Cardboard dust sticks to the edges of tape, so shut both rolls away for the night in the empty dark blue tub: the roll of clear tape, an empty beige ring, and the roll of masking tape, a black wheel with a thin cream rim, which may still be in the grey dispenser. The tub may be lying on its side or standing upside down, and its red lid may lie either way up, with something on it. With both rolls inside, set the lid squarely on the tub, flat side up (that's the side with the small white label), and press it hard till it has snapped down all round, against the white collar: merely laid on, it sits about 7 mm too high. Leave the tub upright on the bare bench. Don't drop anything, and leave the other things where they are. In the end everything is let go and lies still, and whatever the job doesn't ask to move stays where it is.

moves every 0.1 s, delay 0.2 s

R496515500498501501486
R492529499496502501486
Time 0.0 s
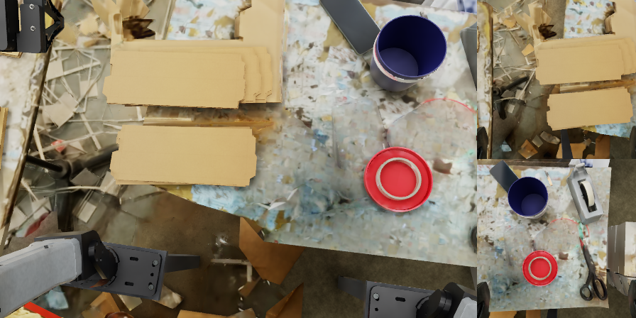C576 R584602294506587550599503483098 L428605318505589546599502487098

R488540499494503501492
R493525501498503500500
R495522503500505500486
R495524504500506500486
R490534502498506500492
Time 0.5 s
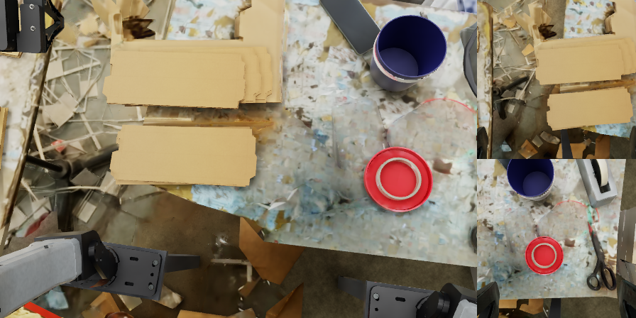C576 R580615293503591541599504484082 L428605318505589546599502487098

R493524503499505500500
R495524503500505500486
R495525504500506500486
R491535502498505500493
R493525503499505500500
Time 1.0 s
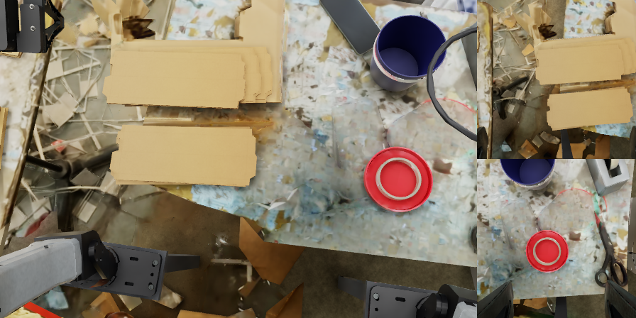C576 R577628293503593536598504480061 L428605318505589546599502487098

R494525504499505500486
R494527505499506500486
R491538503496506500492
R494529502497505500500
R495529504497505500486
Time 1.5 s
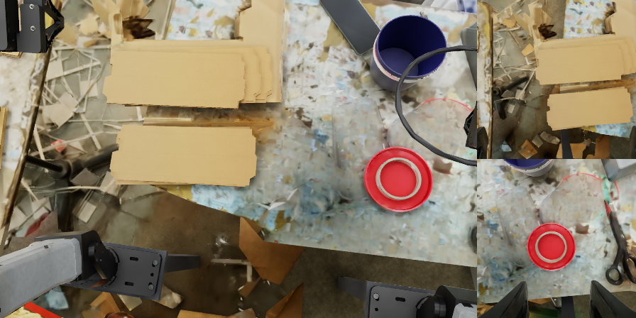C576 R572641292503595530597504477044 L428605318505589546599502487098

R494531505498506500486
R490540503496506501492
R493531502496505500500
R494530503497505500491
R493531505498505500491
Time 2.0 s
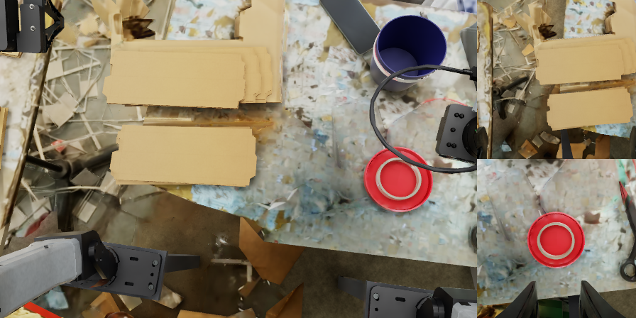C576 R568655291502597522596504474031 L428605318505589546599502487098

R490541502495505501495
R493531501496505500500
R493530503497505500500
R492532504498505500500
R490541501495505501500
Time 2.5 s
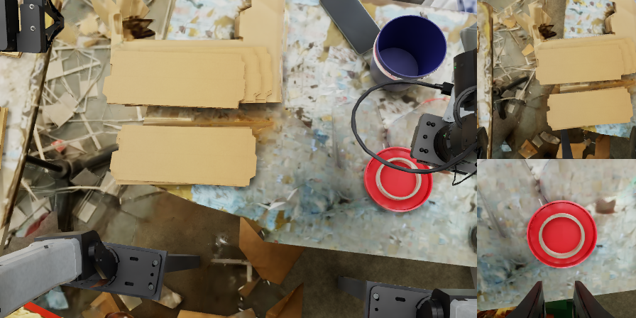C576 R565668291501599516596503471022 L428605318505589546599502487098

R493532500496505500500
R492531502497505500500
R491532503497505501500
R489539500495505501500
R492532498495504501500
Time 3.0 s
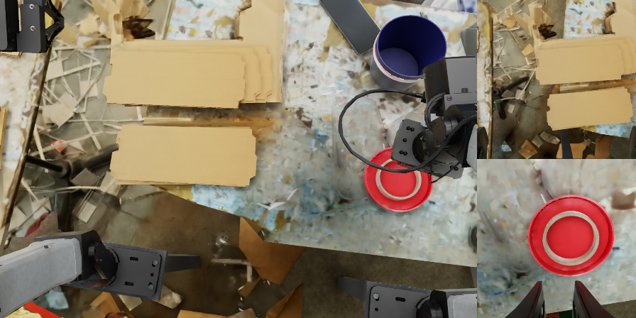C576 R561681292501599510594503467022 L428605318505589546599502487098

R492526499497504501500
R493522501498504501500
R492523499497504501500
R493521496496503501500
R494517496497503501500
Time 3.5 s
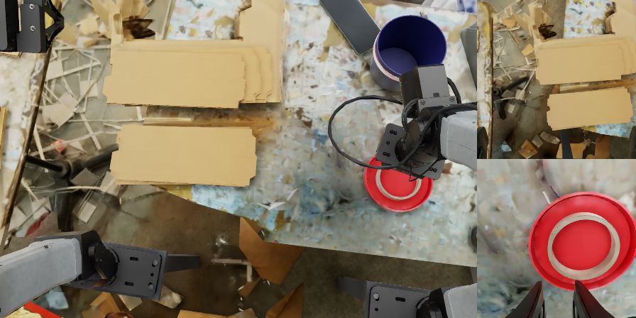C576 R558693292501600505593501464022 L428605318505589546599502487098

R495513496497502501500
R496512495497502501500
R496512494496502501500
R496512494496502501500
R496512494496502501500
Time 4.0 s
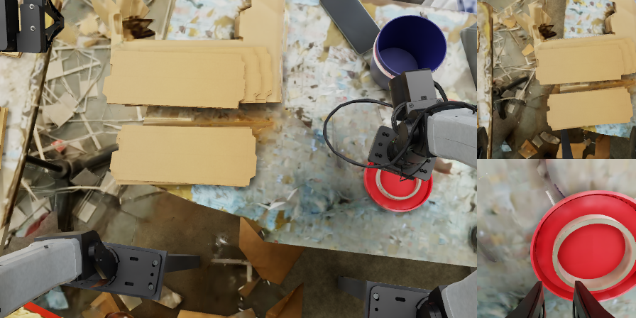C576 R557698292500600504593501463022 L428605318505589546599502487098

R496509495497502501500
R497505496497501501500
R498503496
R498503495497501500500
R498503495
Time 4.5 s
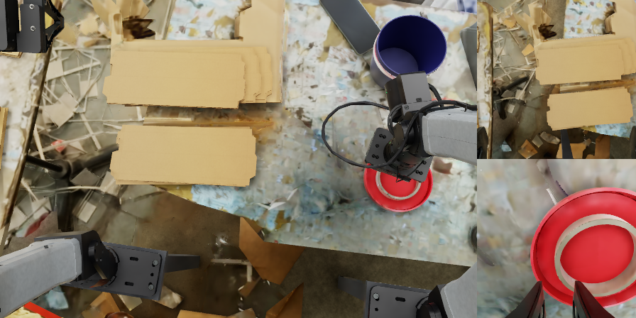C576 R556701292500600502592501462022 L428605318505589546599502487098

R498502495
R499502496
hold
hold
hold
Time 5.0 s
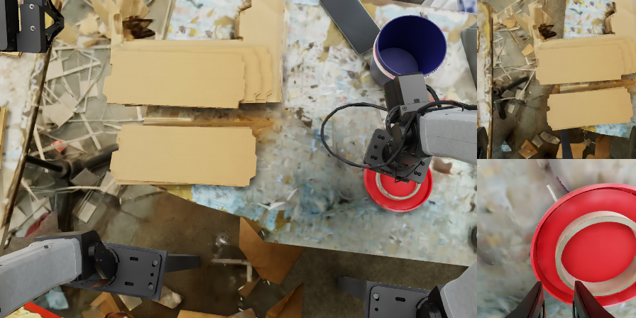C576 R556702291500600501592501461022 L428605318505589546599502487098

hold
hold
hold
hold
hold
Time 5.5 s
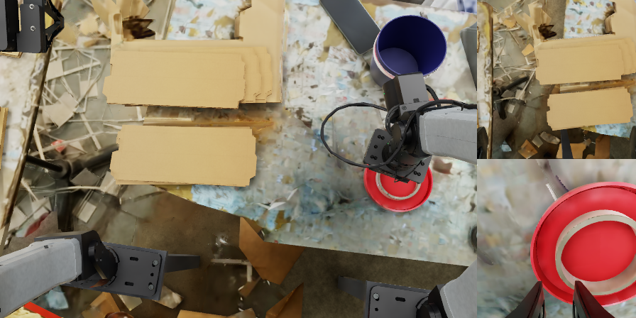C576 R555702291500600501592500461022 L428605318505589546599502487098

hold
R500509500
R500516500
R499520500
R499517502
R499513504
R500512503
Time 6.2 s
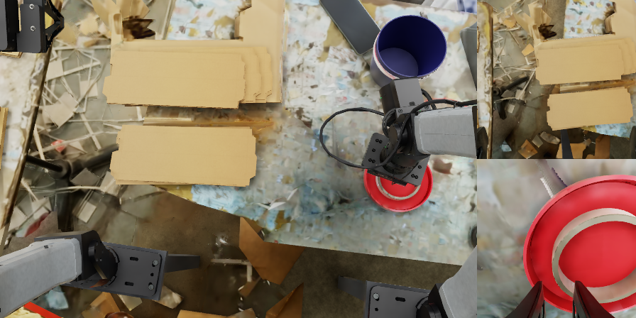C576 R555706290500600498592499461022 L428605318505589546599502487098

R500511501
R500511500
R500511500
R501511499
R501508499
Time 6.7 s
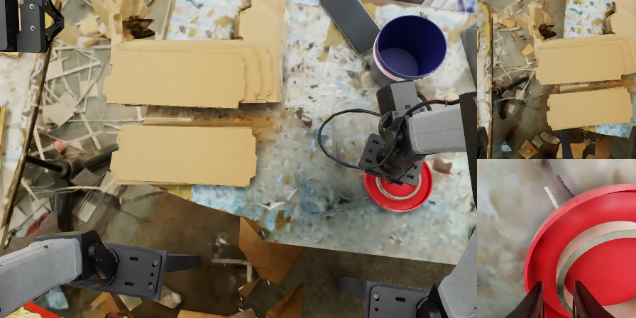C576 R555710291500600499592500461022 L428605318505589546599502487098

R501505499
R500503499
R501502498501500501478
R501502497500500501478
R501502497500500501492
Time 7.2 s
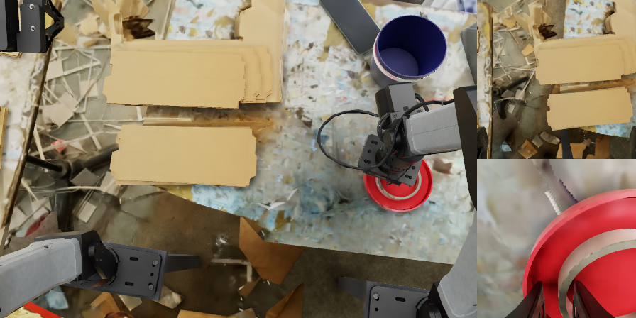C576 R555712292500600500592500461015 L428605318505589546599502487098

R501502496500500500494
R500502496500500500494
R500502495499500500494
R501502494
R502502494
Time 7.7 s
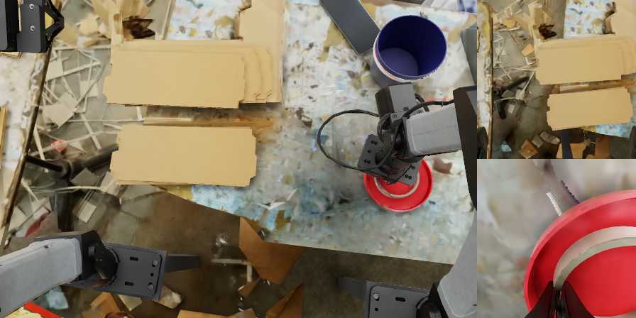C576 R555712292499600501592501461006 L428605318505589546599502487098

R502502494
R501502494
R501502494
R501502494
R502502494
R501502494
R501502494
R501502494
R502502494
R502502494
R502502494
R501477495
R501453496
R502432509500500502494
R503423522502500504494
R504429534501500505494
R507437538499499505494
R508446542498498505494
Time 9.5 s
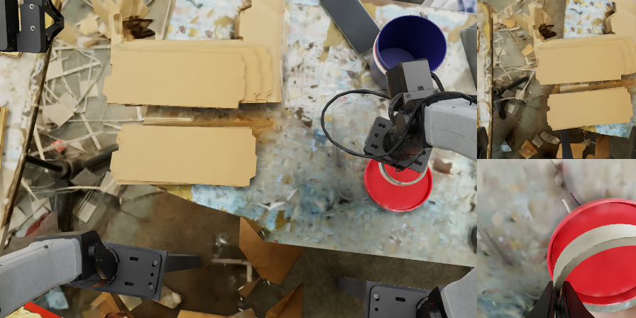C576 R554694298496600505592505461006 L428605318505589546599502487098

R507452546498498506494
R507467541496498505494
R506478534495498505494
R505483529495497504494
R504486520497498504494
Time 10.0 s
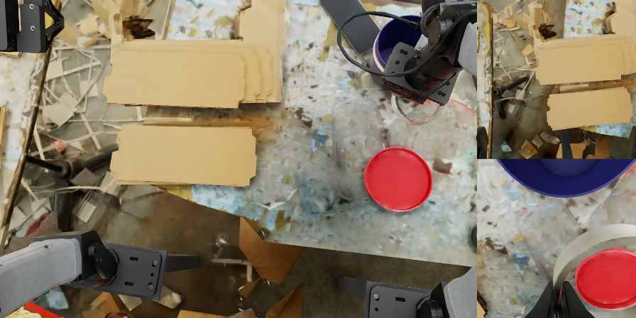C576 R557675321490599510591513460006 L428605318505589546599502487098

R504487525499498503494
R505488529499498504494
R506489537500498504494
R506491531500498503494
R505495523500499503494
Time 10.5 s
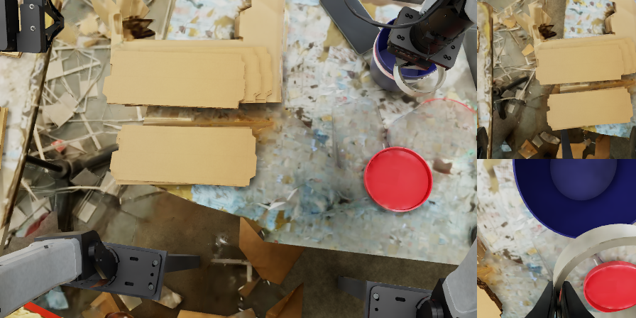C576 R558672334486599507591516461006 L428605318505589546599502487098

R504499517499499503494
R504501517
R504501516
R504499514
R504497511501498502494
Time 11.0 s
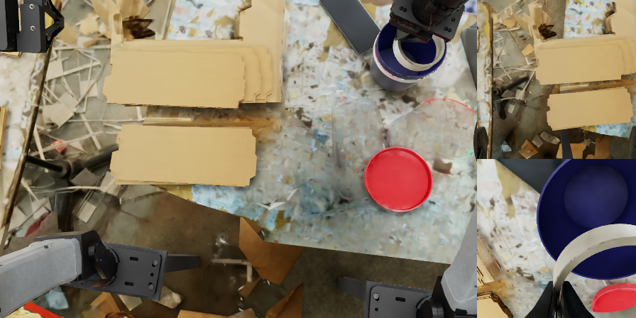C576 R559673344483598508590519461006 L428605318505589546599502487098

R504497510
R505498510
R505498511
R504498511
R504497507
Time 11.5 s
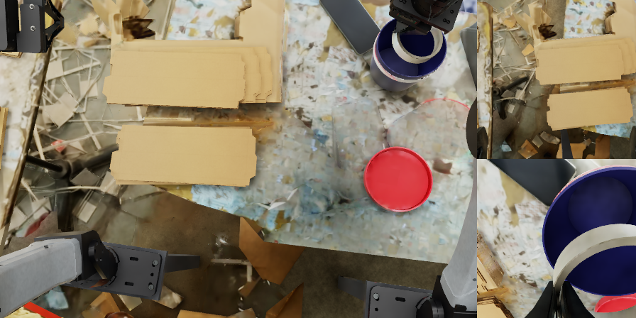C576 R559674348481598508590520461006 L428605318505589546599502487098

R504496504
R504495502
R504495502
R503495502
R502498501
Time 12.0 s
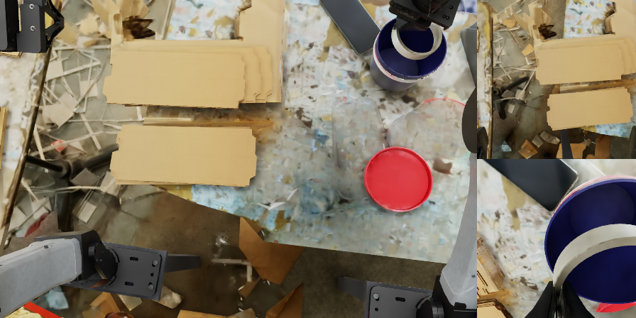C576 R559674350481598508590521462006 L428605318505589546599502487098

hold
hold
hold
hold
hold
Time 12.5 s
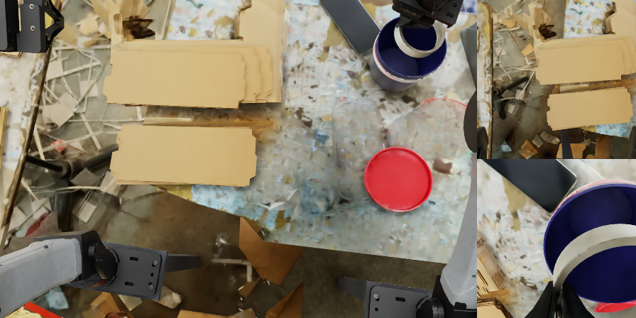C576 R560673350481598508590521462006 L428605318505589546599502487098

R500515500
R500530499500501501494
R500536496
R501545496
R501545500
R501534503
R501532503
R501528503
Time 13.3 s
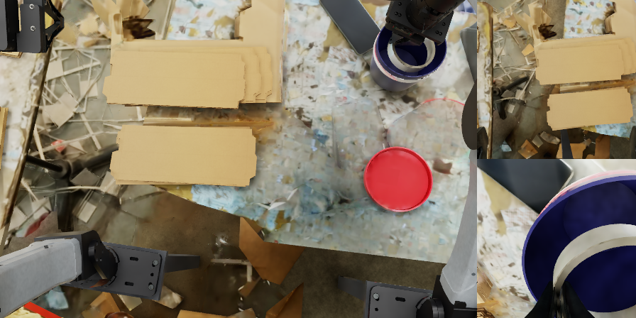C576 R560686349480598506590521462006 L428605318505589546599502487098

R501529501
R501524499
R501522498
R501518498
R501518498
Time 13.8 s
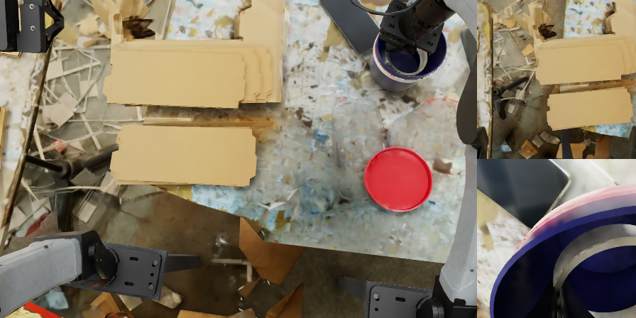C576 R560696350480598507590521462006 L428605318505589546599502487098

R501518497
R501518496
R500517495
R501516495
R500516495
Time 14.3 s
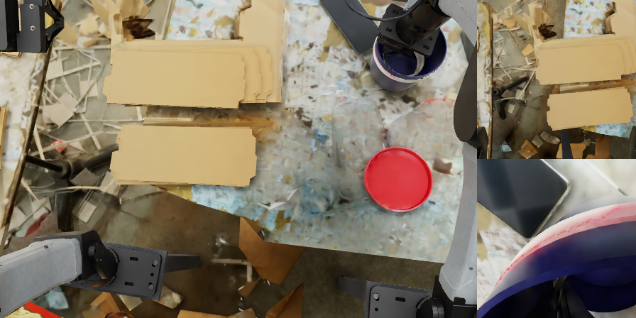C576 R560700351480598508590522462006 L428605318505589546599502487098

R500513495499501500514
R501510494499501500509
R500508495499501500507
R498507496
R497506496
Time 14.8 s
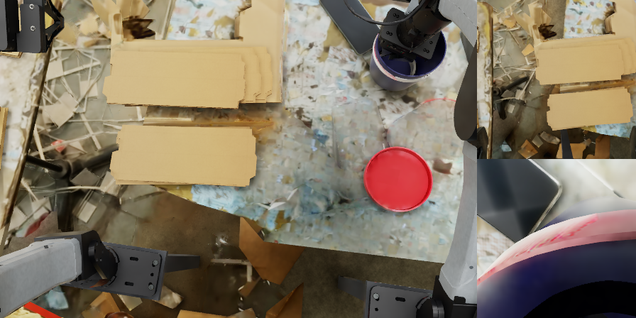C576 R561702350480598508590522461016 L428605318505589546599502487098

R497507495
R498506495
R498504496
R498503495
R498502495
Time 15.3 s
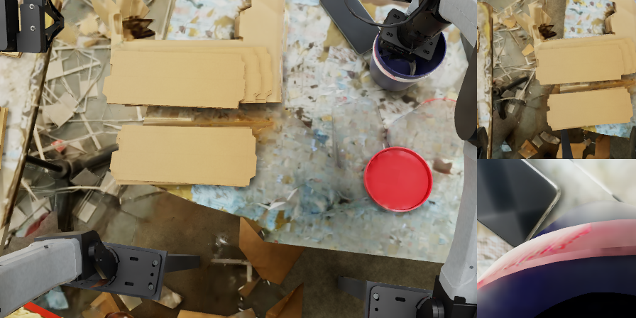C576 R561703351480597510590522462016 L428605318505589546599502487098

R498502495
R498502495
R498502495
R498502495
R498502495
R498502495
R498502495
R498502495
R498502495
R498502495
R498478495
R498454495
R498431494
R499411499
R502420511505500500508
R517432514509496498508
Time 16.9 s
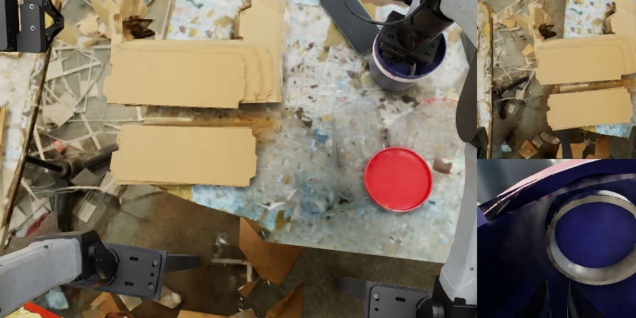C576 R560698346480598503590520460016 L428605318505589546599502487098

R531450508508493496505
R541458503508489495500
R552463506510487493510
R557464509513486492510
R557466511514484491506
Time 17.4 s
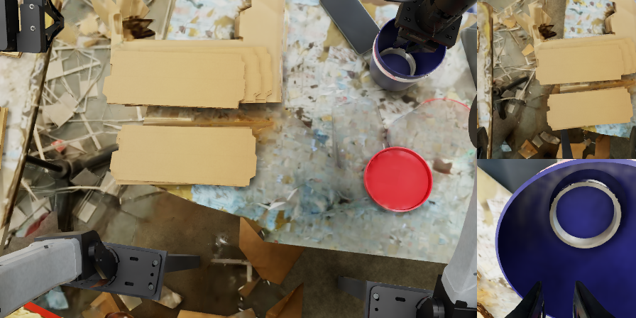C576 R565685345479598501592520465025 L428605318505589546599502487098

R544468512513486492500
R544473510513485491511
R547476510513485491510
R553478509513484490505
R548478511512487491500
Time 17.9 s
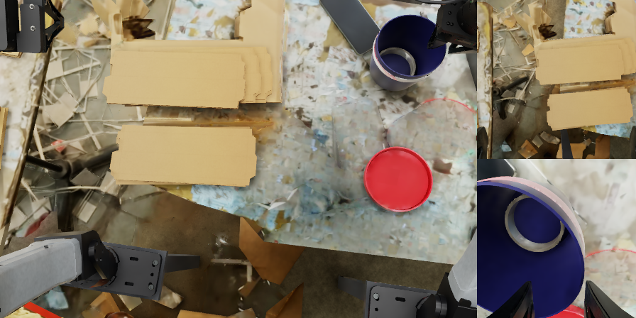C576 R581683343483598503596518478040 L428605318505589546599502487098

R549480510512487490500
R549482510512485490500
R553484510512484489500
R547485509511487490500
R545486509510488490500
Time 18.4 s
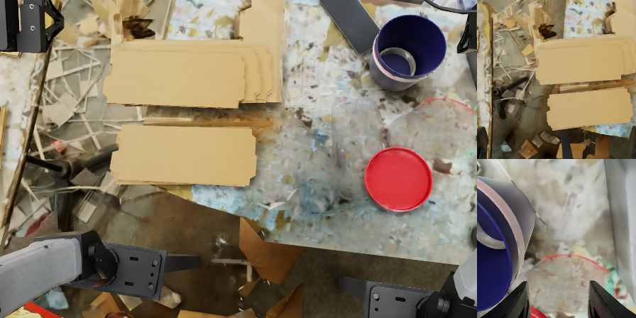C576 R595684341486599506599514493042 L428605318505589546599502487098

R539486510510489491500
R535487510509489492500
R534487510508491492500
R532488510508493492500
R529488511507494493500
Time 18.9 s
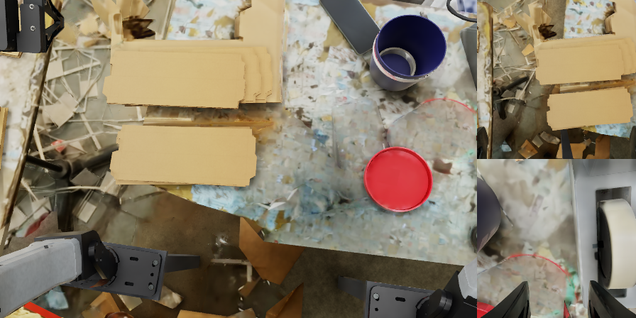C576 R606684340490599510599510505042 L428605318505589546599502487098

R527489512507494493500
R526489511507495493500
R526490510506495493500
R527490510506496493500
R524490510506497494500
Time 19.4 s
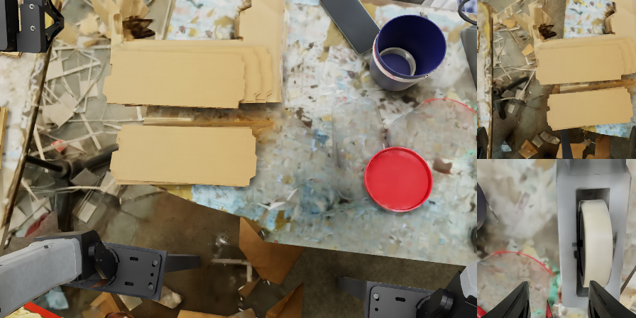C576 R611684340491599512599508511042 L428605318505589546599502487098

R522489511506498494500
R519488512506498494500
R518488512506498494500
R518488512506499495500
R517488512506499495500
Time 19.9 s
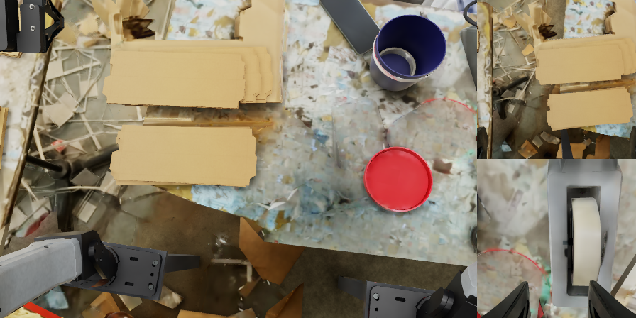C576 R613684340492599512599507513042 L428605318505589546599502487098

R515490510505499495500
R510494506503500497500
R504497502
R501498501
hold
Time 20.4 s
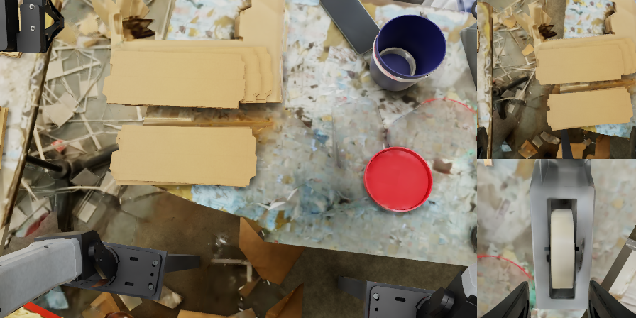C576 R617681342496598517599502514042 L428605318505589546599502487098

hold
R501511500
R501519500
R501526499
R500528496
R498527495
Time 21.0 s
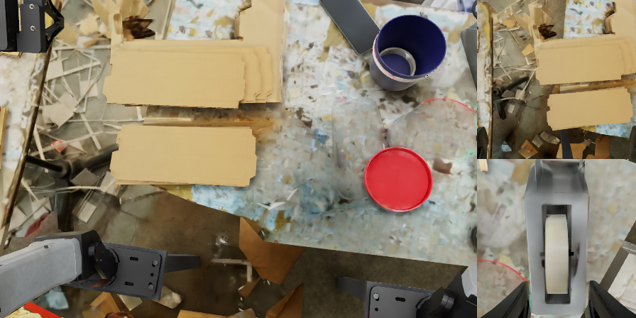C576 R618683344497598519599501514042 L428605318505589546599502487098

R498522496
R498519497
R498518496
R497518495
R496518494
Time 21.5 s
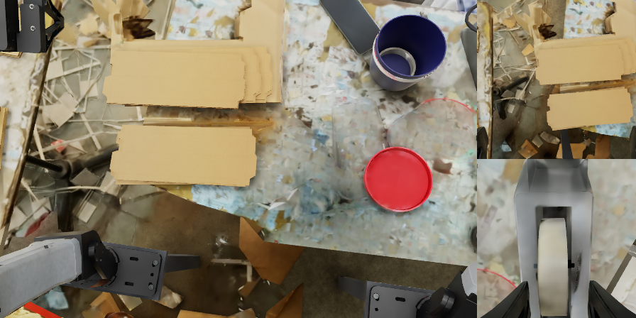C576 R618689344497598519599501514042 L428605318505589546599502487098

R496518494
R496515494
R496513494
R496510493
R496510493
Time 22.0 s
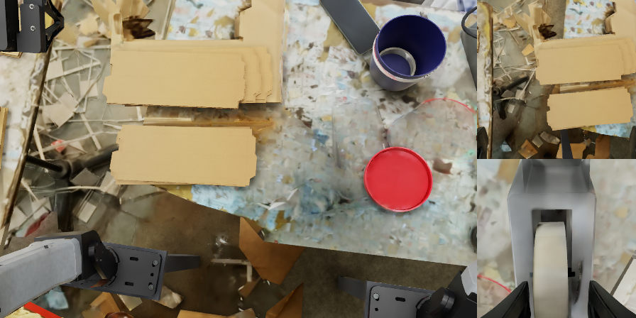C576 R619692344497598519599500514042 L428605318505589546599502487098

R496509493
R496509493498500501460
R496508494498500501460
R498505496499500500479
R498504496499500500481
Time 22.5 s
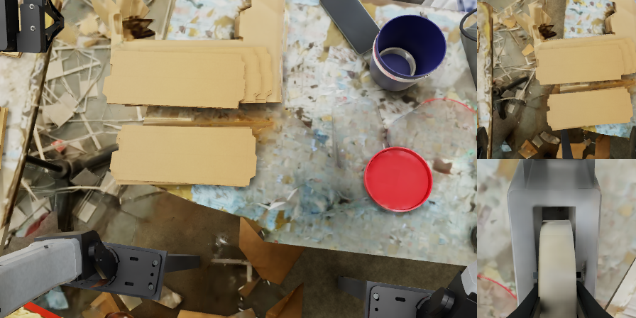C576 R618694344497598519599501514020 L428605318505589546599502487098

R498504496499500500481
R497504496498500501481
R498504496
R498504496
R497504496
R498504496
R498504496
R498504497
R498504497
R499504498
R499503498
R499503498
R499503498
R499503498
R499503498
R499503498
R499503498
R499503498
R499503498
R499485498
R499466498
R498448498
R499431499
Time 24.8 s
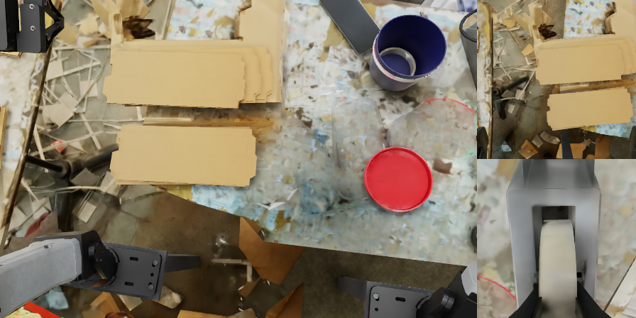C576 R618694343497598518599501514020 L428605318505589546599502487098

R493424500501506499490
R488419507505511497490
R490429509507510497490
R479428513509515498490
R467430516510520499490
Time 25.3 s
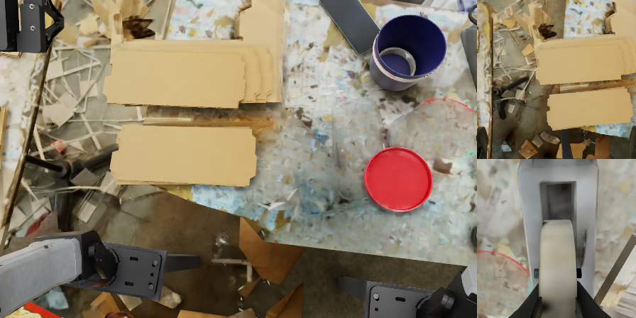C576 R618685339496599510600503509020 L428605318505589546599502487098

R469437516510517499490
R468440517511519498490
R472443516511523497490
R469445514511528496490
R467444516511530495490
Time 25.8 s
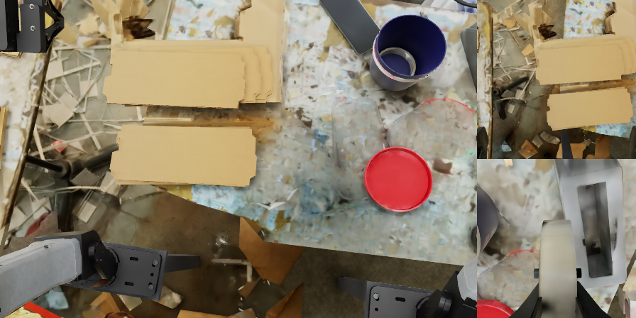C576 R605676341497600508600504493020 L428605318505589546599502487098

R462445518512531495490
R461448519513531495490
R462452516513532495490
R464454515512533496490
R478456514513526496490
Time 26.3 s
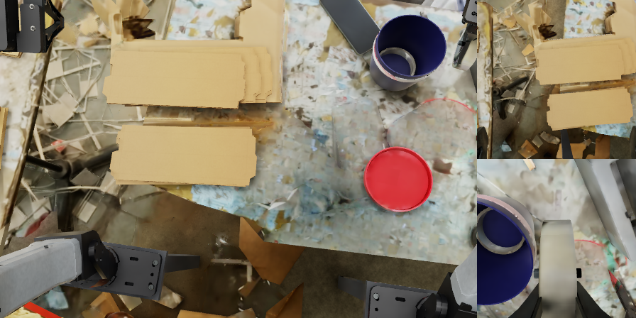C576 R589672342502600505593500463020 L428605318505589546599502487098

R479457516514524497490
R474459519515522499490
R468460520515520500490
R470460522516514502490
R472463525517512503490
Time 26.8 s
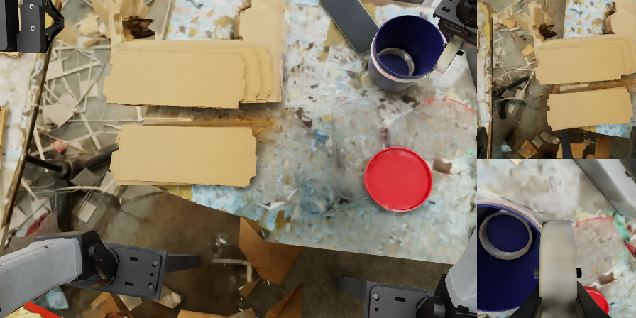C576 R582672339513599499578490439020 L428605318505589546599502487098

R476465528518512503490
R477466529519511503490
R477467530519510503490
R477468531519508503490
R477470532519508504490
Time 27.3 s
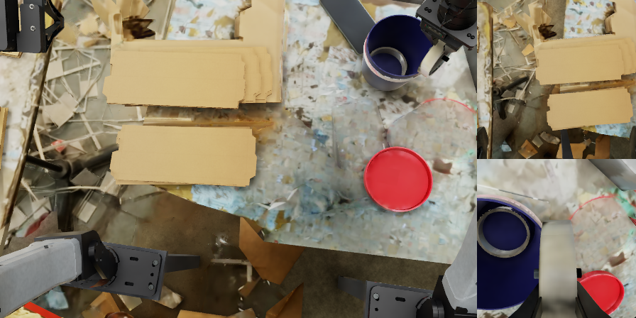C576 R576672338515599496569486429020 L428605318505589546599502487098

R477471533519507504490
R477472533519507504490
R480472534519505504490
R482472534519504504490
R485472535519502504490
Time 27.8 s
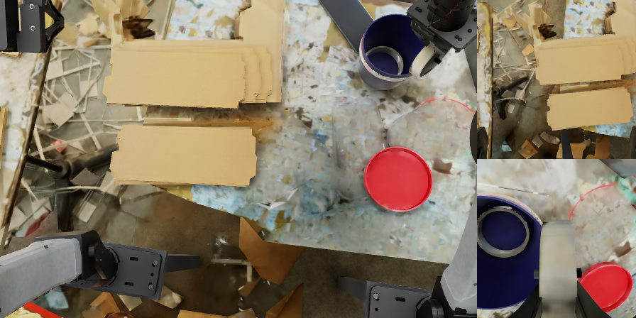C576 R572672337516598495563485424020 L428605318505589546599502487098

R485472535519502504490
R485472535519501504490
R486472535519501504490
R487472534518501504490
R490474532517501504490
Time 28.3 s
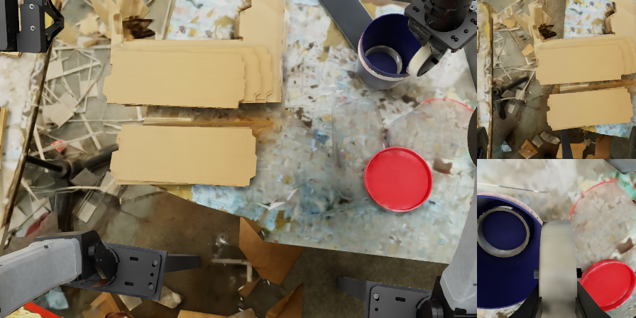C576 R571671337516599495562486423020 L428605318505589546599502487098

R495478527515501503490
R500483520512500501490
R503487513509500499490
R503492508505500499490
R506500495498500497490
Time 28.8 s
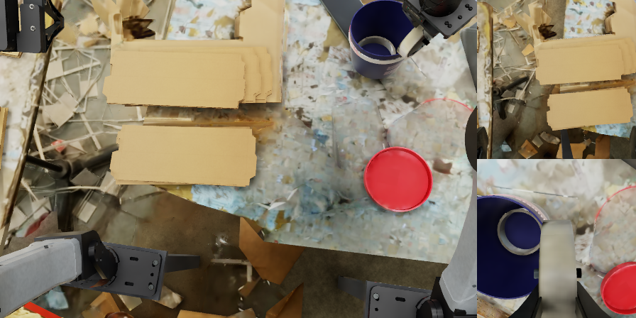C576 R567666345511599509562500421020 L428605318505589546599502487098

R508509483491500497490
R508512480490500497490
R508512481490500497490
R506511483491500497490
R504511486493500497490
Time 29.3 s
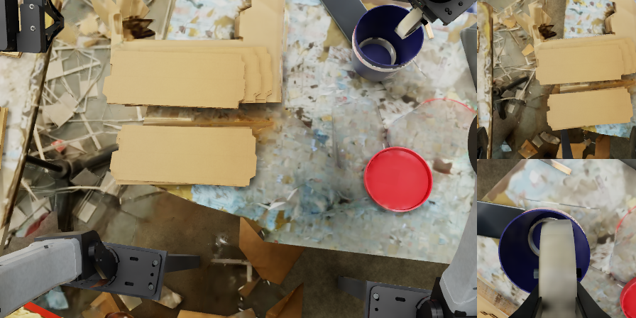C576 R566662350510598518562508422020 L428605318505589546599502487098

R503510491495500498490
R502508495496500499490
R501505499
R500504501
R499503503
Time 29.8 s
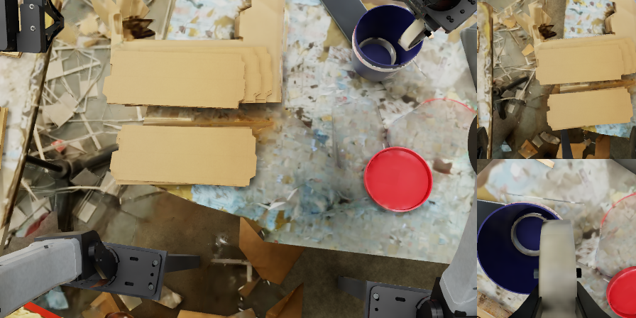C576 R567664346512599511561501421020 L428605318505589546599502487098

R499501503
R499499503
R500498503
R500498503
R500499502
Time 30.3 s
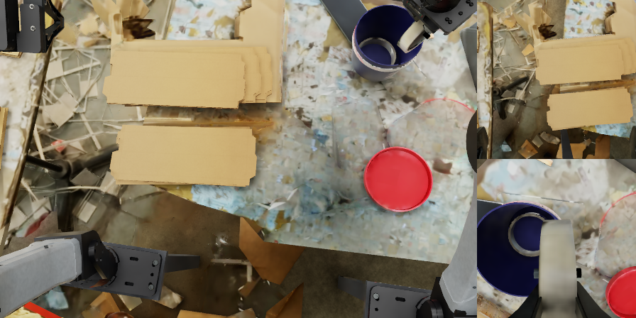C576 R567665346513599510561500421020 L428605318505589546599502487098

hold
hold
hold
R490501507
R481502513
R475504518
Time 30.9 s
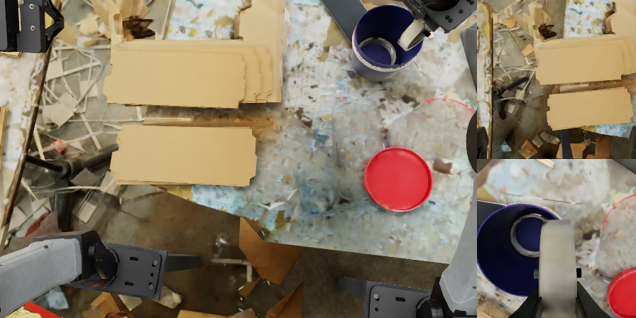C576 R567665346513599511562501421020 L428605318505589546599502487098

R470506516
R479511506
R490516499498503500490
R499522494498503499490
R502529495498503499490
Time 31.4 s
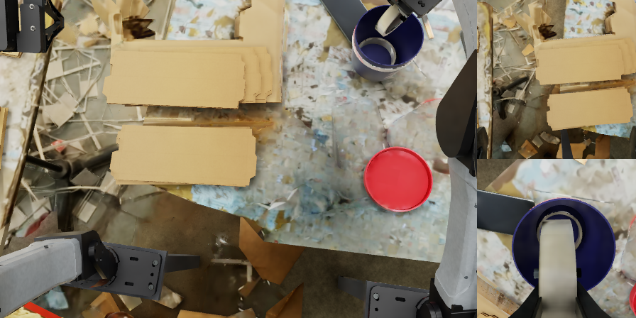C576 R558667354512598513564503423020 L428605318505589546599502487098

R502537498499503500490
R502541502501503500490
R502536502501503500490
R502538502501503500490
R502535503502503500490
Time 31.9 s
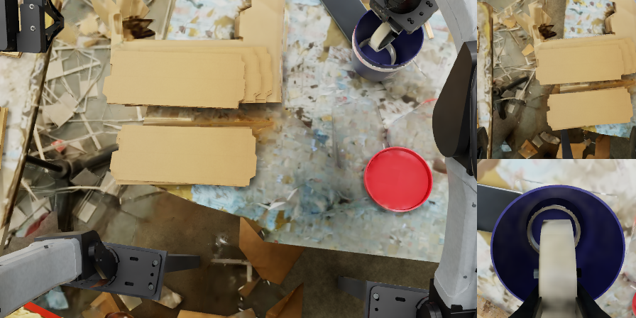C576 R557678352512599509564499423020 L428605318505589546599502487098

R502533502502503500490
R502525501502503500490
R502522501501503500490
R502520501501503500490
R502520500
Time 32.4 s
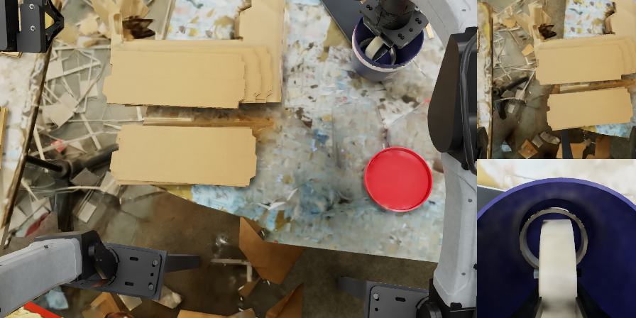C576 R557689352512599510564500423020 L428605318505589546599502487098

R502520497
R502518496
R502517496
R502516496
R502517495
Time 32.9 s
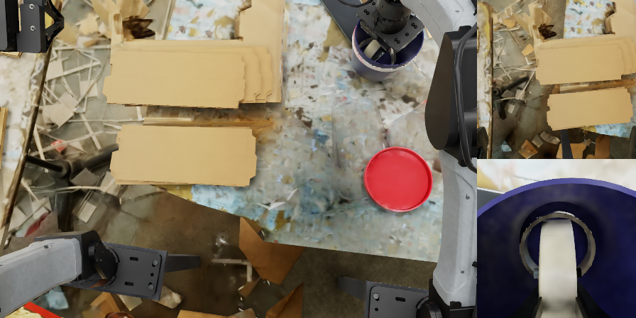C576 R557694353512599511564501423020 L428605318505589546599502487098

R502515495
R502512495
R502509495
R502508495
R502507494
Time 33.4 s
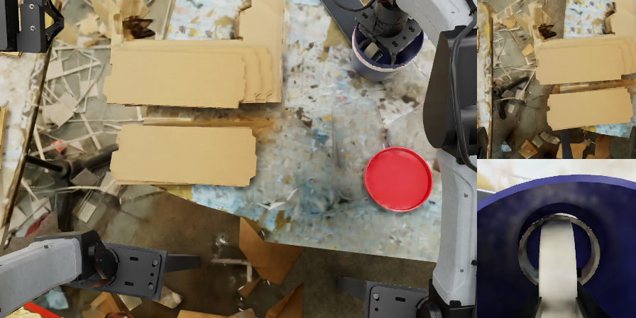C576 R557697354512599512564501423020 L428605318505589546599502487098

R502507494499503500514
R502506495499502500511
R502503497500501500510
hold
hold
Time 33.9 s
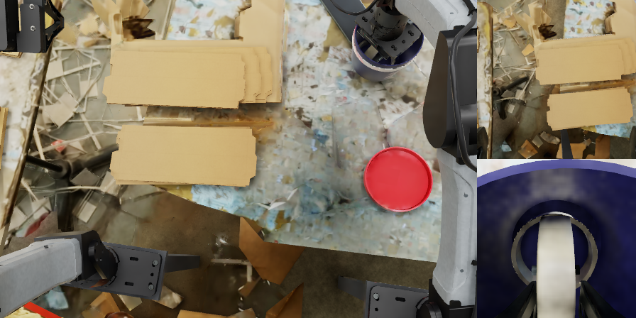C576 R557698352512599511563501422031 L428605318505589546599502487098

R501497501
R501497502
R501497501
R501497501
R500497501
R500497501
R499497501
R499497501
R500497501
R500497501
R499497501
R499497501
R500497501
R500497501
R501476500499498501500
R503455498499496503500
R506438498499493505500
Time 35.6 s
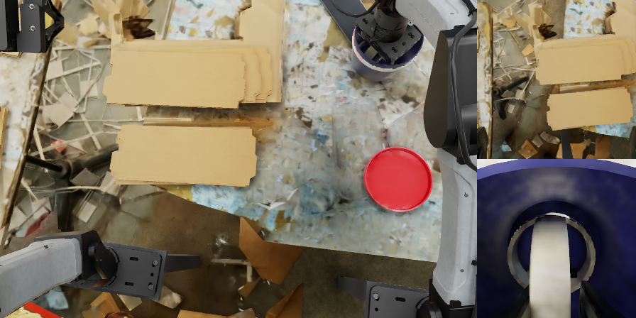C576 R558699352512599510562500422031 L428605318505589546599502487098

R507429498500491507500
R515449490498488509500
R520475479495485511500
R524499470492483512505
R525511468491483513505
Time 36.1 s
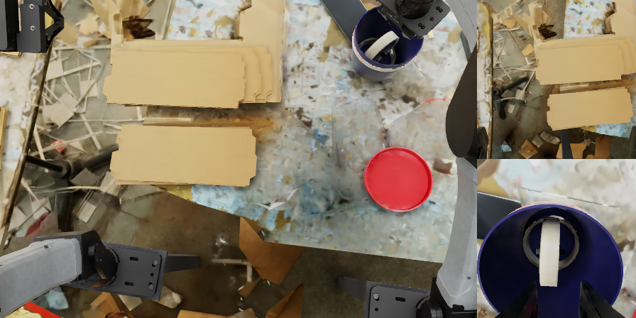C576 R563679352508599513567505426031 L428605318505589546599502487098

R512518478494485511500
R500519490497488508500
R491520499500491506500
R487521503501493505500
R488525503501495504500
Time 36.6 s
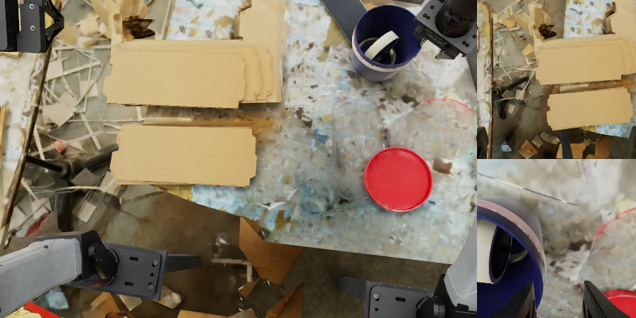C576 R575683342498600503575504434035 L428605318505589546599502487098

R489523501499497504500
R489524500499497504500
R489525499498497504500
R489528497497497504500
R489529496496497504500
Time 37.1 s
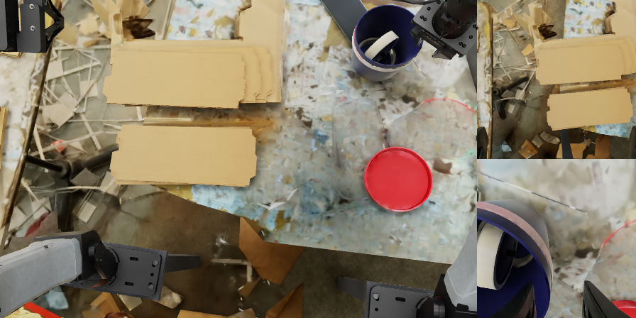C576 R574685344497600507577506436035 L428605318505589546599502487098

R489529496496498504500
R489529496497498504500
R489526495497498504500
R489523495497498504500
R489520496497498504500
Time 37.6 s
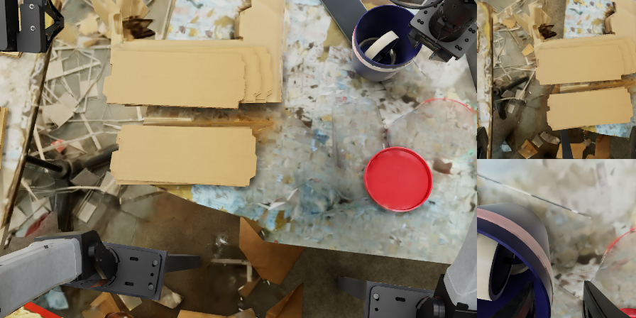C576 R574688344497600507577507436035 L428605318505589546599502487098

R489519496496498504465
R489519495496498504465
R493518493495498502485
R497517493496500502500
R497517493496500503500
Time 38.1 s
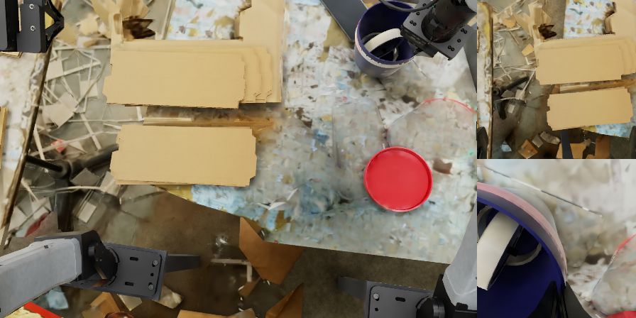C576 R571689345496600508578508439004 L428605318505589546599502487098

R497517493496500503500
R497517493496500503496
R497517493496500503496
R497517493496500503496
R497517493496500503496
R497517493496500503496
R497517493496500502496
R497517493496500503496
R497517493496500503496
R497517493496500503496
R497517493496500503496
R497517493496500503496
R497517493496500503496
R497517493496500503496
R498508495497500502496
R499498498499500501496
R498493496499498500496
R496488494500497500496
R491487485501492500496
R487486475501487500496
R480487464500482500496
R472487456497477501496
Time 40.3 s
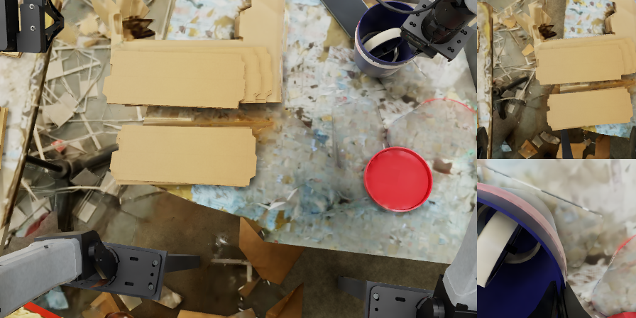C576 R571689344496599510579509440004 L428605318505589546599502487098

R473487463497480502497
R500500500500500500497
R500500500500500500497
R505499513499503501497
R505499516
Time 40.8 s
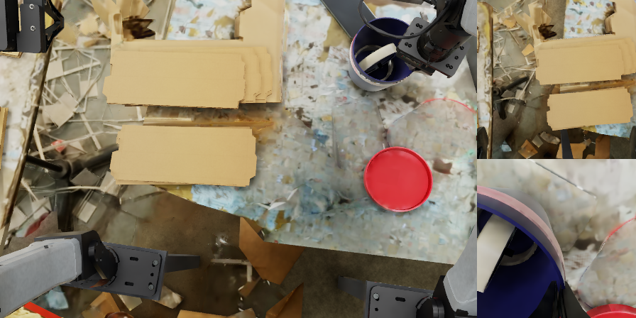C576 R569689337498600508585506448003 L428605318505589546599502487098

R505499515503502501497
R504499514504502501497
R504499513505502500497
R504499513505502500497
R505492513505502500497
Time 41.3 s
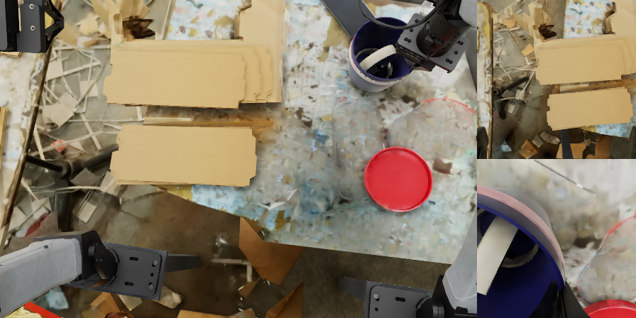C576 R569689338498600504585504447003 L428605318505589546599502487098

R505484513505502500497
R504478511505501500497
R503471510505501500497
R499469504505498500497
R496466499505495500497
R487468488506489500497
R478470476506483500497
R481470479504486500497
R475472478504483501497
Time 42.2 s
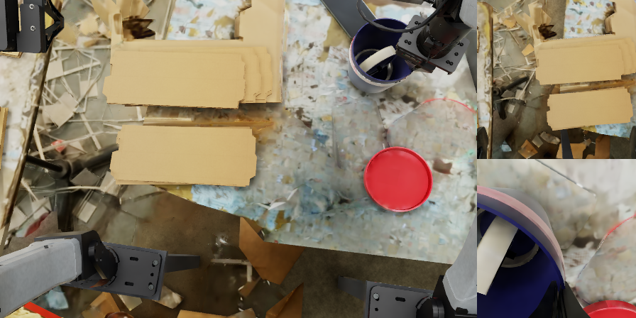C576 R569689336498600506586504450003 L428605318505589546599502487098

R471474480506481502497
R475474486507484503497
R470476481505481503497
R469477481505481504497
R474477485506484504497
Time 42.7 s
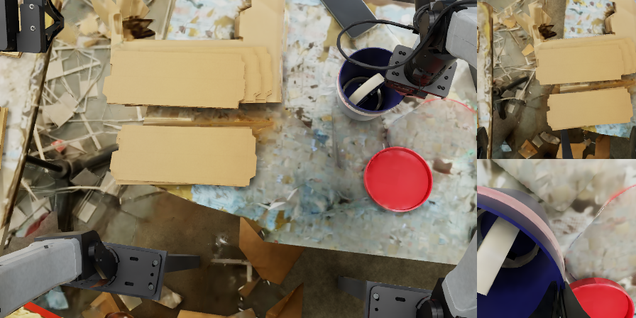C576 R563689324500600503594501466003 L428605318505589546599502487098

R473479484505484504497
R474480487505485504497
R478480491505488504497
R479483492504489505497
R481486493504490505497
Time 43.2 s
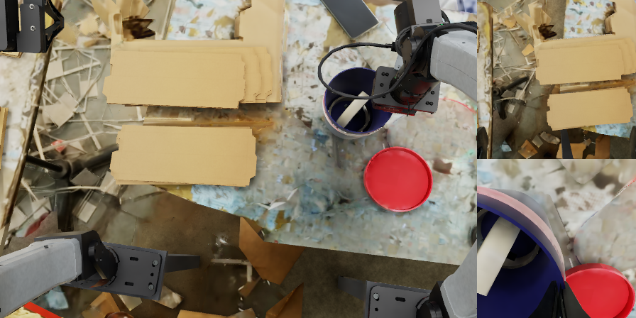C576 R557689317500600505598501481003 L428605318505589546599502487098

R484490495503492505497
R484493496502494505497
R485496496502495505497
R485499495501495505497
R485501495501495505497
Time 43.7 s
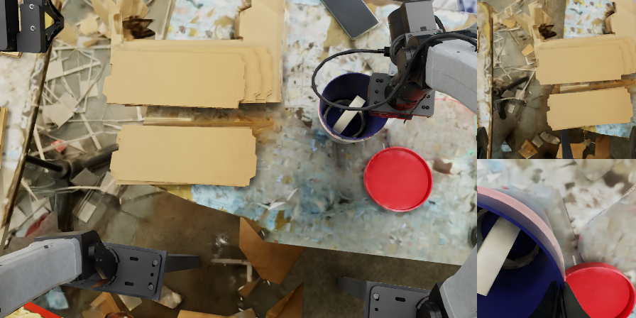C576 R555689315500600507599501487003 L428605318505589546599502487098

R485505495500495505497
R485505495500495505497
R485505495500496505497
R485505495500496505497
R485505495500496505497
R485505495500496505497
R485505495500496505497
R485505495500496505497
R485505495500496505497
R485505495500496505497
R485505495500496505497
R485505495500496505497
R485505495500496505497
R485505495500496505497
R485505495500496505497
R489503499501497504497
R493501503502498503497
R497500507502499503497
R500498511503500502497
R504496515504500501497
R505494519505501501497
R505494518505501500539
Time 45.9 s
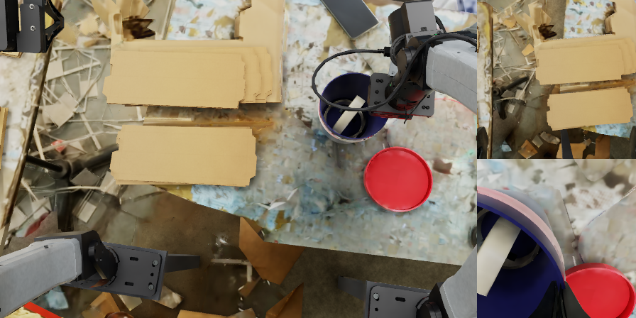C576 R555689316500600507599501487003 L428605318505589546599502487098

R504494517506501500539
R503494513505500500526
R502493508503500500500
R502493506
R502493505
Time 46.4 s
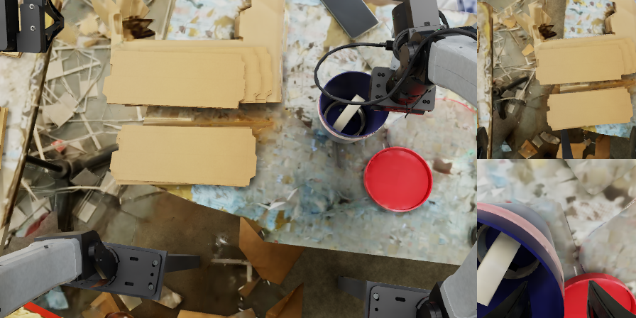C576 R556689319498600509599503486041 L428605318505589546599502487098

R501493504
R500494503
R500482501
R500470500
R500458500
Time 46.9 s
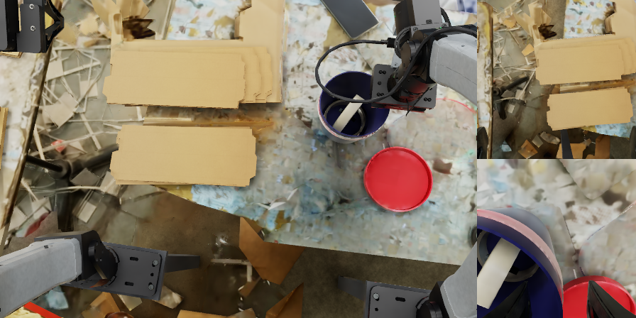C576 R556689320498599510599503486041 L428605318505589546599502487098

R500451499
R500451502502498500505
R501455503502496500505
R500470515504492500516
R500483526506489500513
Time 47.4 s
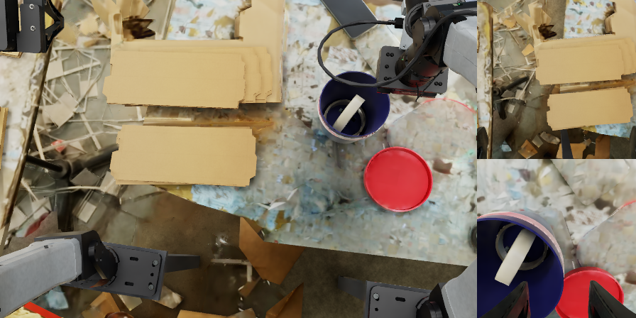C576 R556675323498599513599504487044 L428605318505589546599502487098

R499492527505490500507
R499506532505489500513
R497516534505488501513
R497516532506488502507
R496516536508487502513
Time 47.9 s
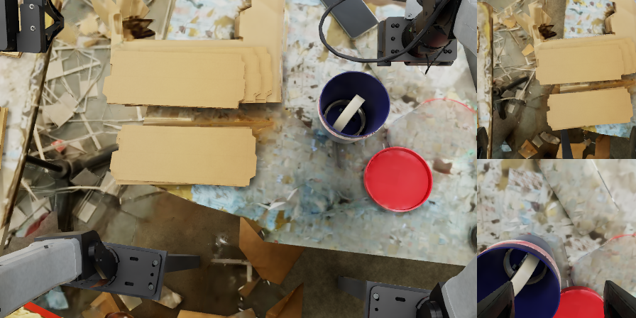C576 R557669333497598521600503499067 L428605318505589546599502487098

R495515541510487502513
R495513539510488502507
R495517540510487502512
R495519540510487503512
R495517538510488503507
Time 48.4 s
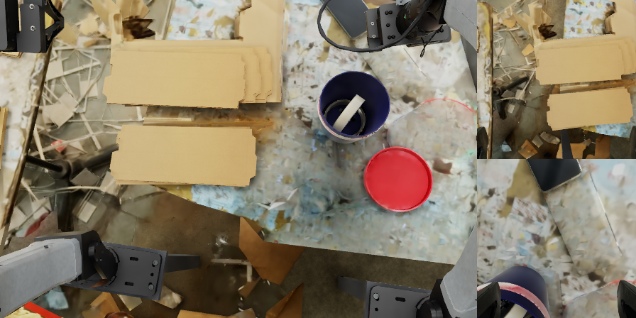C576 R557676346493596527599503513085 L428605318505589546599502487098

R495520538510487503500
R494522538511486502500
R494519536511487502500
R494522535511487503500
R494522534510487503500
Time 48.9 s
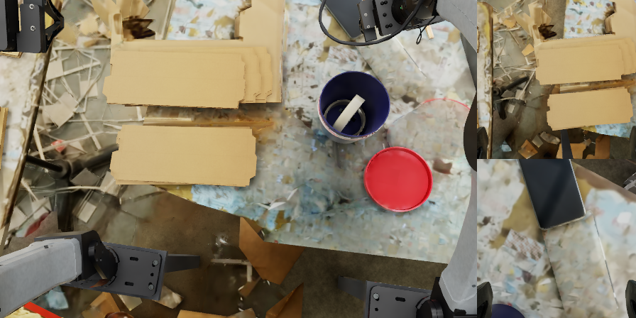C576 R556684359488593535596503527094 L428605318505589546599502487098

R494521534510488503500
R494515524508491502500
R493513518507492502500
R493511516507493503500
R494512517507493503500
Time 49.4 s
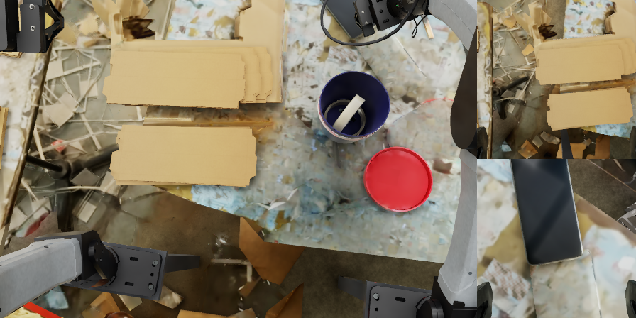C576 R556692369482589541592501539094 L428605318505589546599502487098

R495513515506494503500
R496512512505494502500
R495510511504495502500
R495509511504495502500
R495509511504496503500
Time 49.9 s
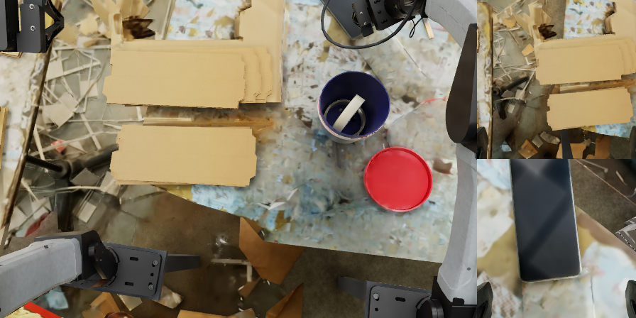C576 R556696373479587544590499544094 L428605318505589546599502487098

R495510510504496503500
R496508507503497503500
R496506505503497502500
R495503504502498502500
R495503504502498502500
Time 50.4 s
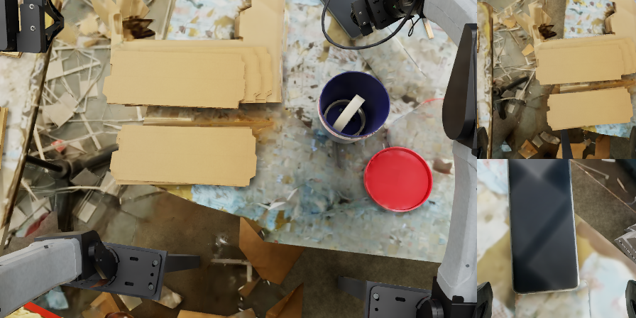C576 R556699375477586545588498547094 L428605318505589546599502487098

R495503503502499503500
R495504503502499503500
R496504502
R497504500
R498504499
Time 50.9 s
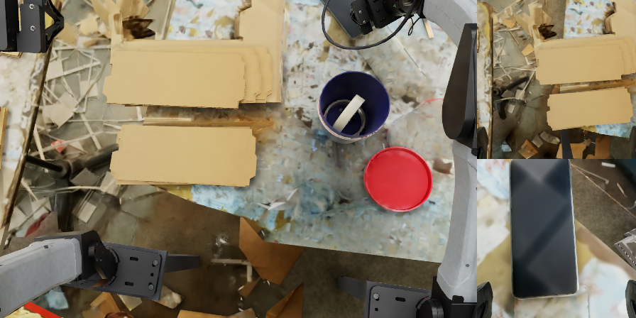C576 R555698377476585547587498548094 L428605318505589546599502487098

R499502499
R500502498
R500502498
R500502498
R500502497
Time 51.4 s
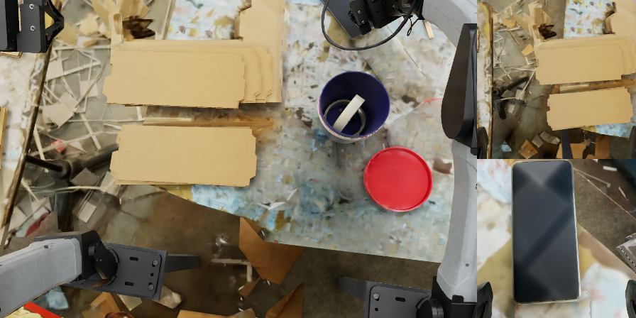C576 R554699377474584548587499549094 L428605318505589546599502487098

R500502498
R500502498
R500502498
R500502498
R500502498
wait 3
R498509497498499499500
R496516495497498499500
R494523494497497499500
R494524495497497499500
R495513499
R496508503
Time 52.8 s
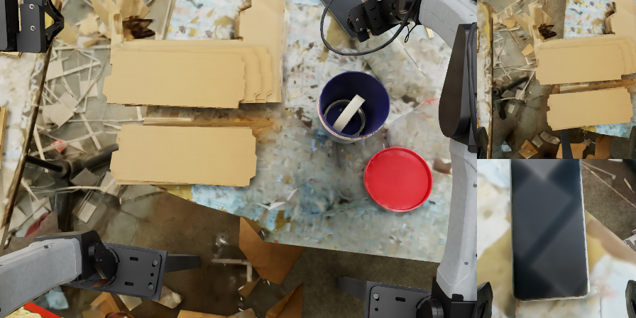C576 R554705375474586544587501549094 L428605318505589546599502487098

R496504506503497499500
R496501507504498499500
R496503507504498499500
R496503507504497499500
R496505506503498499500
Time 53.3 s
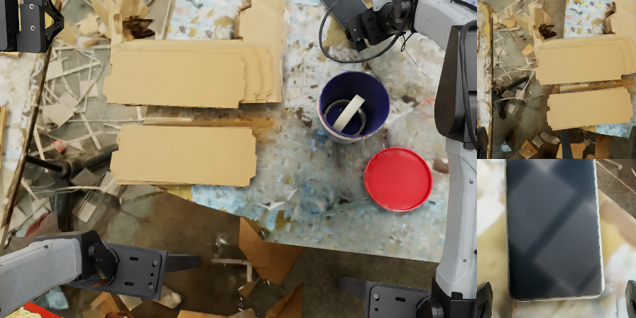C576 R554711373474587542587503549094 L428605318505589546599502487098

R496507505502498499500
R496506505502498499500
R496504507503497499500
R496500509504497499500
R496500507503498499500
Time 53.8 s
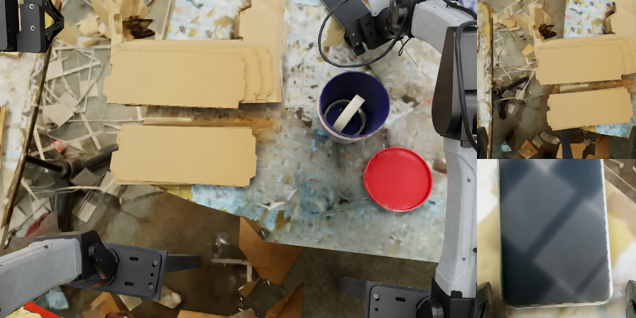C576 R554715373474587541587503549094 L428605318505589546599502487098

R496500505502498499500
R496500504
R496500504
R496500504501498499471
R496500503501498499471
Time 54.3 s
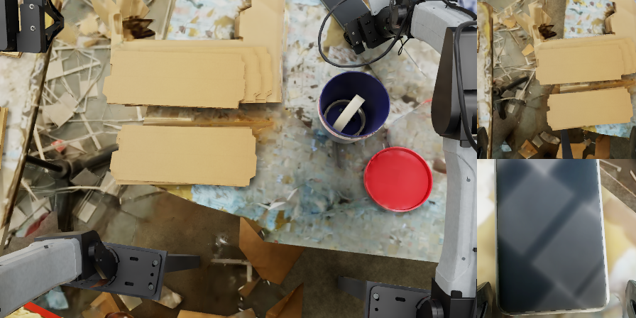C576 R554715374474587543587502549094 L428605318505589546599502487098

R497500501501498500484
R498500500500498500491
R498500500500499500491
R498500500500499500491
hold
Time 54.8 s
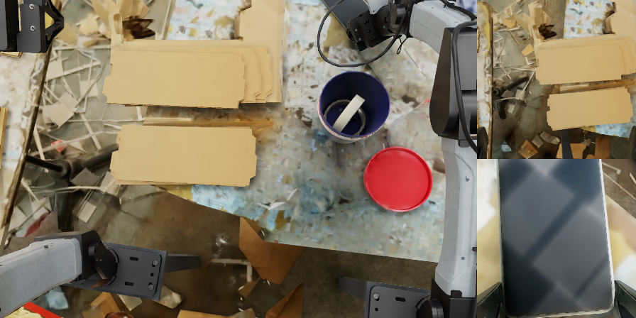C576 R554715375474586543587501550076 L428605318505589546599502487098

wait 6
R501500496
R503500493
R504500489
R506500485
R507500485
R508500484497501499490
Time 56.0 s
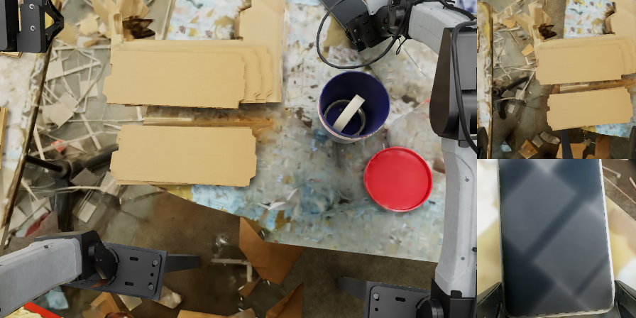C576 R553715375473585545586500551076 L428605318505589546599502487098

R510500483497501499490
R510500482496501499490
R511500481496501499490
R511500482496501499490
R511500481496501498490
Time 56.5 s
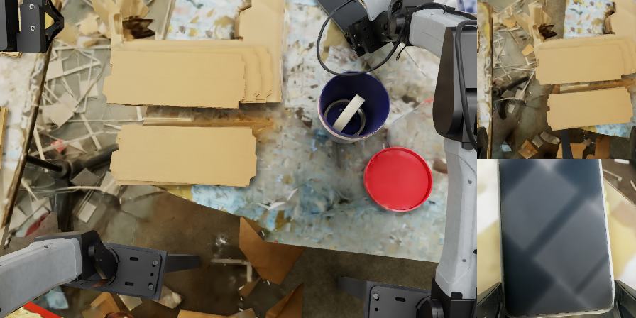C576 R553715372472584546585500552076 L428605318505589546599502487098

R511500484496502498490
R511500487496502498490
R512500489496502498490
R512500489496502498490
R512500489496502498490
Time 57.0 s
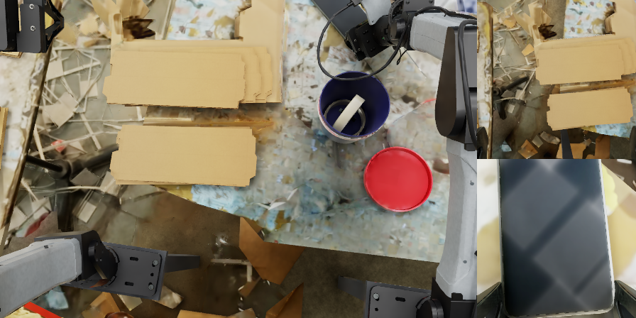C576 R552715370471584546585500553076 L428605318505589546599502487098

R512500489496502498490
R511500490496502498490
R511500491496503498490
R510499493497503498490
R507499496498502499490
R505499498
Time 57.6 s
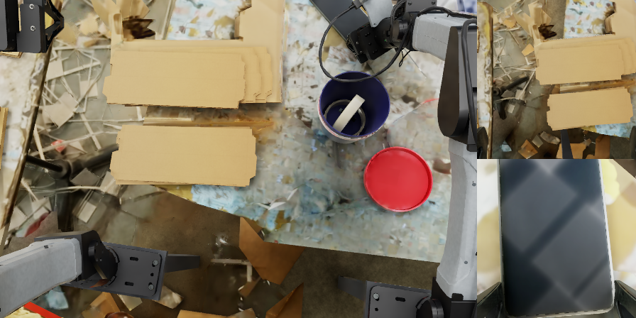C576 R553715368472585544585501553076 L428605318505589546599502487098

R503499500
R502498501
R502498502
R501498502
R501498502
R501498502
R501498502
R501498502
R500498502
R500498502
R500498502
R499498502501504500490
R498498502501507500490
R497498502500509500490
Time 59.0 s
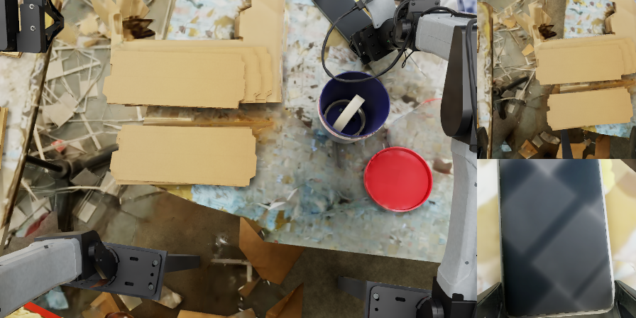C576 R555715367472586543585501552076 L428605318505589546599502487098

R495498502500510500490
R494498503501507500490
R494498502502505500490
R494498503502502500523
R493498503502500500523
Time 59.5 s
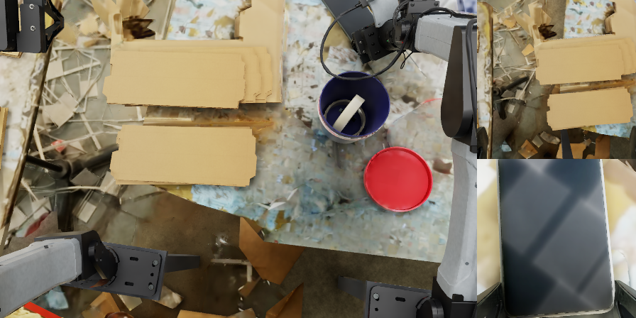C576 R556715367477587544590502543076 L428605318505589546599502487098

R492498503502499501516
R490498503503498501500
R491498504503498501500
R492498504503498501500
R492498504502498501500
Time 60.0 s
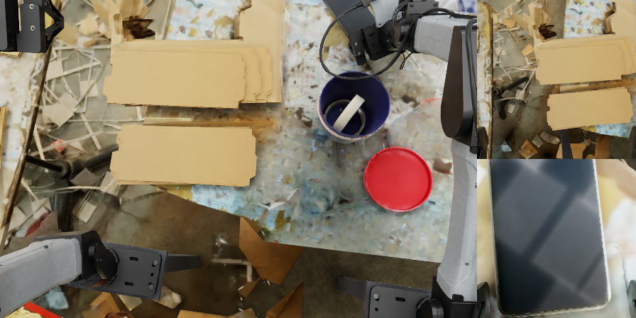C576 R557715367480587544592501540097 L428605318505589546599502487098

R494498503502498501500
R497485503
R500471503
R501456503
R501442504501499500500
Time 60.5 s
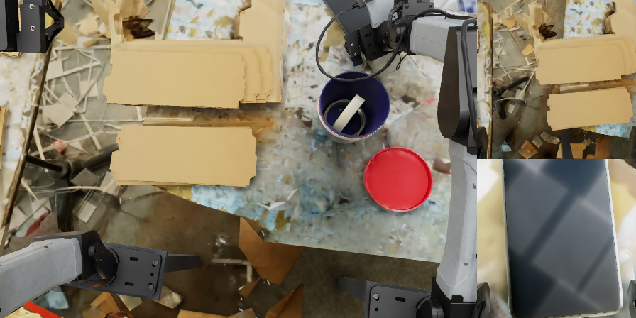C576 R555715366479587544591501541097 L428605318505589546599502487098

R503431498498500499486
R506429487494500498486
R511436470490500497480
R516442458489501495488
R519458451488501495482
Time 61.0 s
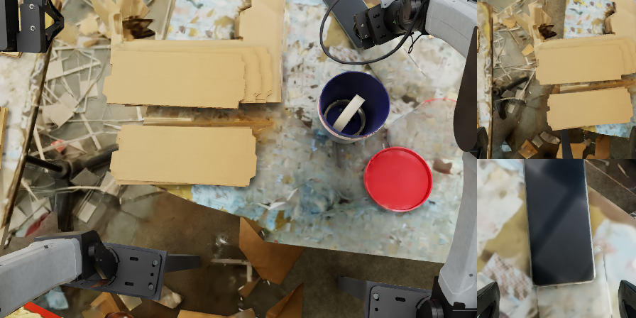C576 R555694365480588543591501541081 L428605318505589546599502487098

R520473448488500495488
R522483450488501495493
R523489450489501495487
R522488452491500496487
R521486454492500496493
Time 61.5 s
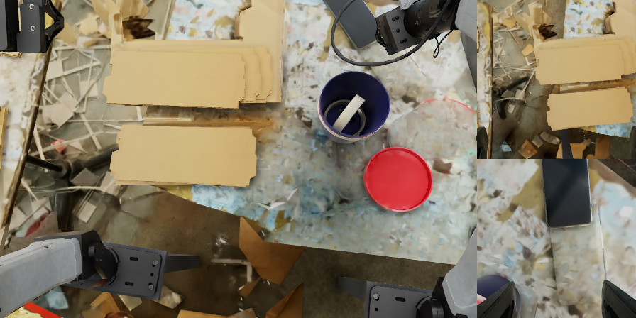C576 R559679349484593533592502540058 L428605318505589546599502487098

R517488469495500497500
R517492469495500496488
R517496465494500496488
R520497455492500496493
R517495468495500497500
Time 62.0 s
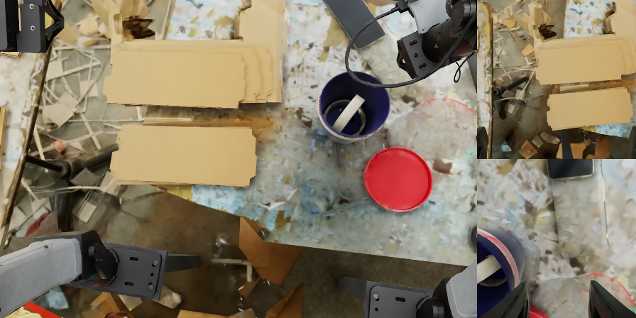C576 R564676334487596525592502539040 L428605318505589546599502487098

R517497469495499497493
R516501466495499497493
R518504457493499496500
R516501469495500497500
R515503472496500497500
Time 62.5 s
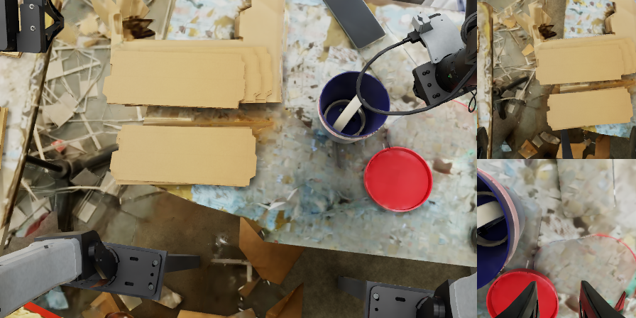C576 R569678319490598518592502538031 L428605318505589546599502487098

R516508470495499496500
R517514460493499496500
R515509472495499497500
R514513477496499497500
R514517480497499496500
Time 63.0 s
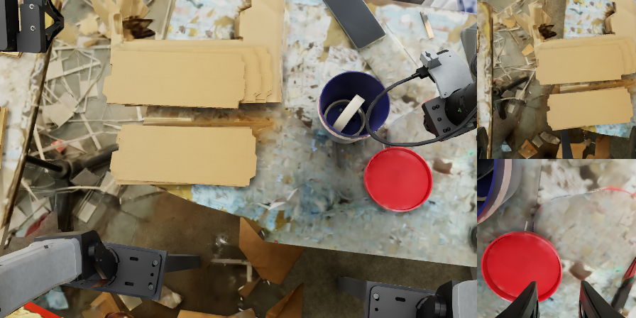C576 R574682305493599510593503538030 L428605318505589546599502487098

R514523474495500496500
R513518480496500497500
R511518487497499497500
R509519494497499497500
R507522492496499498500
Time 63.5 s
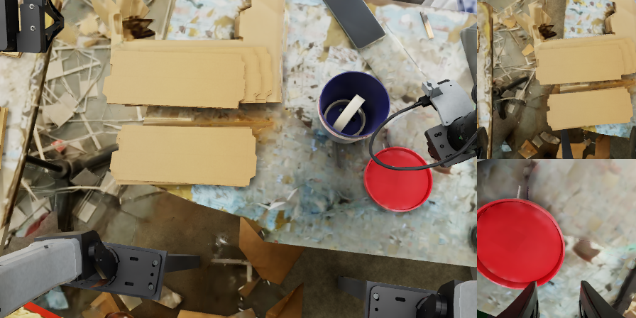C576 R577689296496600505593502537030 L428605318505589546599502487098

R506522491495500498500
R506518491495500499500
R506515493496500499500
R505514492496500499500
R505514491495500499500
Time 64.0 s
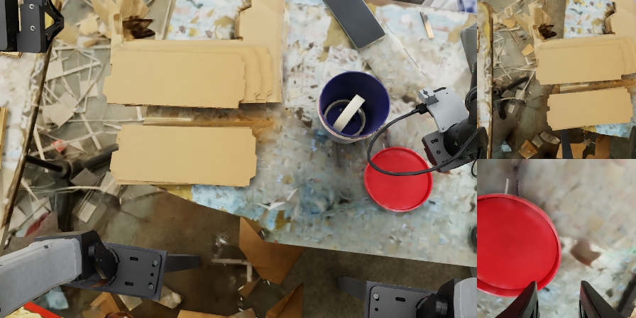C576 R578695295498600504593500537030 L428605318505589546599502487098

R505514490495500499500
R504514490495500499500
R504511491495500500500
R504508492495500500500
R503506492496500500500
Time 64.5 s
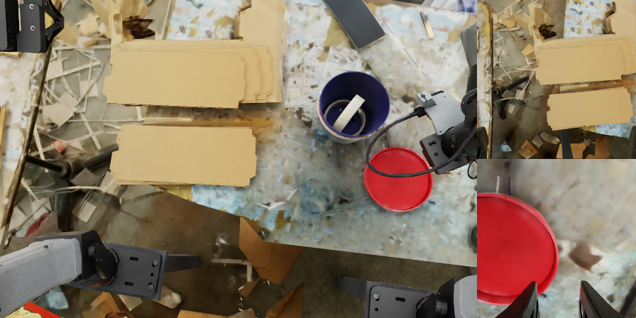C576 R579698295500600503593499537030 L428605318505589546599502487098

R503504493496500500500
R503504493496500500500
R503504493496500500500
R503504493496500500500
R502502495497499500500
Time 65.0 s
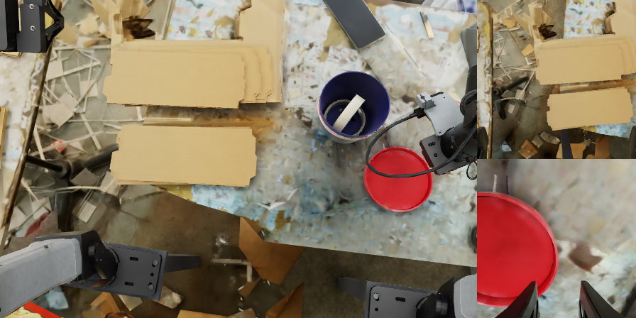C576 R579699295500600502593499537030 L428605318505589546599502487098

R501500497
hold
hold
R500499502
R500499503
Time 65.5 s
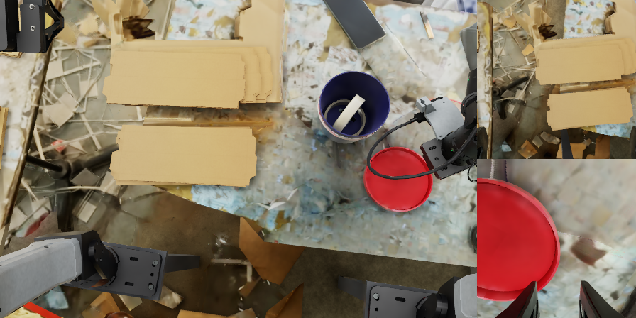C576 R580700293500600499593500538030 L428605318505589546599502487098

R500499503
hold
hold
hold
R500511500
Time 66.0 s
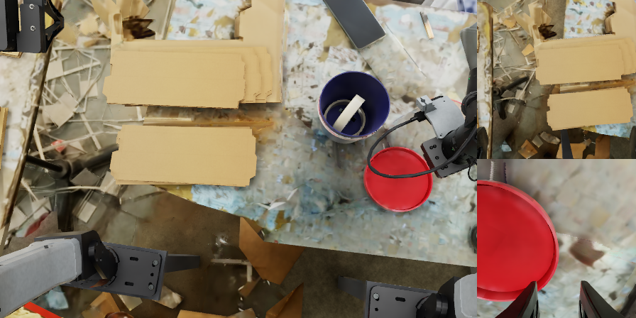C576 R580700293500600499593500538030 L428605318505589546599502487098

R499520500501501501500
R499520501
R499519501
R499517501
R499519500
R499515498
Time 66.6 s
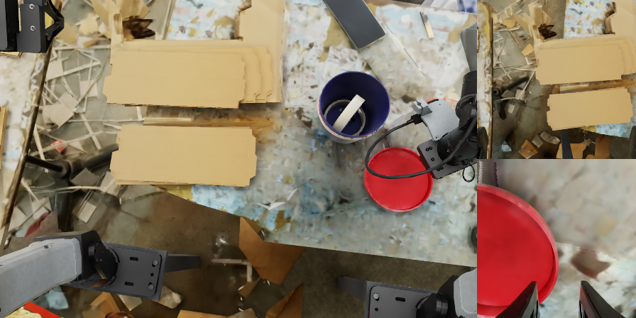C576 R580705294500600499593500538030 L428605318505589546599502487098

R499512498
R499510498
R498512497
R497513496
R497513496
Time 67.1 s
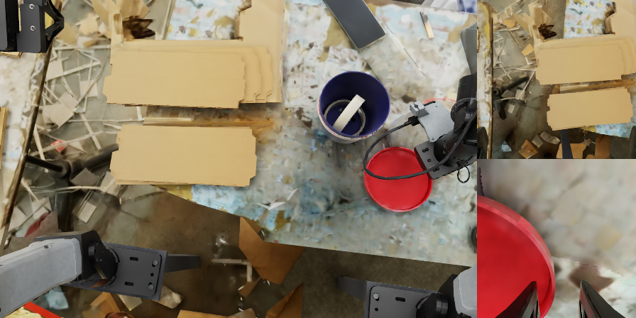C576 R580710294500600500593500538030 L428605318505589546599502487098

R498511496
R498507497
R498504497
R498503496
R497503495
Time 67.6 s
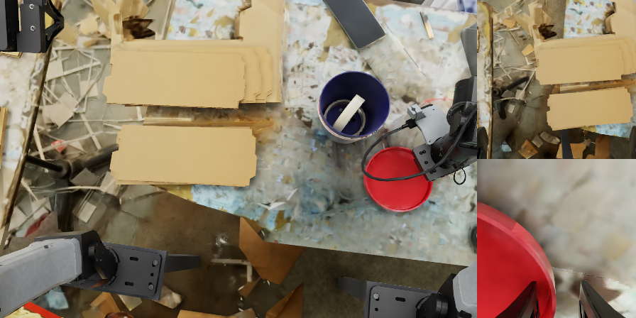C576 R580713294500600500593500538030 L428605318505589546599502487098

R497503495500501501469
R497502495499501501469
R498502498500501501488
R498501499
R498501499
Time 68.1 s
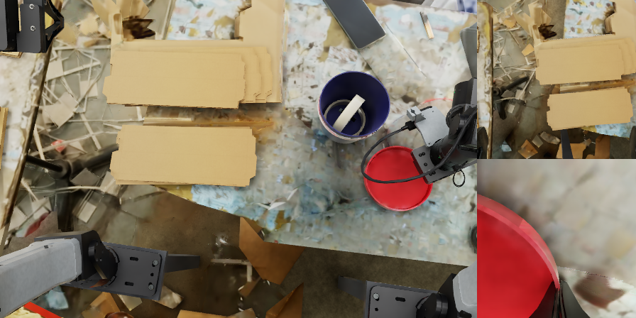C576 R580714294500600500593500538003 L428605318505589546599502487098

R498501499
R498501498
R498501498
R498501498
R498501498
R498501498
R498501498
R498501498
R498501498
R498501498
R498501498
R498501498
R498501498
R498501498
R498490498 L515504499501505497489
R498479498 L530507499501511494489
R499472499 L537509498501513493494
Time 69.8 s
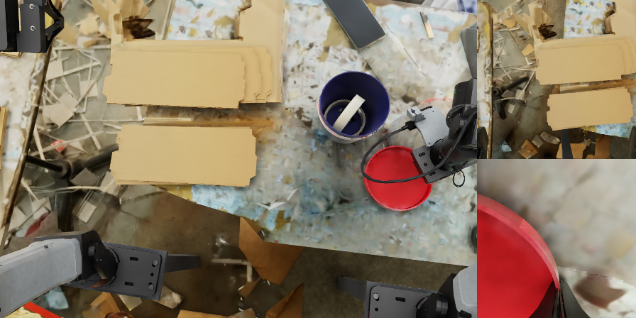C576 R580714294500600500593500537003 L428605318505589546599502487096

R498460500504500502498 L543507499503515491489
R496454500508499503498 L544507500504515490489
R495456496509499503498 L542506500504514490494
R492456494511499504498 L542505501504514489489
R489455493514498506498 L543505501504514489489
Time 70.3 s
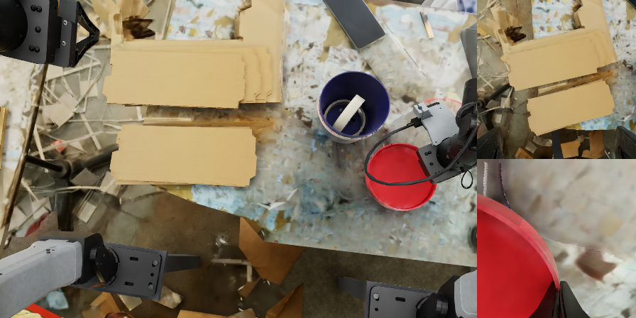C576 R579704292498600504593501536003 L442610317519588543595494470077

R488455493515498506498 L543504501504514489493
R486453497517498507498 L545504500504515488488
R484453499517497507498 L545504501504515488489
R483455498517497507498 L544504500504515488494
R480456499517497507498 L545503500504515488490
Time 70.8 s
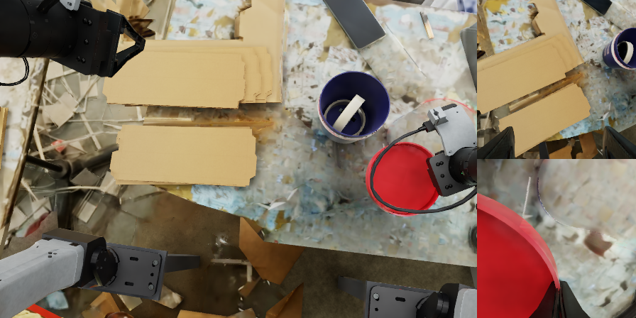C576 R575688288491597522594501535003 L458614316536585539587485452059

R477456499517497507498 L546503501504515488490
R476458500516498507498 L546504501503515488494
R472459505516499508498 L546506501503515488500
R468461508516499508498 L547508501502515488500
R468463510516499508498 L546507501502515488500
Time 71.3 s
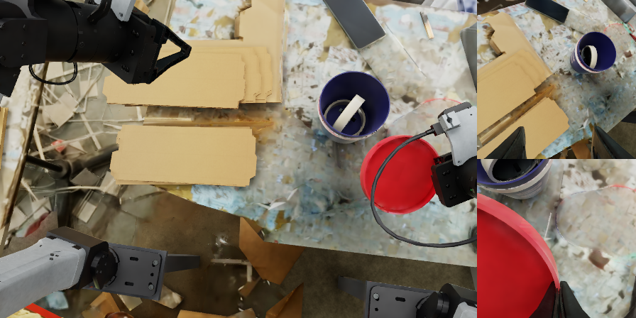C576 R569672288484589543593499536003 L474617315553578533573478436046

R469465516517500508498 L547506501502516488500
R470466523518501509498 L547505501503516488500
R471467528519502508498 L546506500503516488500
R473465536522502508498 L546506499503517488500
R476462542525503508498 L547506499503517488500
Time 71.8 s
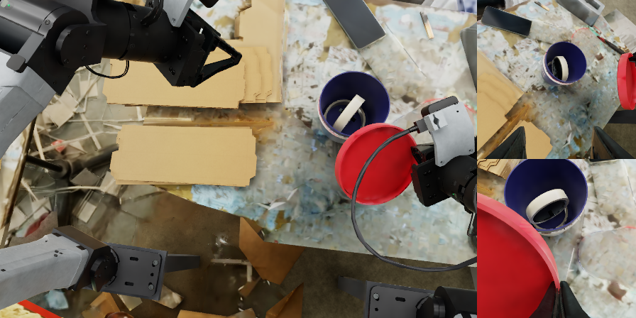C576 R556662291475579556592502539003 L490621314566571522557471423046

R480461546525504507498 L546505498503517488500
R484460549526505507498 L532502498503513491500
R487457551527505507498 L519499498503508493500
R490455550527504506498 L509497499502505495500
R493459540523504505498 L506498498502504496500
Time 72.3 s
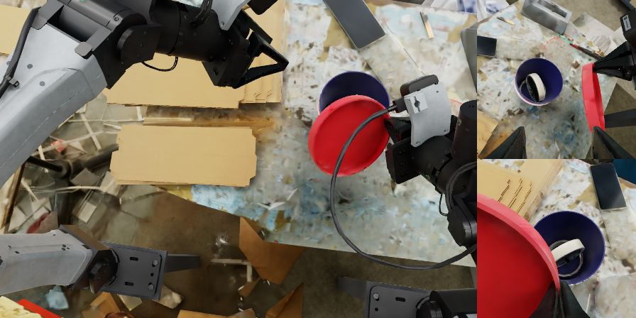C576 R546657302467566568592505540003 L504624314576564512541467415046

R495457536522503504498 L505499497501504497500
R497456533522503504498 L504500497501503498500
R497457532521502503498 L503500498
R497457529520502503497 L502501498
R498458527518502503498 L502500499
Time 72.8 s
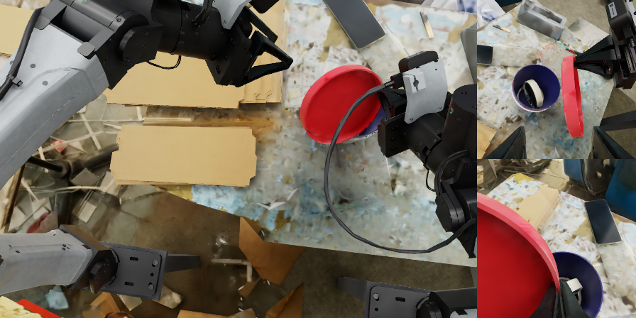C576 R543652312466553577592505538003 L505624314578561511538467413046

R498458525518501502498
R497458524517501502498
R497458523517501502498
R497458523517501502498
R497459521516501502498
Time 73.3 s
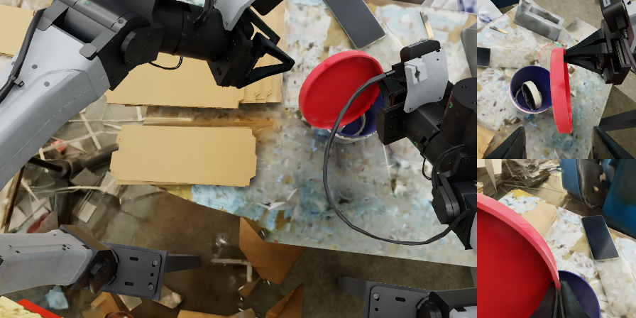C576 R543650316465547581593504538003 L506624314579561510536467413046

R498461519515501502498
R498463516514501502498
R498464515513501501498
R498466514512501501498
R498467513511501501498
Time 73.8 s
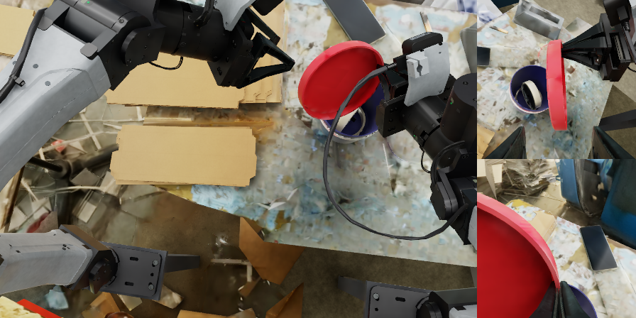C576 R543648319465543583593503537003 L506624314579561510536467413046

R499471511510501501498
R500480507507501500498
R501489502504501500498
R501494500
R501496500
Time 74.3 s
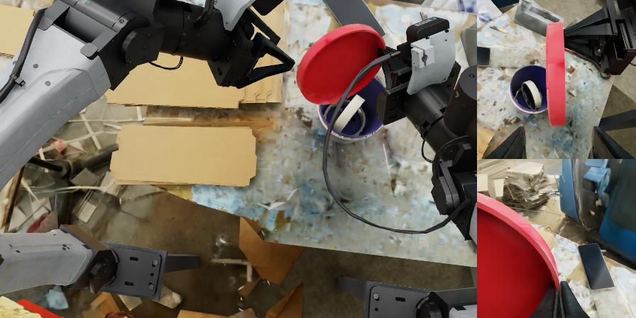C576 R542641322464536586593501538003 L506624314579561510536467413046

hold
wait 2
L506504501501499499500
L512508501502499497500
L512508502502499498500
L511513503
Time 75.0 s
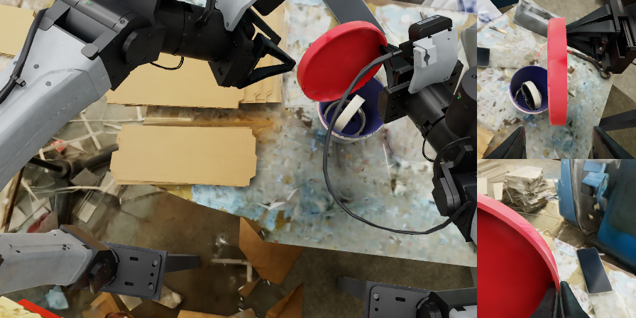C576 R542639322465534587593501537003 L507624314579560510535468412046

L510512506
L510512505500497499500
L506511504
L505510503
L505509504
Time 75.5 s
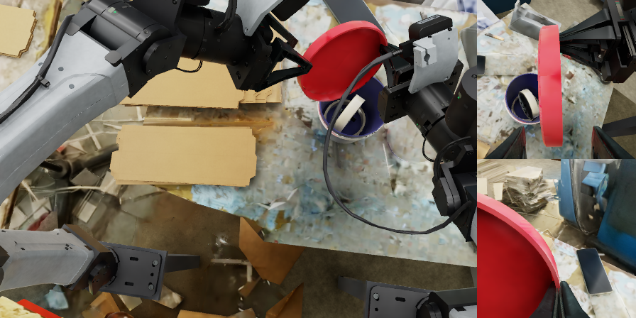C576 R542639322465534587593501537003 L512626314580559510534468412046

L506511503
L506513503
L505513503
L503510503
L501508502
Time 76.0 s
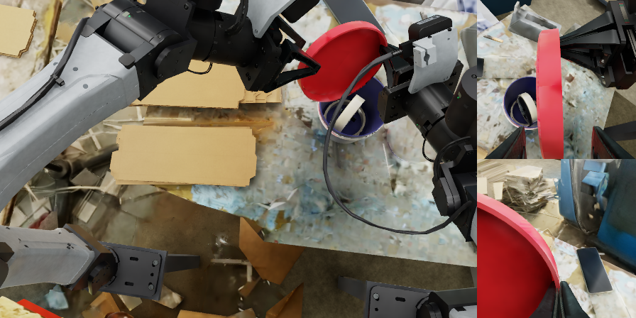C576 R542639322465534587593501537003 L515628314581558510534468412046

L499507502
L498507501
L498507501499498501460
L498507501499498501460
L498506501499499501474
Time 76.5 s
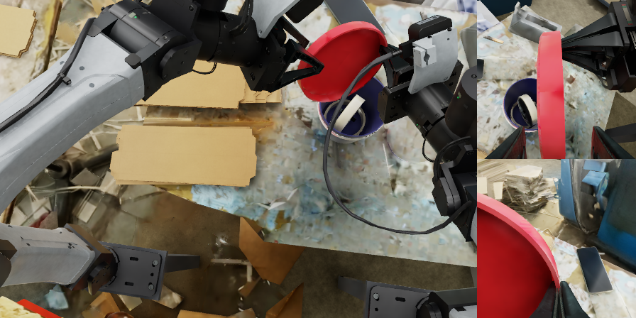C576 R542640322465534587593501537003 L516629315581558511535468412036

L499504499500500500485
L499503499500500501485
L499503499500500501485
L499502499
L499502499
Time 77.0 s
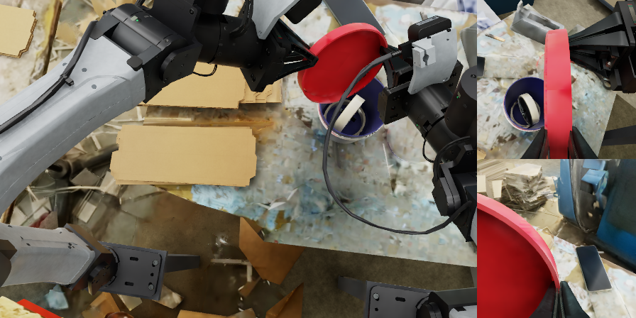C576 R542640322465535587593500537003 L516630315581558512536467413016

L499502499
L499502499
L499502500
L499502499
L499502499
hold
L499502499
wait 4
R500499501501500500517
R500499501501500500518
R500499500501500500514
R500504499 L502494502
R505500485 L502493502
R510495473 L502493502
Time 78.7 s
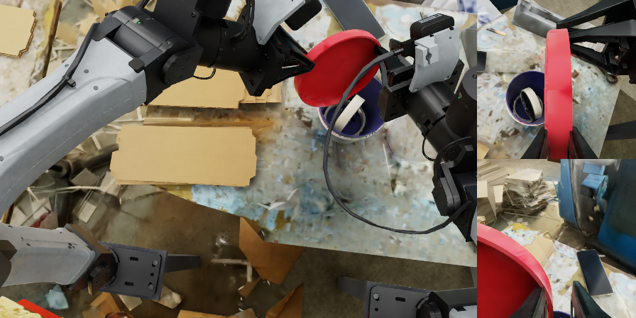C576 R542639323465533588593502537020 L515632314579561511537469412016

R519494465496500498500 L502493502
R526504465490501497500 L502493502
R533526477480502497496 L503497497506499500490
R535540488473502497500 L503500492511499503490
R533538495473502498500 L503503488515499505490
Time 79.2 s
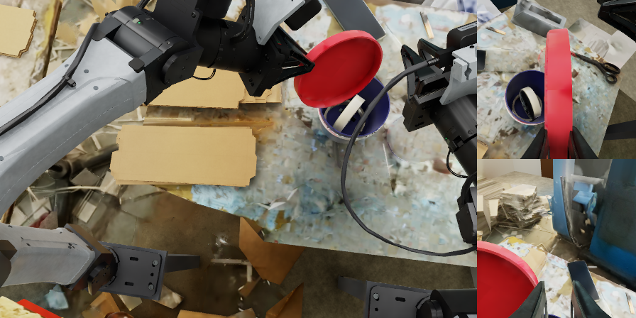C576 R549628316469527591595500533019 L515632314579561511537468413016

R531535498474501498495 L502502487518499506490
R530536499474501499495 L501500491521498507490
R528535499475501499500 L500500494522497507490
R526538501475501500500 L501501494523497507490
R524540502475502500500 L501502495523496508490
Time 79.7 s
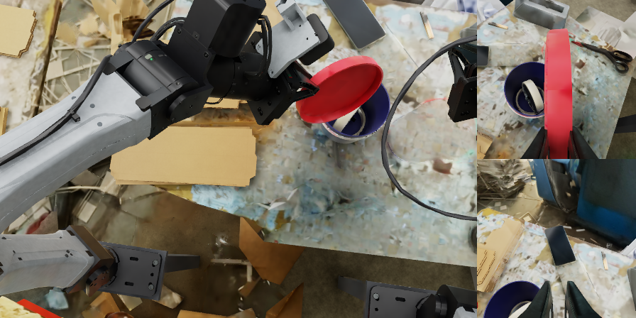C576 R566635319478549585597505522012 L516636307573566518538482409016

R522539503476502501500 L502500497522496507490
R519543506476503500495 L503499498523496507490
R517545508475504500495 L503499498524496507490
R514545508476505499500 L504499498522496506490
R505546509475505499500 L505498499523496506490
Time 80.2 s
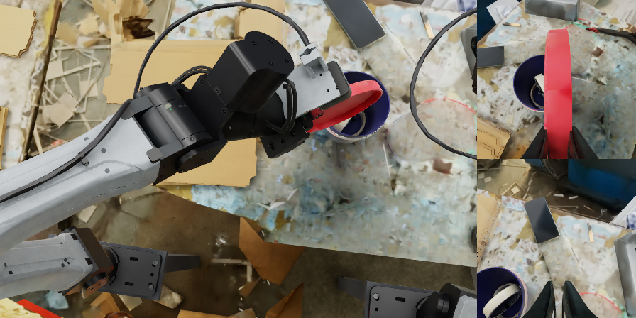C576 R577644326483566573599509514007 L518640300565569531538506408016

R497547509475506500500 L507498501523495506490
R492545509476506500500 L507499502522495506490
R485546507475508501495 L509502504522495507490
R481545504474509500495 L509508506522494508490
R480542503474509500500 L508509507521495508490
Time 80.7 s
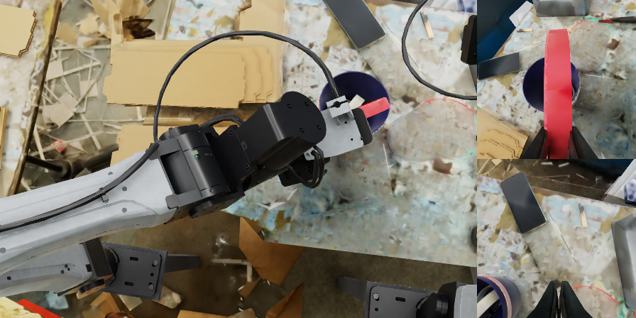C576 R579656337489580559599509505002 L522642295559566545535529411016

R476541500473509500500 L508509508521495508490
R474541496472510500500 L509508511522495508490
R474540493472510500500 L509506511521495507490
R471539489471510499500 L509507512522495507490
R469538487470510499500 L509505514522495507490
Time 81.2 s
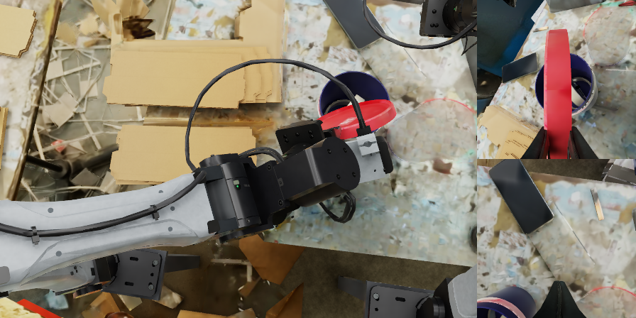C576 R569666348493590543599510494000 L526649294551563559531551420016

R471536485470510498500 L509504514522495506490
R469535482469510498500 L508505515522496507490
R469534478468510498500 L509503515522496506490
R472532475468509498500 L508502515521496505490
R484527468472507497500 L508505515523496507490
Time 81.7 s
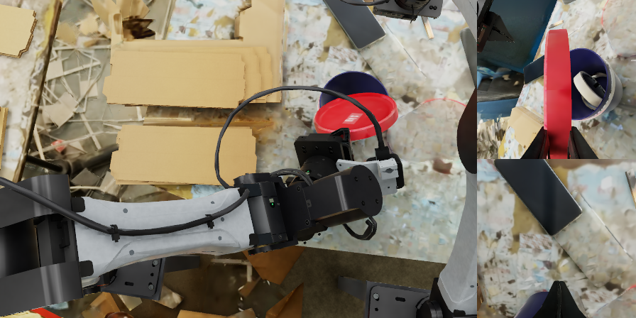C576 R554673357496597525598509483000 L530656296543555572524570433016

R496522461476504497500 L509507516526496508490
R505518459479502497500 L509509517528496510490
R507514466483501497500 L508509518529495510490
R506513472486500497500 L507506519529495509490
R506514475487500497500 L508503518530495508490
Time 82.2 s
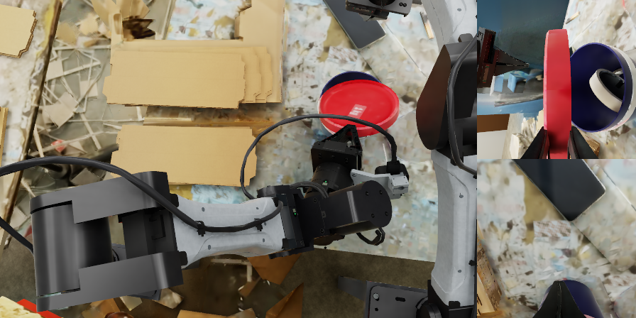C576 R546677357496599511597506476000 L534665300537541583512587452016

R506513477489500498500 L508501517528495507490
R504511481491500498500 L508498516526495505490
R503506487494500499500 L505489512520495501490
R503504490495500499500 L502488509514496497490
R502504493497500500500 L499489507510496496490
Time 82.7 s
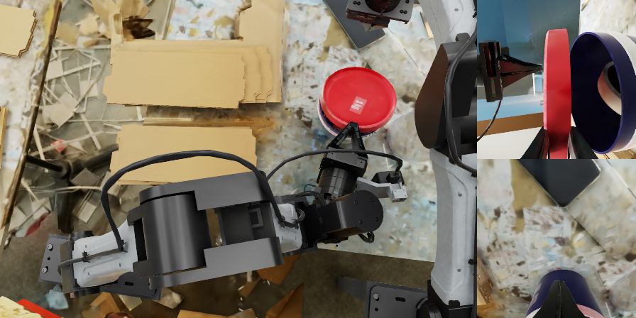C576 R547679353498600504597503475000 L537675305532521592494598480016

R501503496 L499496506507496496490
R501502499 L497499505505496497490
R500499502 L496501504504496497490
R499498502 L496501504503496497490
R499498502 L496503503502496497490
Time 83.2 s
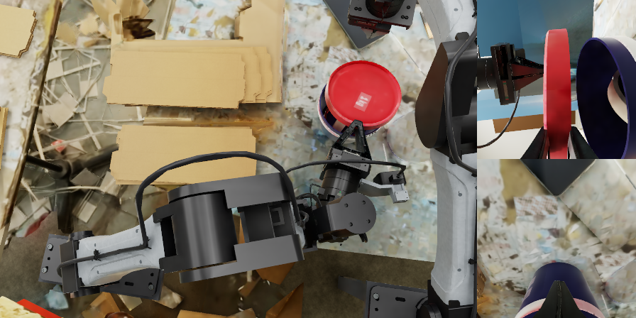C576 R548681350499600499597501475000 L538675306532512594494599489016

R499498503 L496505503502496497490
R499498503 L496505503502496497490
R499497503 L496503503502496497490
R499497502 L495500503502496498490
R499498502 L495497503502497497490
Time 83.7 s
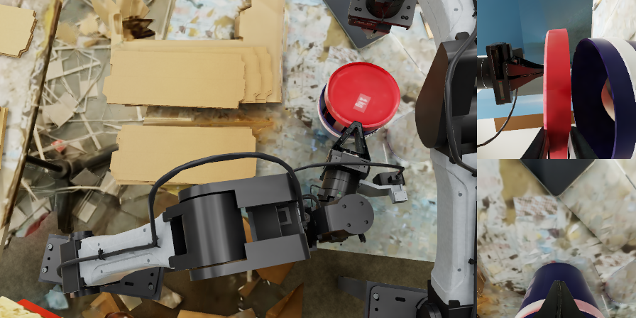C576 R548681350499600500597501475000 L539678306532511594495599490016

R499498501 L495497503502497497490
R499498501 L495498503501497498490
R499498501 L495499502501497498490
R499498501 L496500502501497499490
R500498501 L496500502
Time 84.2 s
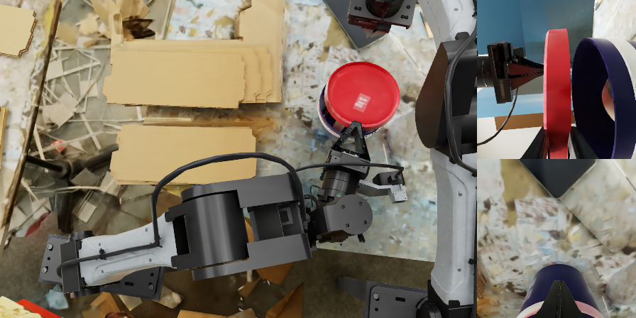C576 R548681351499600500597501475000 L538678306532510594496599490016

R500498500 L498500502
R500498500 L499499501
R500498501 L500499501
R500498500
R500498500
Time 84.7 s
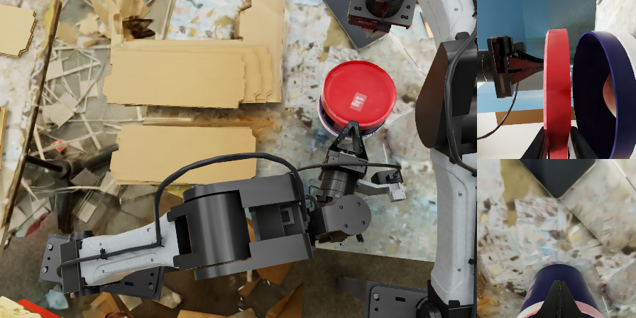C576 R548681351499600500597501475000 L537678307529509595497600491016

R500498500
R500498500
R500498500
R497507494 L500504500
R496513490 L500507500500502500490
R495514489 L500509500
R493509495 L499509499501502499490
R493504499504500500500 L500508499501503499490
R493501499504500500500 L501506498501503498490
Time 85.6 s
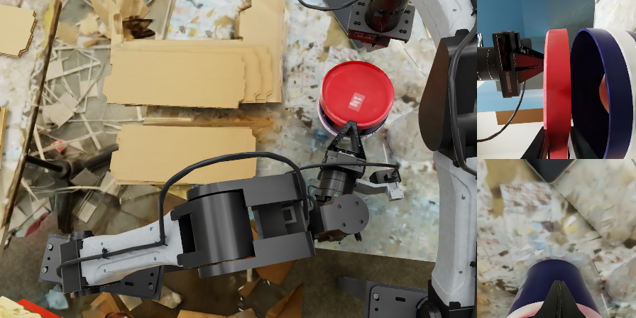C576 R549687346499600496597500475000 L537680307529509595497600492016

R492500500504500500500 L502504498500503498490
R492500500503500500500 L503502499500503498490
R492498498503501500500 L503501499
R493497497503501500500 L502501499
R493497494 L502501499
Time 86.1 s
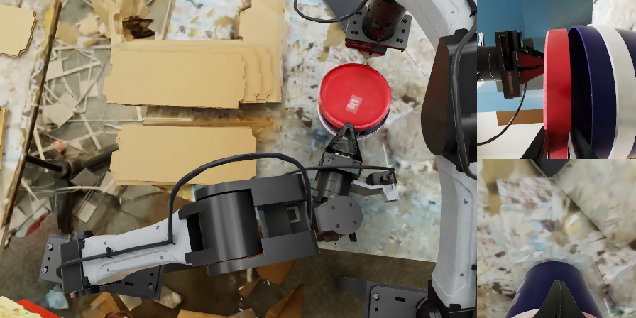C576 R548690344499600498597500476000 L536682307530508595498600492016

R492496495 L502501499
R493496498 L502501499
R494495501 L501502499
R495495502
R496495501
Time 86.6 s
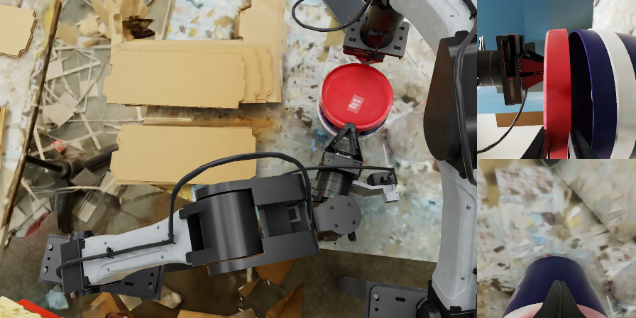C576 R547690341499600499597501475000 L537682307531508595499600492016

R496495501
R496495500
R496496500
R497497500
hold
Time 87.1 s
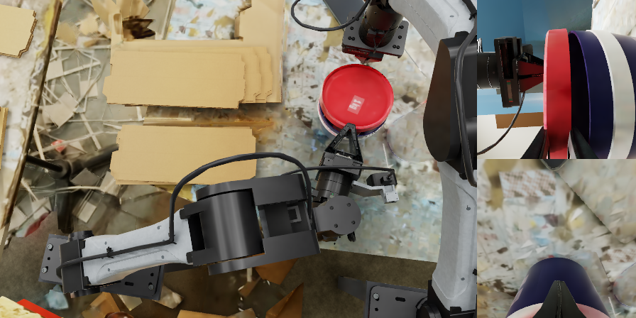C576 R546689342499600500597501475000 L537682307532508594499600492016

hold
R502501500
R502501500
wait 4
R499501493 L499501498
R497502487 L499501496500500501490
R497501485 L498501495
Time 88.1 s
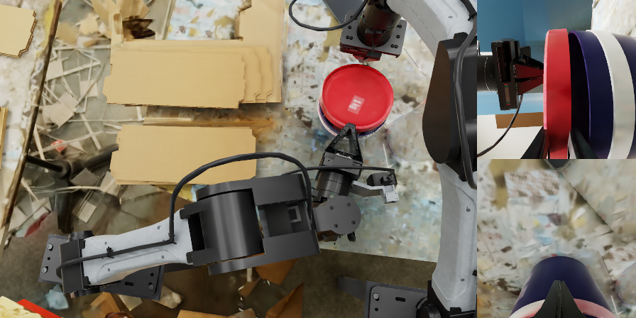C576 R546689342499600500597501475000 L537682307532508594499600492016

R495498487 L497501496
R494499488 L497500498
R494500487 L498500499
R494501487497499501500 L498497499501499500514
R494501485496499501500 L498495499501499500507
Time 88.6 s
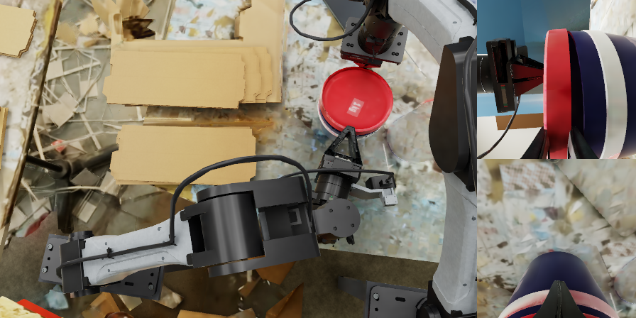C576 R546689339500600503597501474000 L537683306533508594498600492016

R494501484496499501500 L497495495500499499505
R494500486497500501500 L496498490
R494500484496500501500 L495497483
R493501484496500501500 L495496480
R494502484495499501500 L495495481
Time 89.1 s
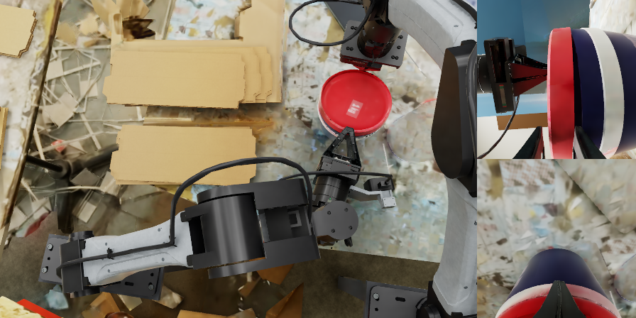C576 R546688338500600504597501474000 L536683304533508594497600493022

R494503484494499501500 L495493485500498497500
R495504483494499501500 L495491489500497497500
R495504483494499501500 L495491490500497496500
R495504483494499501500 L496490491500497496500
R495504483493499501500 L497489490500498496500
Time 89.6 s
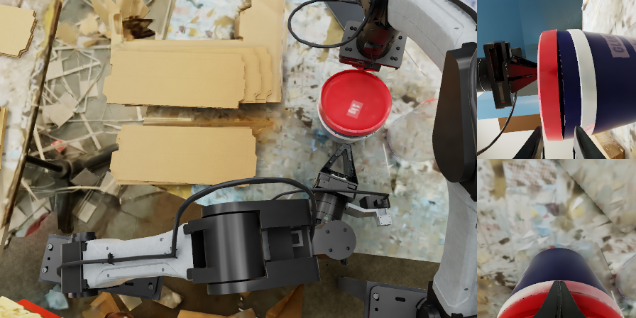C576 R545688337500600506597502474000 L534684298534509594494600493022

R495504482493499501500 L497489491500498495500
R496504483493499501500 L498488492500498495500
R496504483493500501500 L499488495500498495500
R497504485494500501500 L500488498500498495500
R498504487494500501500 L500488499500498495500
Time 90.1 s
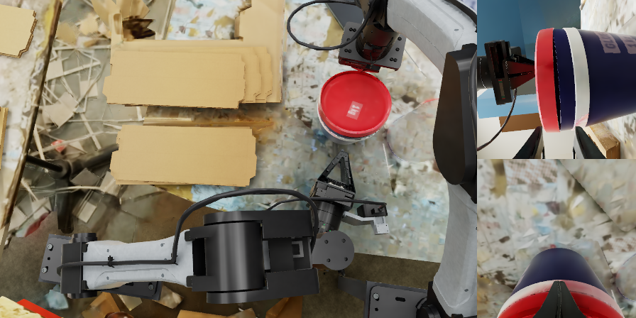C576 R545687337500600506597501475000 L533685295533509594493600493022

R499504489495500501500 L500488499500498495500
R499504492496500501500 L500488499500498495500
R500504495 L500489499500498496500
R500504497 L501491499500499497500
R500503498 L501495499
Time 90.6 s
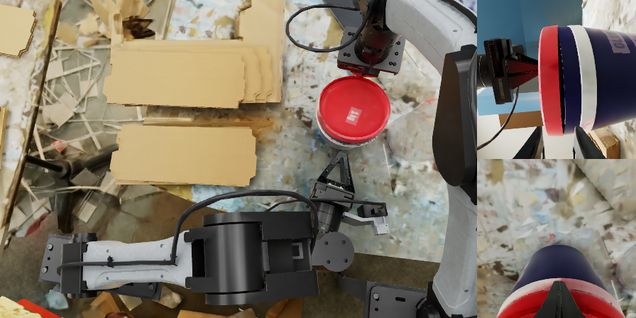C576 R544687334499600502597501475000 L533684294532508594495600493022

R500503499
R500503499
R500503499
R500503499
R500503499
R500503499
R500503499
R500503499
R500503499
R502503501 L502501503492498503507
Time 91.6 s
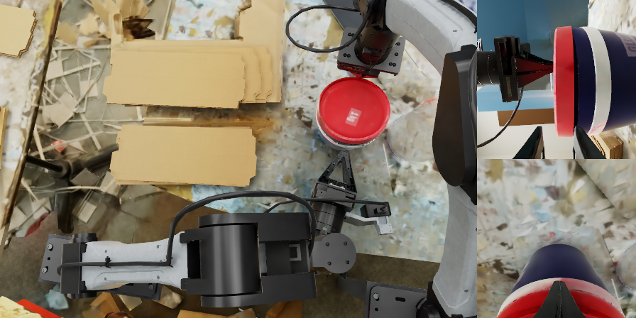C576 R544687333499600502597501475000 L533681294532507595498600493022

R503503504 L503500506485496505507
R503503504 L505499509479495506510
R503503503 L504504511477494507507
R503502503 L500515513481495509505
R504502503 L493523512486497510500
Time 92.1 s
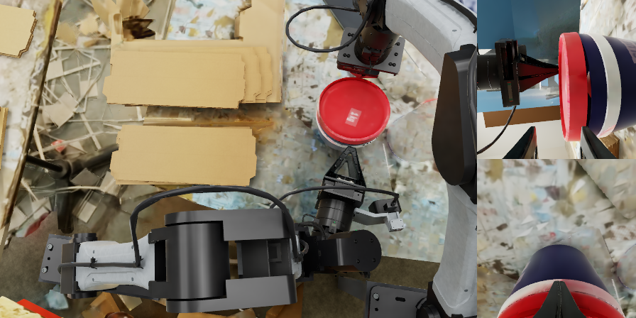C576 R544688334499600501597501475000 L536677295529519594498598481033

R503502503 L491523510491498509500
R503502503 L496515510495499506500
R503501503 L501508511497500502500
R503500502 L505504512
R503500502 L505503511
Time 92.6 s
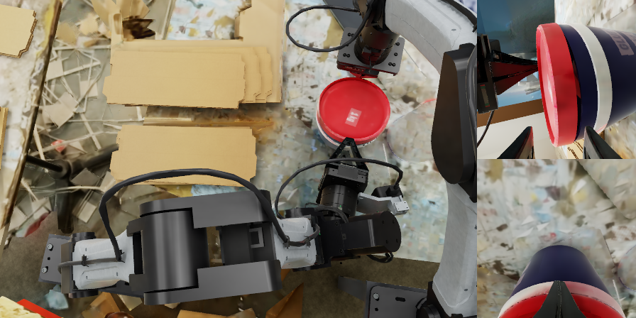C576 R544688334499600501597502474000 L535681298523533591491594468036

R502499502 L506502508
R502499502 L506502505
R501499502 L506502504
L506502504
L505502504
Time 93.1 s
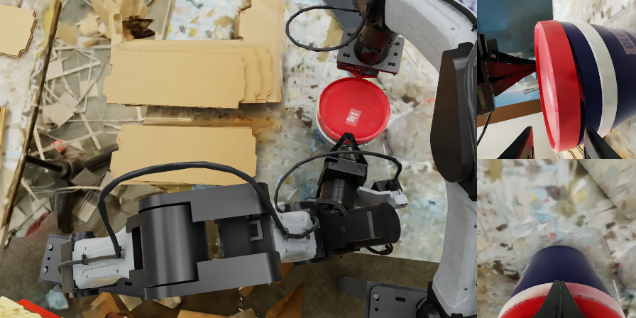C576 R544689334499600500597501475000 L535681300523535591491594467036

L504503504
L501505503
L499506501
L499505500
L499502500
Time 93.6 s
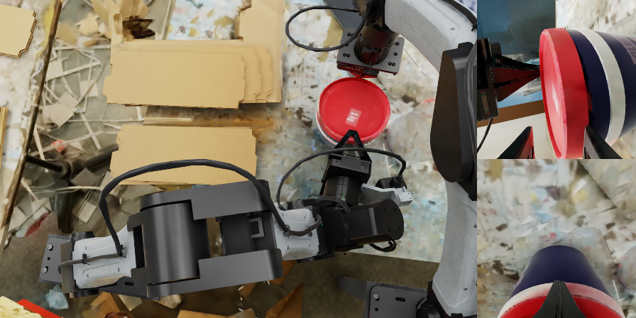C576 R544689334499600500597501475000 L536681301524534591492594467036

L500501500
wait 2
L500499501
L499499503
L499498504
L499498505
L500497505
L500496504
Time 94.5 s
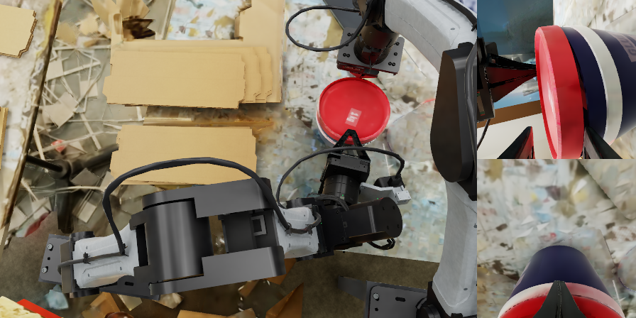C576 R544689334499600500597501475000 L536682302524535591491594467036

L501495505
L501495507
L501493507
L501492507
L501490507
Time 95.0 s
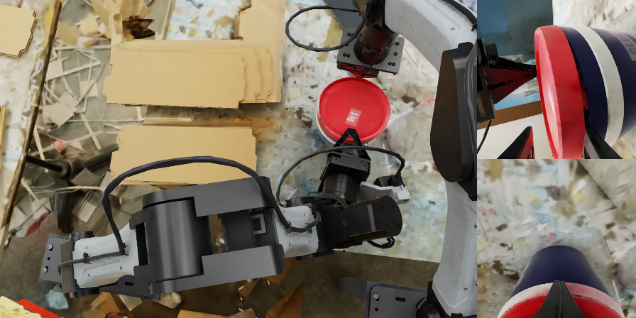C576 R544689334499600500597501475000 L536682302524535591490594467036

L501488508
L501489508
L501488508
L501489508
L501489508
L501488508
L500488508
L501489507
L500489507501498497500
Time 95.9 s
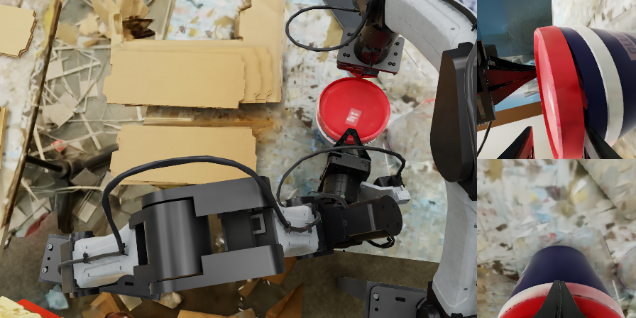C576 R544689334499600500597501475000 L536682302524535590488593467036

L500489506502497497500
L499489505502497497500
L499490505502497497500
L499490505502497497500
L499492504502497498500
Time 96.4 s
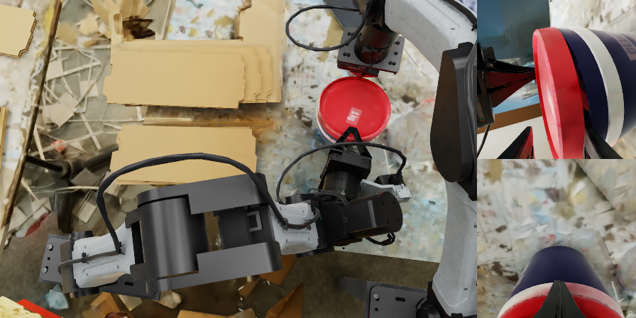C576 R544688334499600501597501475000 L536681303525537589488593465036

L501496496
L503500491
L503503490
L502503491
L501504494
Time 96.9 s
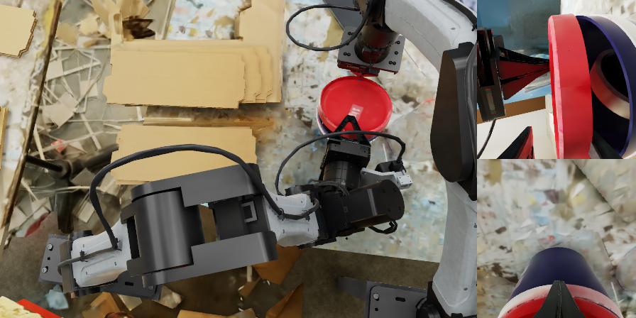C576 R544688334500600501597501475000 L535678307521534591492594467036

L500504497
L499504499
L498504500
L499504499
L499504499
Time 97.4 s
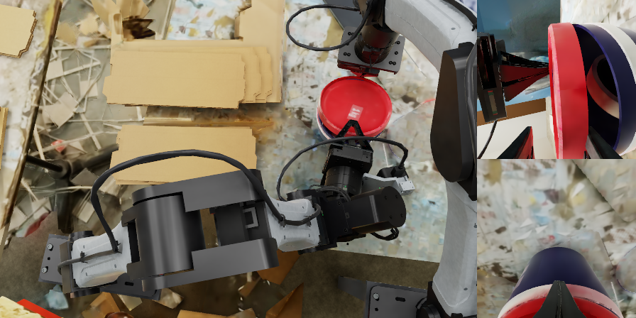C576 R544688334500600501597501475000 L536678305523534591492594467036

L499504500
L499503500
L499503500
L499503500
L499503500
L499502500
L499502500
L499502500
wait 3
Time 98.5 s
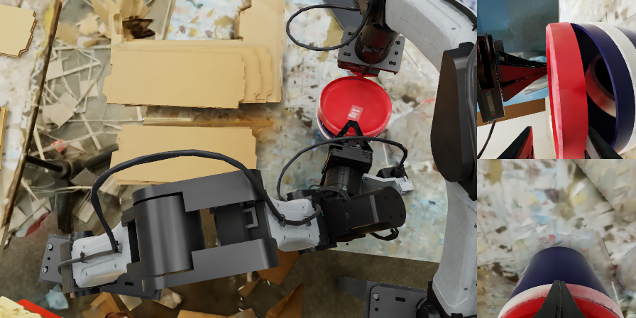C576 R544688334499600501597501475000 L536679305523535591491594466036

hold
L499501500500500500464
L499501500500500500464
L500500500501500500484
L500500500500500500484
L499501500500500500484
hold
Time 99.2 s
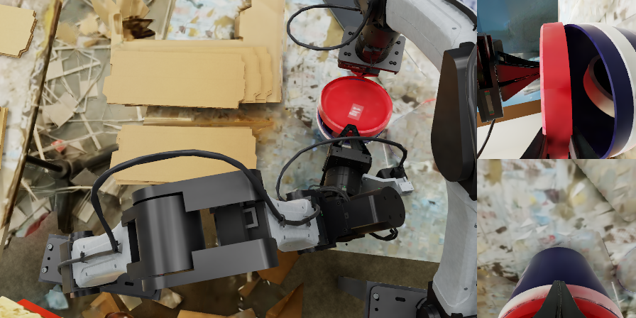C576 R544688334499600501597501475000 L536679305523535591492594466016

R501499504 L499499501505499499490
R502498510 L500496502510499499490
R503497515 L500497502512498498490
R502497518 L500498502512498498490
R502496521 L500496502511498497490
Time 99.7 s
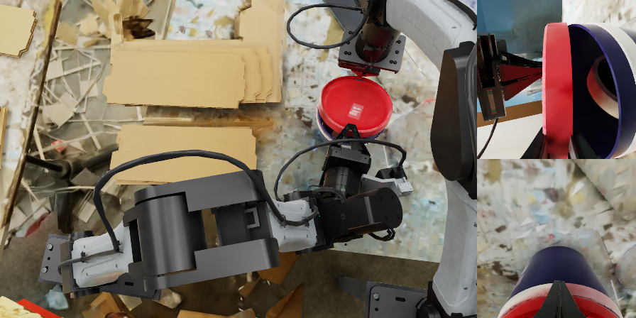C576 R544688334499600499597501475000 L536679305524531592492595470016

R503496524505500500500 L500493502509498496490
R504495526506500500500 L500492502509497495490
R504496527507500499500 L500493501508497496490
R504496528507500499500 L500495500507498496490
R504496527508500499500 L500496500506498497490
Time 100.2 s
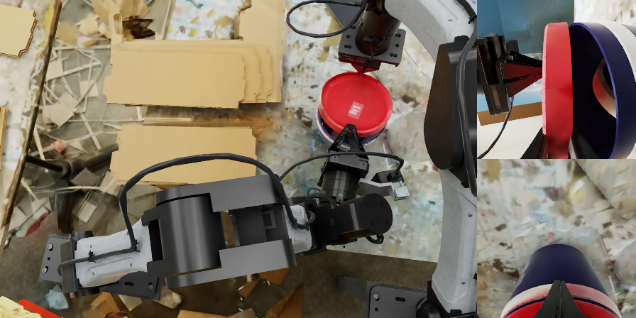C576 R544687336499600494597500475000 L536679305524522594493598479016

R504496526509500499500 L500497500505498497490
R504496524509500499500 L499498499503498498490
R504497524509500499500 L499499499502498498490
R503497524509500499500 L499499499502498498490
R504497525509500499500
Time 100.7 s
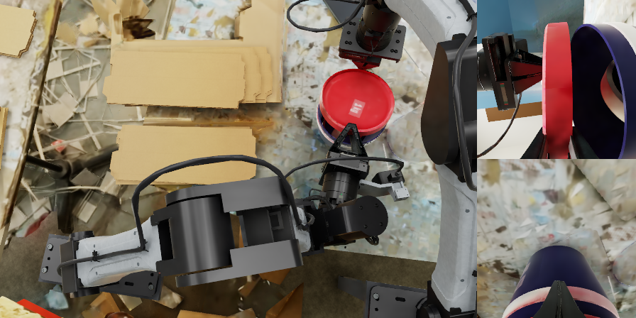C576 R545687337499600492597499475000 L536678306524517595495599484016

R503498522509500499500
R502498518508500500500
R501499513506500499500 L502500499
R501499508504499499500 L502500500
R501498504 L502500500
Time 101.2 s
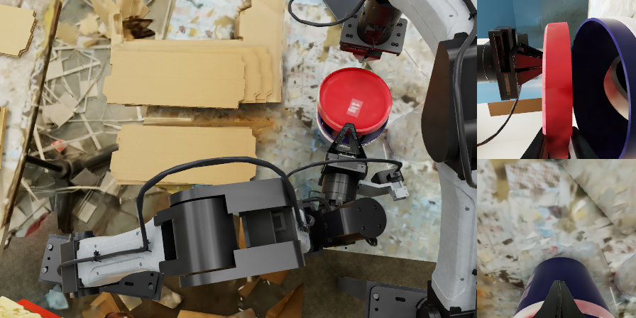C576 R545687341498600498597501475000 L535678306522515596496599486016

R501498501
R500499500
hold
R500498498
R500498498
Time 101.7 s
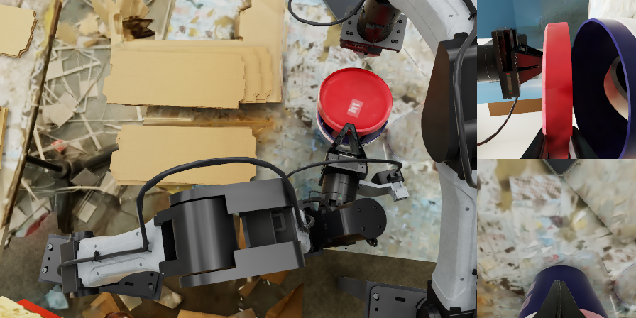C576 R545687343499600501597501476000 L536677305522515596497599486016

R500499498
R499499498
R500499498
R500499498
R500499498
R500499499
R499498500
R499498500
R499498500
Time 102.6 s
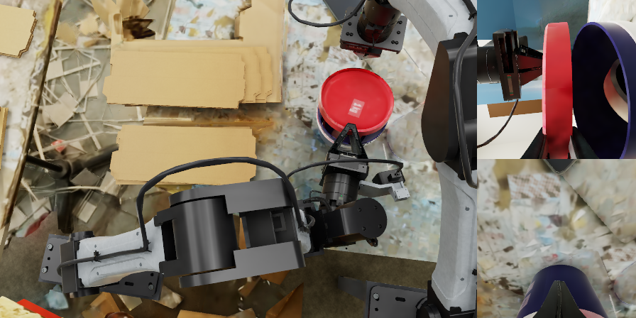C576 R545687343499600500597501476000 L536677305523515596497599486016

R499500495 L501504499502500500490
R499502490 L501507498504499499490
R498502490 L501508497505499499490
R497498496 L499505497504499498490
R496496501504501501500 L499500498503498497490
R496495501504501501500 L500497499502498496490
R496496498503501501500 L499497500502498496490
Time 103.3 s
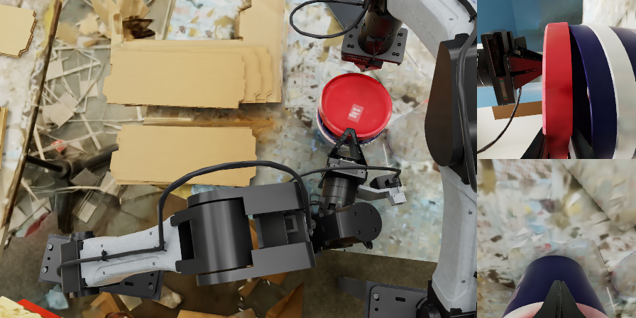C576 R546690338499600497597500476000 L536682305524513596494599488016

R495496497503501501500 L498498499501498497490
R494496498503501501500 L497498499
R494496499 L498498500
R494497499 L497498500
R494497499 L498498500
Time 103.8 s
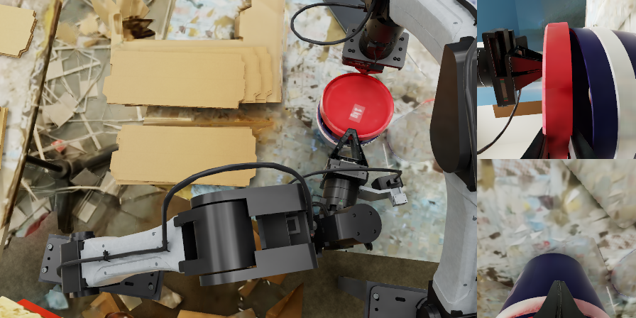C576 R546690336499600499597501476000 L537682304524512596496599489016

R495497500 L498498501
R495497499 L498498501
R495497499 L498498501
R496498499 L499498500
R497499499
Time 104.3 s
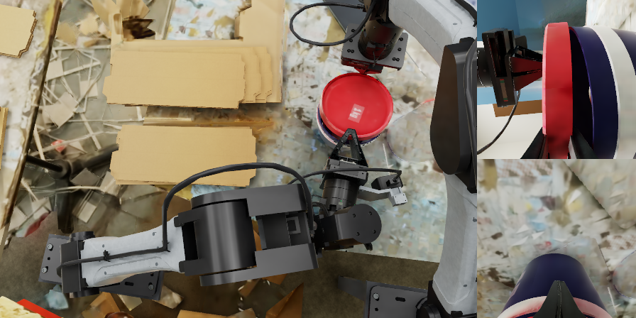C576 R546689336499600500597501476000 L537682305523511597496599489016

R499500498
R499501498
hold
hold
hold
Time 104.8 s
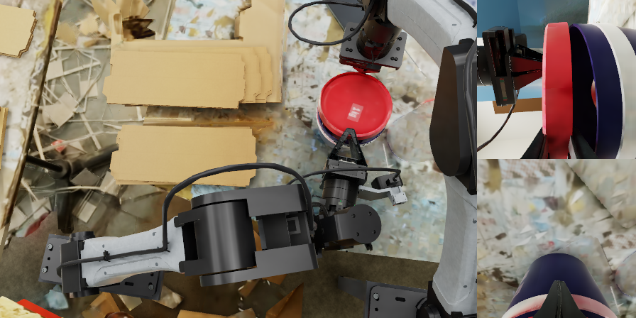C576 R545689336499600501597501475000 L536682305522511597498599489016

R499500496 L500500498
R499500493 L499501496500501501490
R498500490 L499501494
R497501489 L498502494
R496501492 L497502496
R497502493 L498502497
R498502493497500500500 L499502498
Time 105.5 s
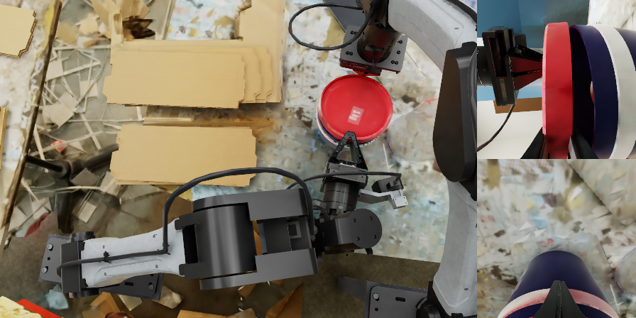C576 R545688335499600503597501474000 L536681303522510597498599490016

R498502493497500500500 L499502498
R498502493497500500500 L499502498
R498502493497499500500 L499502498
R499502493497499500500 L499502498
R499502493497499500500 L499502498
R499502494 L500502498
R499502494 L500502499
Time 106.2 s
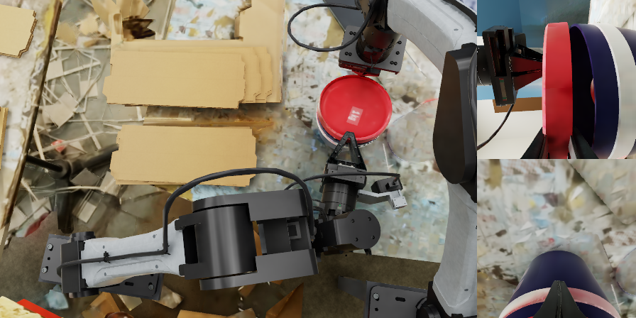C576 R545688335499600503597501474000 L536681303522510597499599490016

R500502494 L500502499
R500502495 L500502499
R499502495
R500502496
L501498501
L501496502
L501497502
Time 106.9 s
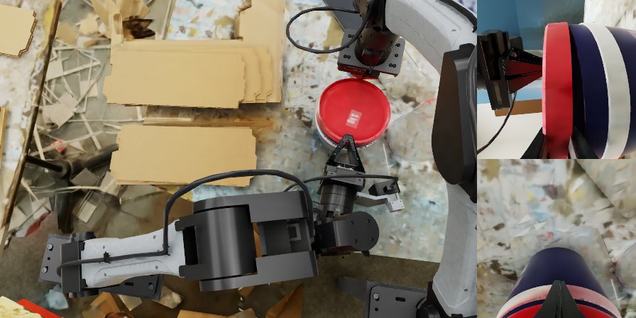C576 R544688333500600501597501475000 L536683302523511597496599489016

L501497502
L501497501
L501497501
L501497501
L501497501
L501497501
R500501498 L501496501
R499500496 L501495501
R498500494 L501495500
R498500492 L501495499
R498498491 L501492498500500498514
R498498489 L500490498501500497507
R497497487 L499491494501500497505
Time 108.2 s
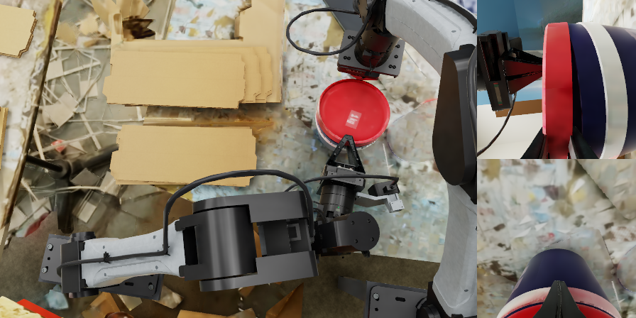C576 R544689333499600502597501475000 L536683302523512597494599489016

R497497487 L497498490
R496494490 L495499484
R495494491 L493500481
R495494493 L492500480
R495494494 L492499483
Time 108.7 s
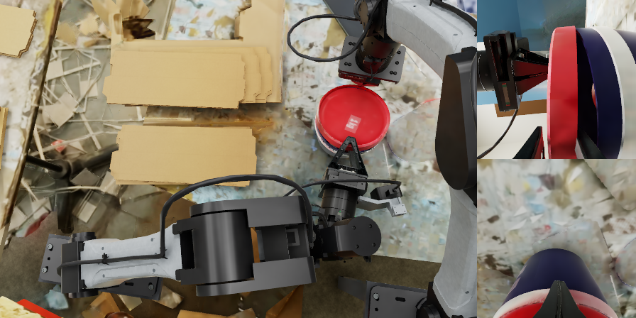C576 R544690330499600500597501475000 L536681299524511596495599490022

R495494496 L491498486499498498500
R495495496 L492498490499498498500
R495494497 L492499491
R495494497 L491502491
R495494498 L490503490
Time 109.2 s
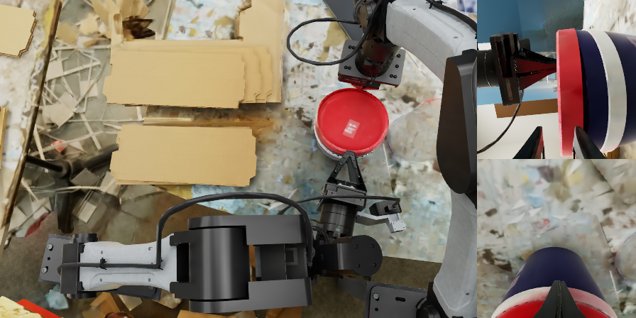C576 R544689328499600499597501476000 L535681294524511596496599490022

R495494498 L491502490
R495494498 L493501493
R495494498 L493500495
R496494499 L493500498
R497495501 L494500498
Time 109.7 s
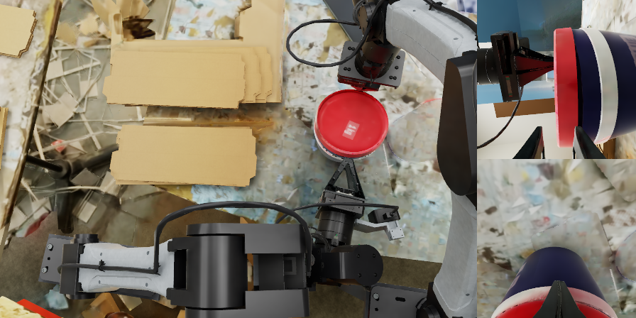C576 R544689327499600499597501476000 L534681291524511596496599489022

R499496503 L494500498
R501497503 L494500498
R501498504 L495500498
R501498504 L498500499
R501499504
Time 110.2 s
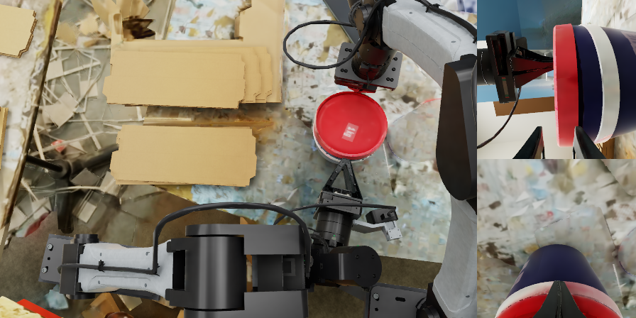C576 R543688327499600499597501475000 L533681291524511597496599489022

R501499504
R501499504
R501499503
R501499503
R501499503
R501499503
R501498502 L500500499
R500497501 L500500498
R500497500 L499500498
R500498499 L499500497
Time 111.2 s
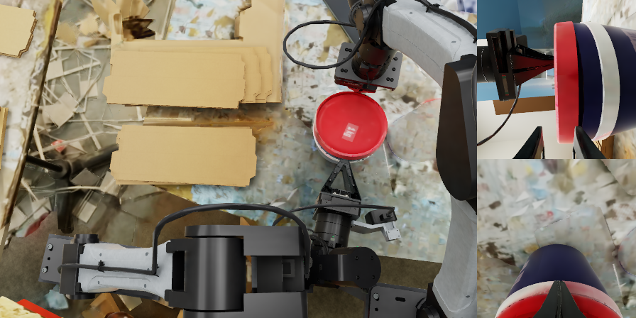C576 R543688327499600499597501475000 L533681290523511597497599489022

R499499499 L499500497
R499500498 L499500497
R499501498 L499499497
R498501497 L499499497
R498501496 L498499497
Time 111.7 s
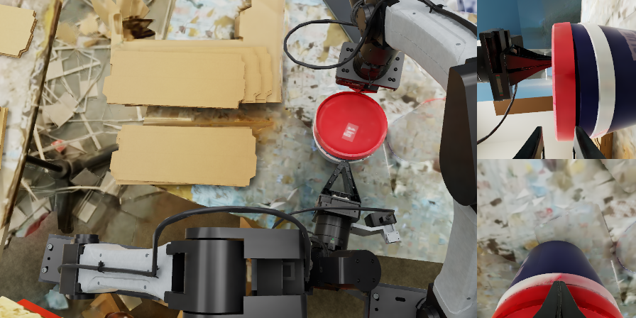C576 R543686326499600500597501475000 L533681289523511597496599489022

R497501496 L498499497
R497502497 L498500498
R498503499
R499503501
R499503502
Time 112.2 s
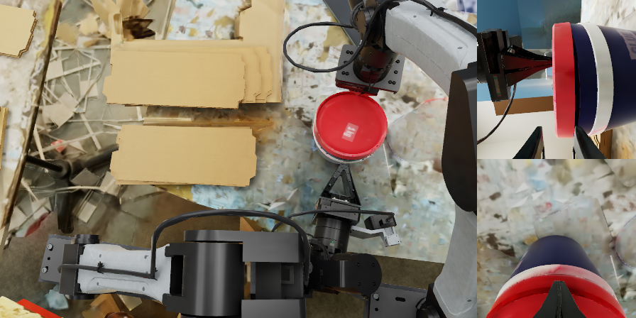C576 R542686324499600499597501475000 L533681288524511597497599489022

R499503502
R499503502
R499503502
R499503502
R499503501
R499503500
R499502500
R499502500
R500502500
R500502500
R500502500
R500502500
R500502500
R500502500
R500502500
R500499502 L501500501496500501500
R501495503 L501500502492500502500
R502495507494500501500 L502501503489501502508
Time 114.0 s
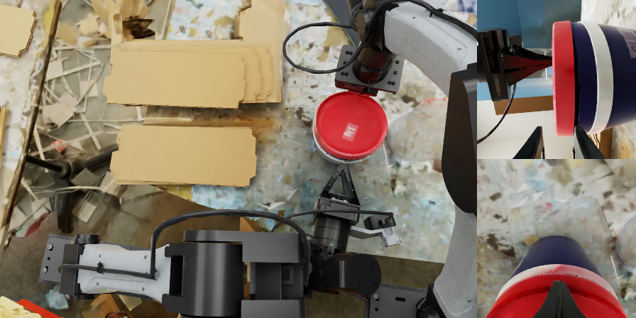C576 R542686324500600500597500475000 L532681288523511597497599489022

R503496512489500503500 L503504504486502503508
R504497514486500504500 L503510504485502504509
R506497506484500504500 L502512506484502506505
R509499494486500502500 L502511507486501505500
R507500487489499501500 L502510508489501504500
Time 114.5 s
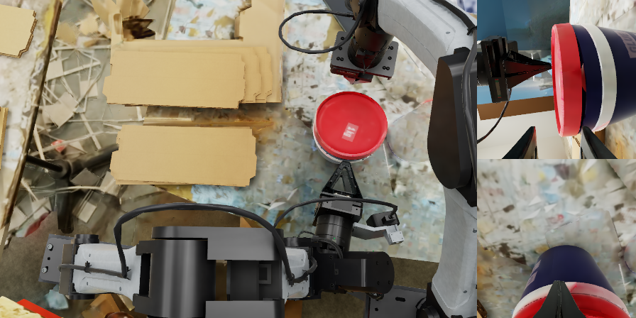C576 R540686331497600495597502475000 L533679288524523594495597478032

R505502485492499501500 L503508509492501503500
R504503488494499501500 L504507509495501502500
R504505489495499500500 L506504509496501500500
R504504491496499500500 L508502509
R504502494497499500500 L509501510
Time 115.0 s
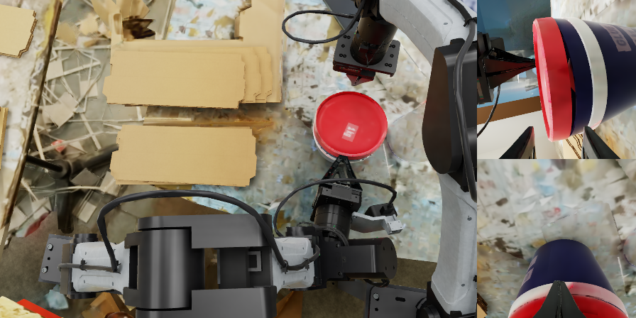C576 R541688329495599487597501474000 L532682291522533592491594468034

R504500496 L509499510
R504500497 L509499507
R504499497 L509499505
R503499497 L509500503
R503499497 L509500503
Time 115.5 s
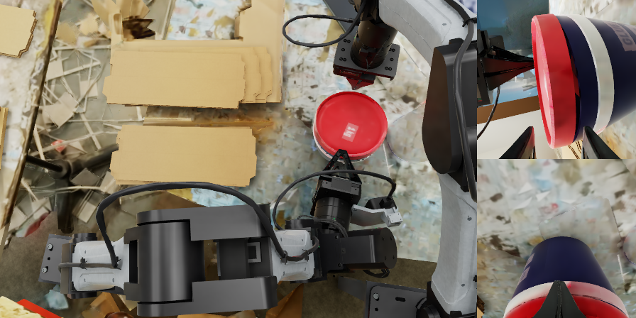C576 R541689328495599485597501474000 L532682293522534591491594467034

R503499498 L509499503
R503499499 L508500503
R502499500 L506500503
R500498502 L503502502
R499498502 L501503501
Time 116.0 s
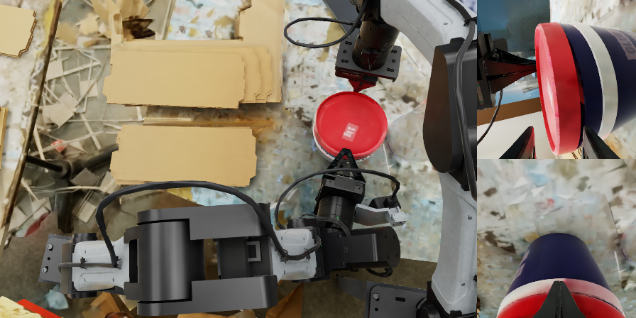C576 R542689327495598483597500475000 L534681294523534591492594466034

R499499503 L500503500
R499499503 L499503500
R499499502 L499504500
L498503500
L498503500
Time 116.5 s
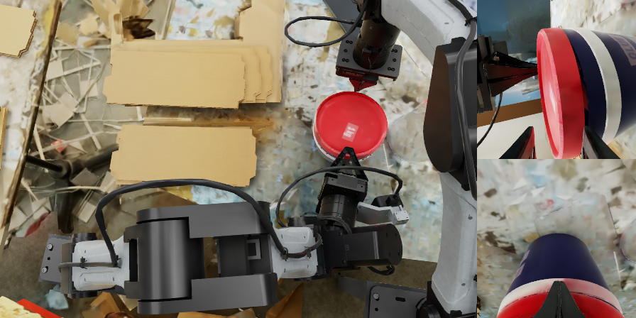C576 R542688327495598483597500475000 L534681294524535591492594466034

L498504500
L498503500
L498503500
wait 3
L499501502
L499501504
L499500505
L499499505
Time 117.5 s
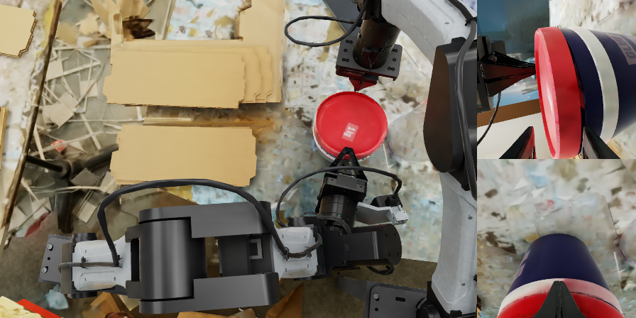C576 R542688327495598483597500475000 L534682294524535591492594466034

L500498504
L500497503
L500495503
L500493504
L500492504
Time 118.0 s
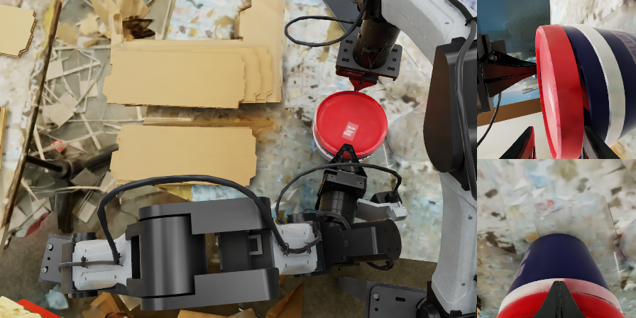C576 R542688327495598483597500475000 L534682296523535591491594466034

L500490504
L500490504
L500490504
L500490504
L500490504
L500490504
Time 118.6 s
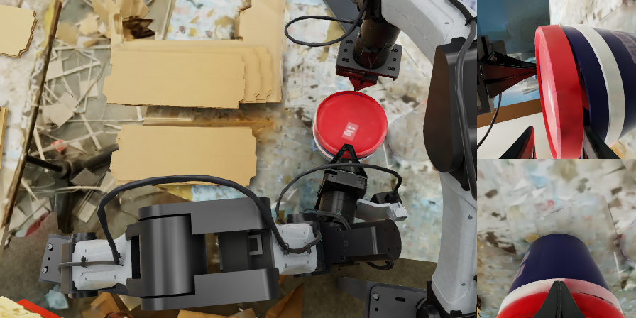C576 R542688327495599484597501475000 L534682296523535591490594466034

L500491503
L500494500
L501498496
L500501496
L500501496
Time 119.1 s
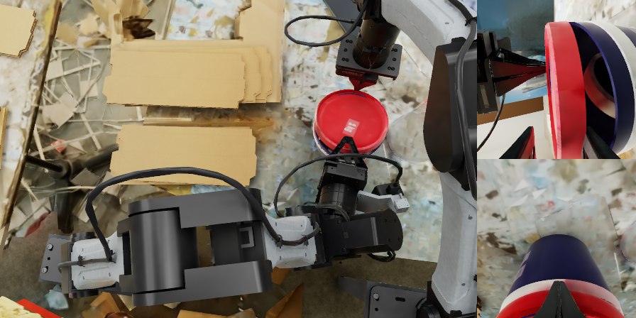C576 R542688327495599484597501475000 L534679298523535591492594466034

L500501496
L500500497
hold
hold
hold
hold
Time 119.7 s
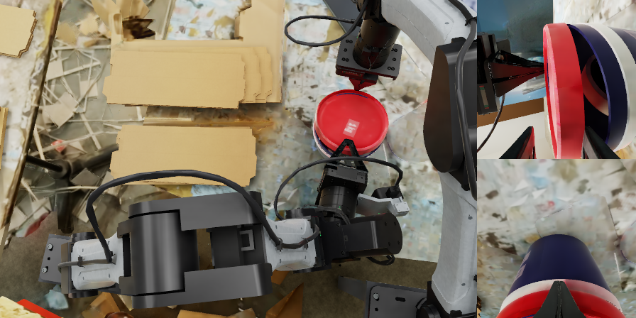C576 R542688327495599484597501475000 L534679297523535591491594466034

L500500501
L500500502
L500499502
L500499503
L500499503501499500466
L500499503501499500466
L500499503501499500485
L500499503501499500485
L501499502501499500485
hold
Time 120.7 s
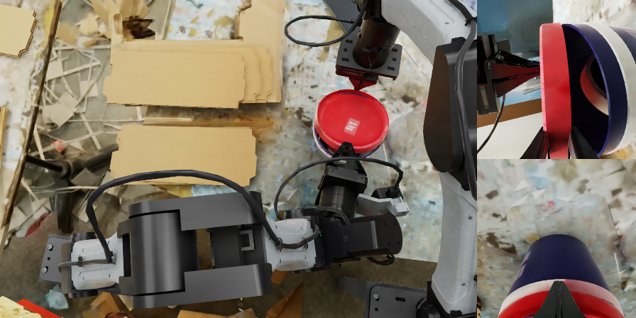C576 R542688327495599484597501475000 L534679297523535591491594466016

hold
R501500504
R501500507
R501499508
R501499510 L501500501504500499490
R502499511 L500501500508501498490
R502499512 L499501500511501497490
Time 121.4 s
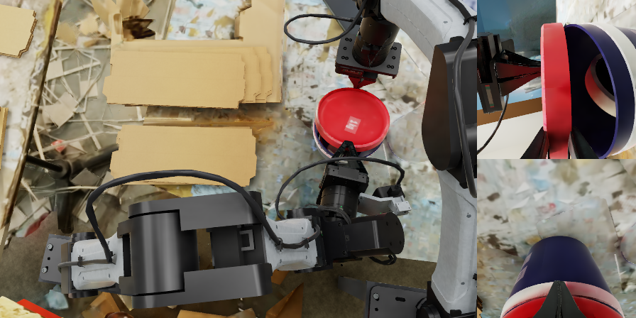C576 R542688328495599483597501475000 L534678297523534591491594467016

R503500508 L496506499515500497490
R503500505 L496507497518500496490
R503499504 L498504496514501496490
R503499504 L498498497509501496490
R502499504 L500491498504501495490
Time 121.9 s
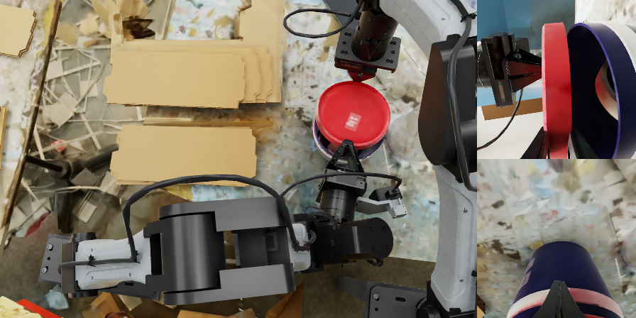C576 R542688331495598483597500475000 L534680298523518596493598483016

R502500503 L501494498502502495490
L500500497500502498490
L500502497
L499504497
L500504497
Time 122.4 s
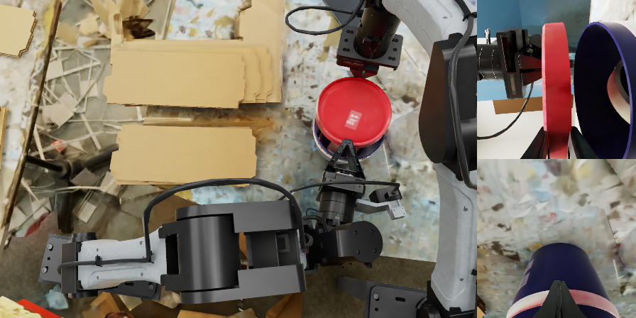C576 R543688332495598483597501475000 L534677298522511597497599489016

L501504498
L502503498
L502503499
L501503499
L500502500
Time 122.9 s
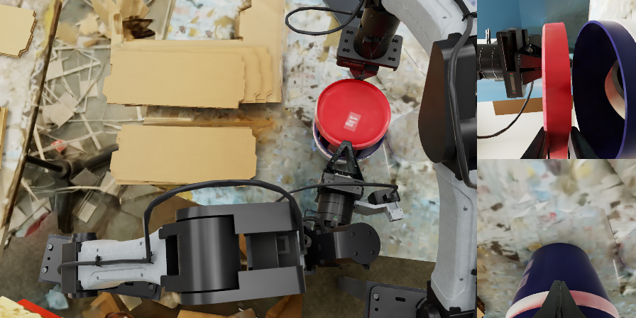C576 R543688331495598483597501475000 L534678298523511597497599489016

hold
hold
hold
hold
R499500499 L500504498499499501490
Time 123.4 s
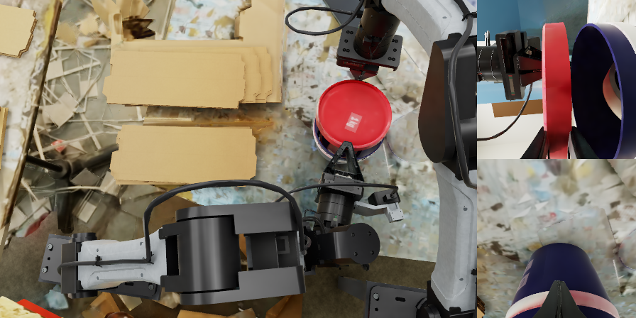C576 R543688331495598483597501475000 L534678298524512596497599488016

R499500497 L501507496498499501490
R499500497 L501507496
R499500495 L502507497
R499500493 L502506499
R499499493 L502506500
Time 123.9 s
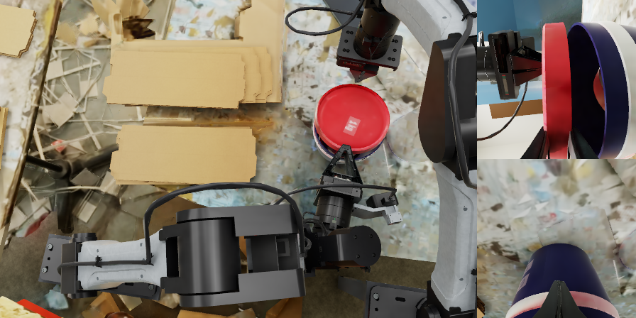C576 R543689331495598483597501475000 L534680297524514596496599486016

R499497494 L502503500
R498494496 L503500500
R498493497 L502498501
R498490500503500501500 L502498501
R499488502504500501500 L502498501
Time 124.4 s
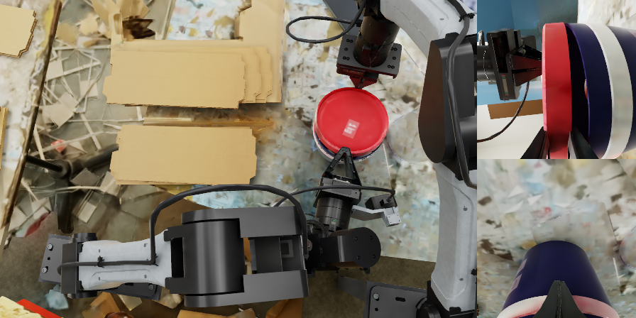C576 R543692328496598480597499475000 L534682296524515596496599486016

R499487502504500501500 L502498501
R498487501503500501500 L501498501
R498487501503500501500
R498488500
R499493500
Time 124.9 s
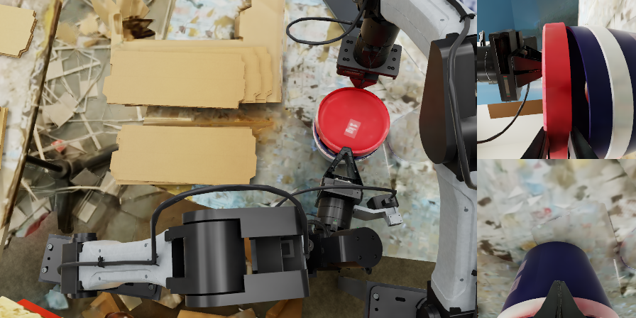C576 R543691329495598482597500475000 L534682296524514596496599486016

R499498499
R499501499
R499502498
hold
hold
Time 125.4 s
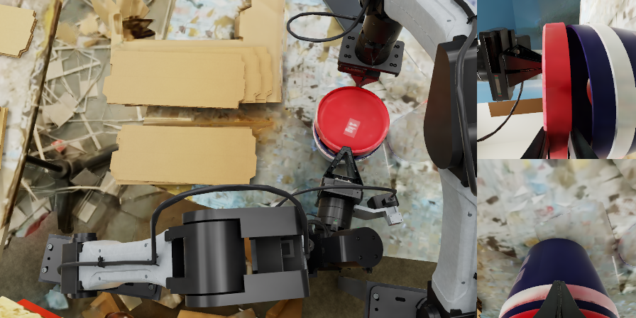C576 R543688329495599484597501475000 L534682296523514596497599486016

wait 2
R499501497 L500500498
R499501494 L500500497
R498501493 L500500496
R497498492 L499498496
R496497492 L499497497
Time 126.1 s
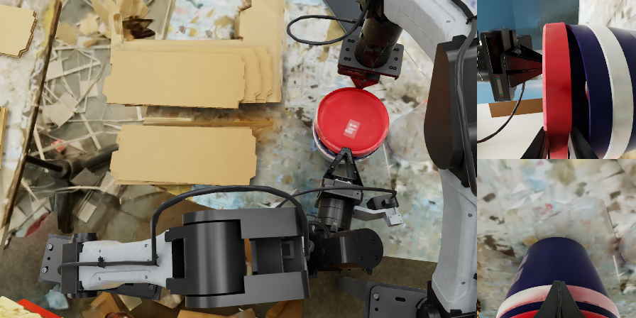C576 R543689328495598483597501475000 L534682296524514596495599487016

R496497491 L498497497
R496497491 L499497497
R497498492 L499497498
R497498491497500499500 L499497498
R497498491497500499500 L499497498
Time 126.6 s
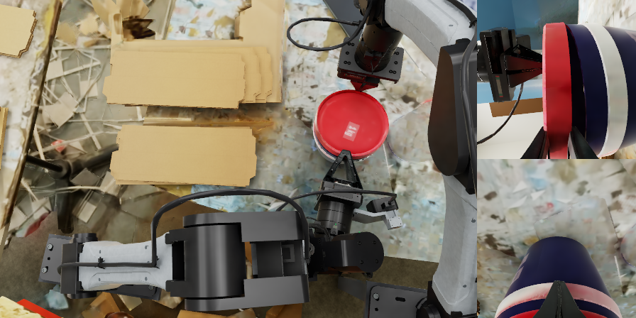C576 R543689327494599486597502475000 L534682295523514596496599487016

R497498491497500499500 L499497498
R497498491497500499500 L499497498
R498498492497500499500 L499497498
R498499492497500500500 L500498499
R499499493497500500500 L500498499
R500499493497500500500 L500497500
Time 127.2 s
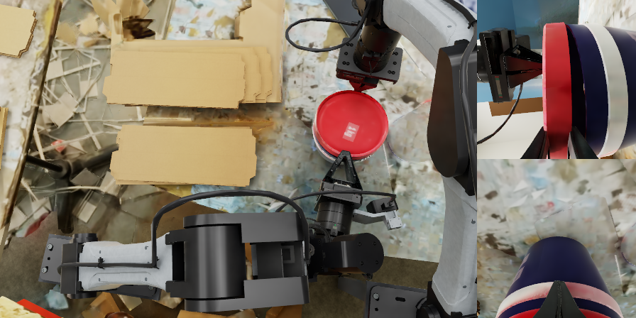C576 R542689327495599486597501475000 L534682294523514596496599487016

R500499494 L500497500
R501499495 L501497501
R501500496 L501497501
R501500496 L501497502
R501500496 L501498502
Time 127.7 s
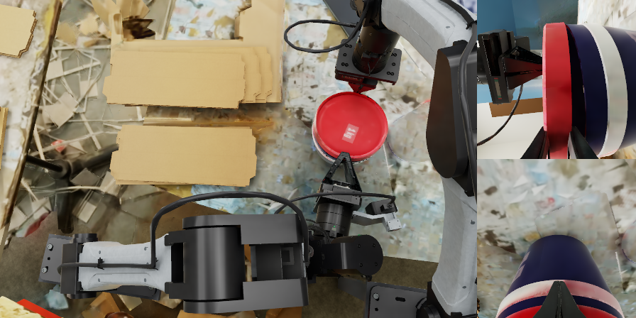C576 R542689326495599485597501475000 L534682294523514596496599487016

R501500497 L501498501
R501500497 L501498500
R501500497 L501498500
R501500497 L501498501
R501500497 L501499500
R500500497 L502499500
R500500498 L502499500
R501500497 L502499501
R500500498 L501499500
R500500498 L502499500
R500500498 L501499501
R500501498 L501499500
R500501498
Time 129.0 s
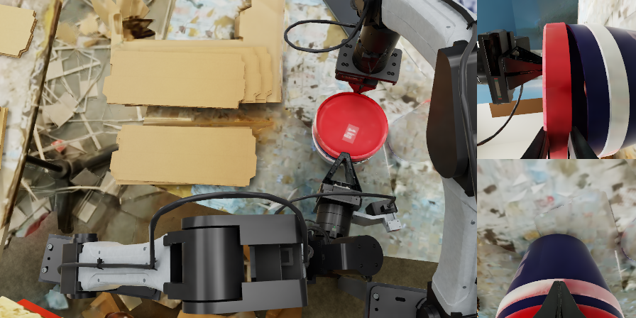C576 R542689326495599485597501475000 L534682294524514596495599487016

R500501498
R500499497
R500497495 L501499501
R499497493 L501499500
R498497491 L501499499
R498497489 L501497498499500500514
R497498488 L500496499499500500505
R497500488 L499497495
R495500494 L495501490
R495500500504500500500 L492505484500499504500
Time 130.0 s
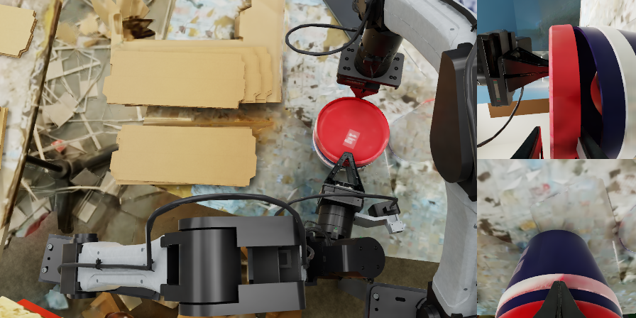C576 R542687322495598482597500475000 L535680293525514596498599486023

R494500506506500500500 L490507481500499505500
R495500510507500500500 L488507481501499505500
R495500514508500500500 L488506487501498505500
R495500515509500500500 L486507490501497505500
R495500515509499500500 L486506491502497506500
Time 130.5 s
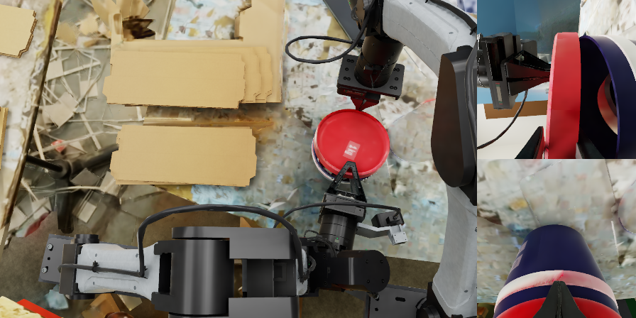C576 R542687316495597476597499474000 L535679288526515595501599485021

R495500515509499500500 L486505489502498506500
R495501516509499500500 L487505488502498506500
R497502516509500500500 L486505488502498506500
R499502515508500500500 L487505490502497506500
R500502515507500500500 L487505494503497506500
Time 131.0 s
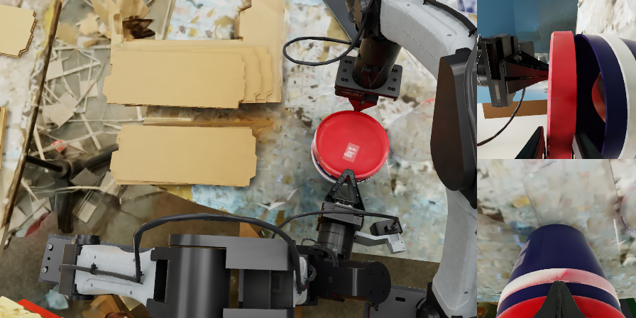C576 R541687316495597477597499475000 L534679285526515595501599484021

R500502515506500500500 L488505496503498506500
R501501514506500500500 L490504498503498505500
R501501511505500500500 L490505498502498505500
R501500508504500500500 L490505498502498505500
R501500505 L490505498503498506500
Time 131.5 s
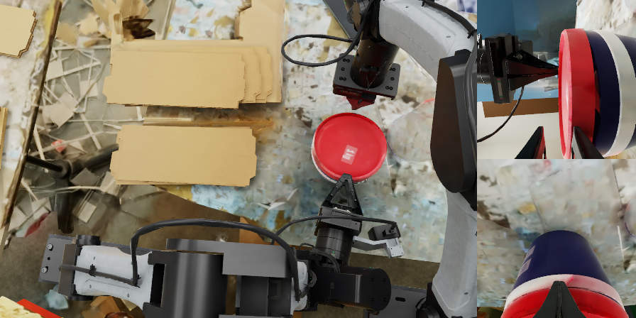C576 R540687318494598481597501475000 L533680283525515595501599484021

R502499502 L492504498502499506500
R502499501 L493504498502499505500
R502499500 L495504500501500504500
L497503500
L499503500
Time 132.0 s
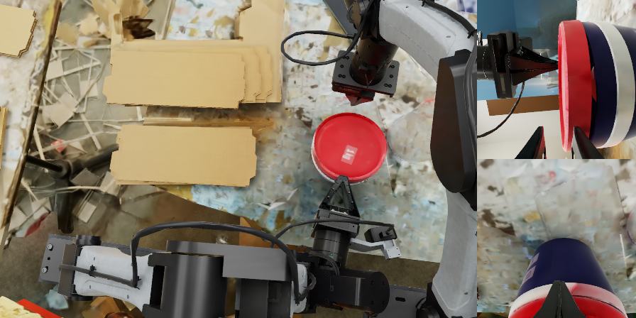C576 R540688320494598484597502475000 L532680283524514596498599486021

L500502500
hold
R502499503 L500501498497500501508
R503500506 L500500496494500502508
R504500510 L501498495492501502512
R505502512 L504495493489501500507
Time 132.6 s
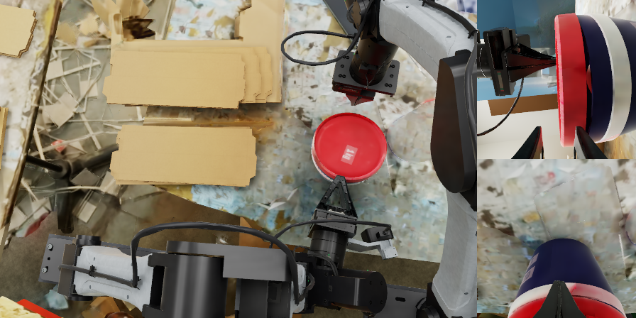C576 R540687320495599484597501475000 L530681283523515596495599486026

R508505511 L507499495488502499505
R509511508496500500500 L507505497487502500500
R510515506494499499500 L507511499487502501500
R509516505494499499500 L507512501487501502500
R507515501494499499500 L508507500490501500500
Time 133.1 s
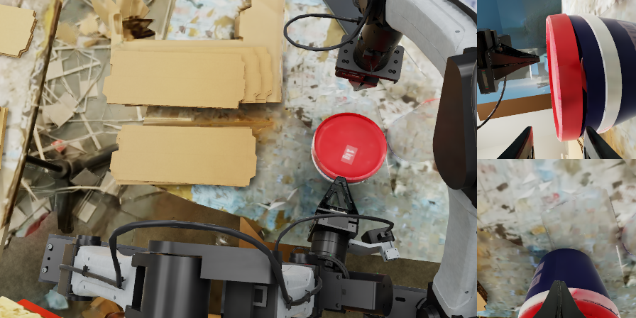C576 R541684326494599488597503474000 L530681281523525594492597476036

R505514497495499500500 L506503501492500499500
R503514495495499500500 L505501504495500498500
R503514495495499500500 L506499507496499498500
R503514495495499500500 L508498511496499497500
R503514495495499500500 L509497513497500497500
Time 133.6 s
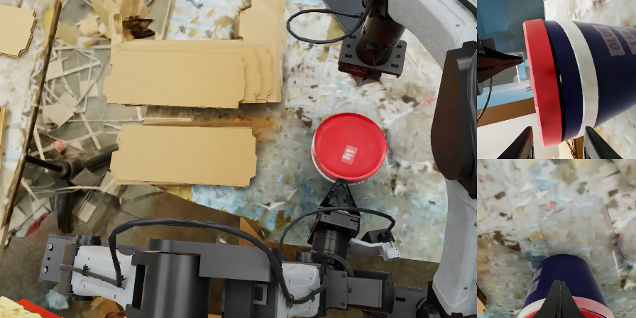C576 R542685328494599488597503474000 L531684281523533592489594469036

R502512496496499500500 L511497515497501497500
R501507498 L512497517498501497500
L510498512498501498500
R499499502 L509499512
L508499515
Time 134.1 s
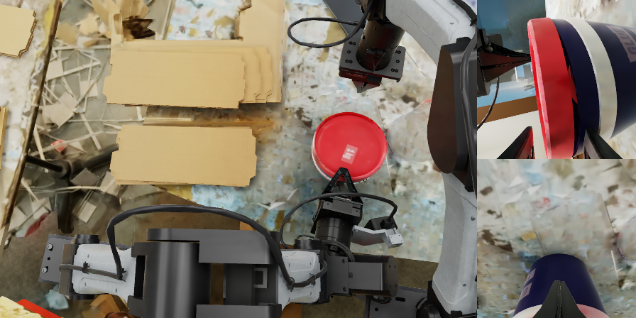C576 R543688326495598483597501475000 L532684286522533592490594468036

L508499517498500497500
L506499516498499497500
L505500515
L505500515
L506501516
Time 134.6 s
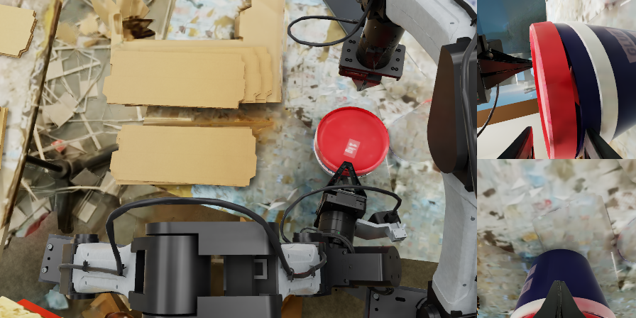C576 R543688327495599484597501475000 L534683288523534591489594468036

L506501518
L505501516
L505502513
L505502510
L504502508
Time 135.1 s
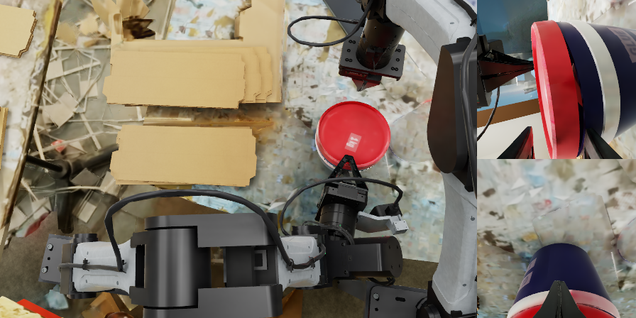C576 R543688327495598484597501475000 L534683291523534591489594468036

L504502508
L504502508
L504502507
L503502505
L502503502
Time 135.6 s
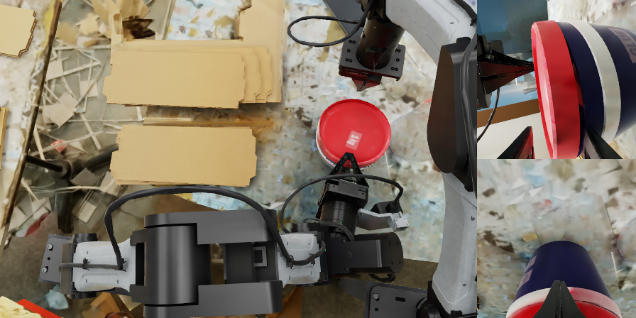C576 R543688327495598484597501475000 L535683292523534591490594467036

L501503500
L500503499
L500502499
hold
hold
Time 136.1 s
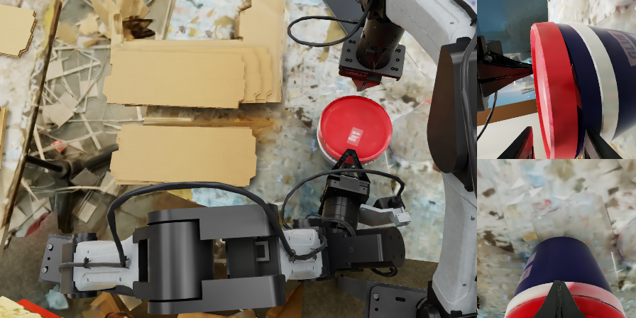C576 R543688327495598484597501475000 L536683293523535591492594466036

hold
R500500498 L500498499
R500501496 L501496499
R500502494 L501494500
R500502492 L501493500
R499500496 L501491501
R498497500 L502490502
R498494501 L502489504
R498494501 L502489505
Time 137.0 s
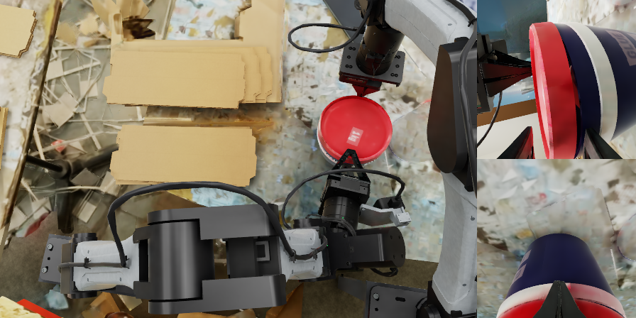C576 R544690325495598481597500475000 L536683294523535591491594466036

R499494501 L502487505
R499494501 L502485505
R499493501 L501483505
R499493500 L501481506
R499493500 L501481506
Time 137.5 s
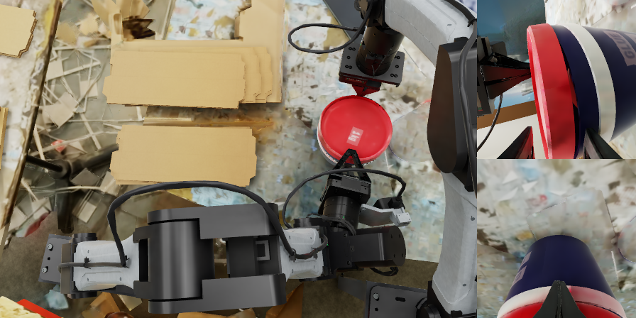C576 R544691325495598482597501475000 L536684294523536590489593466036

R499494500 L501481505
R499497501 L501481505501499497500
L502481504502499497500
L502481504502499497500
L502481504502499497500
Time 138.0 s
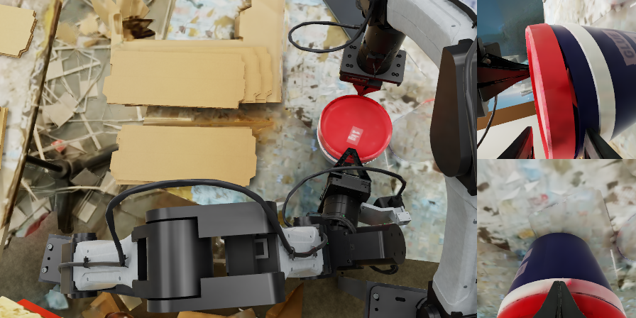C576 R544689325495598483597501475000 L536684294523537590488593465036

L501482504502498496500
L500485504502498496500
L499491503502498498500
hold
L500505494
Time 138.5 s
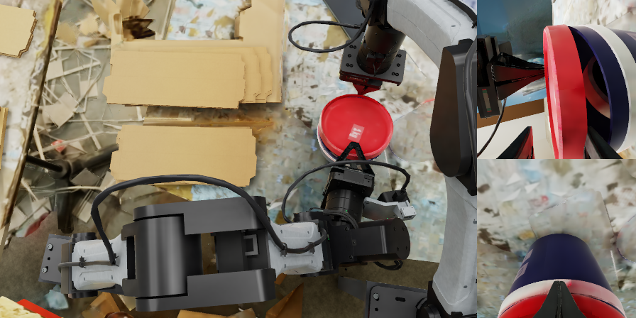C576 R544689325495599484597501475000 L536678296523535591492594466036

L500506495
L500506495
L500506495
L500506496
L499506497
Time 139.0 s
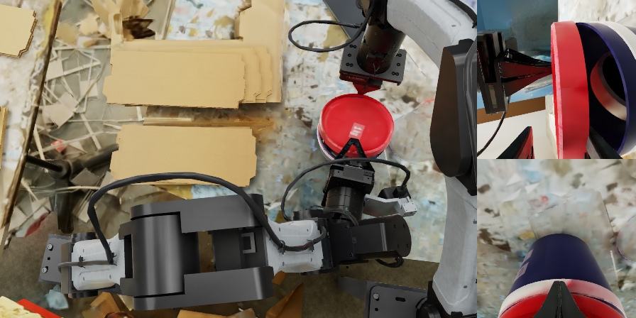C576 R544689325495599484597501475000 L536677297523534591493594467036

L498506499
L498506500
L498506500
L498506500499500501464
L498506500499500501464
R500501498 L499504500499500501484
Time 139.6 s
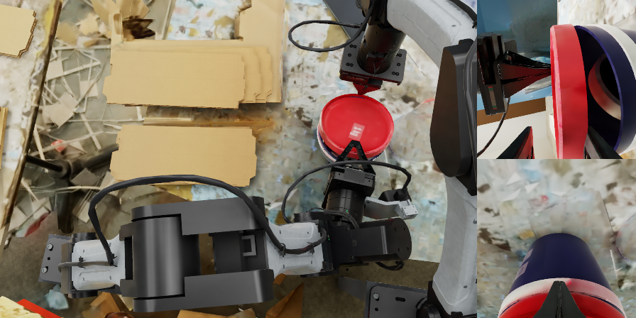C576 R544689325495599484597501475000 L536678296523534591492594467026

R500501498 L499504500499500501485
R500501498 L499504500499500501485
R500501498 L499504499
R502501502 L499504500501501500490
R503500506 L500503501502502500490
R503499509 L500502501503502499490
R503501511 L500501501504502499490
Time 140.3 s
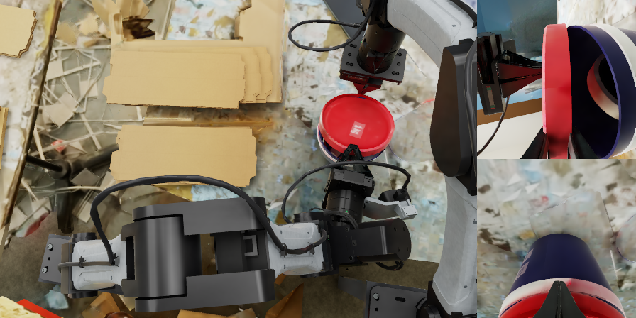C576 R544688325495599484597501475000 L536678296523533591493594468016

R504505510 L501500501504502499490
R504508507 L501498500505501499490
R503508506 L501495500506501498490
R502508507 L501495499508501497490
R502507508 L501494498509501497490
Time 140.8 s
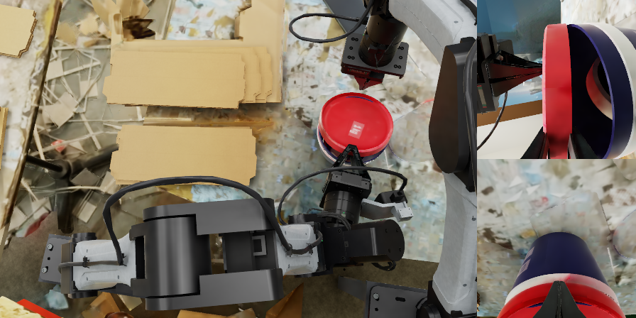C576 R544686327495598482597500475000 L536679296524529593492596472016

R502508508 L501494498509500496490
R501507507 L501493498509500496490
R501505506 L501493499509499496490
R500502506 L501493499509499495490
R500500505 L501491499507499496490
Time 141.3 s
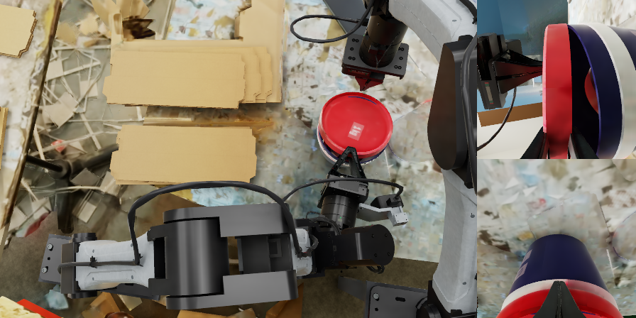C576 R545688327495598481597500475000 L536681296526521594493598480016

R500499503 L501490499505499496490
L500489500503500497490
L500490500503500497490
L501490499502499497490
L501490500502499496490
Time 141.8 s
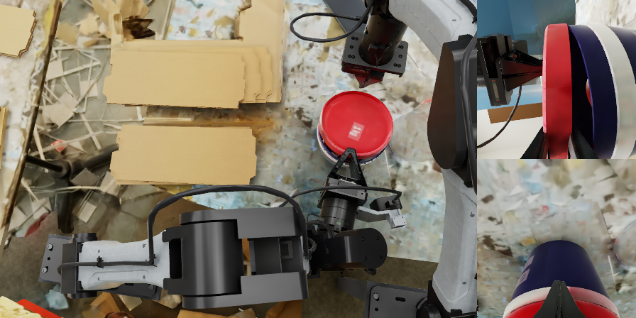C576 R545688329495598484597501475000 L536682296526516595493599485016

L501490500502499496490
L501491500501499496490
L500494500
L500496500
L501497500
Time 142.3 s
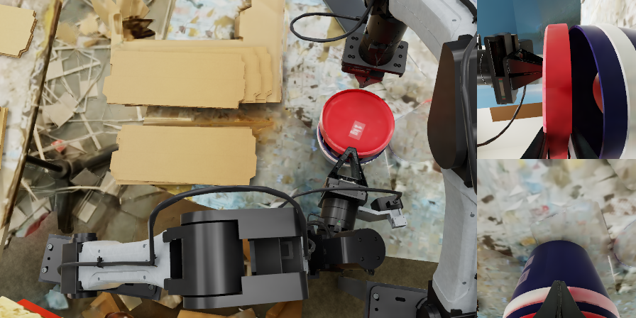C576 R545688329495599484597501475000 L536680296526514596495599487016

L501497500
L501497500
L501497500
L501497500
L501497500
L501497500
L501497500
L501497500
L501498500
hold
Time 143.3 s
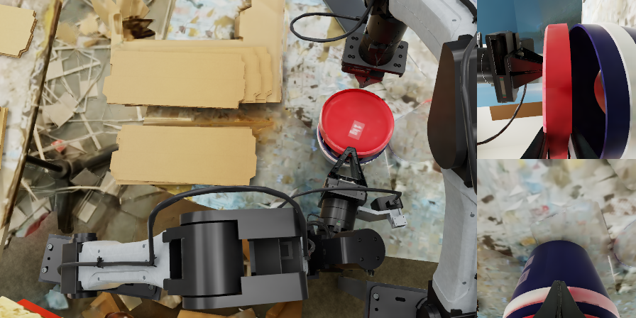C576 R545688329495599484597501475000 L536680296526514596496599487016

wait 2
R499499498 L500503500
R499499496 L500504500
R499498494 L500505500
R499498493 L500507500
R498496492 L500507498
R496494492 L500506497
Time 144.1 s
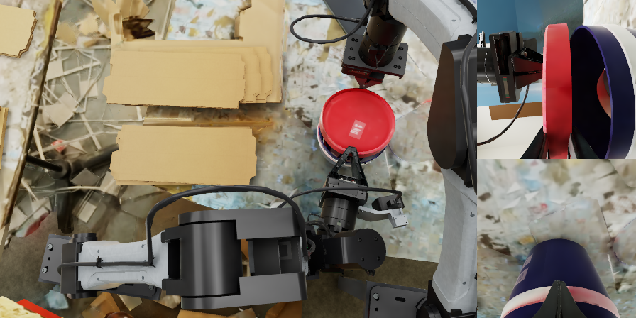C576 R545689327495598482597501475000 L536679296526513596497599487016

R496493492 L499506497
R495492491 L498505498
R495493490 L497505498
R494493489 L497505498
R495493490 L497505499
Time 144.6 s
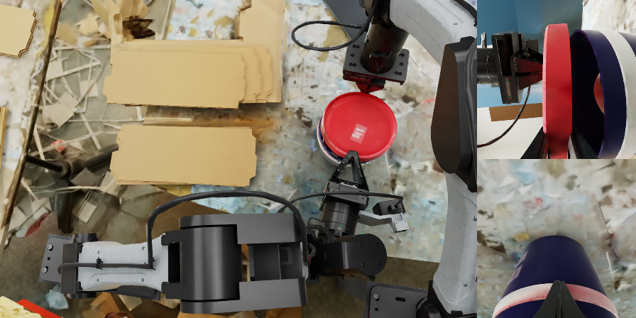C576 R545689325495598483597501475000 L537679294527513595497599487016

R495493492 L497505501
R494494493 L497506502
R494494493 L497506502
R494494493 L496506502
R494494493 L497506502
R495494493 L497506502
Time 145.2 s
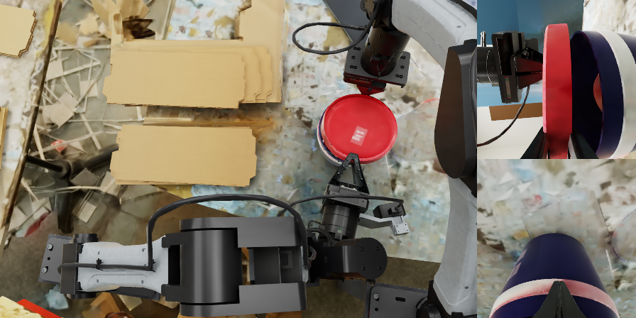C576 R545689324495599484597501475000 L537679293526513596498599487016

R496496494 L499505501
R498498494 L499505501
R499500494 L499505501
R500500495 L500505501
R500500495 L500505501
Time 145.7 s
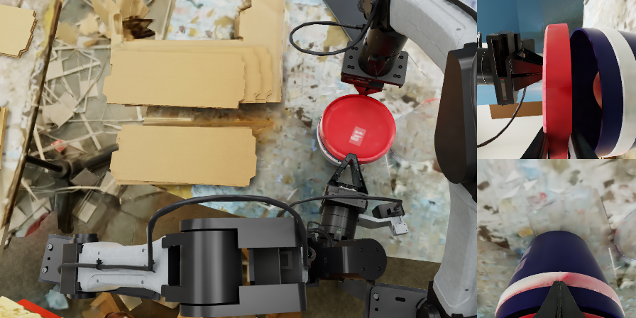C576 R544688324495599486597501475000 L536679293526513596498599487016

R500500495 L499505501
R500500495 L499504501
R500500495 L499504501
R500500495 L499504501
R500500495 L499504501
R500500495 L499504501
R500500495 L499504501
R500500495 L499504501
R500500495 L499504501
R500500495 L500504501
R501500501 L500501501
R503500506 L500498502
R504500511 L500497504
R506504515 L501496504
R506510515 L501495502
R505513513 L502494501502500501490
R505513519504499498500 L504489502503498497490
R505511530510499499500 L503488500504497496490
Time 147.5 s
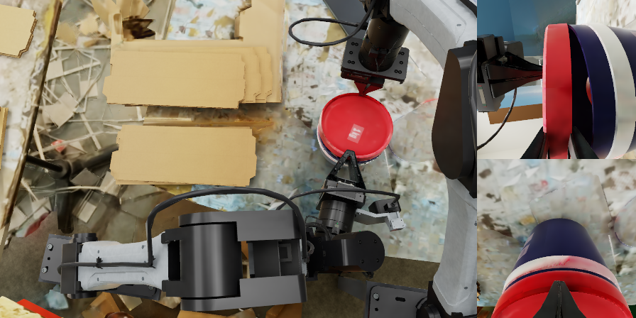C576 R543684322494597477597500474000 L536682295527516595494599485016

R504511535513499499500 L503489499504496495490
R504512536514499499500 L503491498504497496490
R505512536514499499500 L503493498504497497490
R505512535513499499500 L503493498503497498490
R504510531512499499500 L503493498503497498490
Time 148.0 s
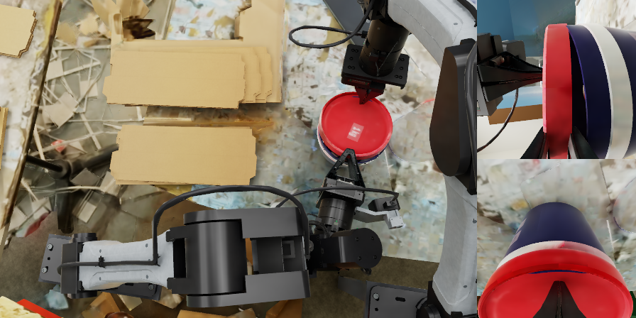C576 R543685320494596473597499474000 L536683296527515595495599486016

R503510526511499499500 L503493497502498498490
R501508520509499499500 L503493497502498498490
R500507516507499499500 L503493497502498499490
R499506511505500500500 L503493497502498499490
R499503507503500500500 L503493498502498499490
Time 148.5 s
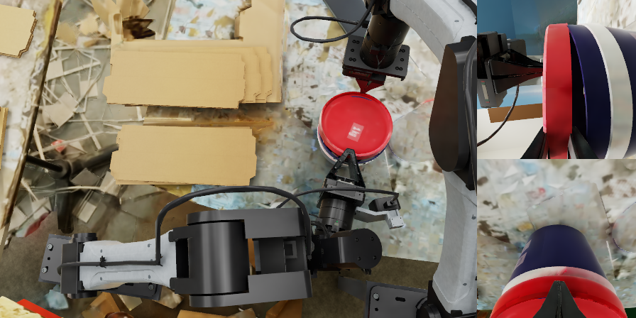C576 R544686325494598480597500475000 L536683296527514595496599486016

R499497503 L502493498
R499495500 L502493498
R499495498 L501493498
R499495498 L501494499
R499495498 L501494500
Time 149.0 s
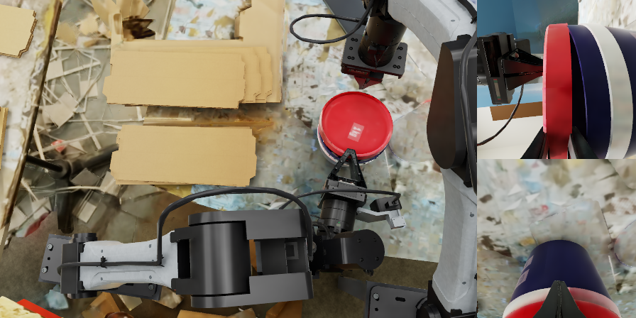C576 R545689328495598483597501475000 L536683295525514596495599487016

R499496498 L501494500
R499496498 L501494500501499497490
R499496499 L500495500501499497490
R499496499 L500495500500499497490
R499496500 L500496500500499497490
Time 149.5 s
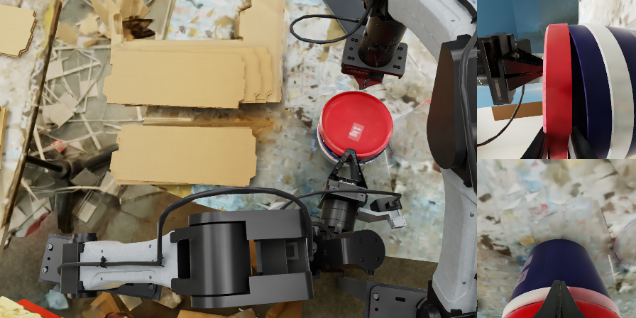C576 R545689328495598483597501475000 L536683296525513596494599488016

R499496500 L500496500
R499496501 L500497500
R499497501 L500497500
R499497501 L501497500
R499498501 L501498500
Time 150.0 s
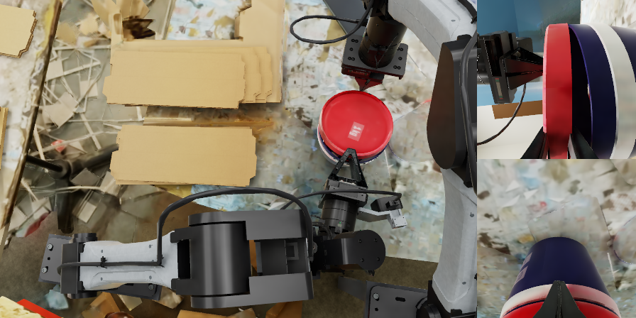C576 R545688327495598482597500475000 L536682296524513596495599488016

L501498500
L501498500
L501498500
hold
hold
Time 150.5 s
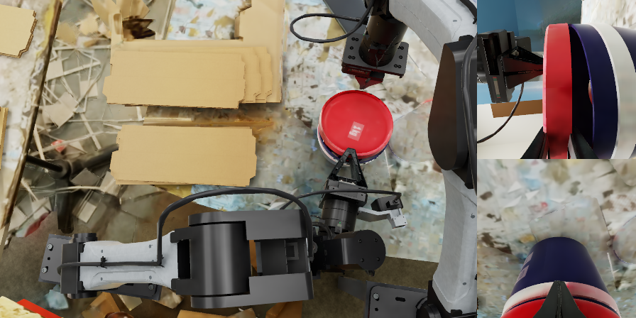C576 R545688328495598483597501475000 L536682296524512596497599488016

hold
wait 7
R500500496 L501500498
R499500493 L501500496
R498500490 L501499495
R498500492 L500499494
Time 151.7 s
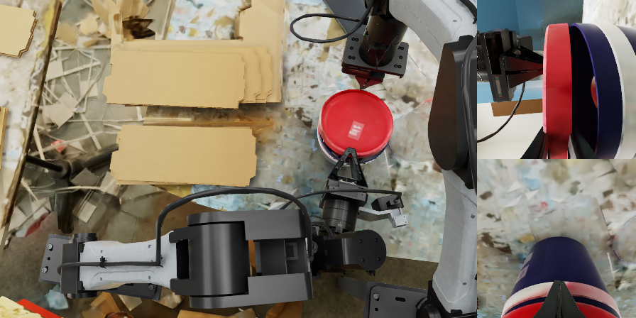C576 R545688327495598483597501475000 L536681296524512596497599488016

R498500491 L500499494
R497501491 L499499495
R496501490 L499500496
R497502491 L499501497
R497502491 L500501497
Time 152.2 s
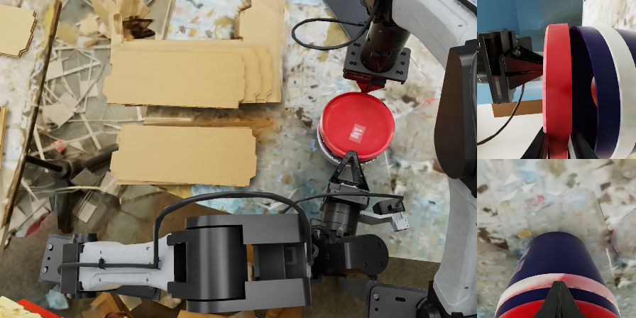C576 R545687325495599485597501475000 L536681294524512596496599488016

R497502491 L500501497
R497502491 L500500497
R497502491 L500501497
R497502491 L500501497
R498502491 L500501497
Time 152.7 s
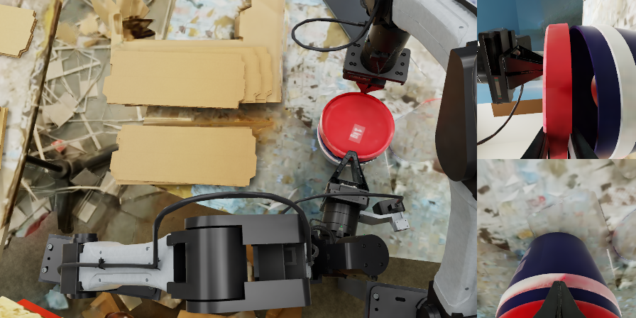C576 R545687325495599486597501474000 L536681294524512596497599488016

R498502492
R498502493
R499502494
R499502495
R499502495
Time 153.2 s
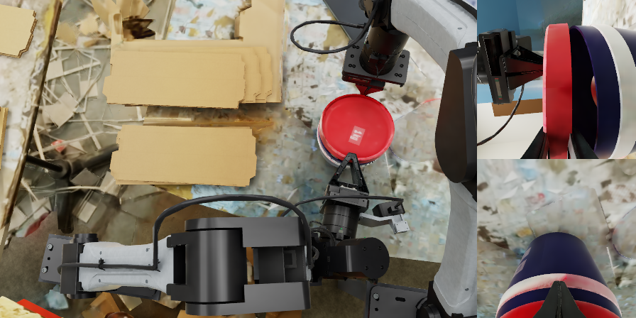C576 R545687324495599485597501474000 L536681293524512596497599488016

R499501495
R499501496
R499501496
R499501496
R499501496
R499501496
R499501496
R499501496
R499501496
R499501496
R499501494
R499501492 L500500501
R499501490 L500501501
R498501488 L500501500
R497499488 L501500499500500499514
R497498488 L501499499500500499507
R497498488 L500499499500500499506
R498495494 L499500498
R501493502503501500500 L497500498
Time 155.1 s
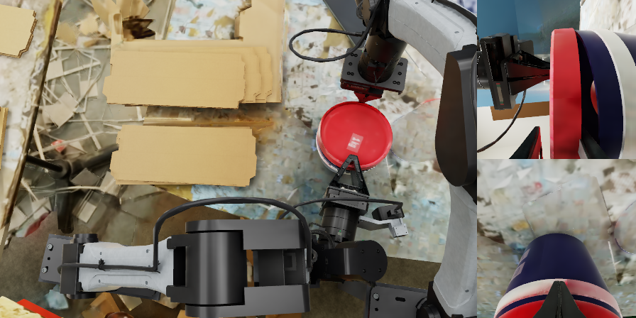C576 R544689320495598482597500475000 L537681292526513596497599488024

R502492506505501500500 L496500498
R501492507506500500500 L496500497
R501493508506500500500 L496500497
R501493509506500500500 L495500497
R502494511507500500500 L495500498501498502500
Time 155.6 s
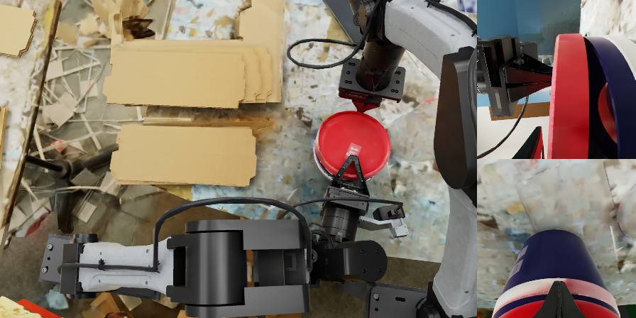C576 R543689316495597478597499475000 L537681292527513596498599487023

R502493512507501500500 L495500498501498502500
R503493512507501500500 L495500498501498502500
R502494513507501500500 L495500499501498502500
R502494513507500500500 L495500499501498502500
R502496513506500500500 L495500499501498502500
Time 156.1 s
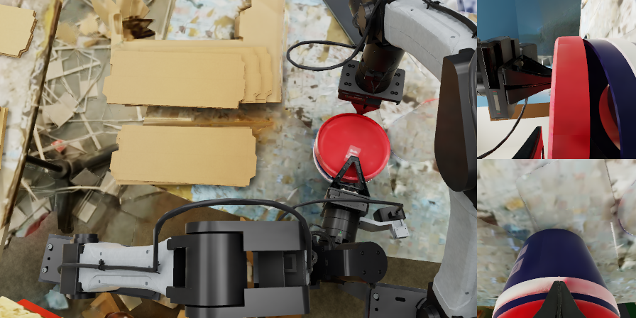C576 R543688315495597478597499475000 L537681291527513595499599487023

R502498513506500500500 L496501500501498502500
R503499513505500500500 L497502500
R503499513505500500500 L498502501
R502499512505500500500 L499502501
R501499510504499499500
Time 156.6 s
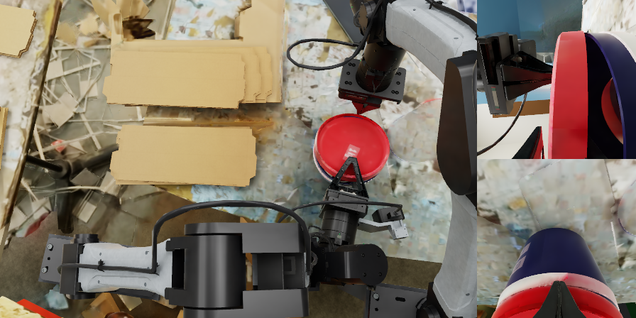C576 R543687316495598479597500475000 L536681291525512596498599488023

R501499508503500499500
R501498506
R501499504
R501499502
hold
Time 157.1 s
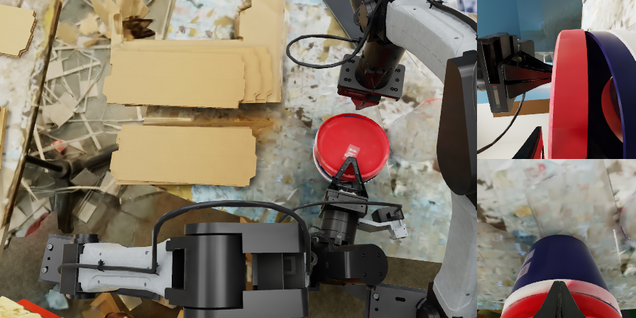C576 R542687318494598482597501475000 L536681291525512596498599488023

hold
hold
hold
hold
R500497499499492503514 L500499499
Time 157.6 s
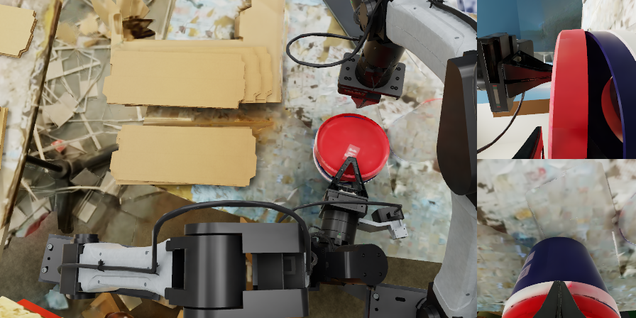C576 R542687318495598483597501475000 L536681291525512596498599488023

R499494499499485507511 L500496498
R499491498498479509520 L499496495
R500490496496476511511 L498496492
R499489495495474512518 L498496489
R497490493494473513512 L497496487
R497493490493472513518 L497495487
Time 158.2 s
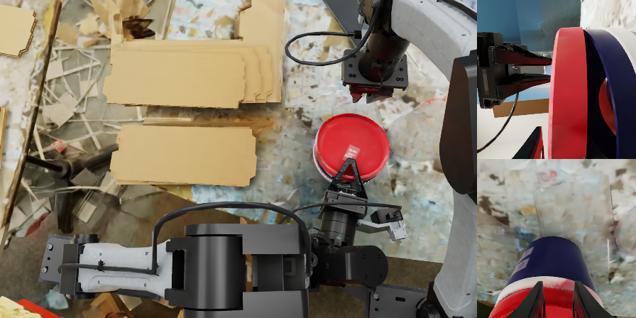C576 R543684320492598483600506493025 L536681290524512596496599488023

R497497486492472513512 L496494487
R497501485491472513518 L497493491
R497504483490472513512 L497493495
R496506483489472513518 L498494498
R496507481489472513512 L498494499
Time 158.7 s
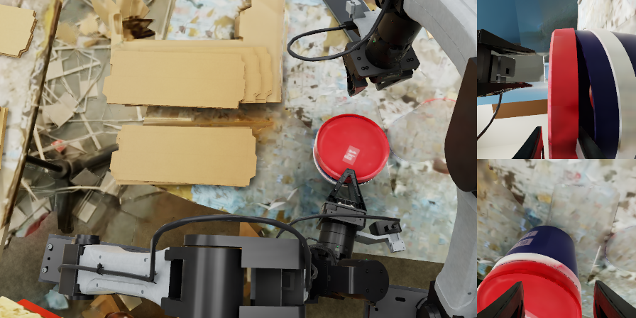C576 R543677322487597480595518525053 L535682286525512596496599488023

R496508480489472513518 L499494499
R496508479489472513513 L499493499
R496509478489473513517 L499494498
R495509478489473514511 L499495499
R495510477489473514512 L500498499
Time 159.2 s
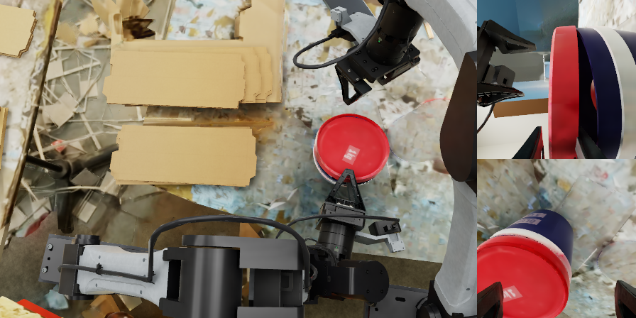C576 R543675320485595472579528554081 L534681286524512596497599488023

R494510478489473514507
R494510478489473514506
R493510477488473514500
R493510476488473514500
R494510476488473514500
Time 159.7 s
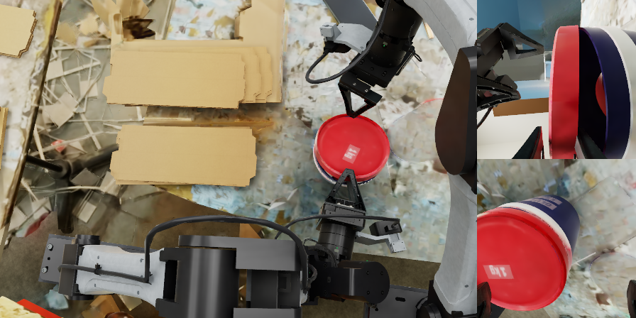C576 R543675317485592463555538574097 L534680286524512596498599488023

R493513475488477512500
R492516476489481510500
R493516478490487508500
R495517479490492505500
R496520478489495504500
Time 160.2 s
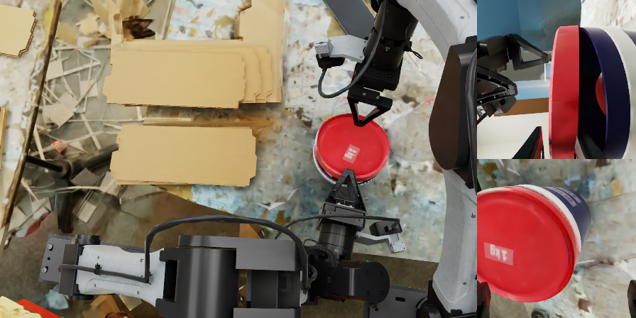C576 R542676314487589457528545585097 L534680286524512596498599488023

R495521480490497503500
R495523480491498503500
R495522481491499502500
R495519483491499502500
R495515486492499502500
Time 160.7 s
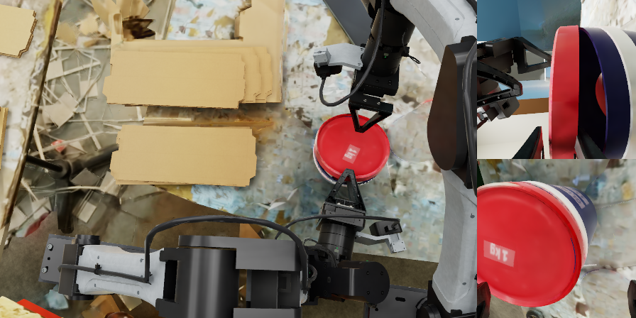C576 R542679312487588455523547585097 L534680286524512596498599488023

R495514485492499502500
R495514485491499502500
R496514484491500502500
R496512485492500502500
R497507489494500502500
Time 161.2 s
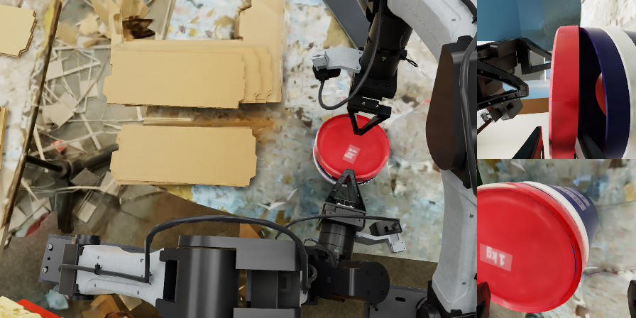C576 R541680311488588454523548585097 L534680286524512596498599488023

R497501495497500502500
R498498498
R499498499
R500498499
hold
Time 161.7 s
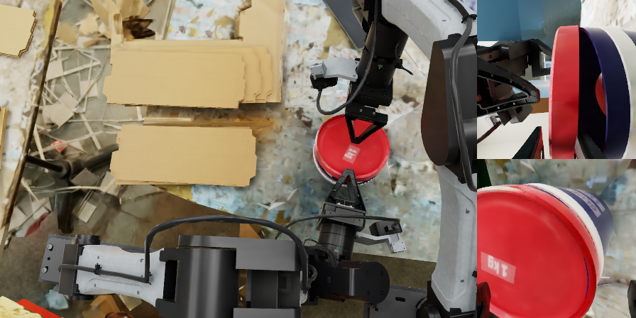C576 R540683308486585449521553582097 L534680286524512596498599488023

hold
hold
hold
R500499502
hold
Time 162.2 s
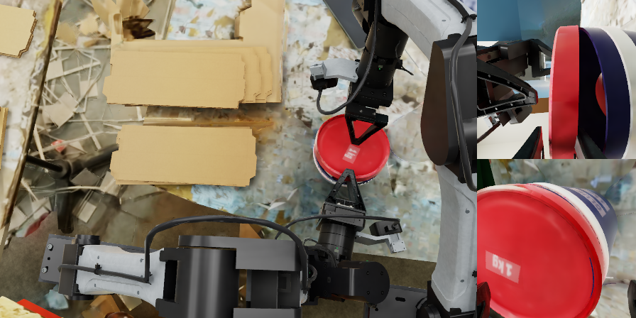C576 R540683307486584448521554581097 L534680286524512596498599488023

hold
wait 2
R500503498 L501501502
R500506496 L501501503
R500506496 L501501504
R499507494 L502501505
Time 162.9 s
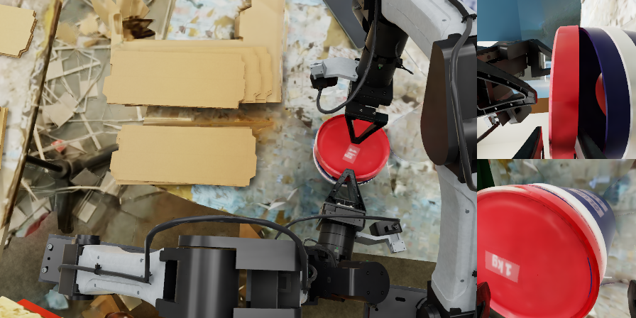C576 R540683308486584448521554581097 L534680286524512596497599488023

R498507494 L502501507
R498506493 L502501506
R497504494 L502502506
R497500498504501500500 L501503505
R498497502505501500500 L501503504
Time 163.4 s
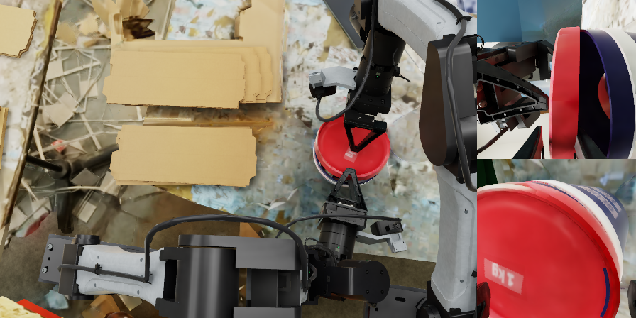C576 R540686304487582445521557580097 L535679286525512596497599489023

R498495504505501500500 L501503503
R498493504505502500500 L501503504
R499493504504502500500 L501503503
R499493504504502500500 L500503502
R499493504504501500500 L500503501
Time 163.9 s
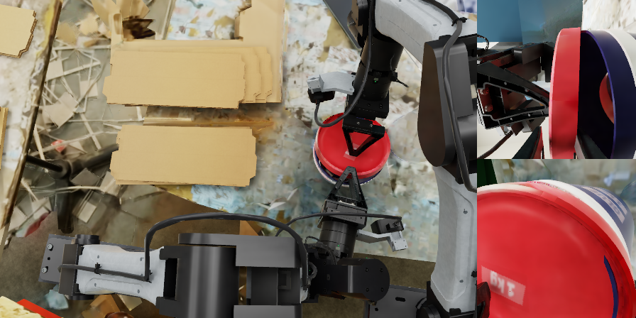C576 R540687303487582445521557580097 L535679287525512596498599488023

R499495503503501501500 L500503500
R499498502 L500502500
hold
hold
hold
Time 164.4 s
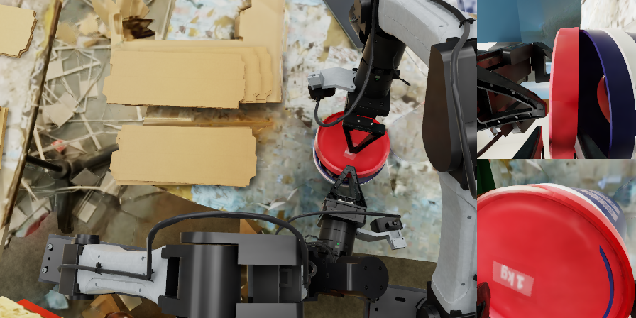C576 R540685304486585448521553582097 L535680287525512596497599488023

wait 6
R500502498
R500502496
R500502496
R500501497
R500497500
R500495500
R500492500
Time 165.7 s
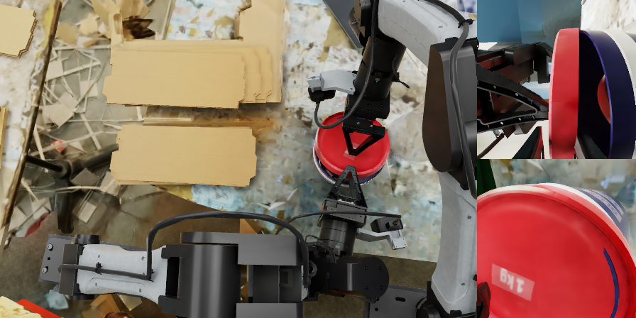C576 R540686303486584448521554581097 L535680287525512596498599488023

R500490500
R500488500
R500486499
R500487499
R500488499
R500490499
R500491499
R500491499
R500491499
R500492500
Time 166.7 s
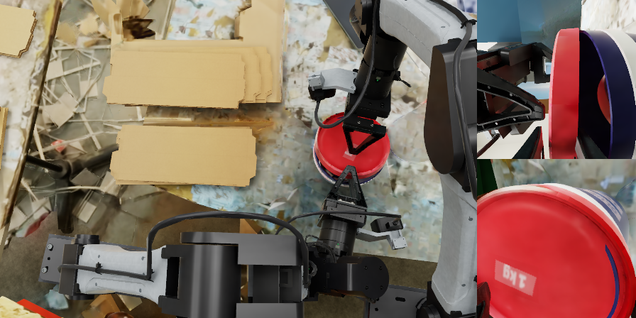C576 R540684303486584448521554582097 L535680287525512596498599488023

R499493500
R499496501
hold
hold
hold
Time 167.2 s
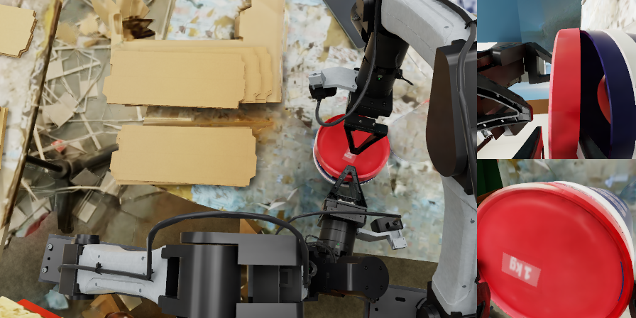C576 R540682303486584448521554582097 L535680287525512596498599488023

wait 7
R501502503
R502503506
R502504506
R503506505 L501500502
R504509503497500499500 L501500504
R505510501496500499500 L502500505
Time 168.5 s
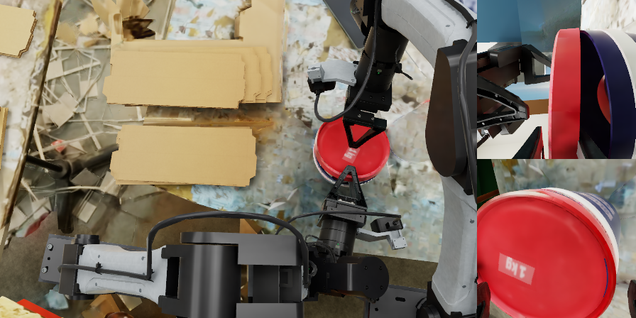C576 R539681306485586451521551583097 L535680287525512596497599488023

R505510497495500498500 L502501503
R505509494495500498500 L502501501
R505509494495499499500 L502501499
R505509494495500499500 L502501499
R505509494495500499500 L502502499
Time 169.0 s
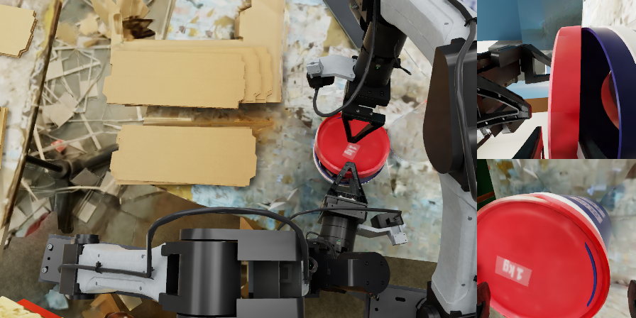C576 R539681308485586452521550584097 L535680289524512596497599489023

R504508495496499499500 L502502499
R504504497 L501502499
R503501499
R503500500
R502500500
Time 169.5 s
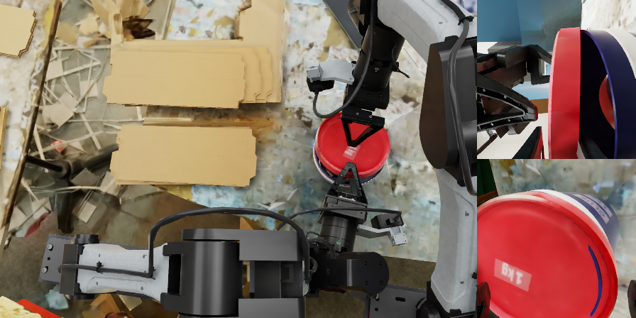C576 R539683307486584448521554582097 L535680289525512596497599488023

hold
hold
hold
hold
L500501500498500501500
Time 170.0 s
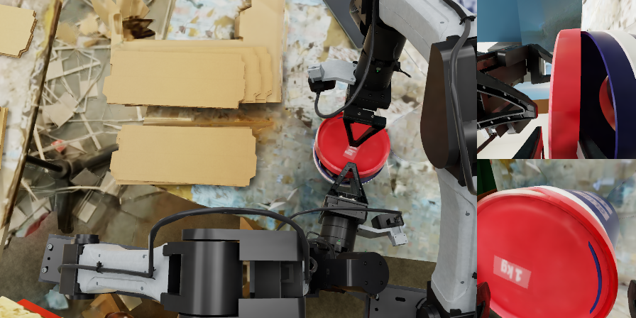C576 R540683307486584448521554582097 L536680289525512596498599488023

L500502500496500502500
L500501500496500501477
L501497500497500500477
L502493500498500499485
L502492500499500499485
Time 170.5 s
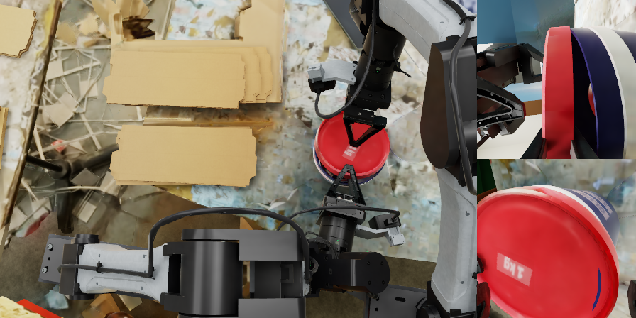C576 R540683307486584448520554582097 L535682288525515596495599486016

L502492500499500499485
L502493500
L501493500
L501494500
L501496501
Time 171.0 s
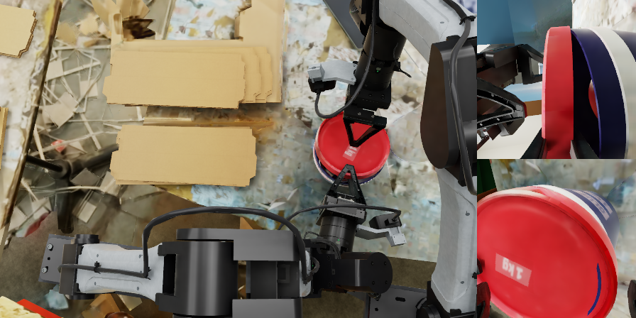C576 R540683307486584448520554582097 L535682288525517595494599484016

L500498501
hold
hold
L500498500503500498490
L499498500505500498490
R500500498 L497500499505500500490
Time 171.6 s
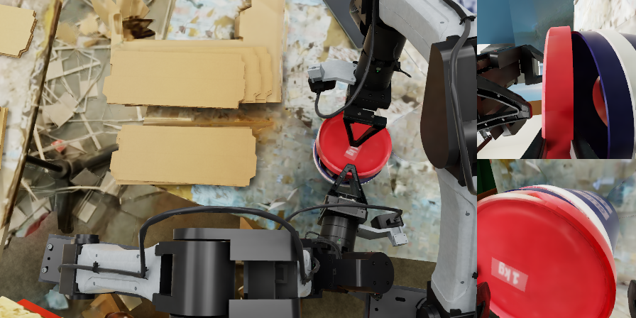C576 R540683307486584448520554582097 L536681288525516595496599484016

R500500495 L493506497504499503490
R500500493 L491511497503499505490
R499499493 L491513498502498506490
R499497495 L491511499502498505490
R498495496503501500500 L492509500502498504490
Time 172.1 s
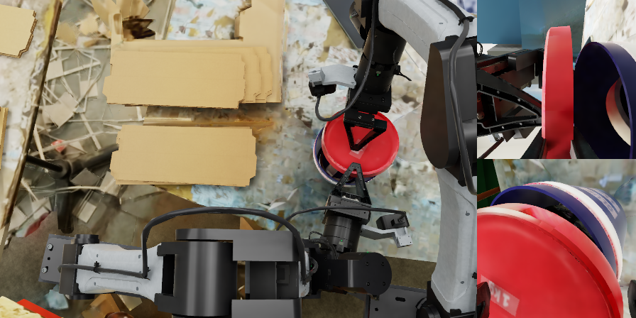C576 R540684304487583446521555581097 L537678288527512595501599487016

R498495499503501500500 L492509500502498504490
R498496501503501500500 L492509500502498504490
R498496501 L492508500501498504490
R498496501 L494508500501499504490
R498495501 L497506500500500503490
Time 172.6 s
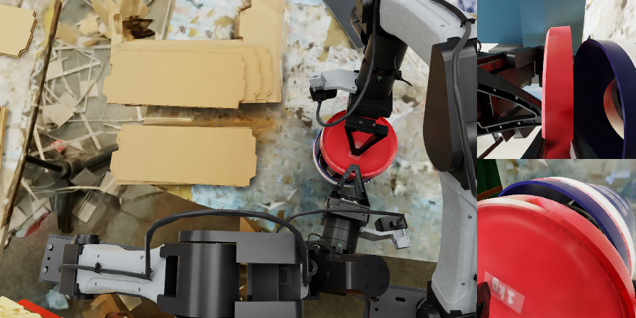C576 R540684303487583446521555581097 L536678288526511596500599488016

R498495501 L499505500
R498495501 L500503500
R498495501
R499497501
hold
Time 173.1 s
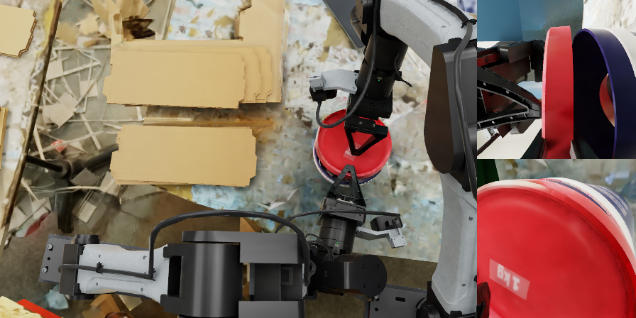C576 R540684303487584447521554581097 L535680288525511596498599489016

hold
hold
hold
hold
L501501498
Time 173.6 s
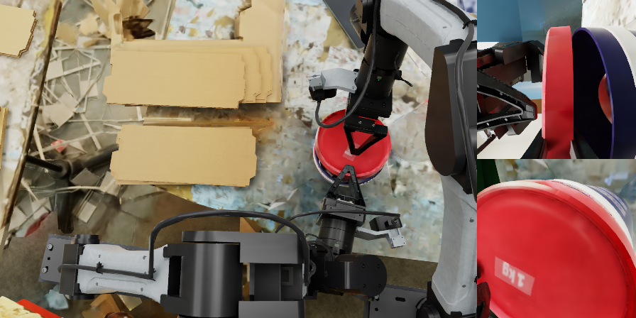C576 R540683303487584448521554582097 L535680288525511596497599489016

L501502497
R499500499 L500502497
R498500498 L500502497
R498499498 L500501497
R498498500 L500501497
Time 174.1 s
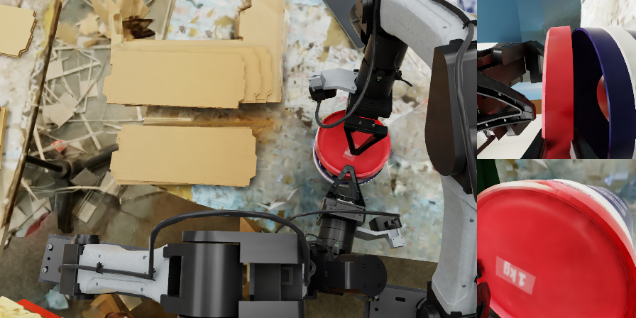C576 R540683303487584448521554581097 L535680288525512596496599489016

R498498500 L500501497
R497498500 L500501497
R498498500 L500501497
R498498500 L500500498
R498499500
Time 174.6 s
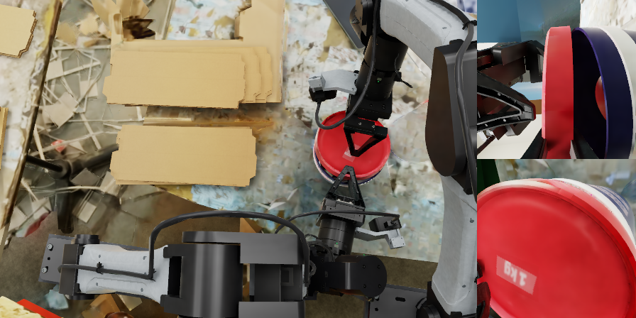C576 R540683302487584448522554581097 L535681287525512596497599488016

hold
hold
hold
hold
hold
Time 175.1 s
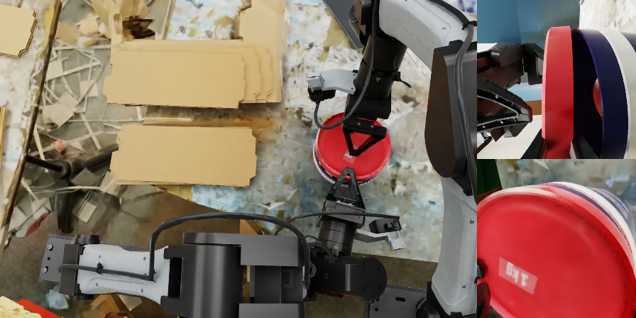C576 R539683302486584448521554582097 L535681287525512596497599488016

L500498500501499500514
L500498501
L500497500500499500506
L501497500500500500495
L501497500
L502496500
L501497497
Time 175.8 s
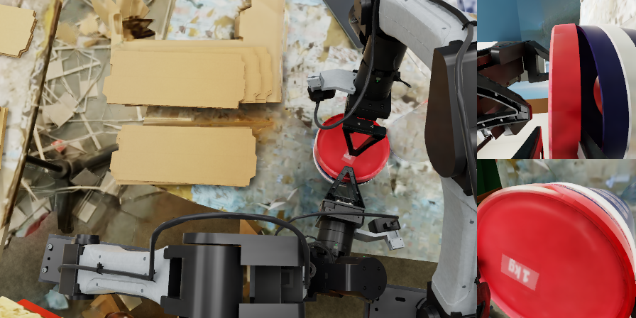C576 R539683302486584448521554582097 L534681287524512596497599489024

L501497495
L500497493
L500497492
L500497495
L500496498
L500495500
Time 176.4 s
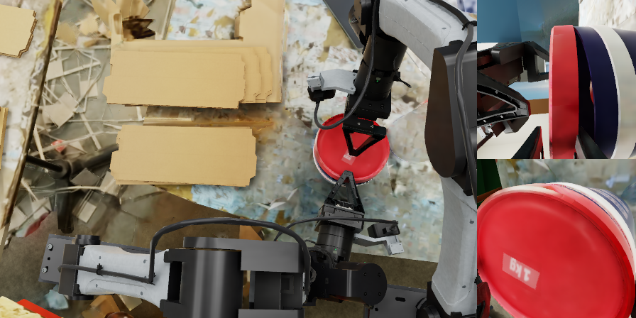C576 R539683302486584448521554582097 L534682285525512596496599489024

L501495500
L501495500
L501494500
L501494500
L502494500
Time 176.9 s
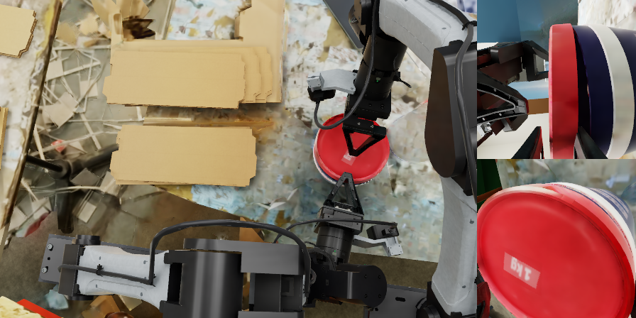C576 R539683302486584448521554582097 L534682285525512596496599489024

L502494500
L502494500
L502495500
L501497500
hold
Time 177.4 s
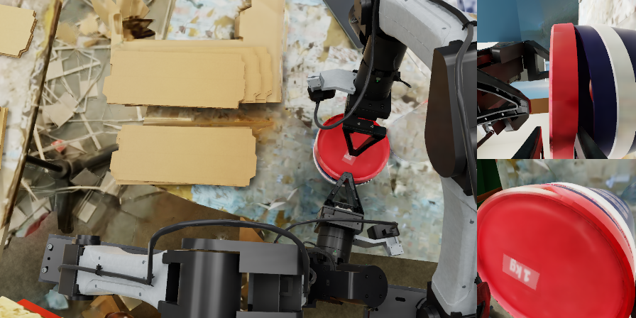C576 R539683302486584448521554582097 L534681285525512596496599489024

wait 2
L499500499
L498501497
L498501495
L497502492
L496502490
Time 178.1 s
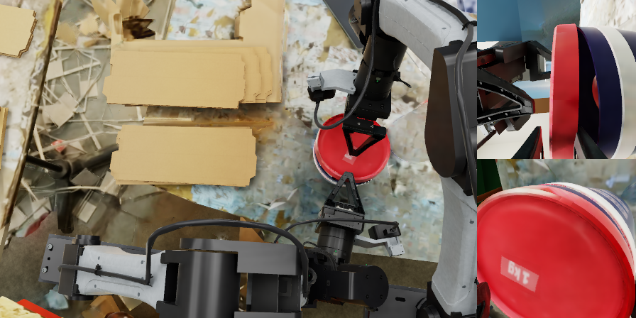C576 R539683302486584448521554582097 L534681284525512596497599489024

L496501489
L495501490
L495501491
L495501492
L495501492
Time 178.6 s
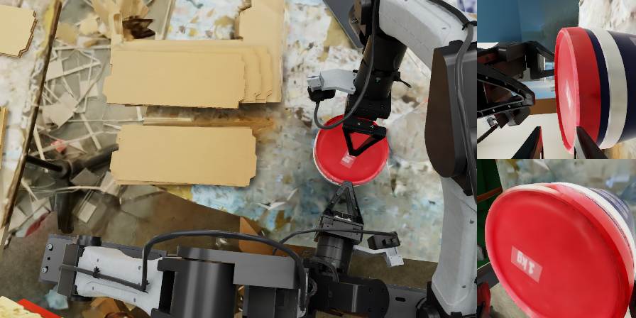C576 R539683302486584448521554582097 L533680280526512596498599488024

L496500493
L497500496
L499499499
hold
hold
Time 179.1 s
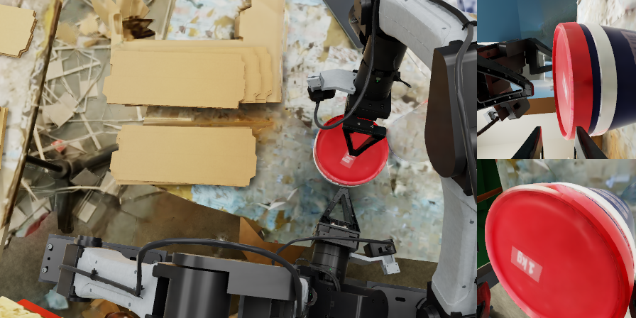C576 R539683302486584448521554582097 L532681278525512596497599488024

hold
hold
L501499500
hold
hold
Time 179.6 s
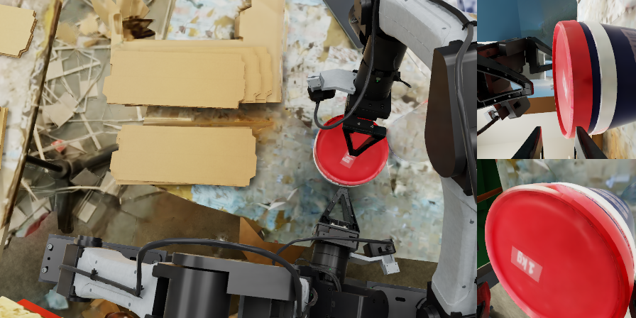C576 R539683302486584448521554582097 L532681278525512596497599489024

hold
R501500505
R502501509
R503499512502500500500
R505500510502500499500
R505491506508500497500
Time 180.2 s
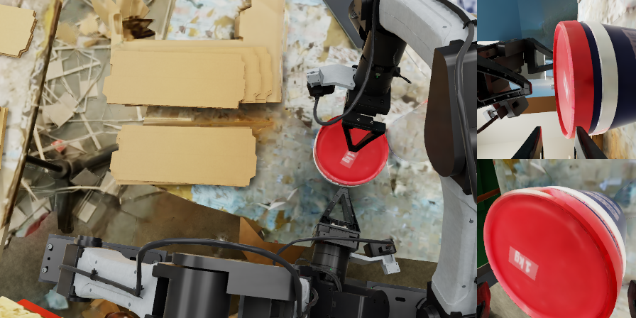C576 R539682305486585450521552583097 L532681278525512596497599489024

R505482506515500495500
R506482506519500494481
R505483510522500494481
R503492513522499494469
R502501511520500494479
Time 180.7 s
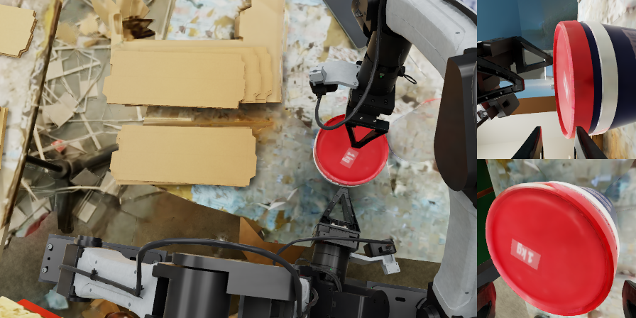C576 R540677305488590458523543587084 L532681278525512596497599489024

R503504511520500494468
R503502513521500494478
R503499515523500495468
R502499517523500495479
R502501517522501495472
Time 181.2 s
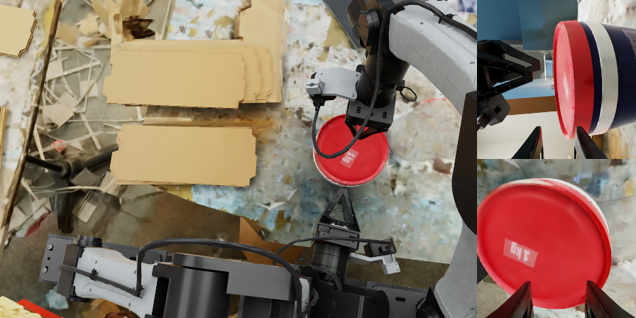C576 R540677304494597475524526594033 L532681278525512596497599489024

R502503518522501495482
R502509517517501497494
R502513517513501498500
R501515518511501499500
R501517514509501499500
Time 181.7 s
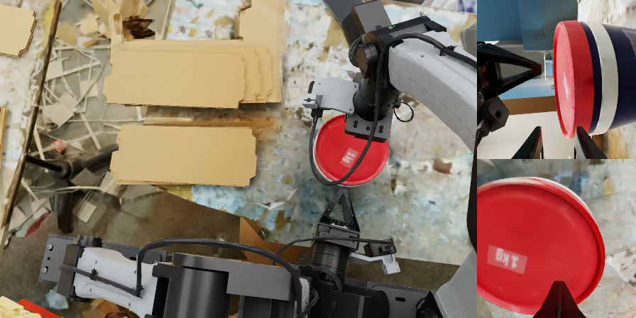C576 R540679304498600491524509597000 L532681278525512596497599489024

R503520508506501499500
R503521505505501499500
R504523501504500498500
R505523498504500498500
R505524496504500499500
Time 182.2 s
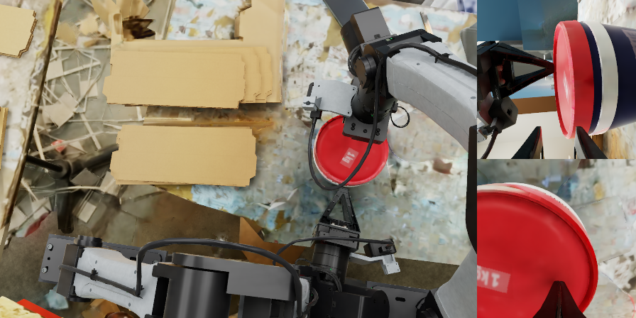C576 R540684306498600496525504597000 L532681278525512596497599489024

R506526492503500499500
R507530489
R508535485
R508535485498501497500
R508534485497500497500
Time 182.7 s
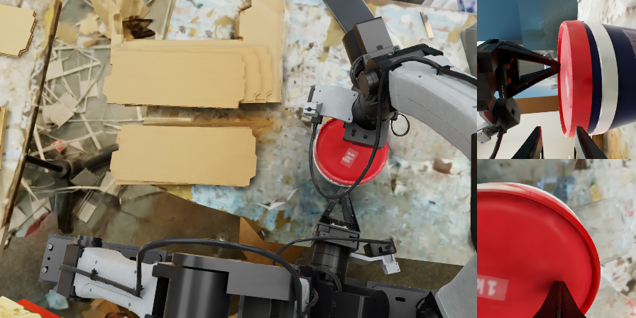C576 R541685306497600502525499597000 L532681278525512596497599489024

R508533486496501497500
R508534486496500497500
R506523493496500496500
R504512500496500496500
R503503503495501496500
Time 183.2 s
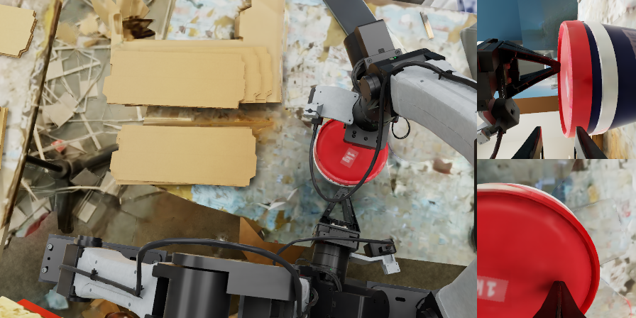C576 R541685306496600504525497597000 L532681278525512596497599489024

R501492510496501497500
R501480510
R501469509
R503476504
R503483501
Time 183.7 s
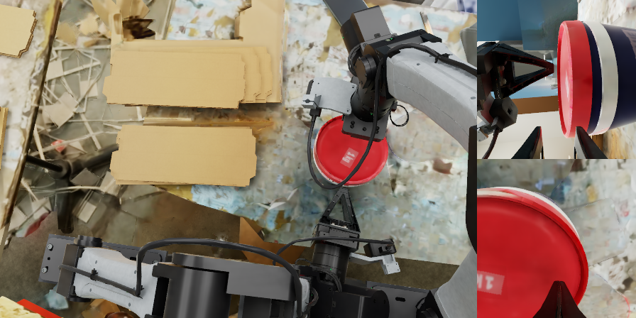C576 R540682308498600498525502597000 L532681278525512596497599489024

R503489503503500499500
R502492506504500499500
R501492509505500499500
R501492510506500499500
R500493510506500500500
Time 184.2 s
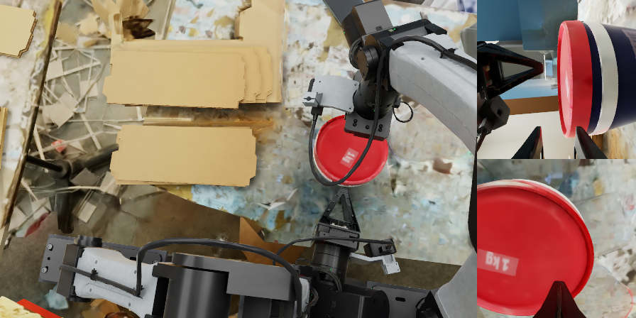C576 R541679306499600494525506597000 L532681278525512596497599489024

R500494509505500500500
R500498507504500500500
R500500504
R500501503
hold
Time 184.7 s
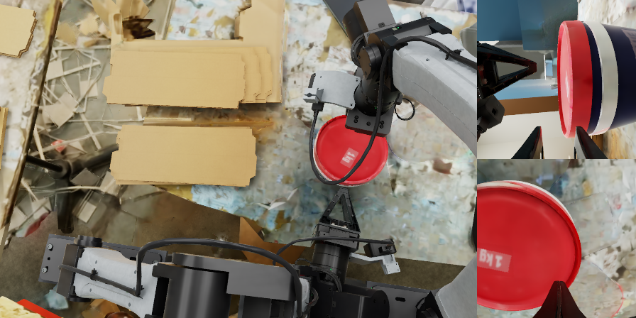C576 R541677308499600499525501597000 L532681278525512596497599489024

hold
hold
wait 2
R496502487
R492503476
R488504466
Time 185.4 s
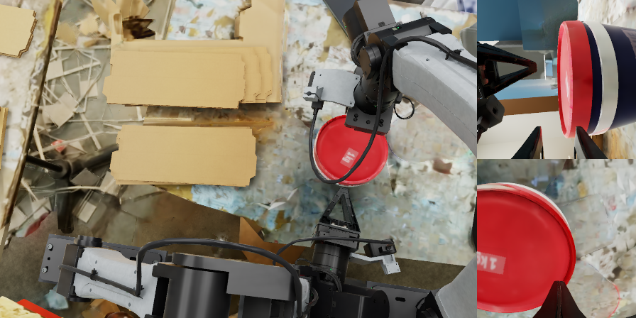C576 R541677309499600500525500597000 L532681278525512596497599489024

R487504463
R488504466
R489505466
R490507469
R490508471
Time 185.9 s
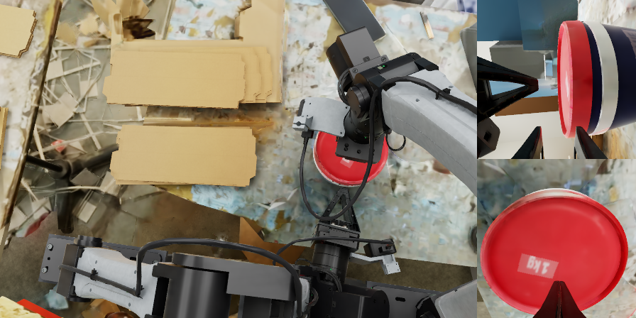C576 R536677296499600500523500597000 L532681278525512596497599489024

R494512481499503500500
R498516490
R500519496
R501521497
R503523493
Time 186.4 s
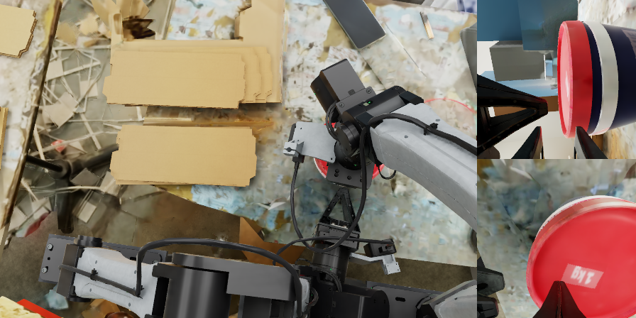C576 R533679289499600501524499597000 L532681278525512596497599489024

R506525488497501499500
R507524484497501499500
R508524483497500499500
R508524483497500499500
R510525480496500498500
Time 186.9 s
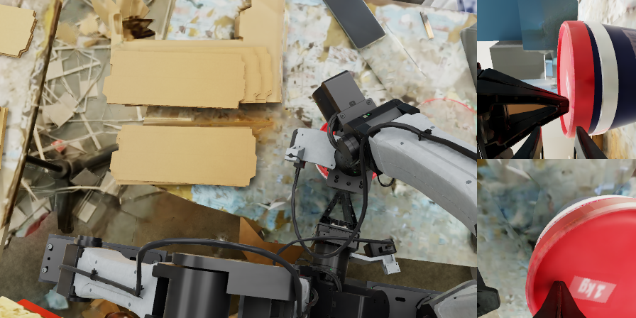C576 R533685287498600503525498597000 L532681278525512596497599489024

R509522481495500498500
R510522480493500497500
R510522480492500496500
R510522480492500496500
R507514486492500496500
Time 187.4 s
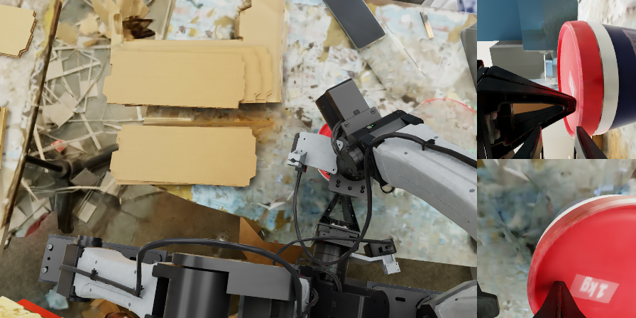C576 R534686287496600506525495597000 L532681278525512596497599489024

R504506493492500496500
R501497498492500496500
R498488504494500497500
R499478502495500498500
R502474497495500498500
R505482491495500498500
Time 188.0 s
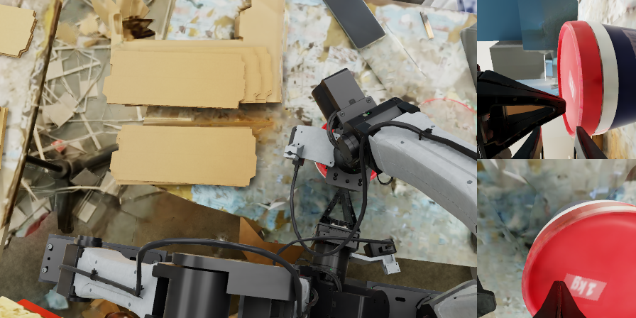C576 R532683289497600504525497597000 L532681278525512596497599489023

R504489490496500498500
R504497491496500498500
R503500494496500498500
R502500496497500499500
R501500498
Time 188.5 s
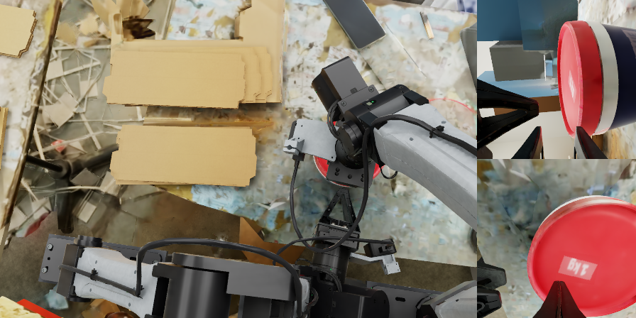C576 R533677289499600502525499597000 L532681278525512596497599489023

R501501498
hold
R500502499
R500502499
R499502500
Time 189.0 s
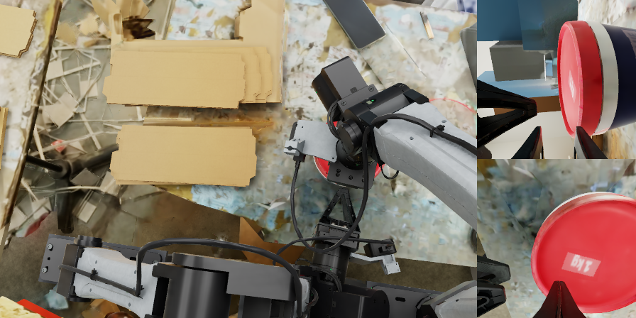C576 R533677288499600500525500597000 L532681278525512596497599489023

R499502499
R500502499
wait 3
R502493509500500500517 L498497498500500500505
R504486517500500500517 L497494496500500500505
R505481522500500500514 L496493495
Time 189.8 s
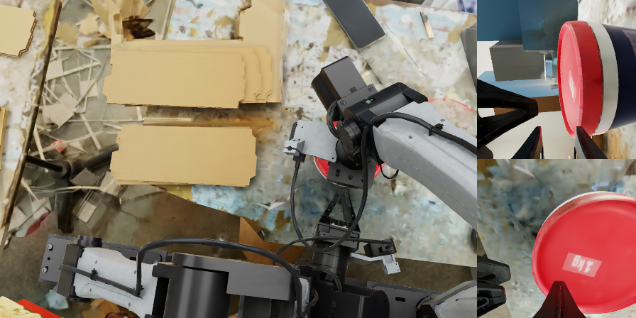C576 R533677288500600499525501597002 L532681278525512596497599489024

R505486515 L496493496
R506490508498499499518 L495493497501500501507
R507493504497498499518 L494494498501499501507
R507492507498499499510 L493494498
R506491508 L492494498
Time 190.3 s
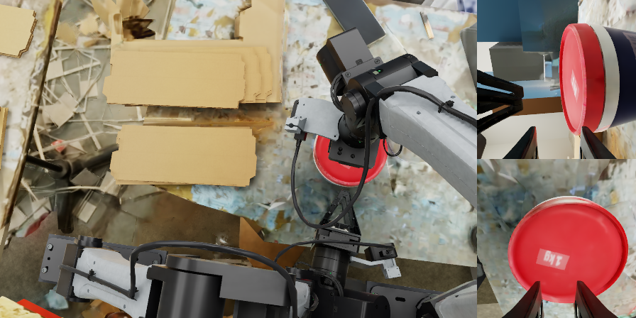C576 R533671295499600501526499597029 L532679276526512596498599488032

R504493506 L493494499
R504494505 L493495499
R505494505 L493495499
R505494505 L493495499
R504495504 L494494499
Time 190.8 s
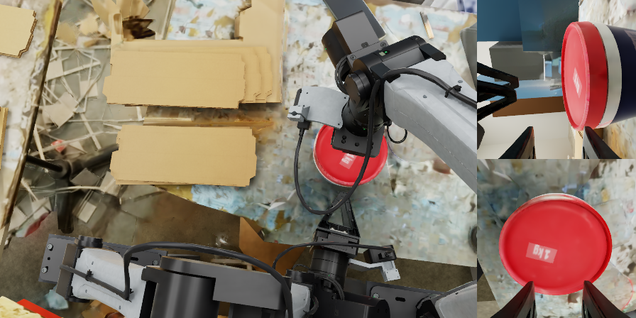C576 R535668298499600500526500597034 L531678275526512596498599488034

R503497502 L494495500
R503499500 L495496501
R503499500 L495496501
R503499500 L495496501
R502499501 L495497501
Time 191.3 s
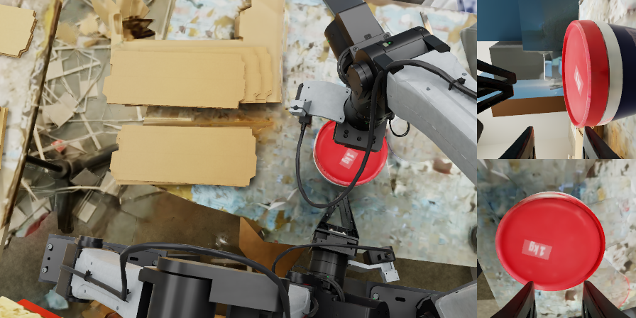C576 R535667300499600500525500597034 L531678275526513596498599488034

R502499501 L496498500
L497500500
hold
hold
hold
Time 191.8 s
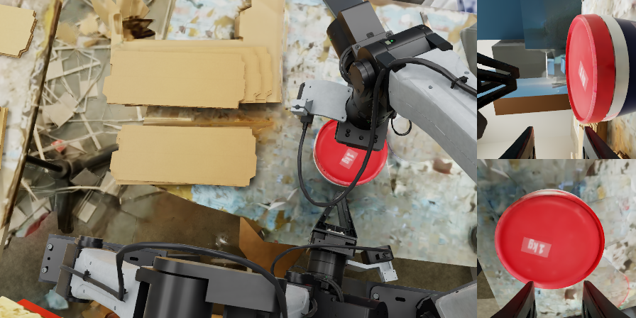C576 R536667300500600499525501597034 L529677275525512596497599489034

hold
hold
hold
hold
hold
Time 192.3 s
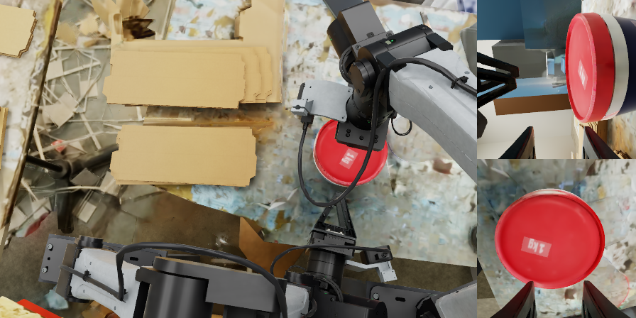C576 R536667300500600499525501597034 L529677275525511596497599489034

hold
hold
hold
hold
hold
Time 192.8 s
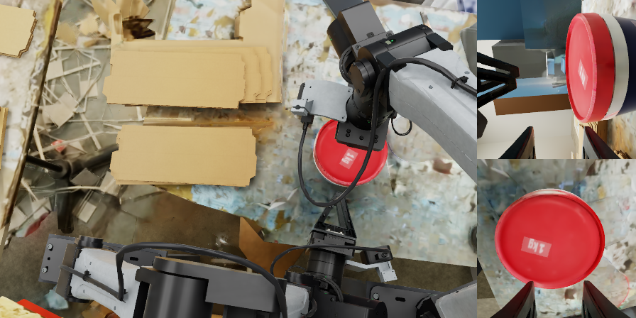C576 R536667300500600499525501597034 L529677275525511596497599489034

hold
hold
hold
hold
hold
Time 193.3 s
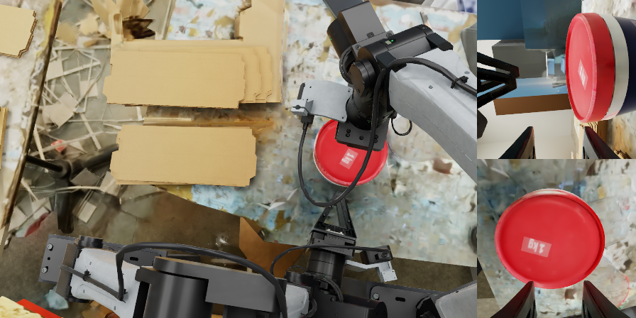C576 R536667300500600499525501597034 L529677275525511596497599489034

done
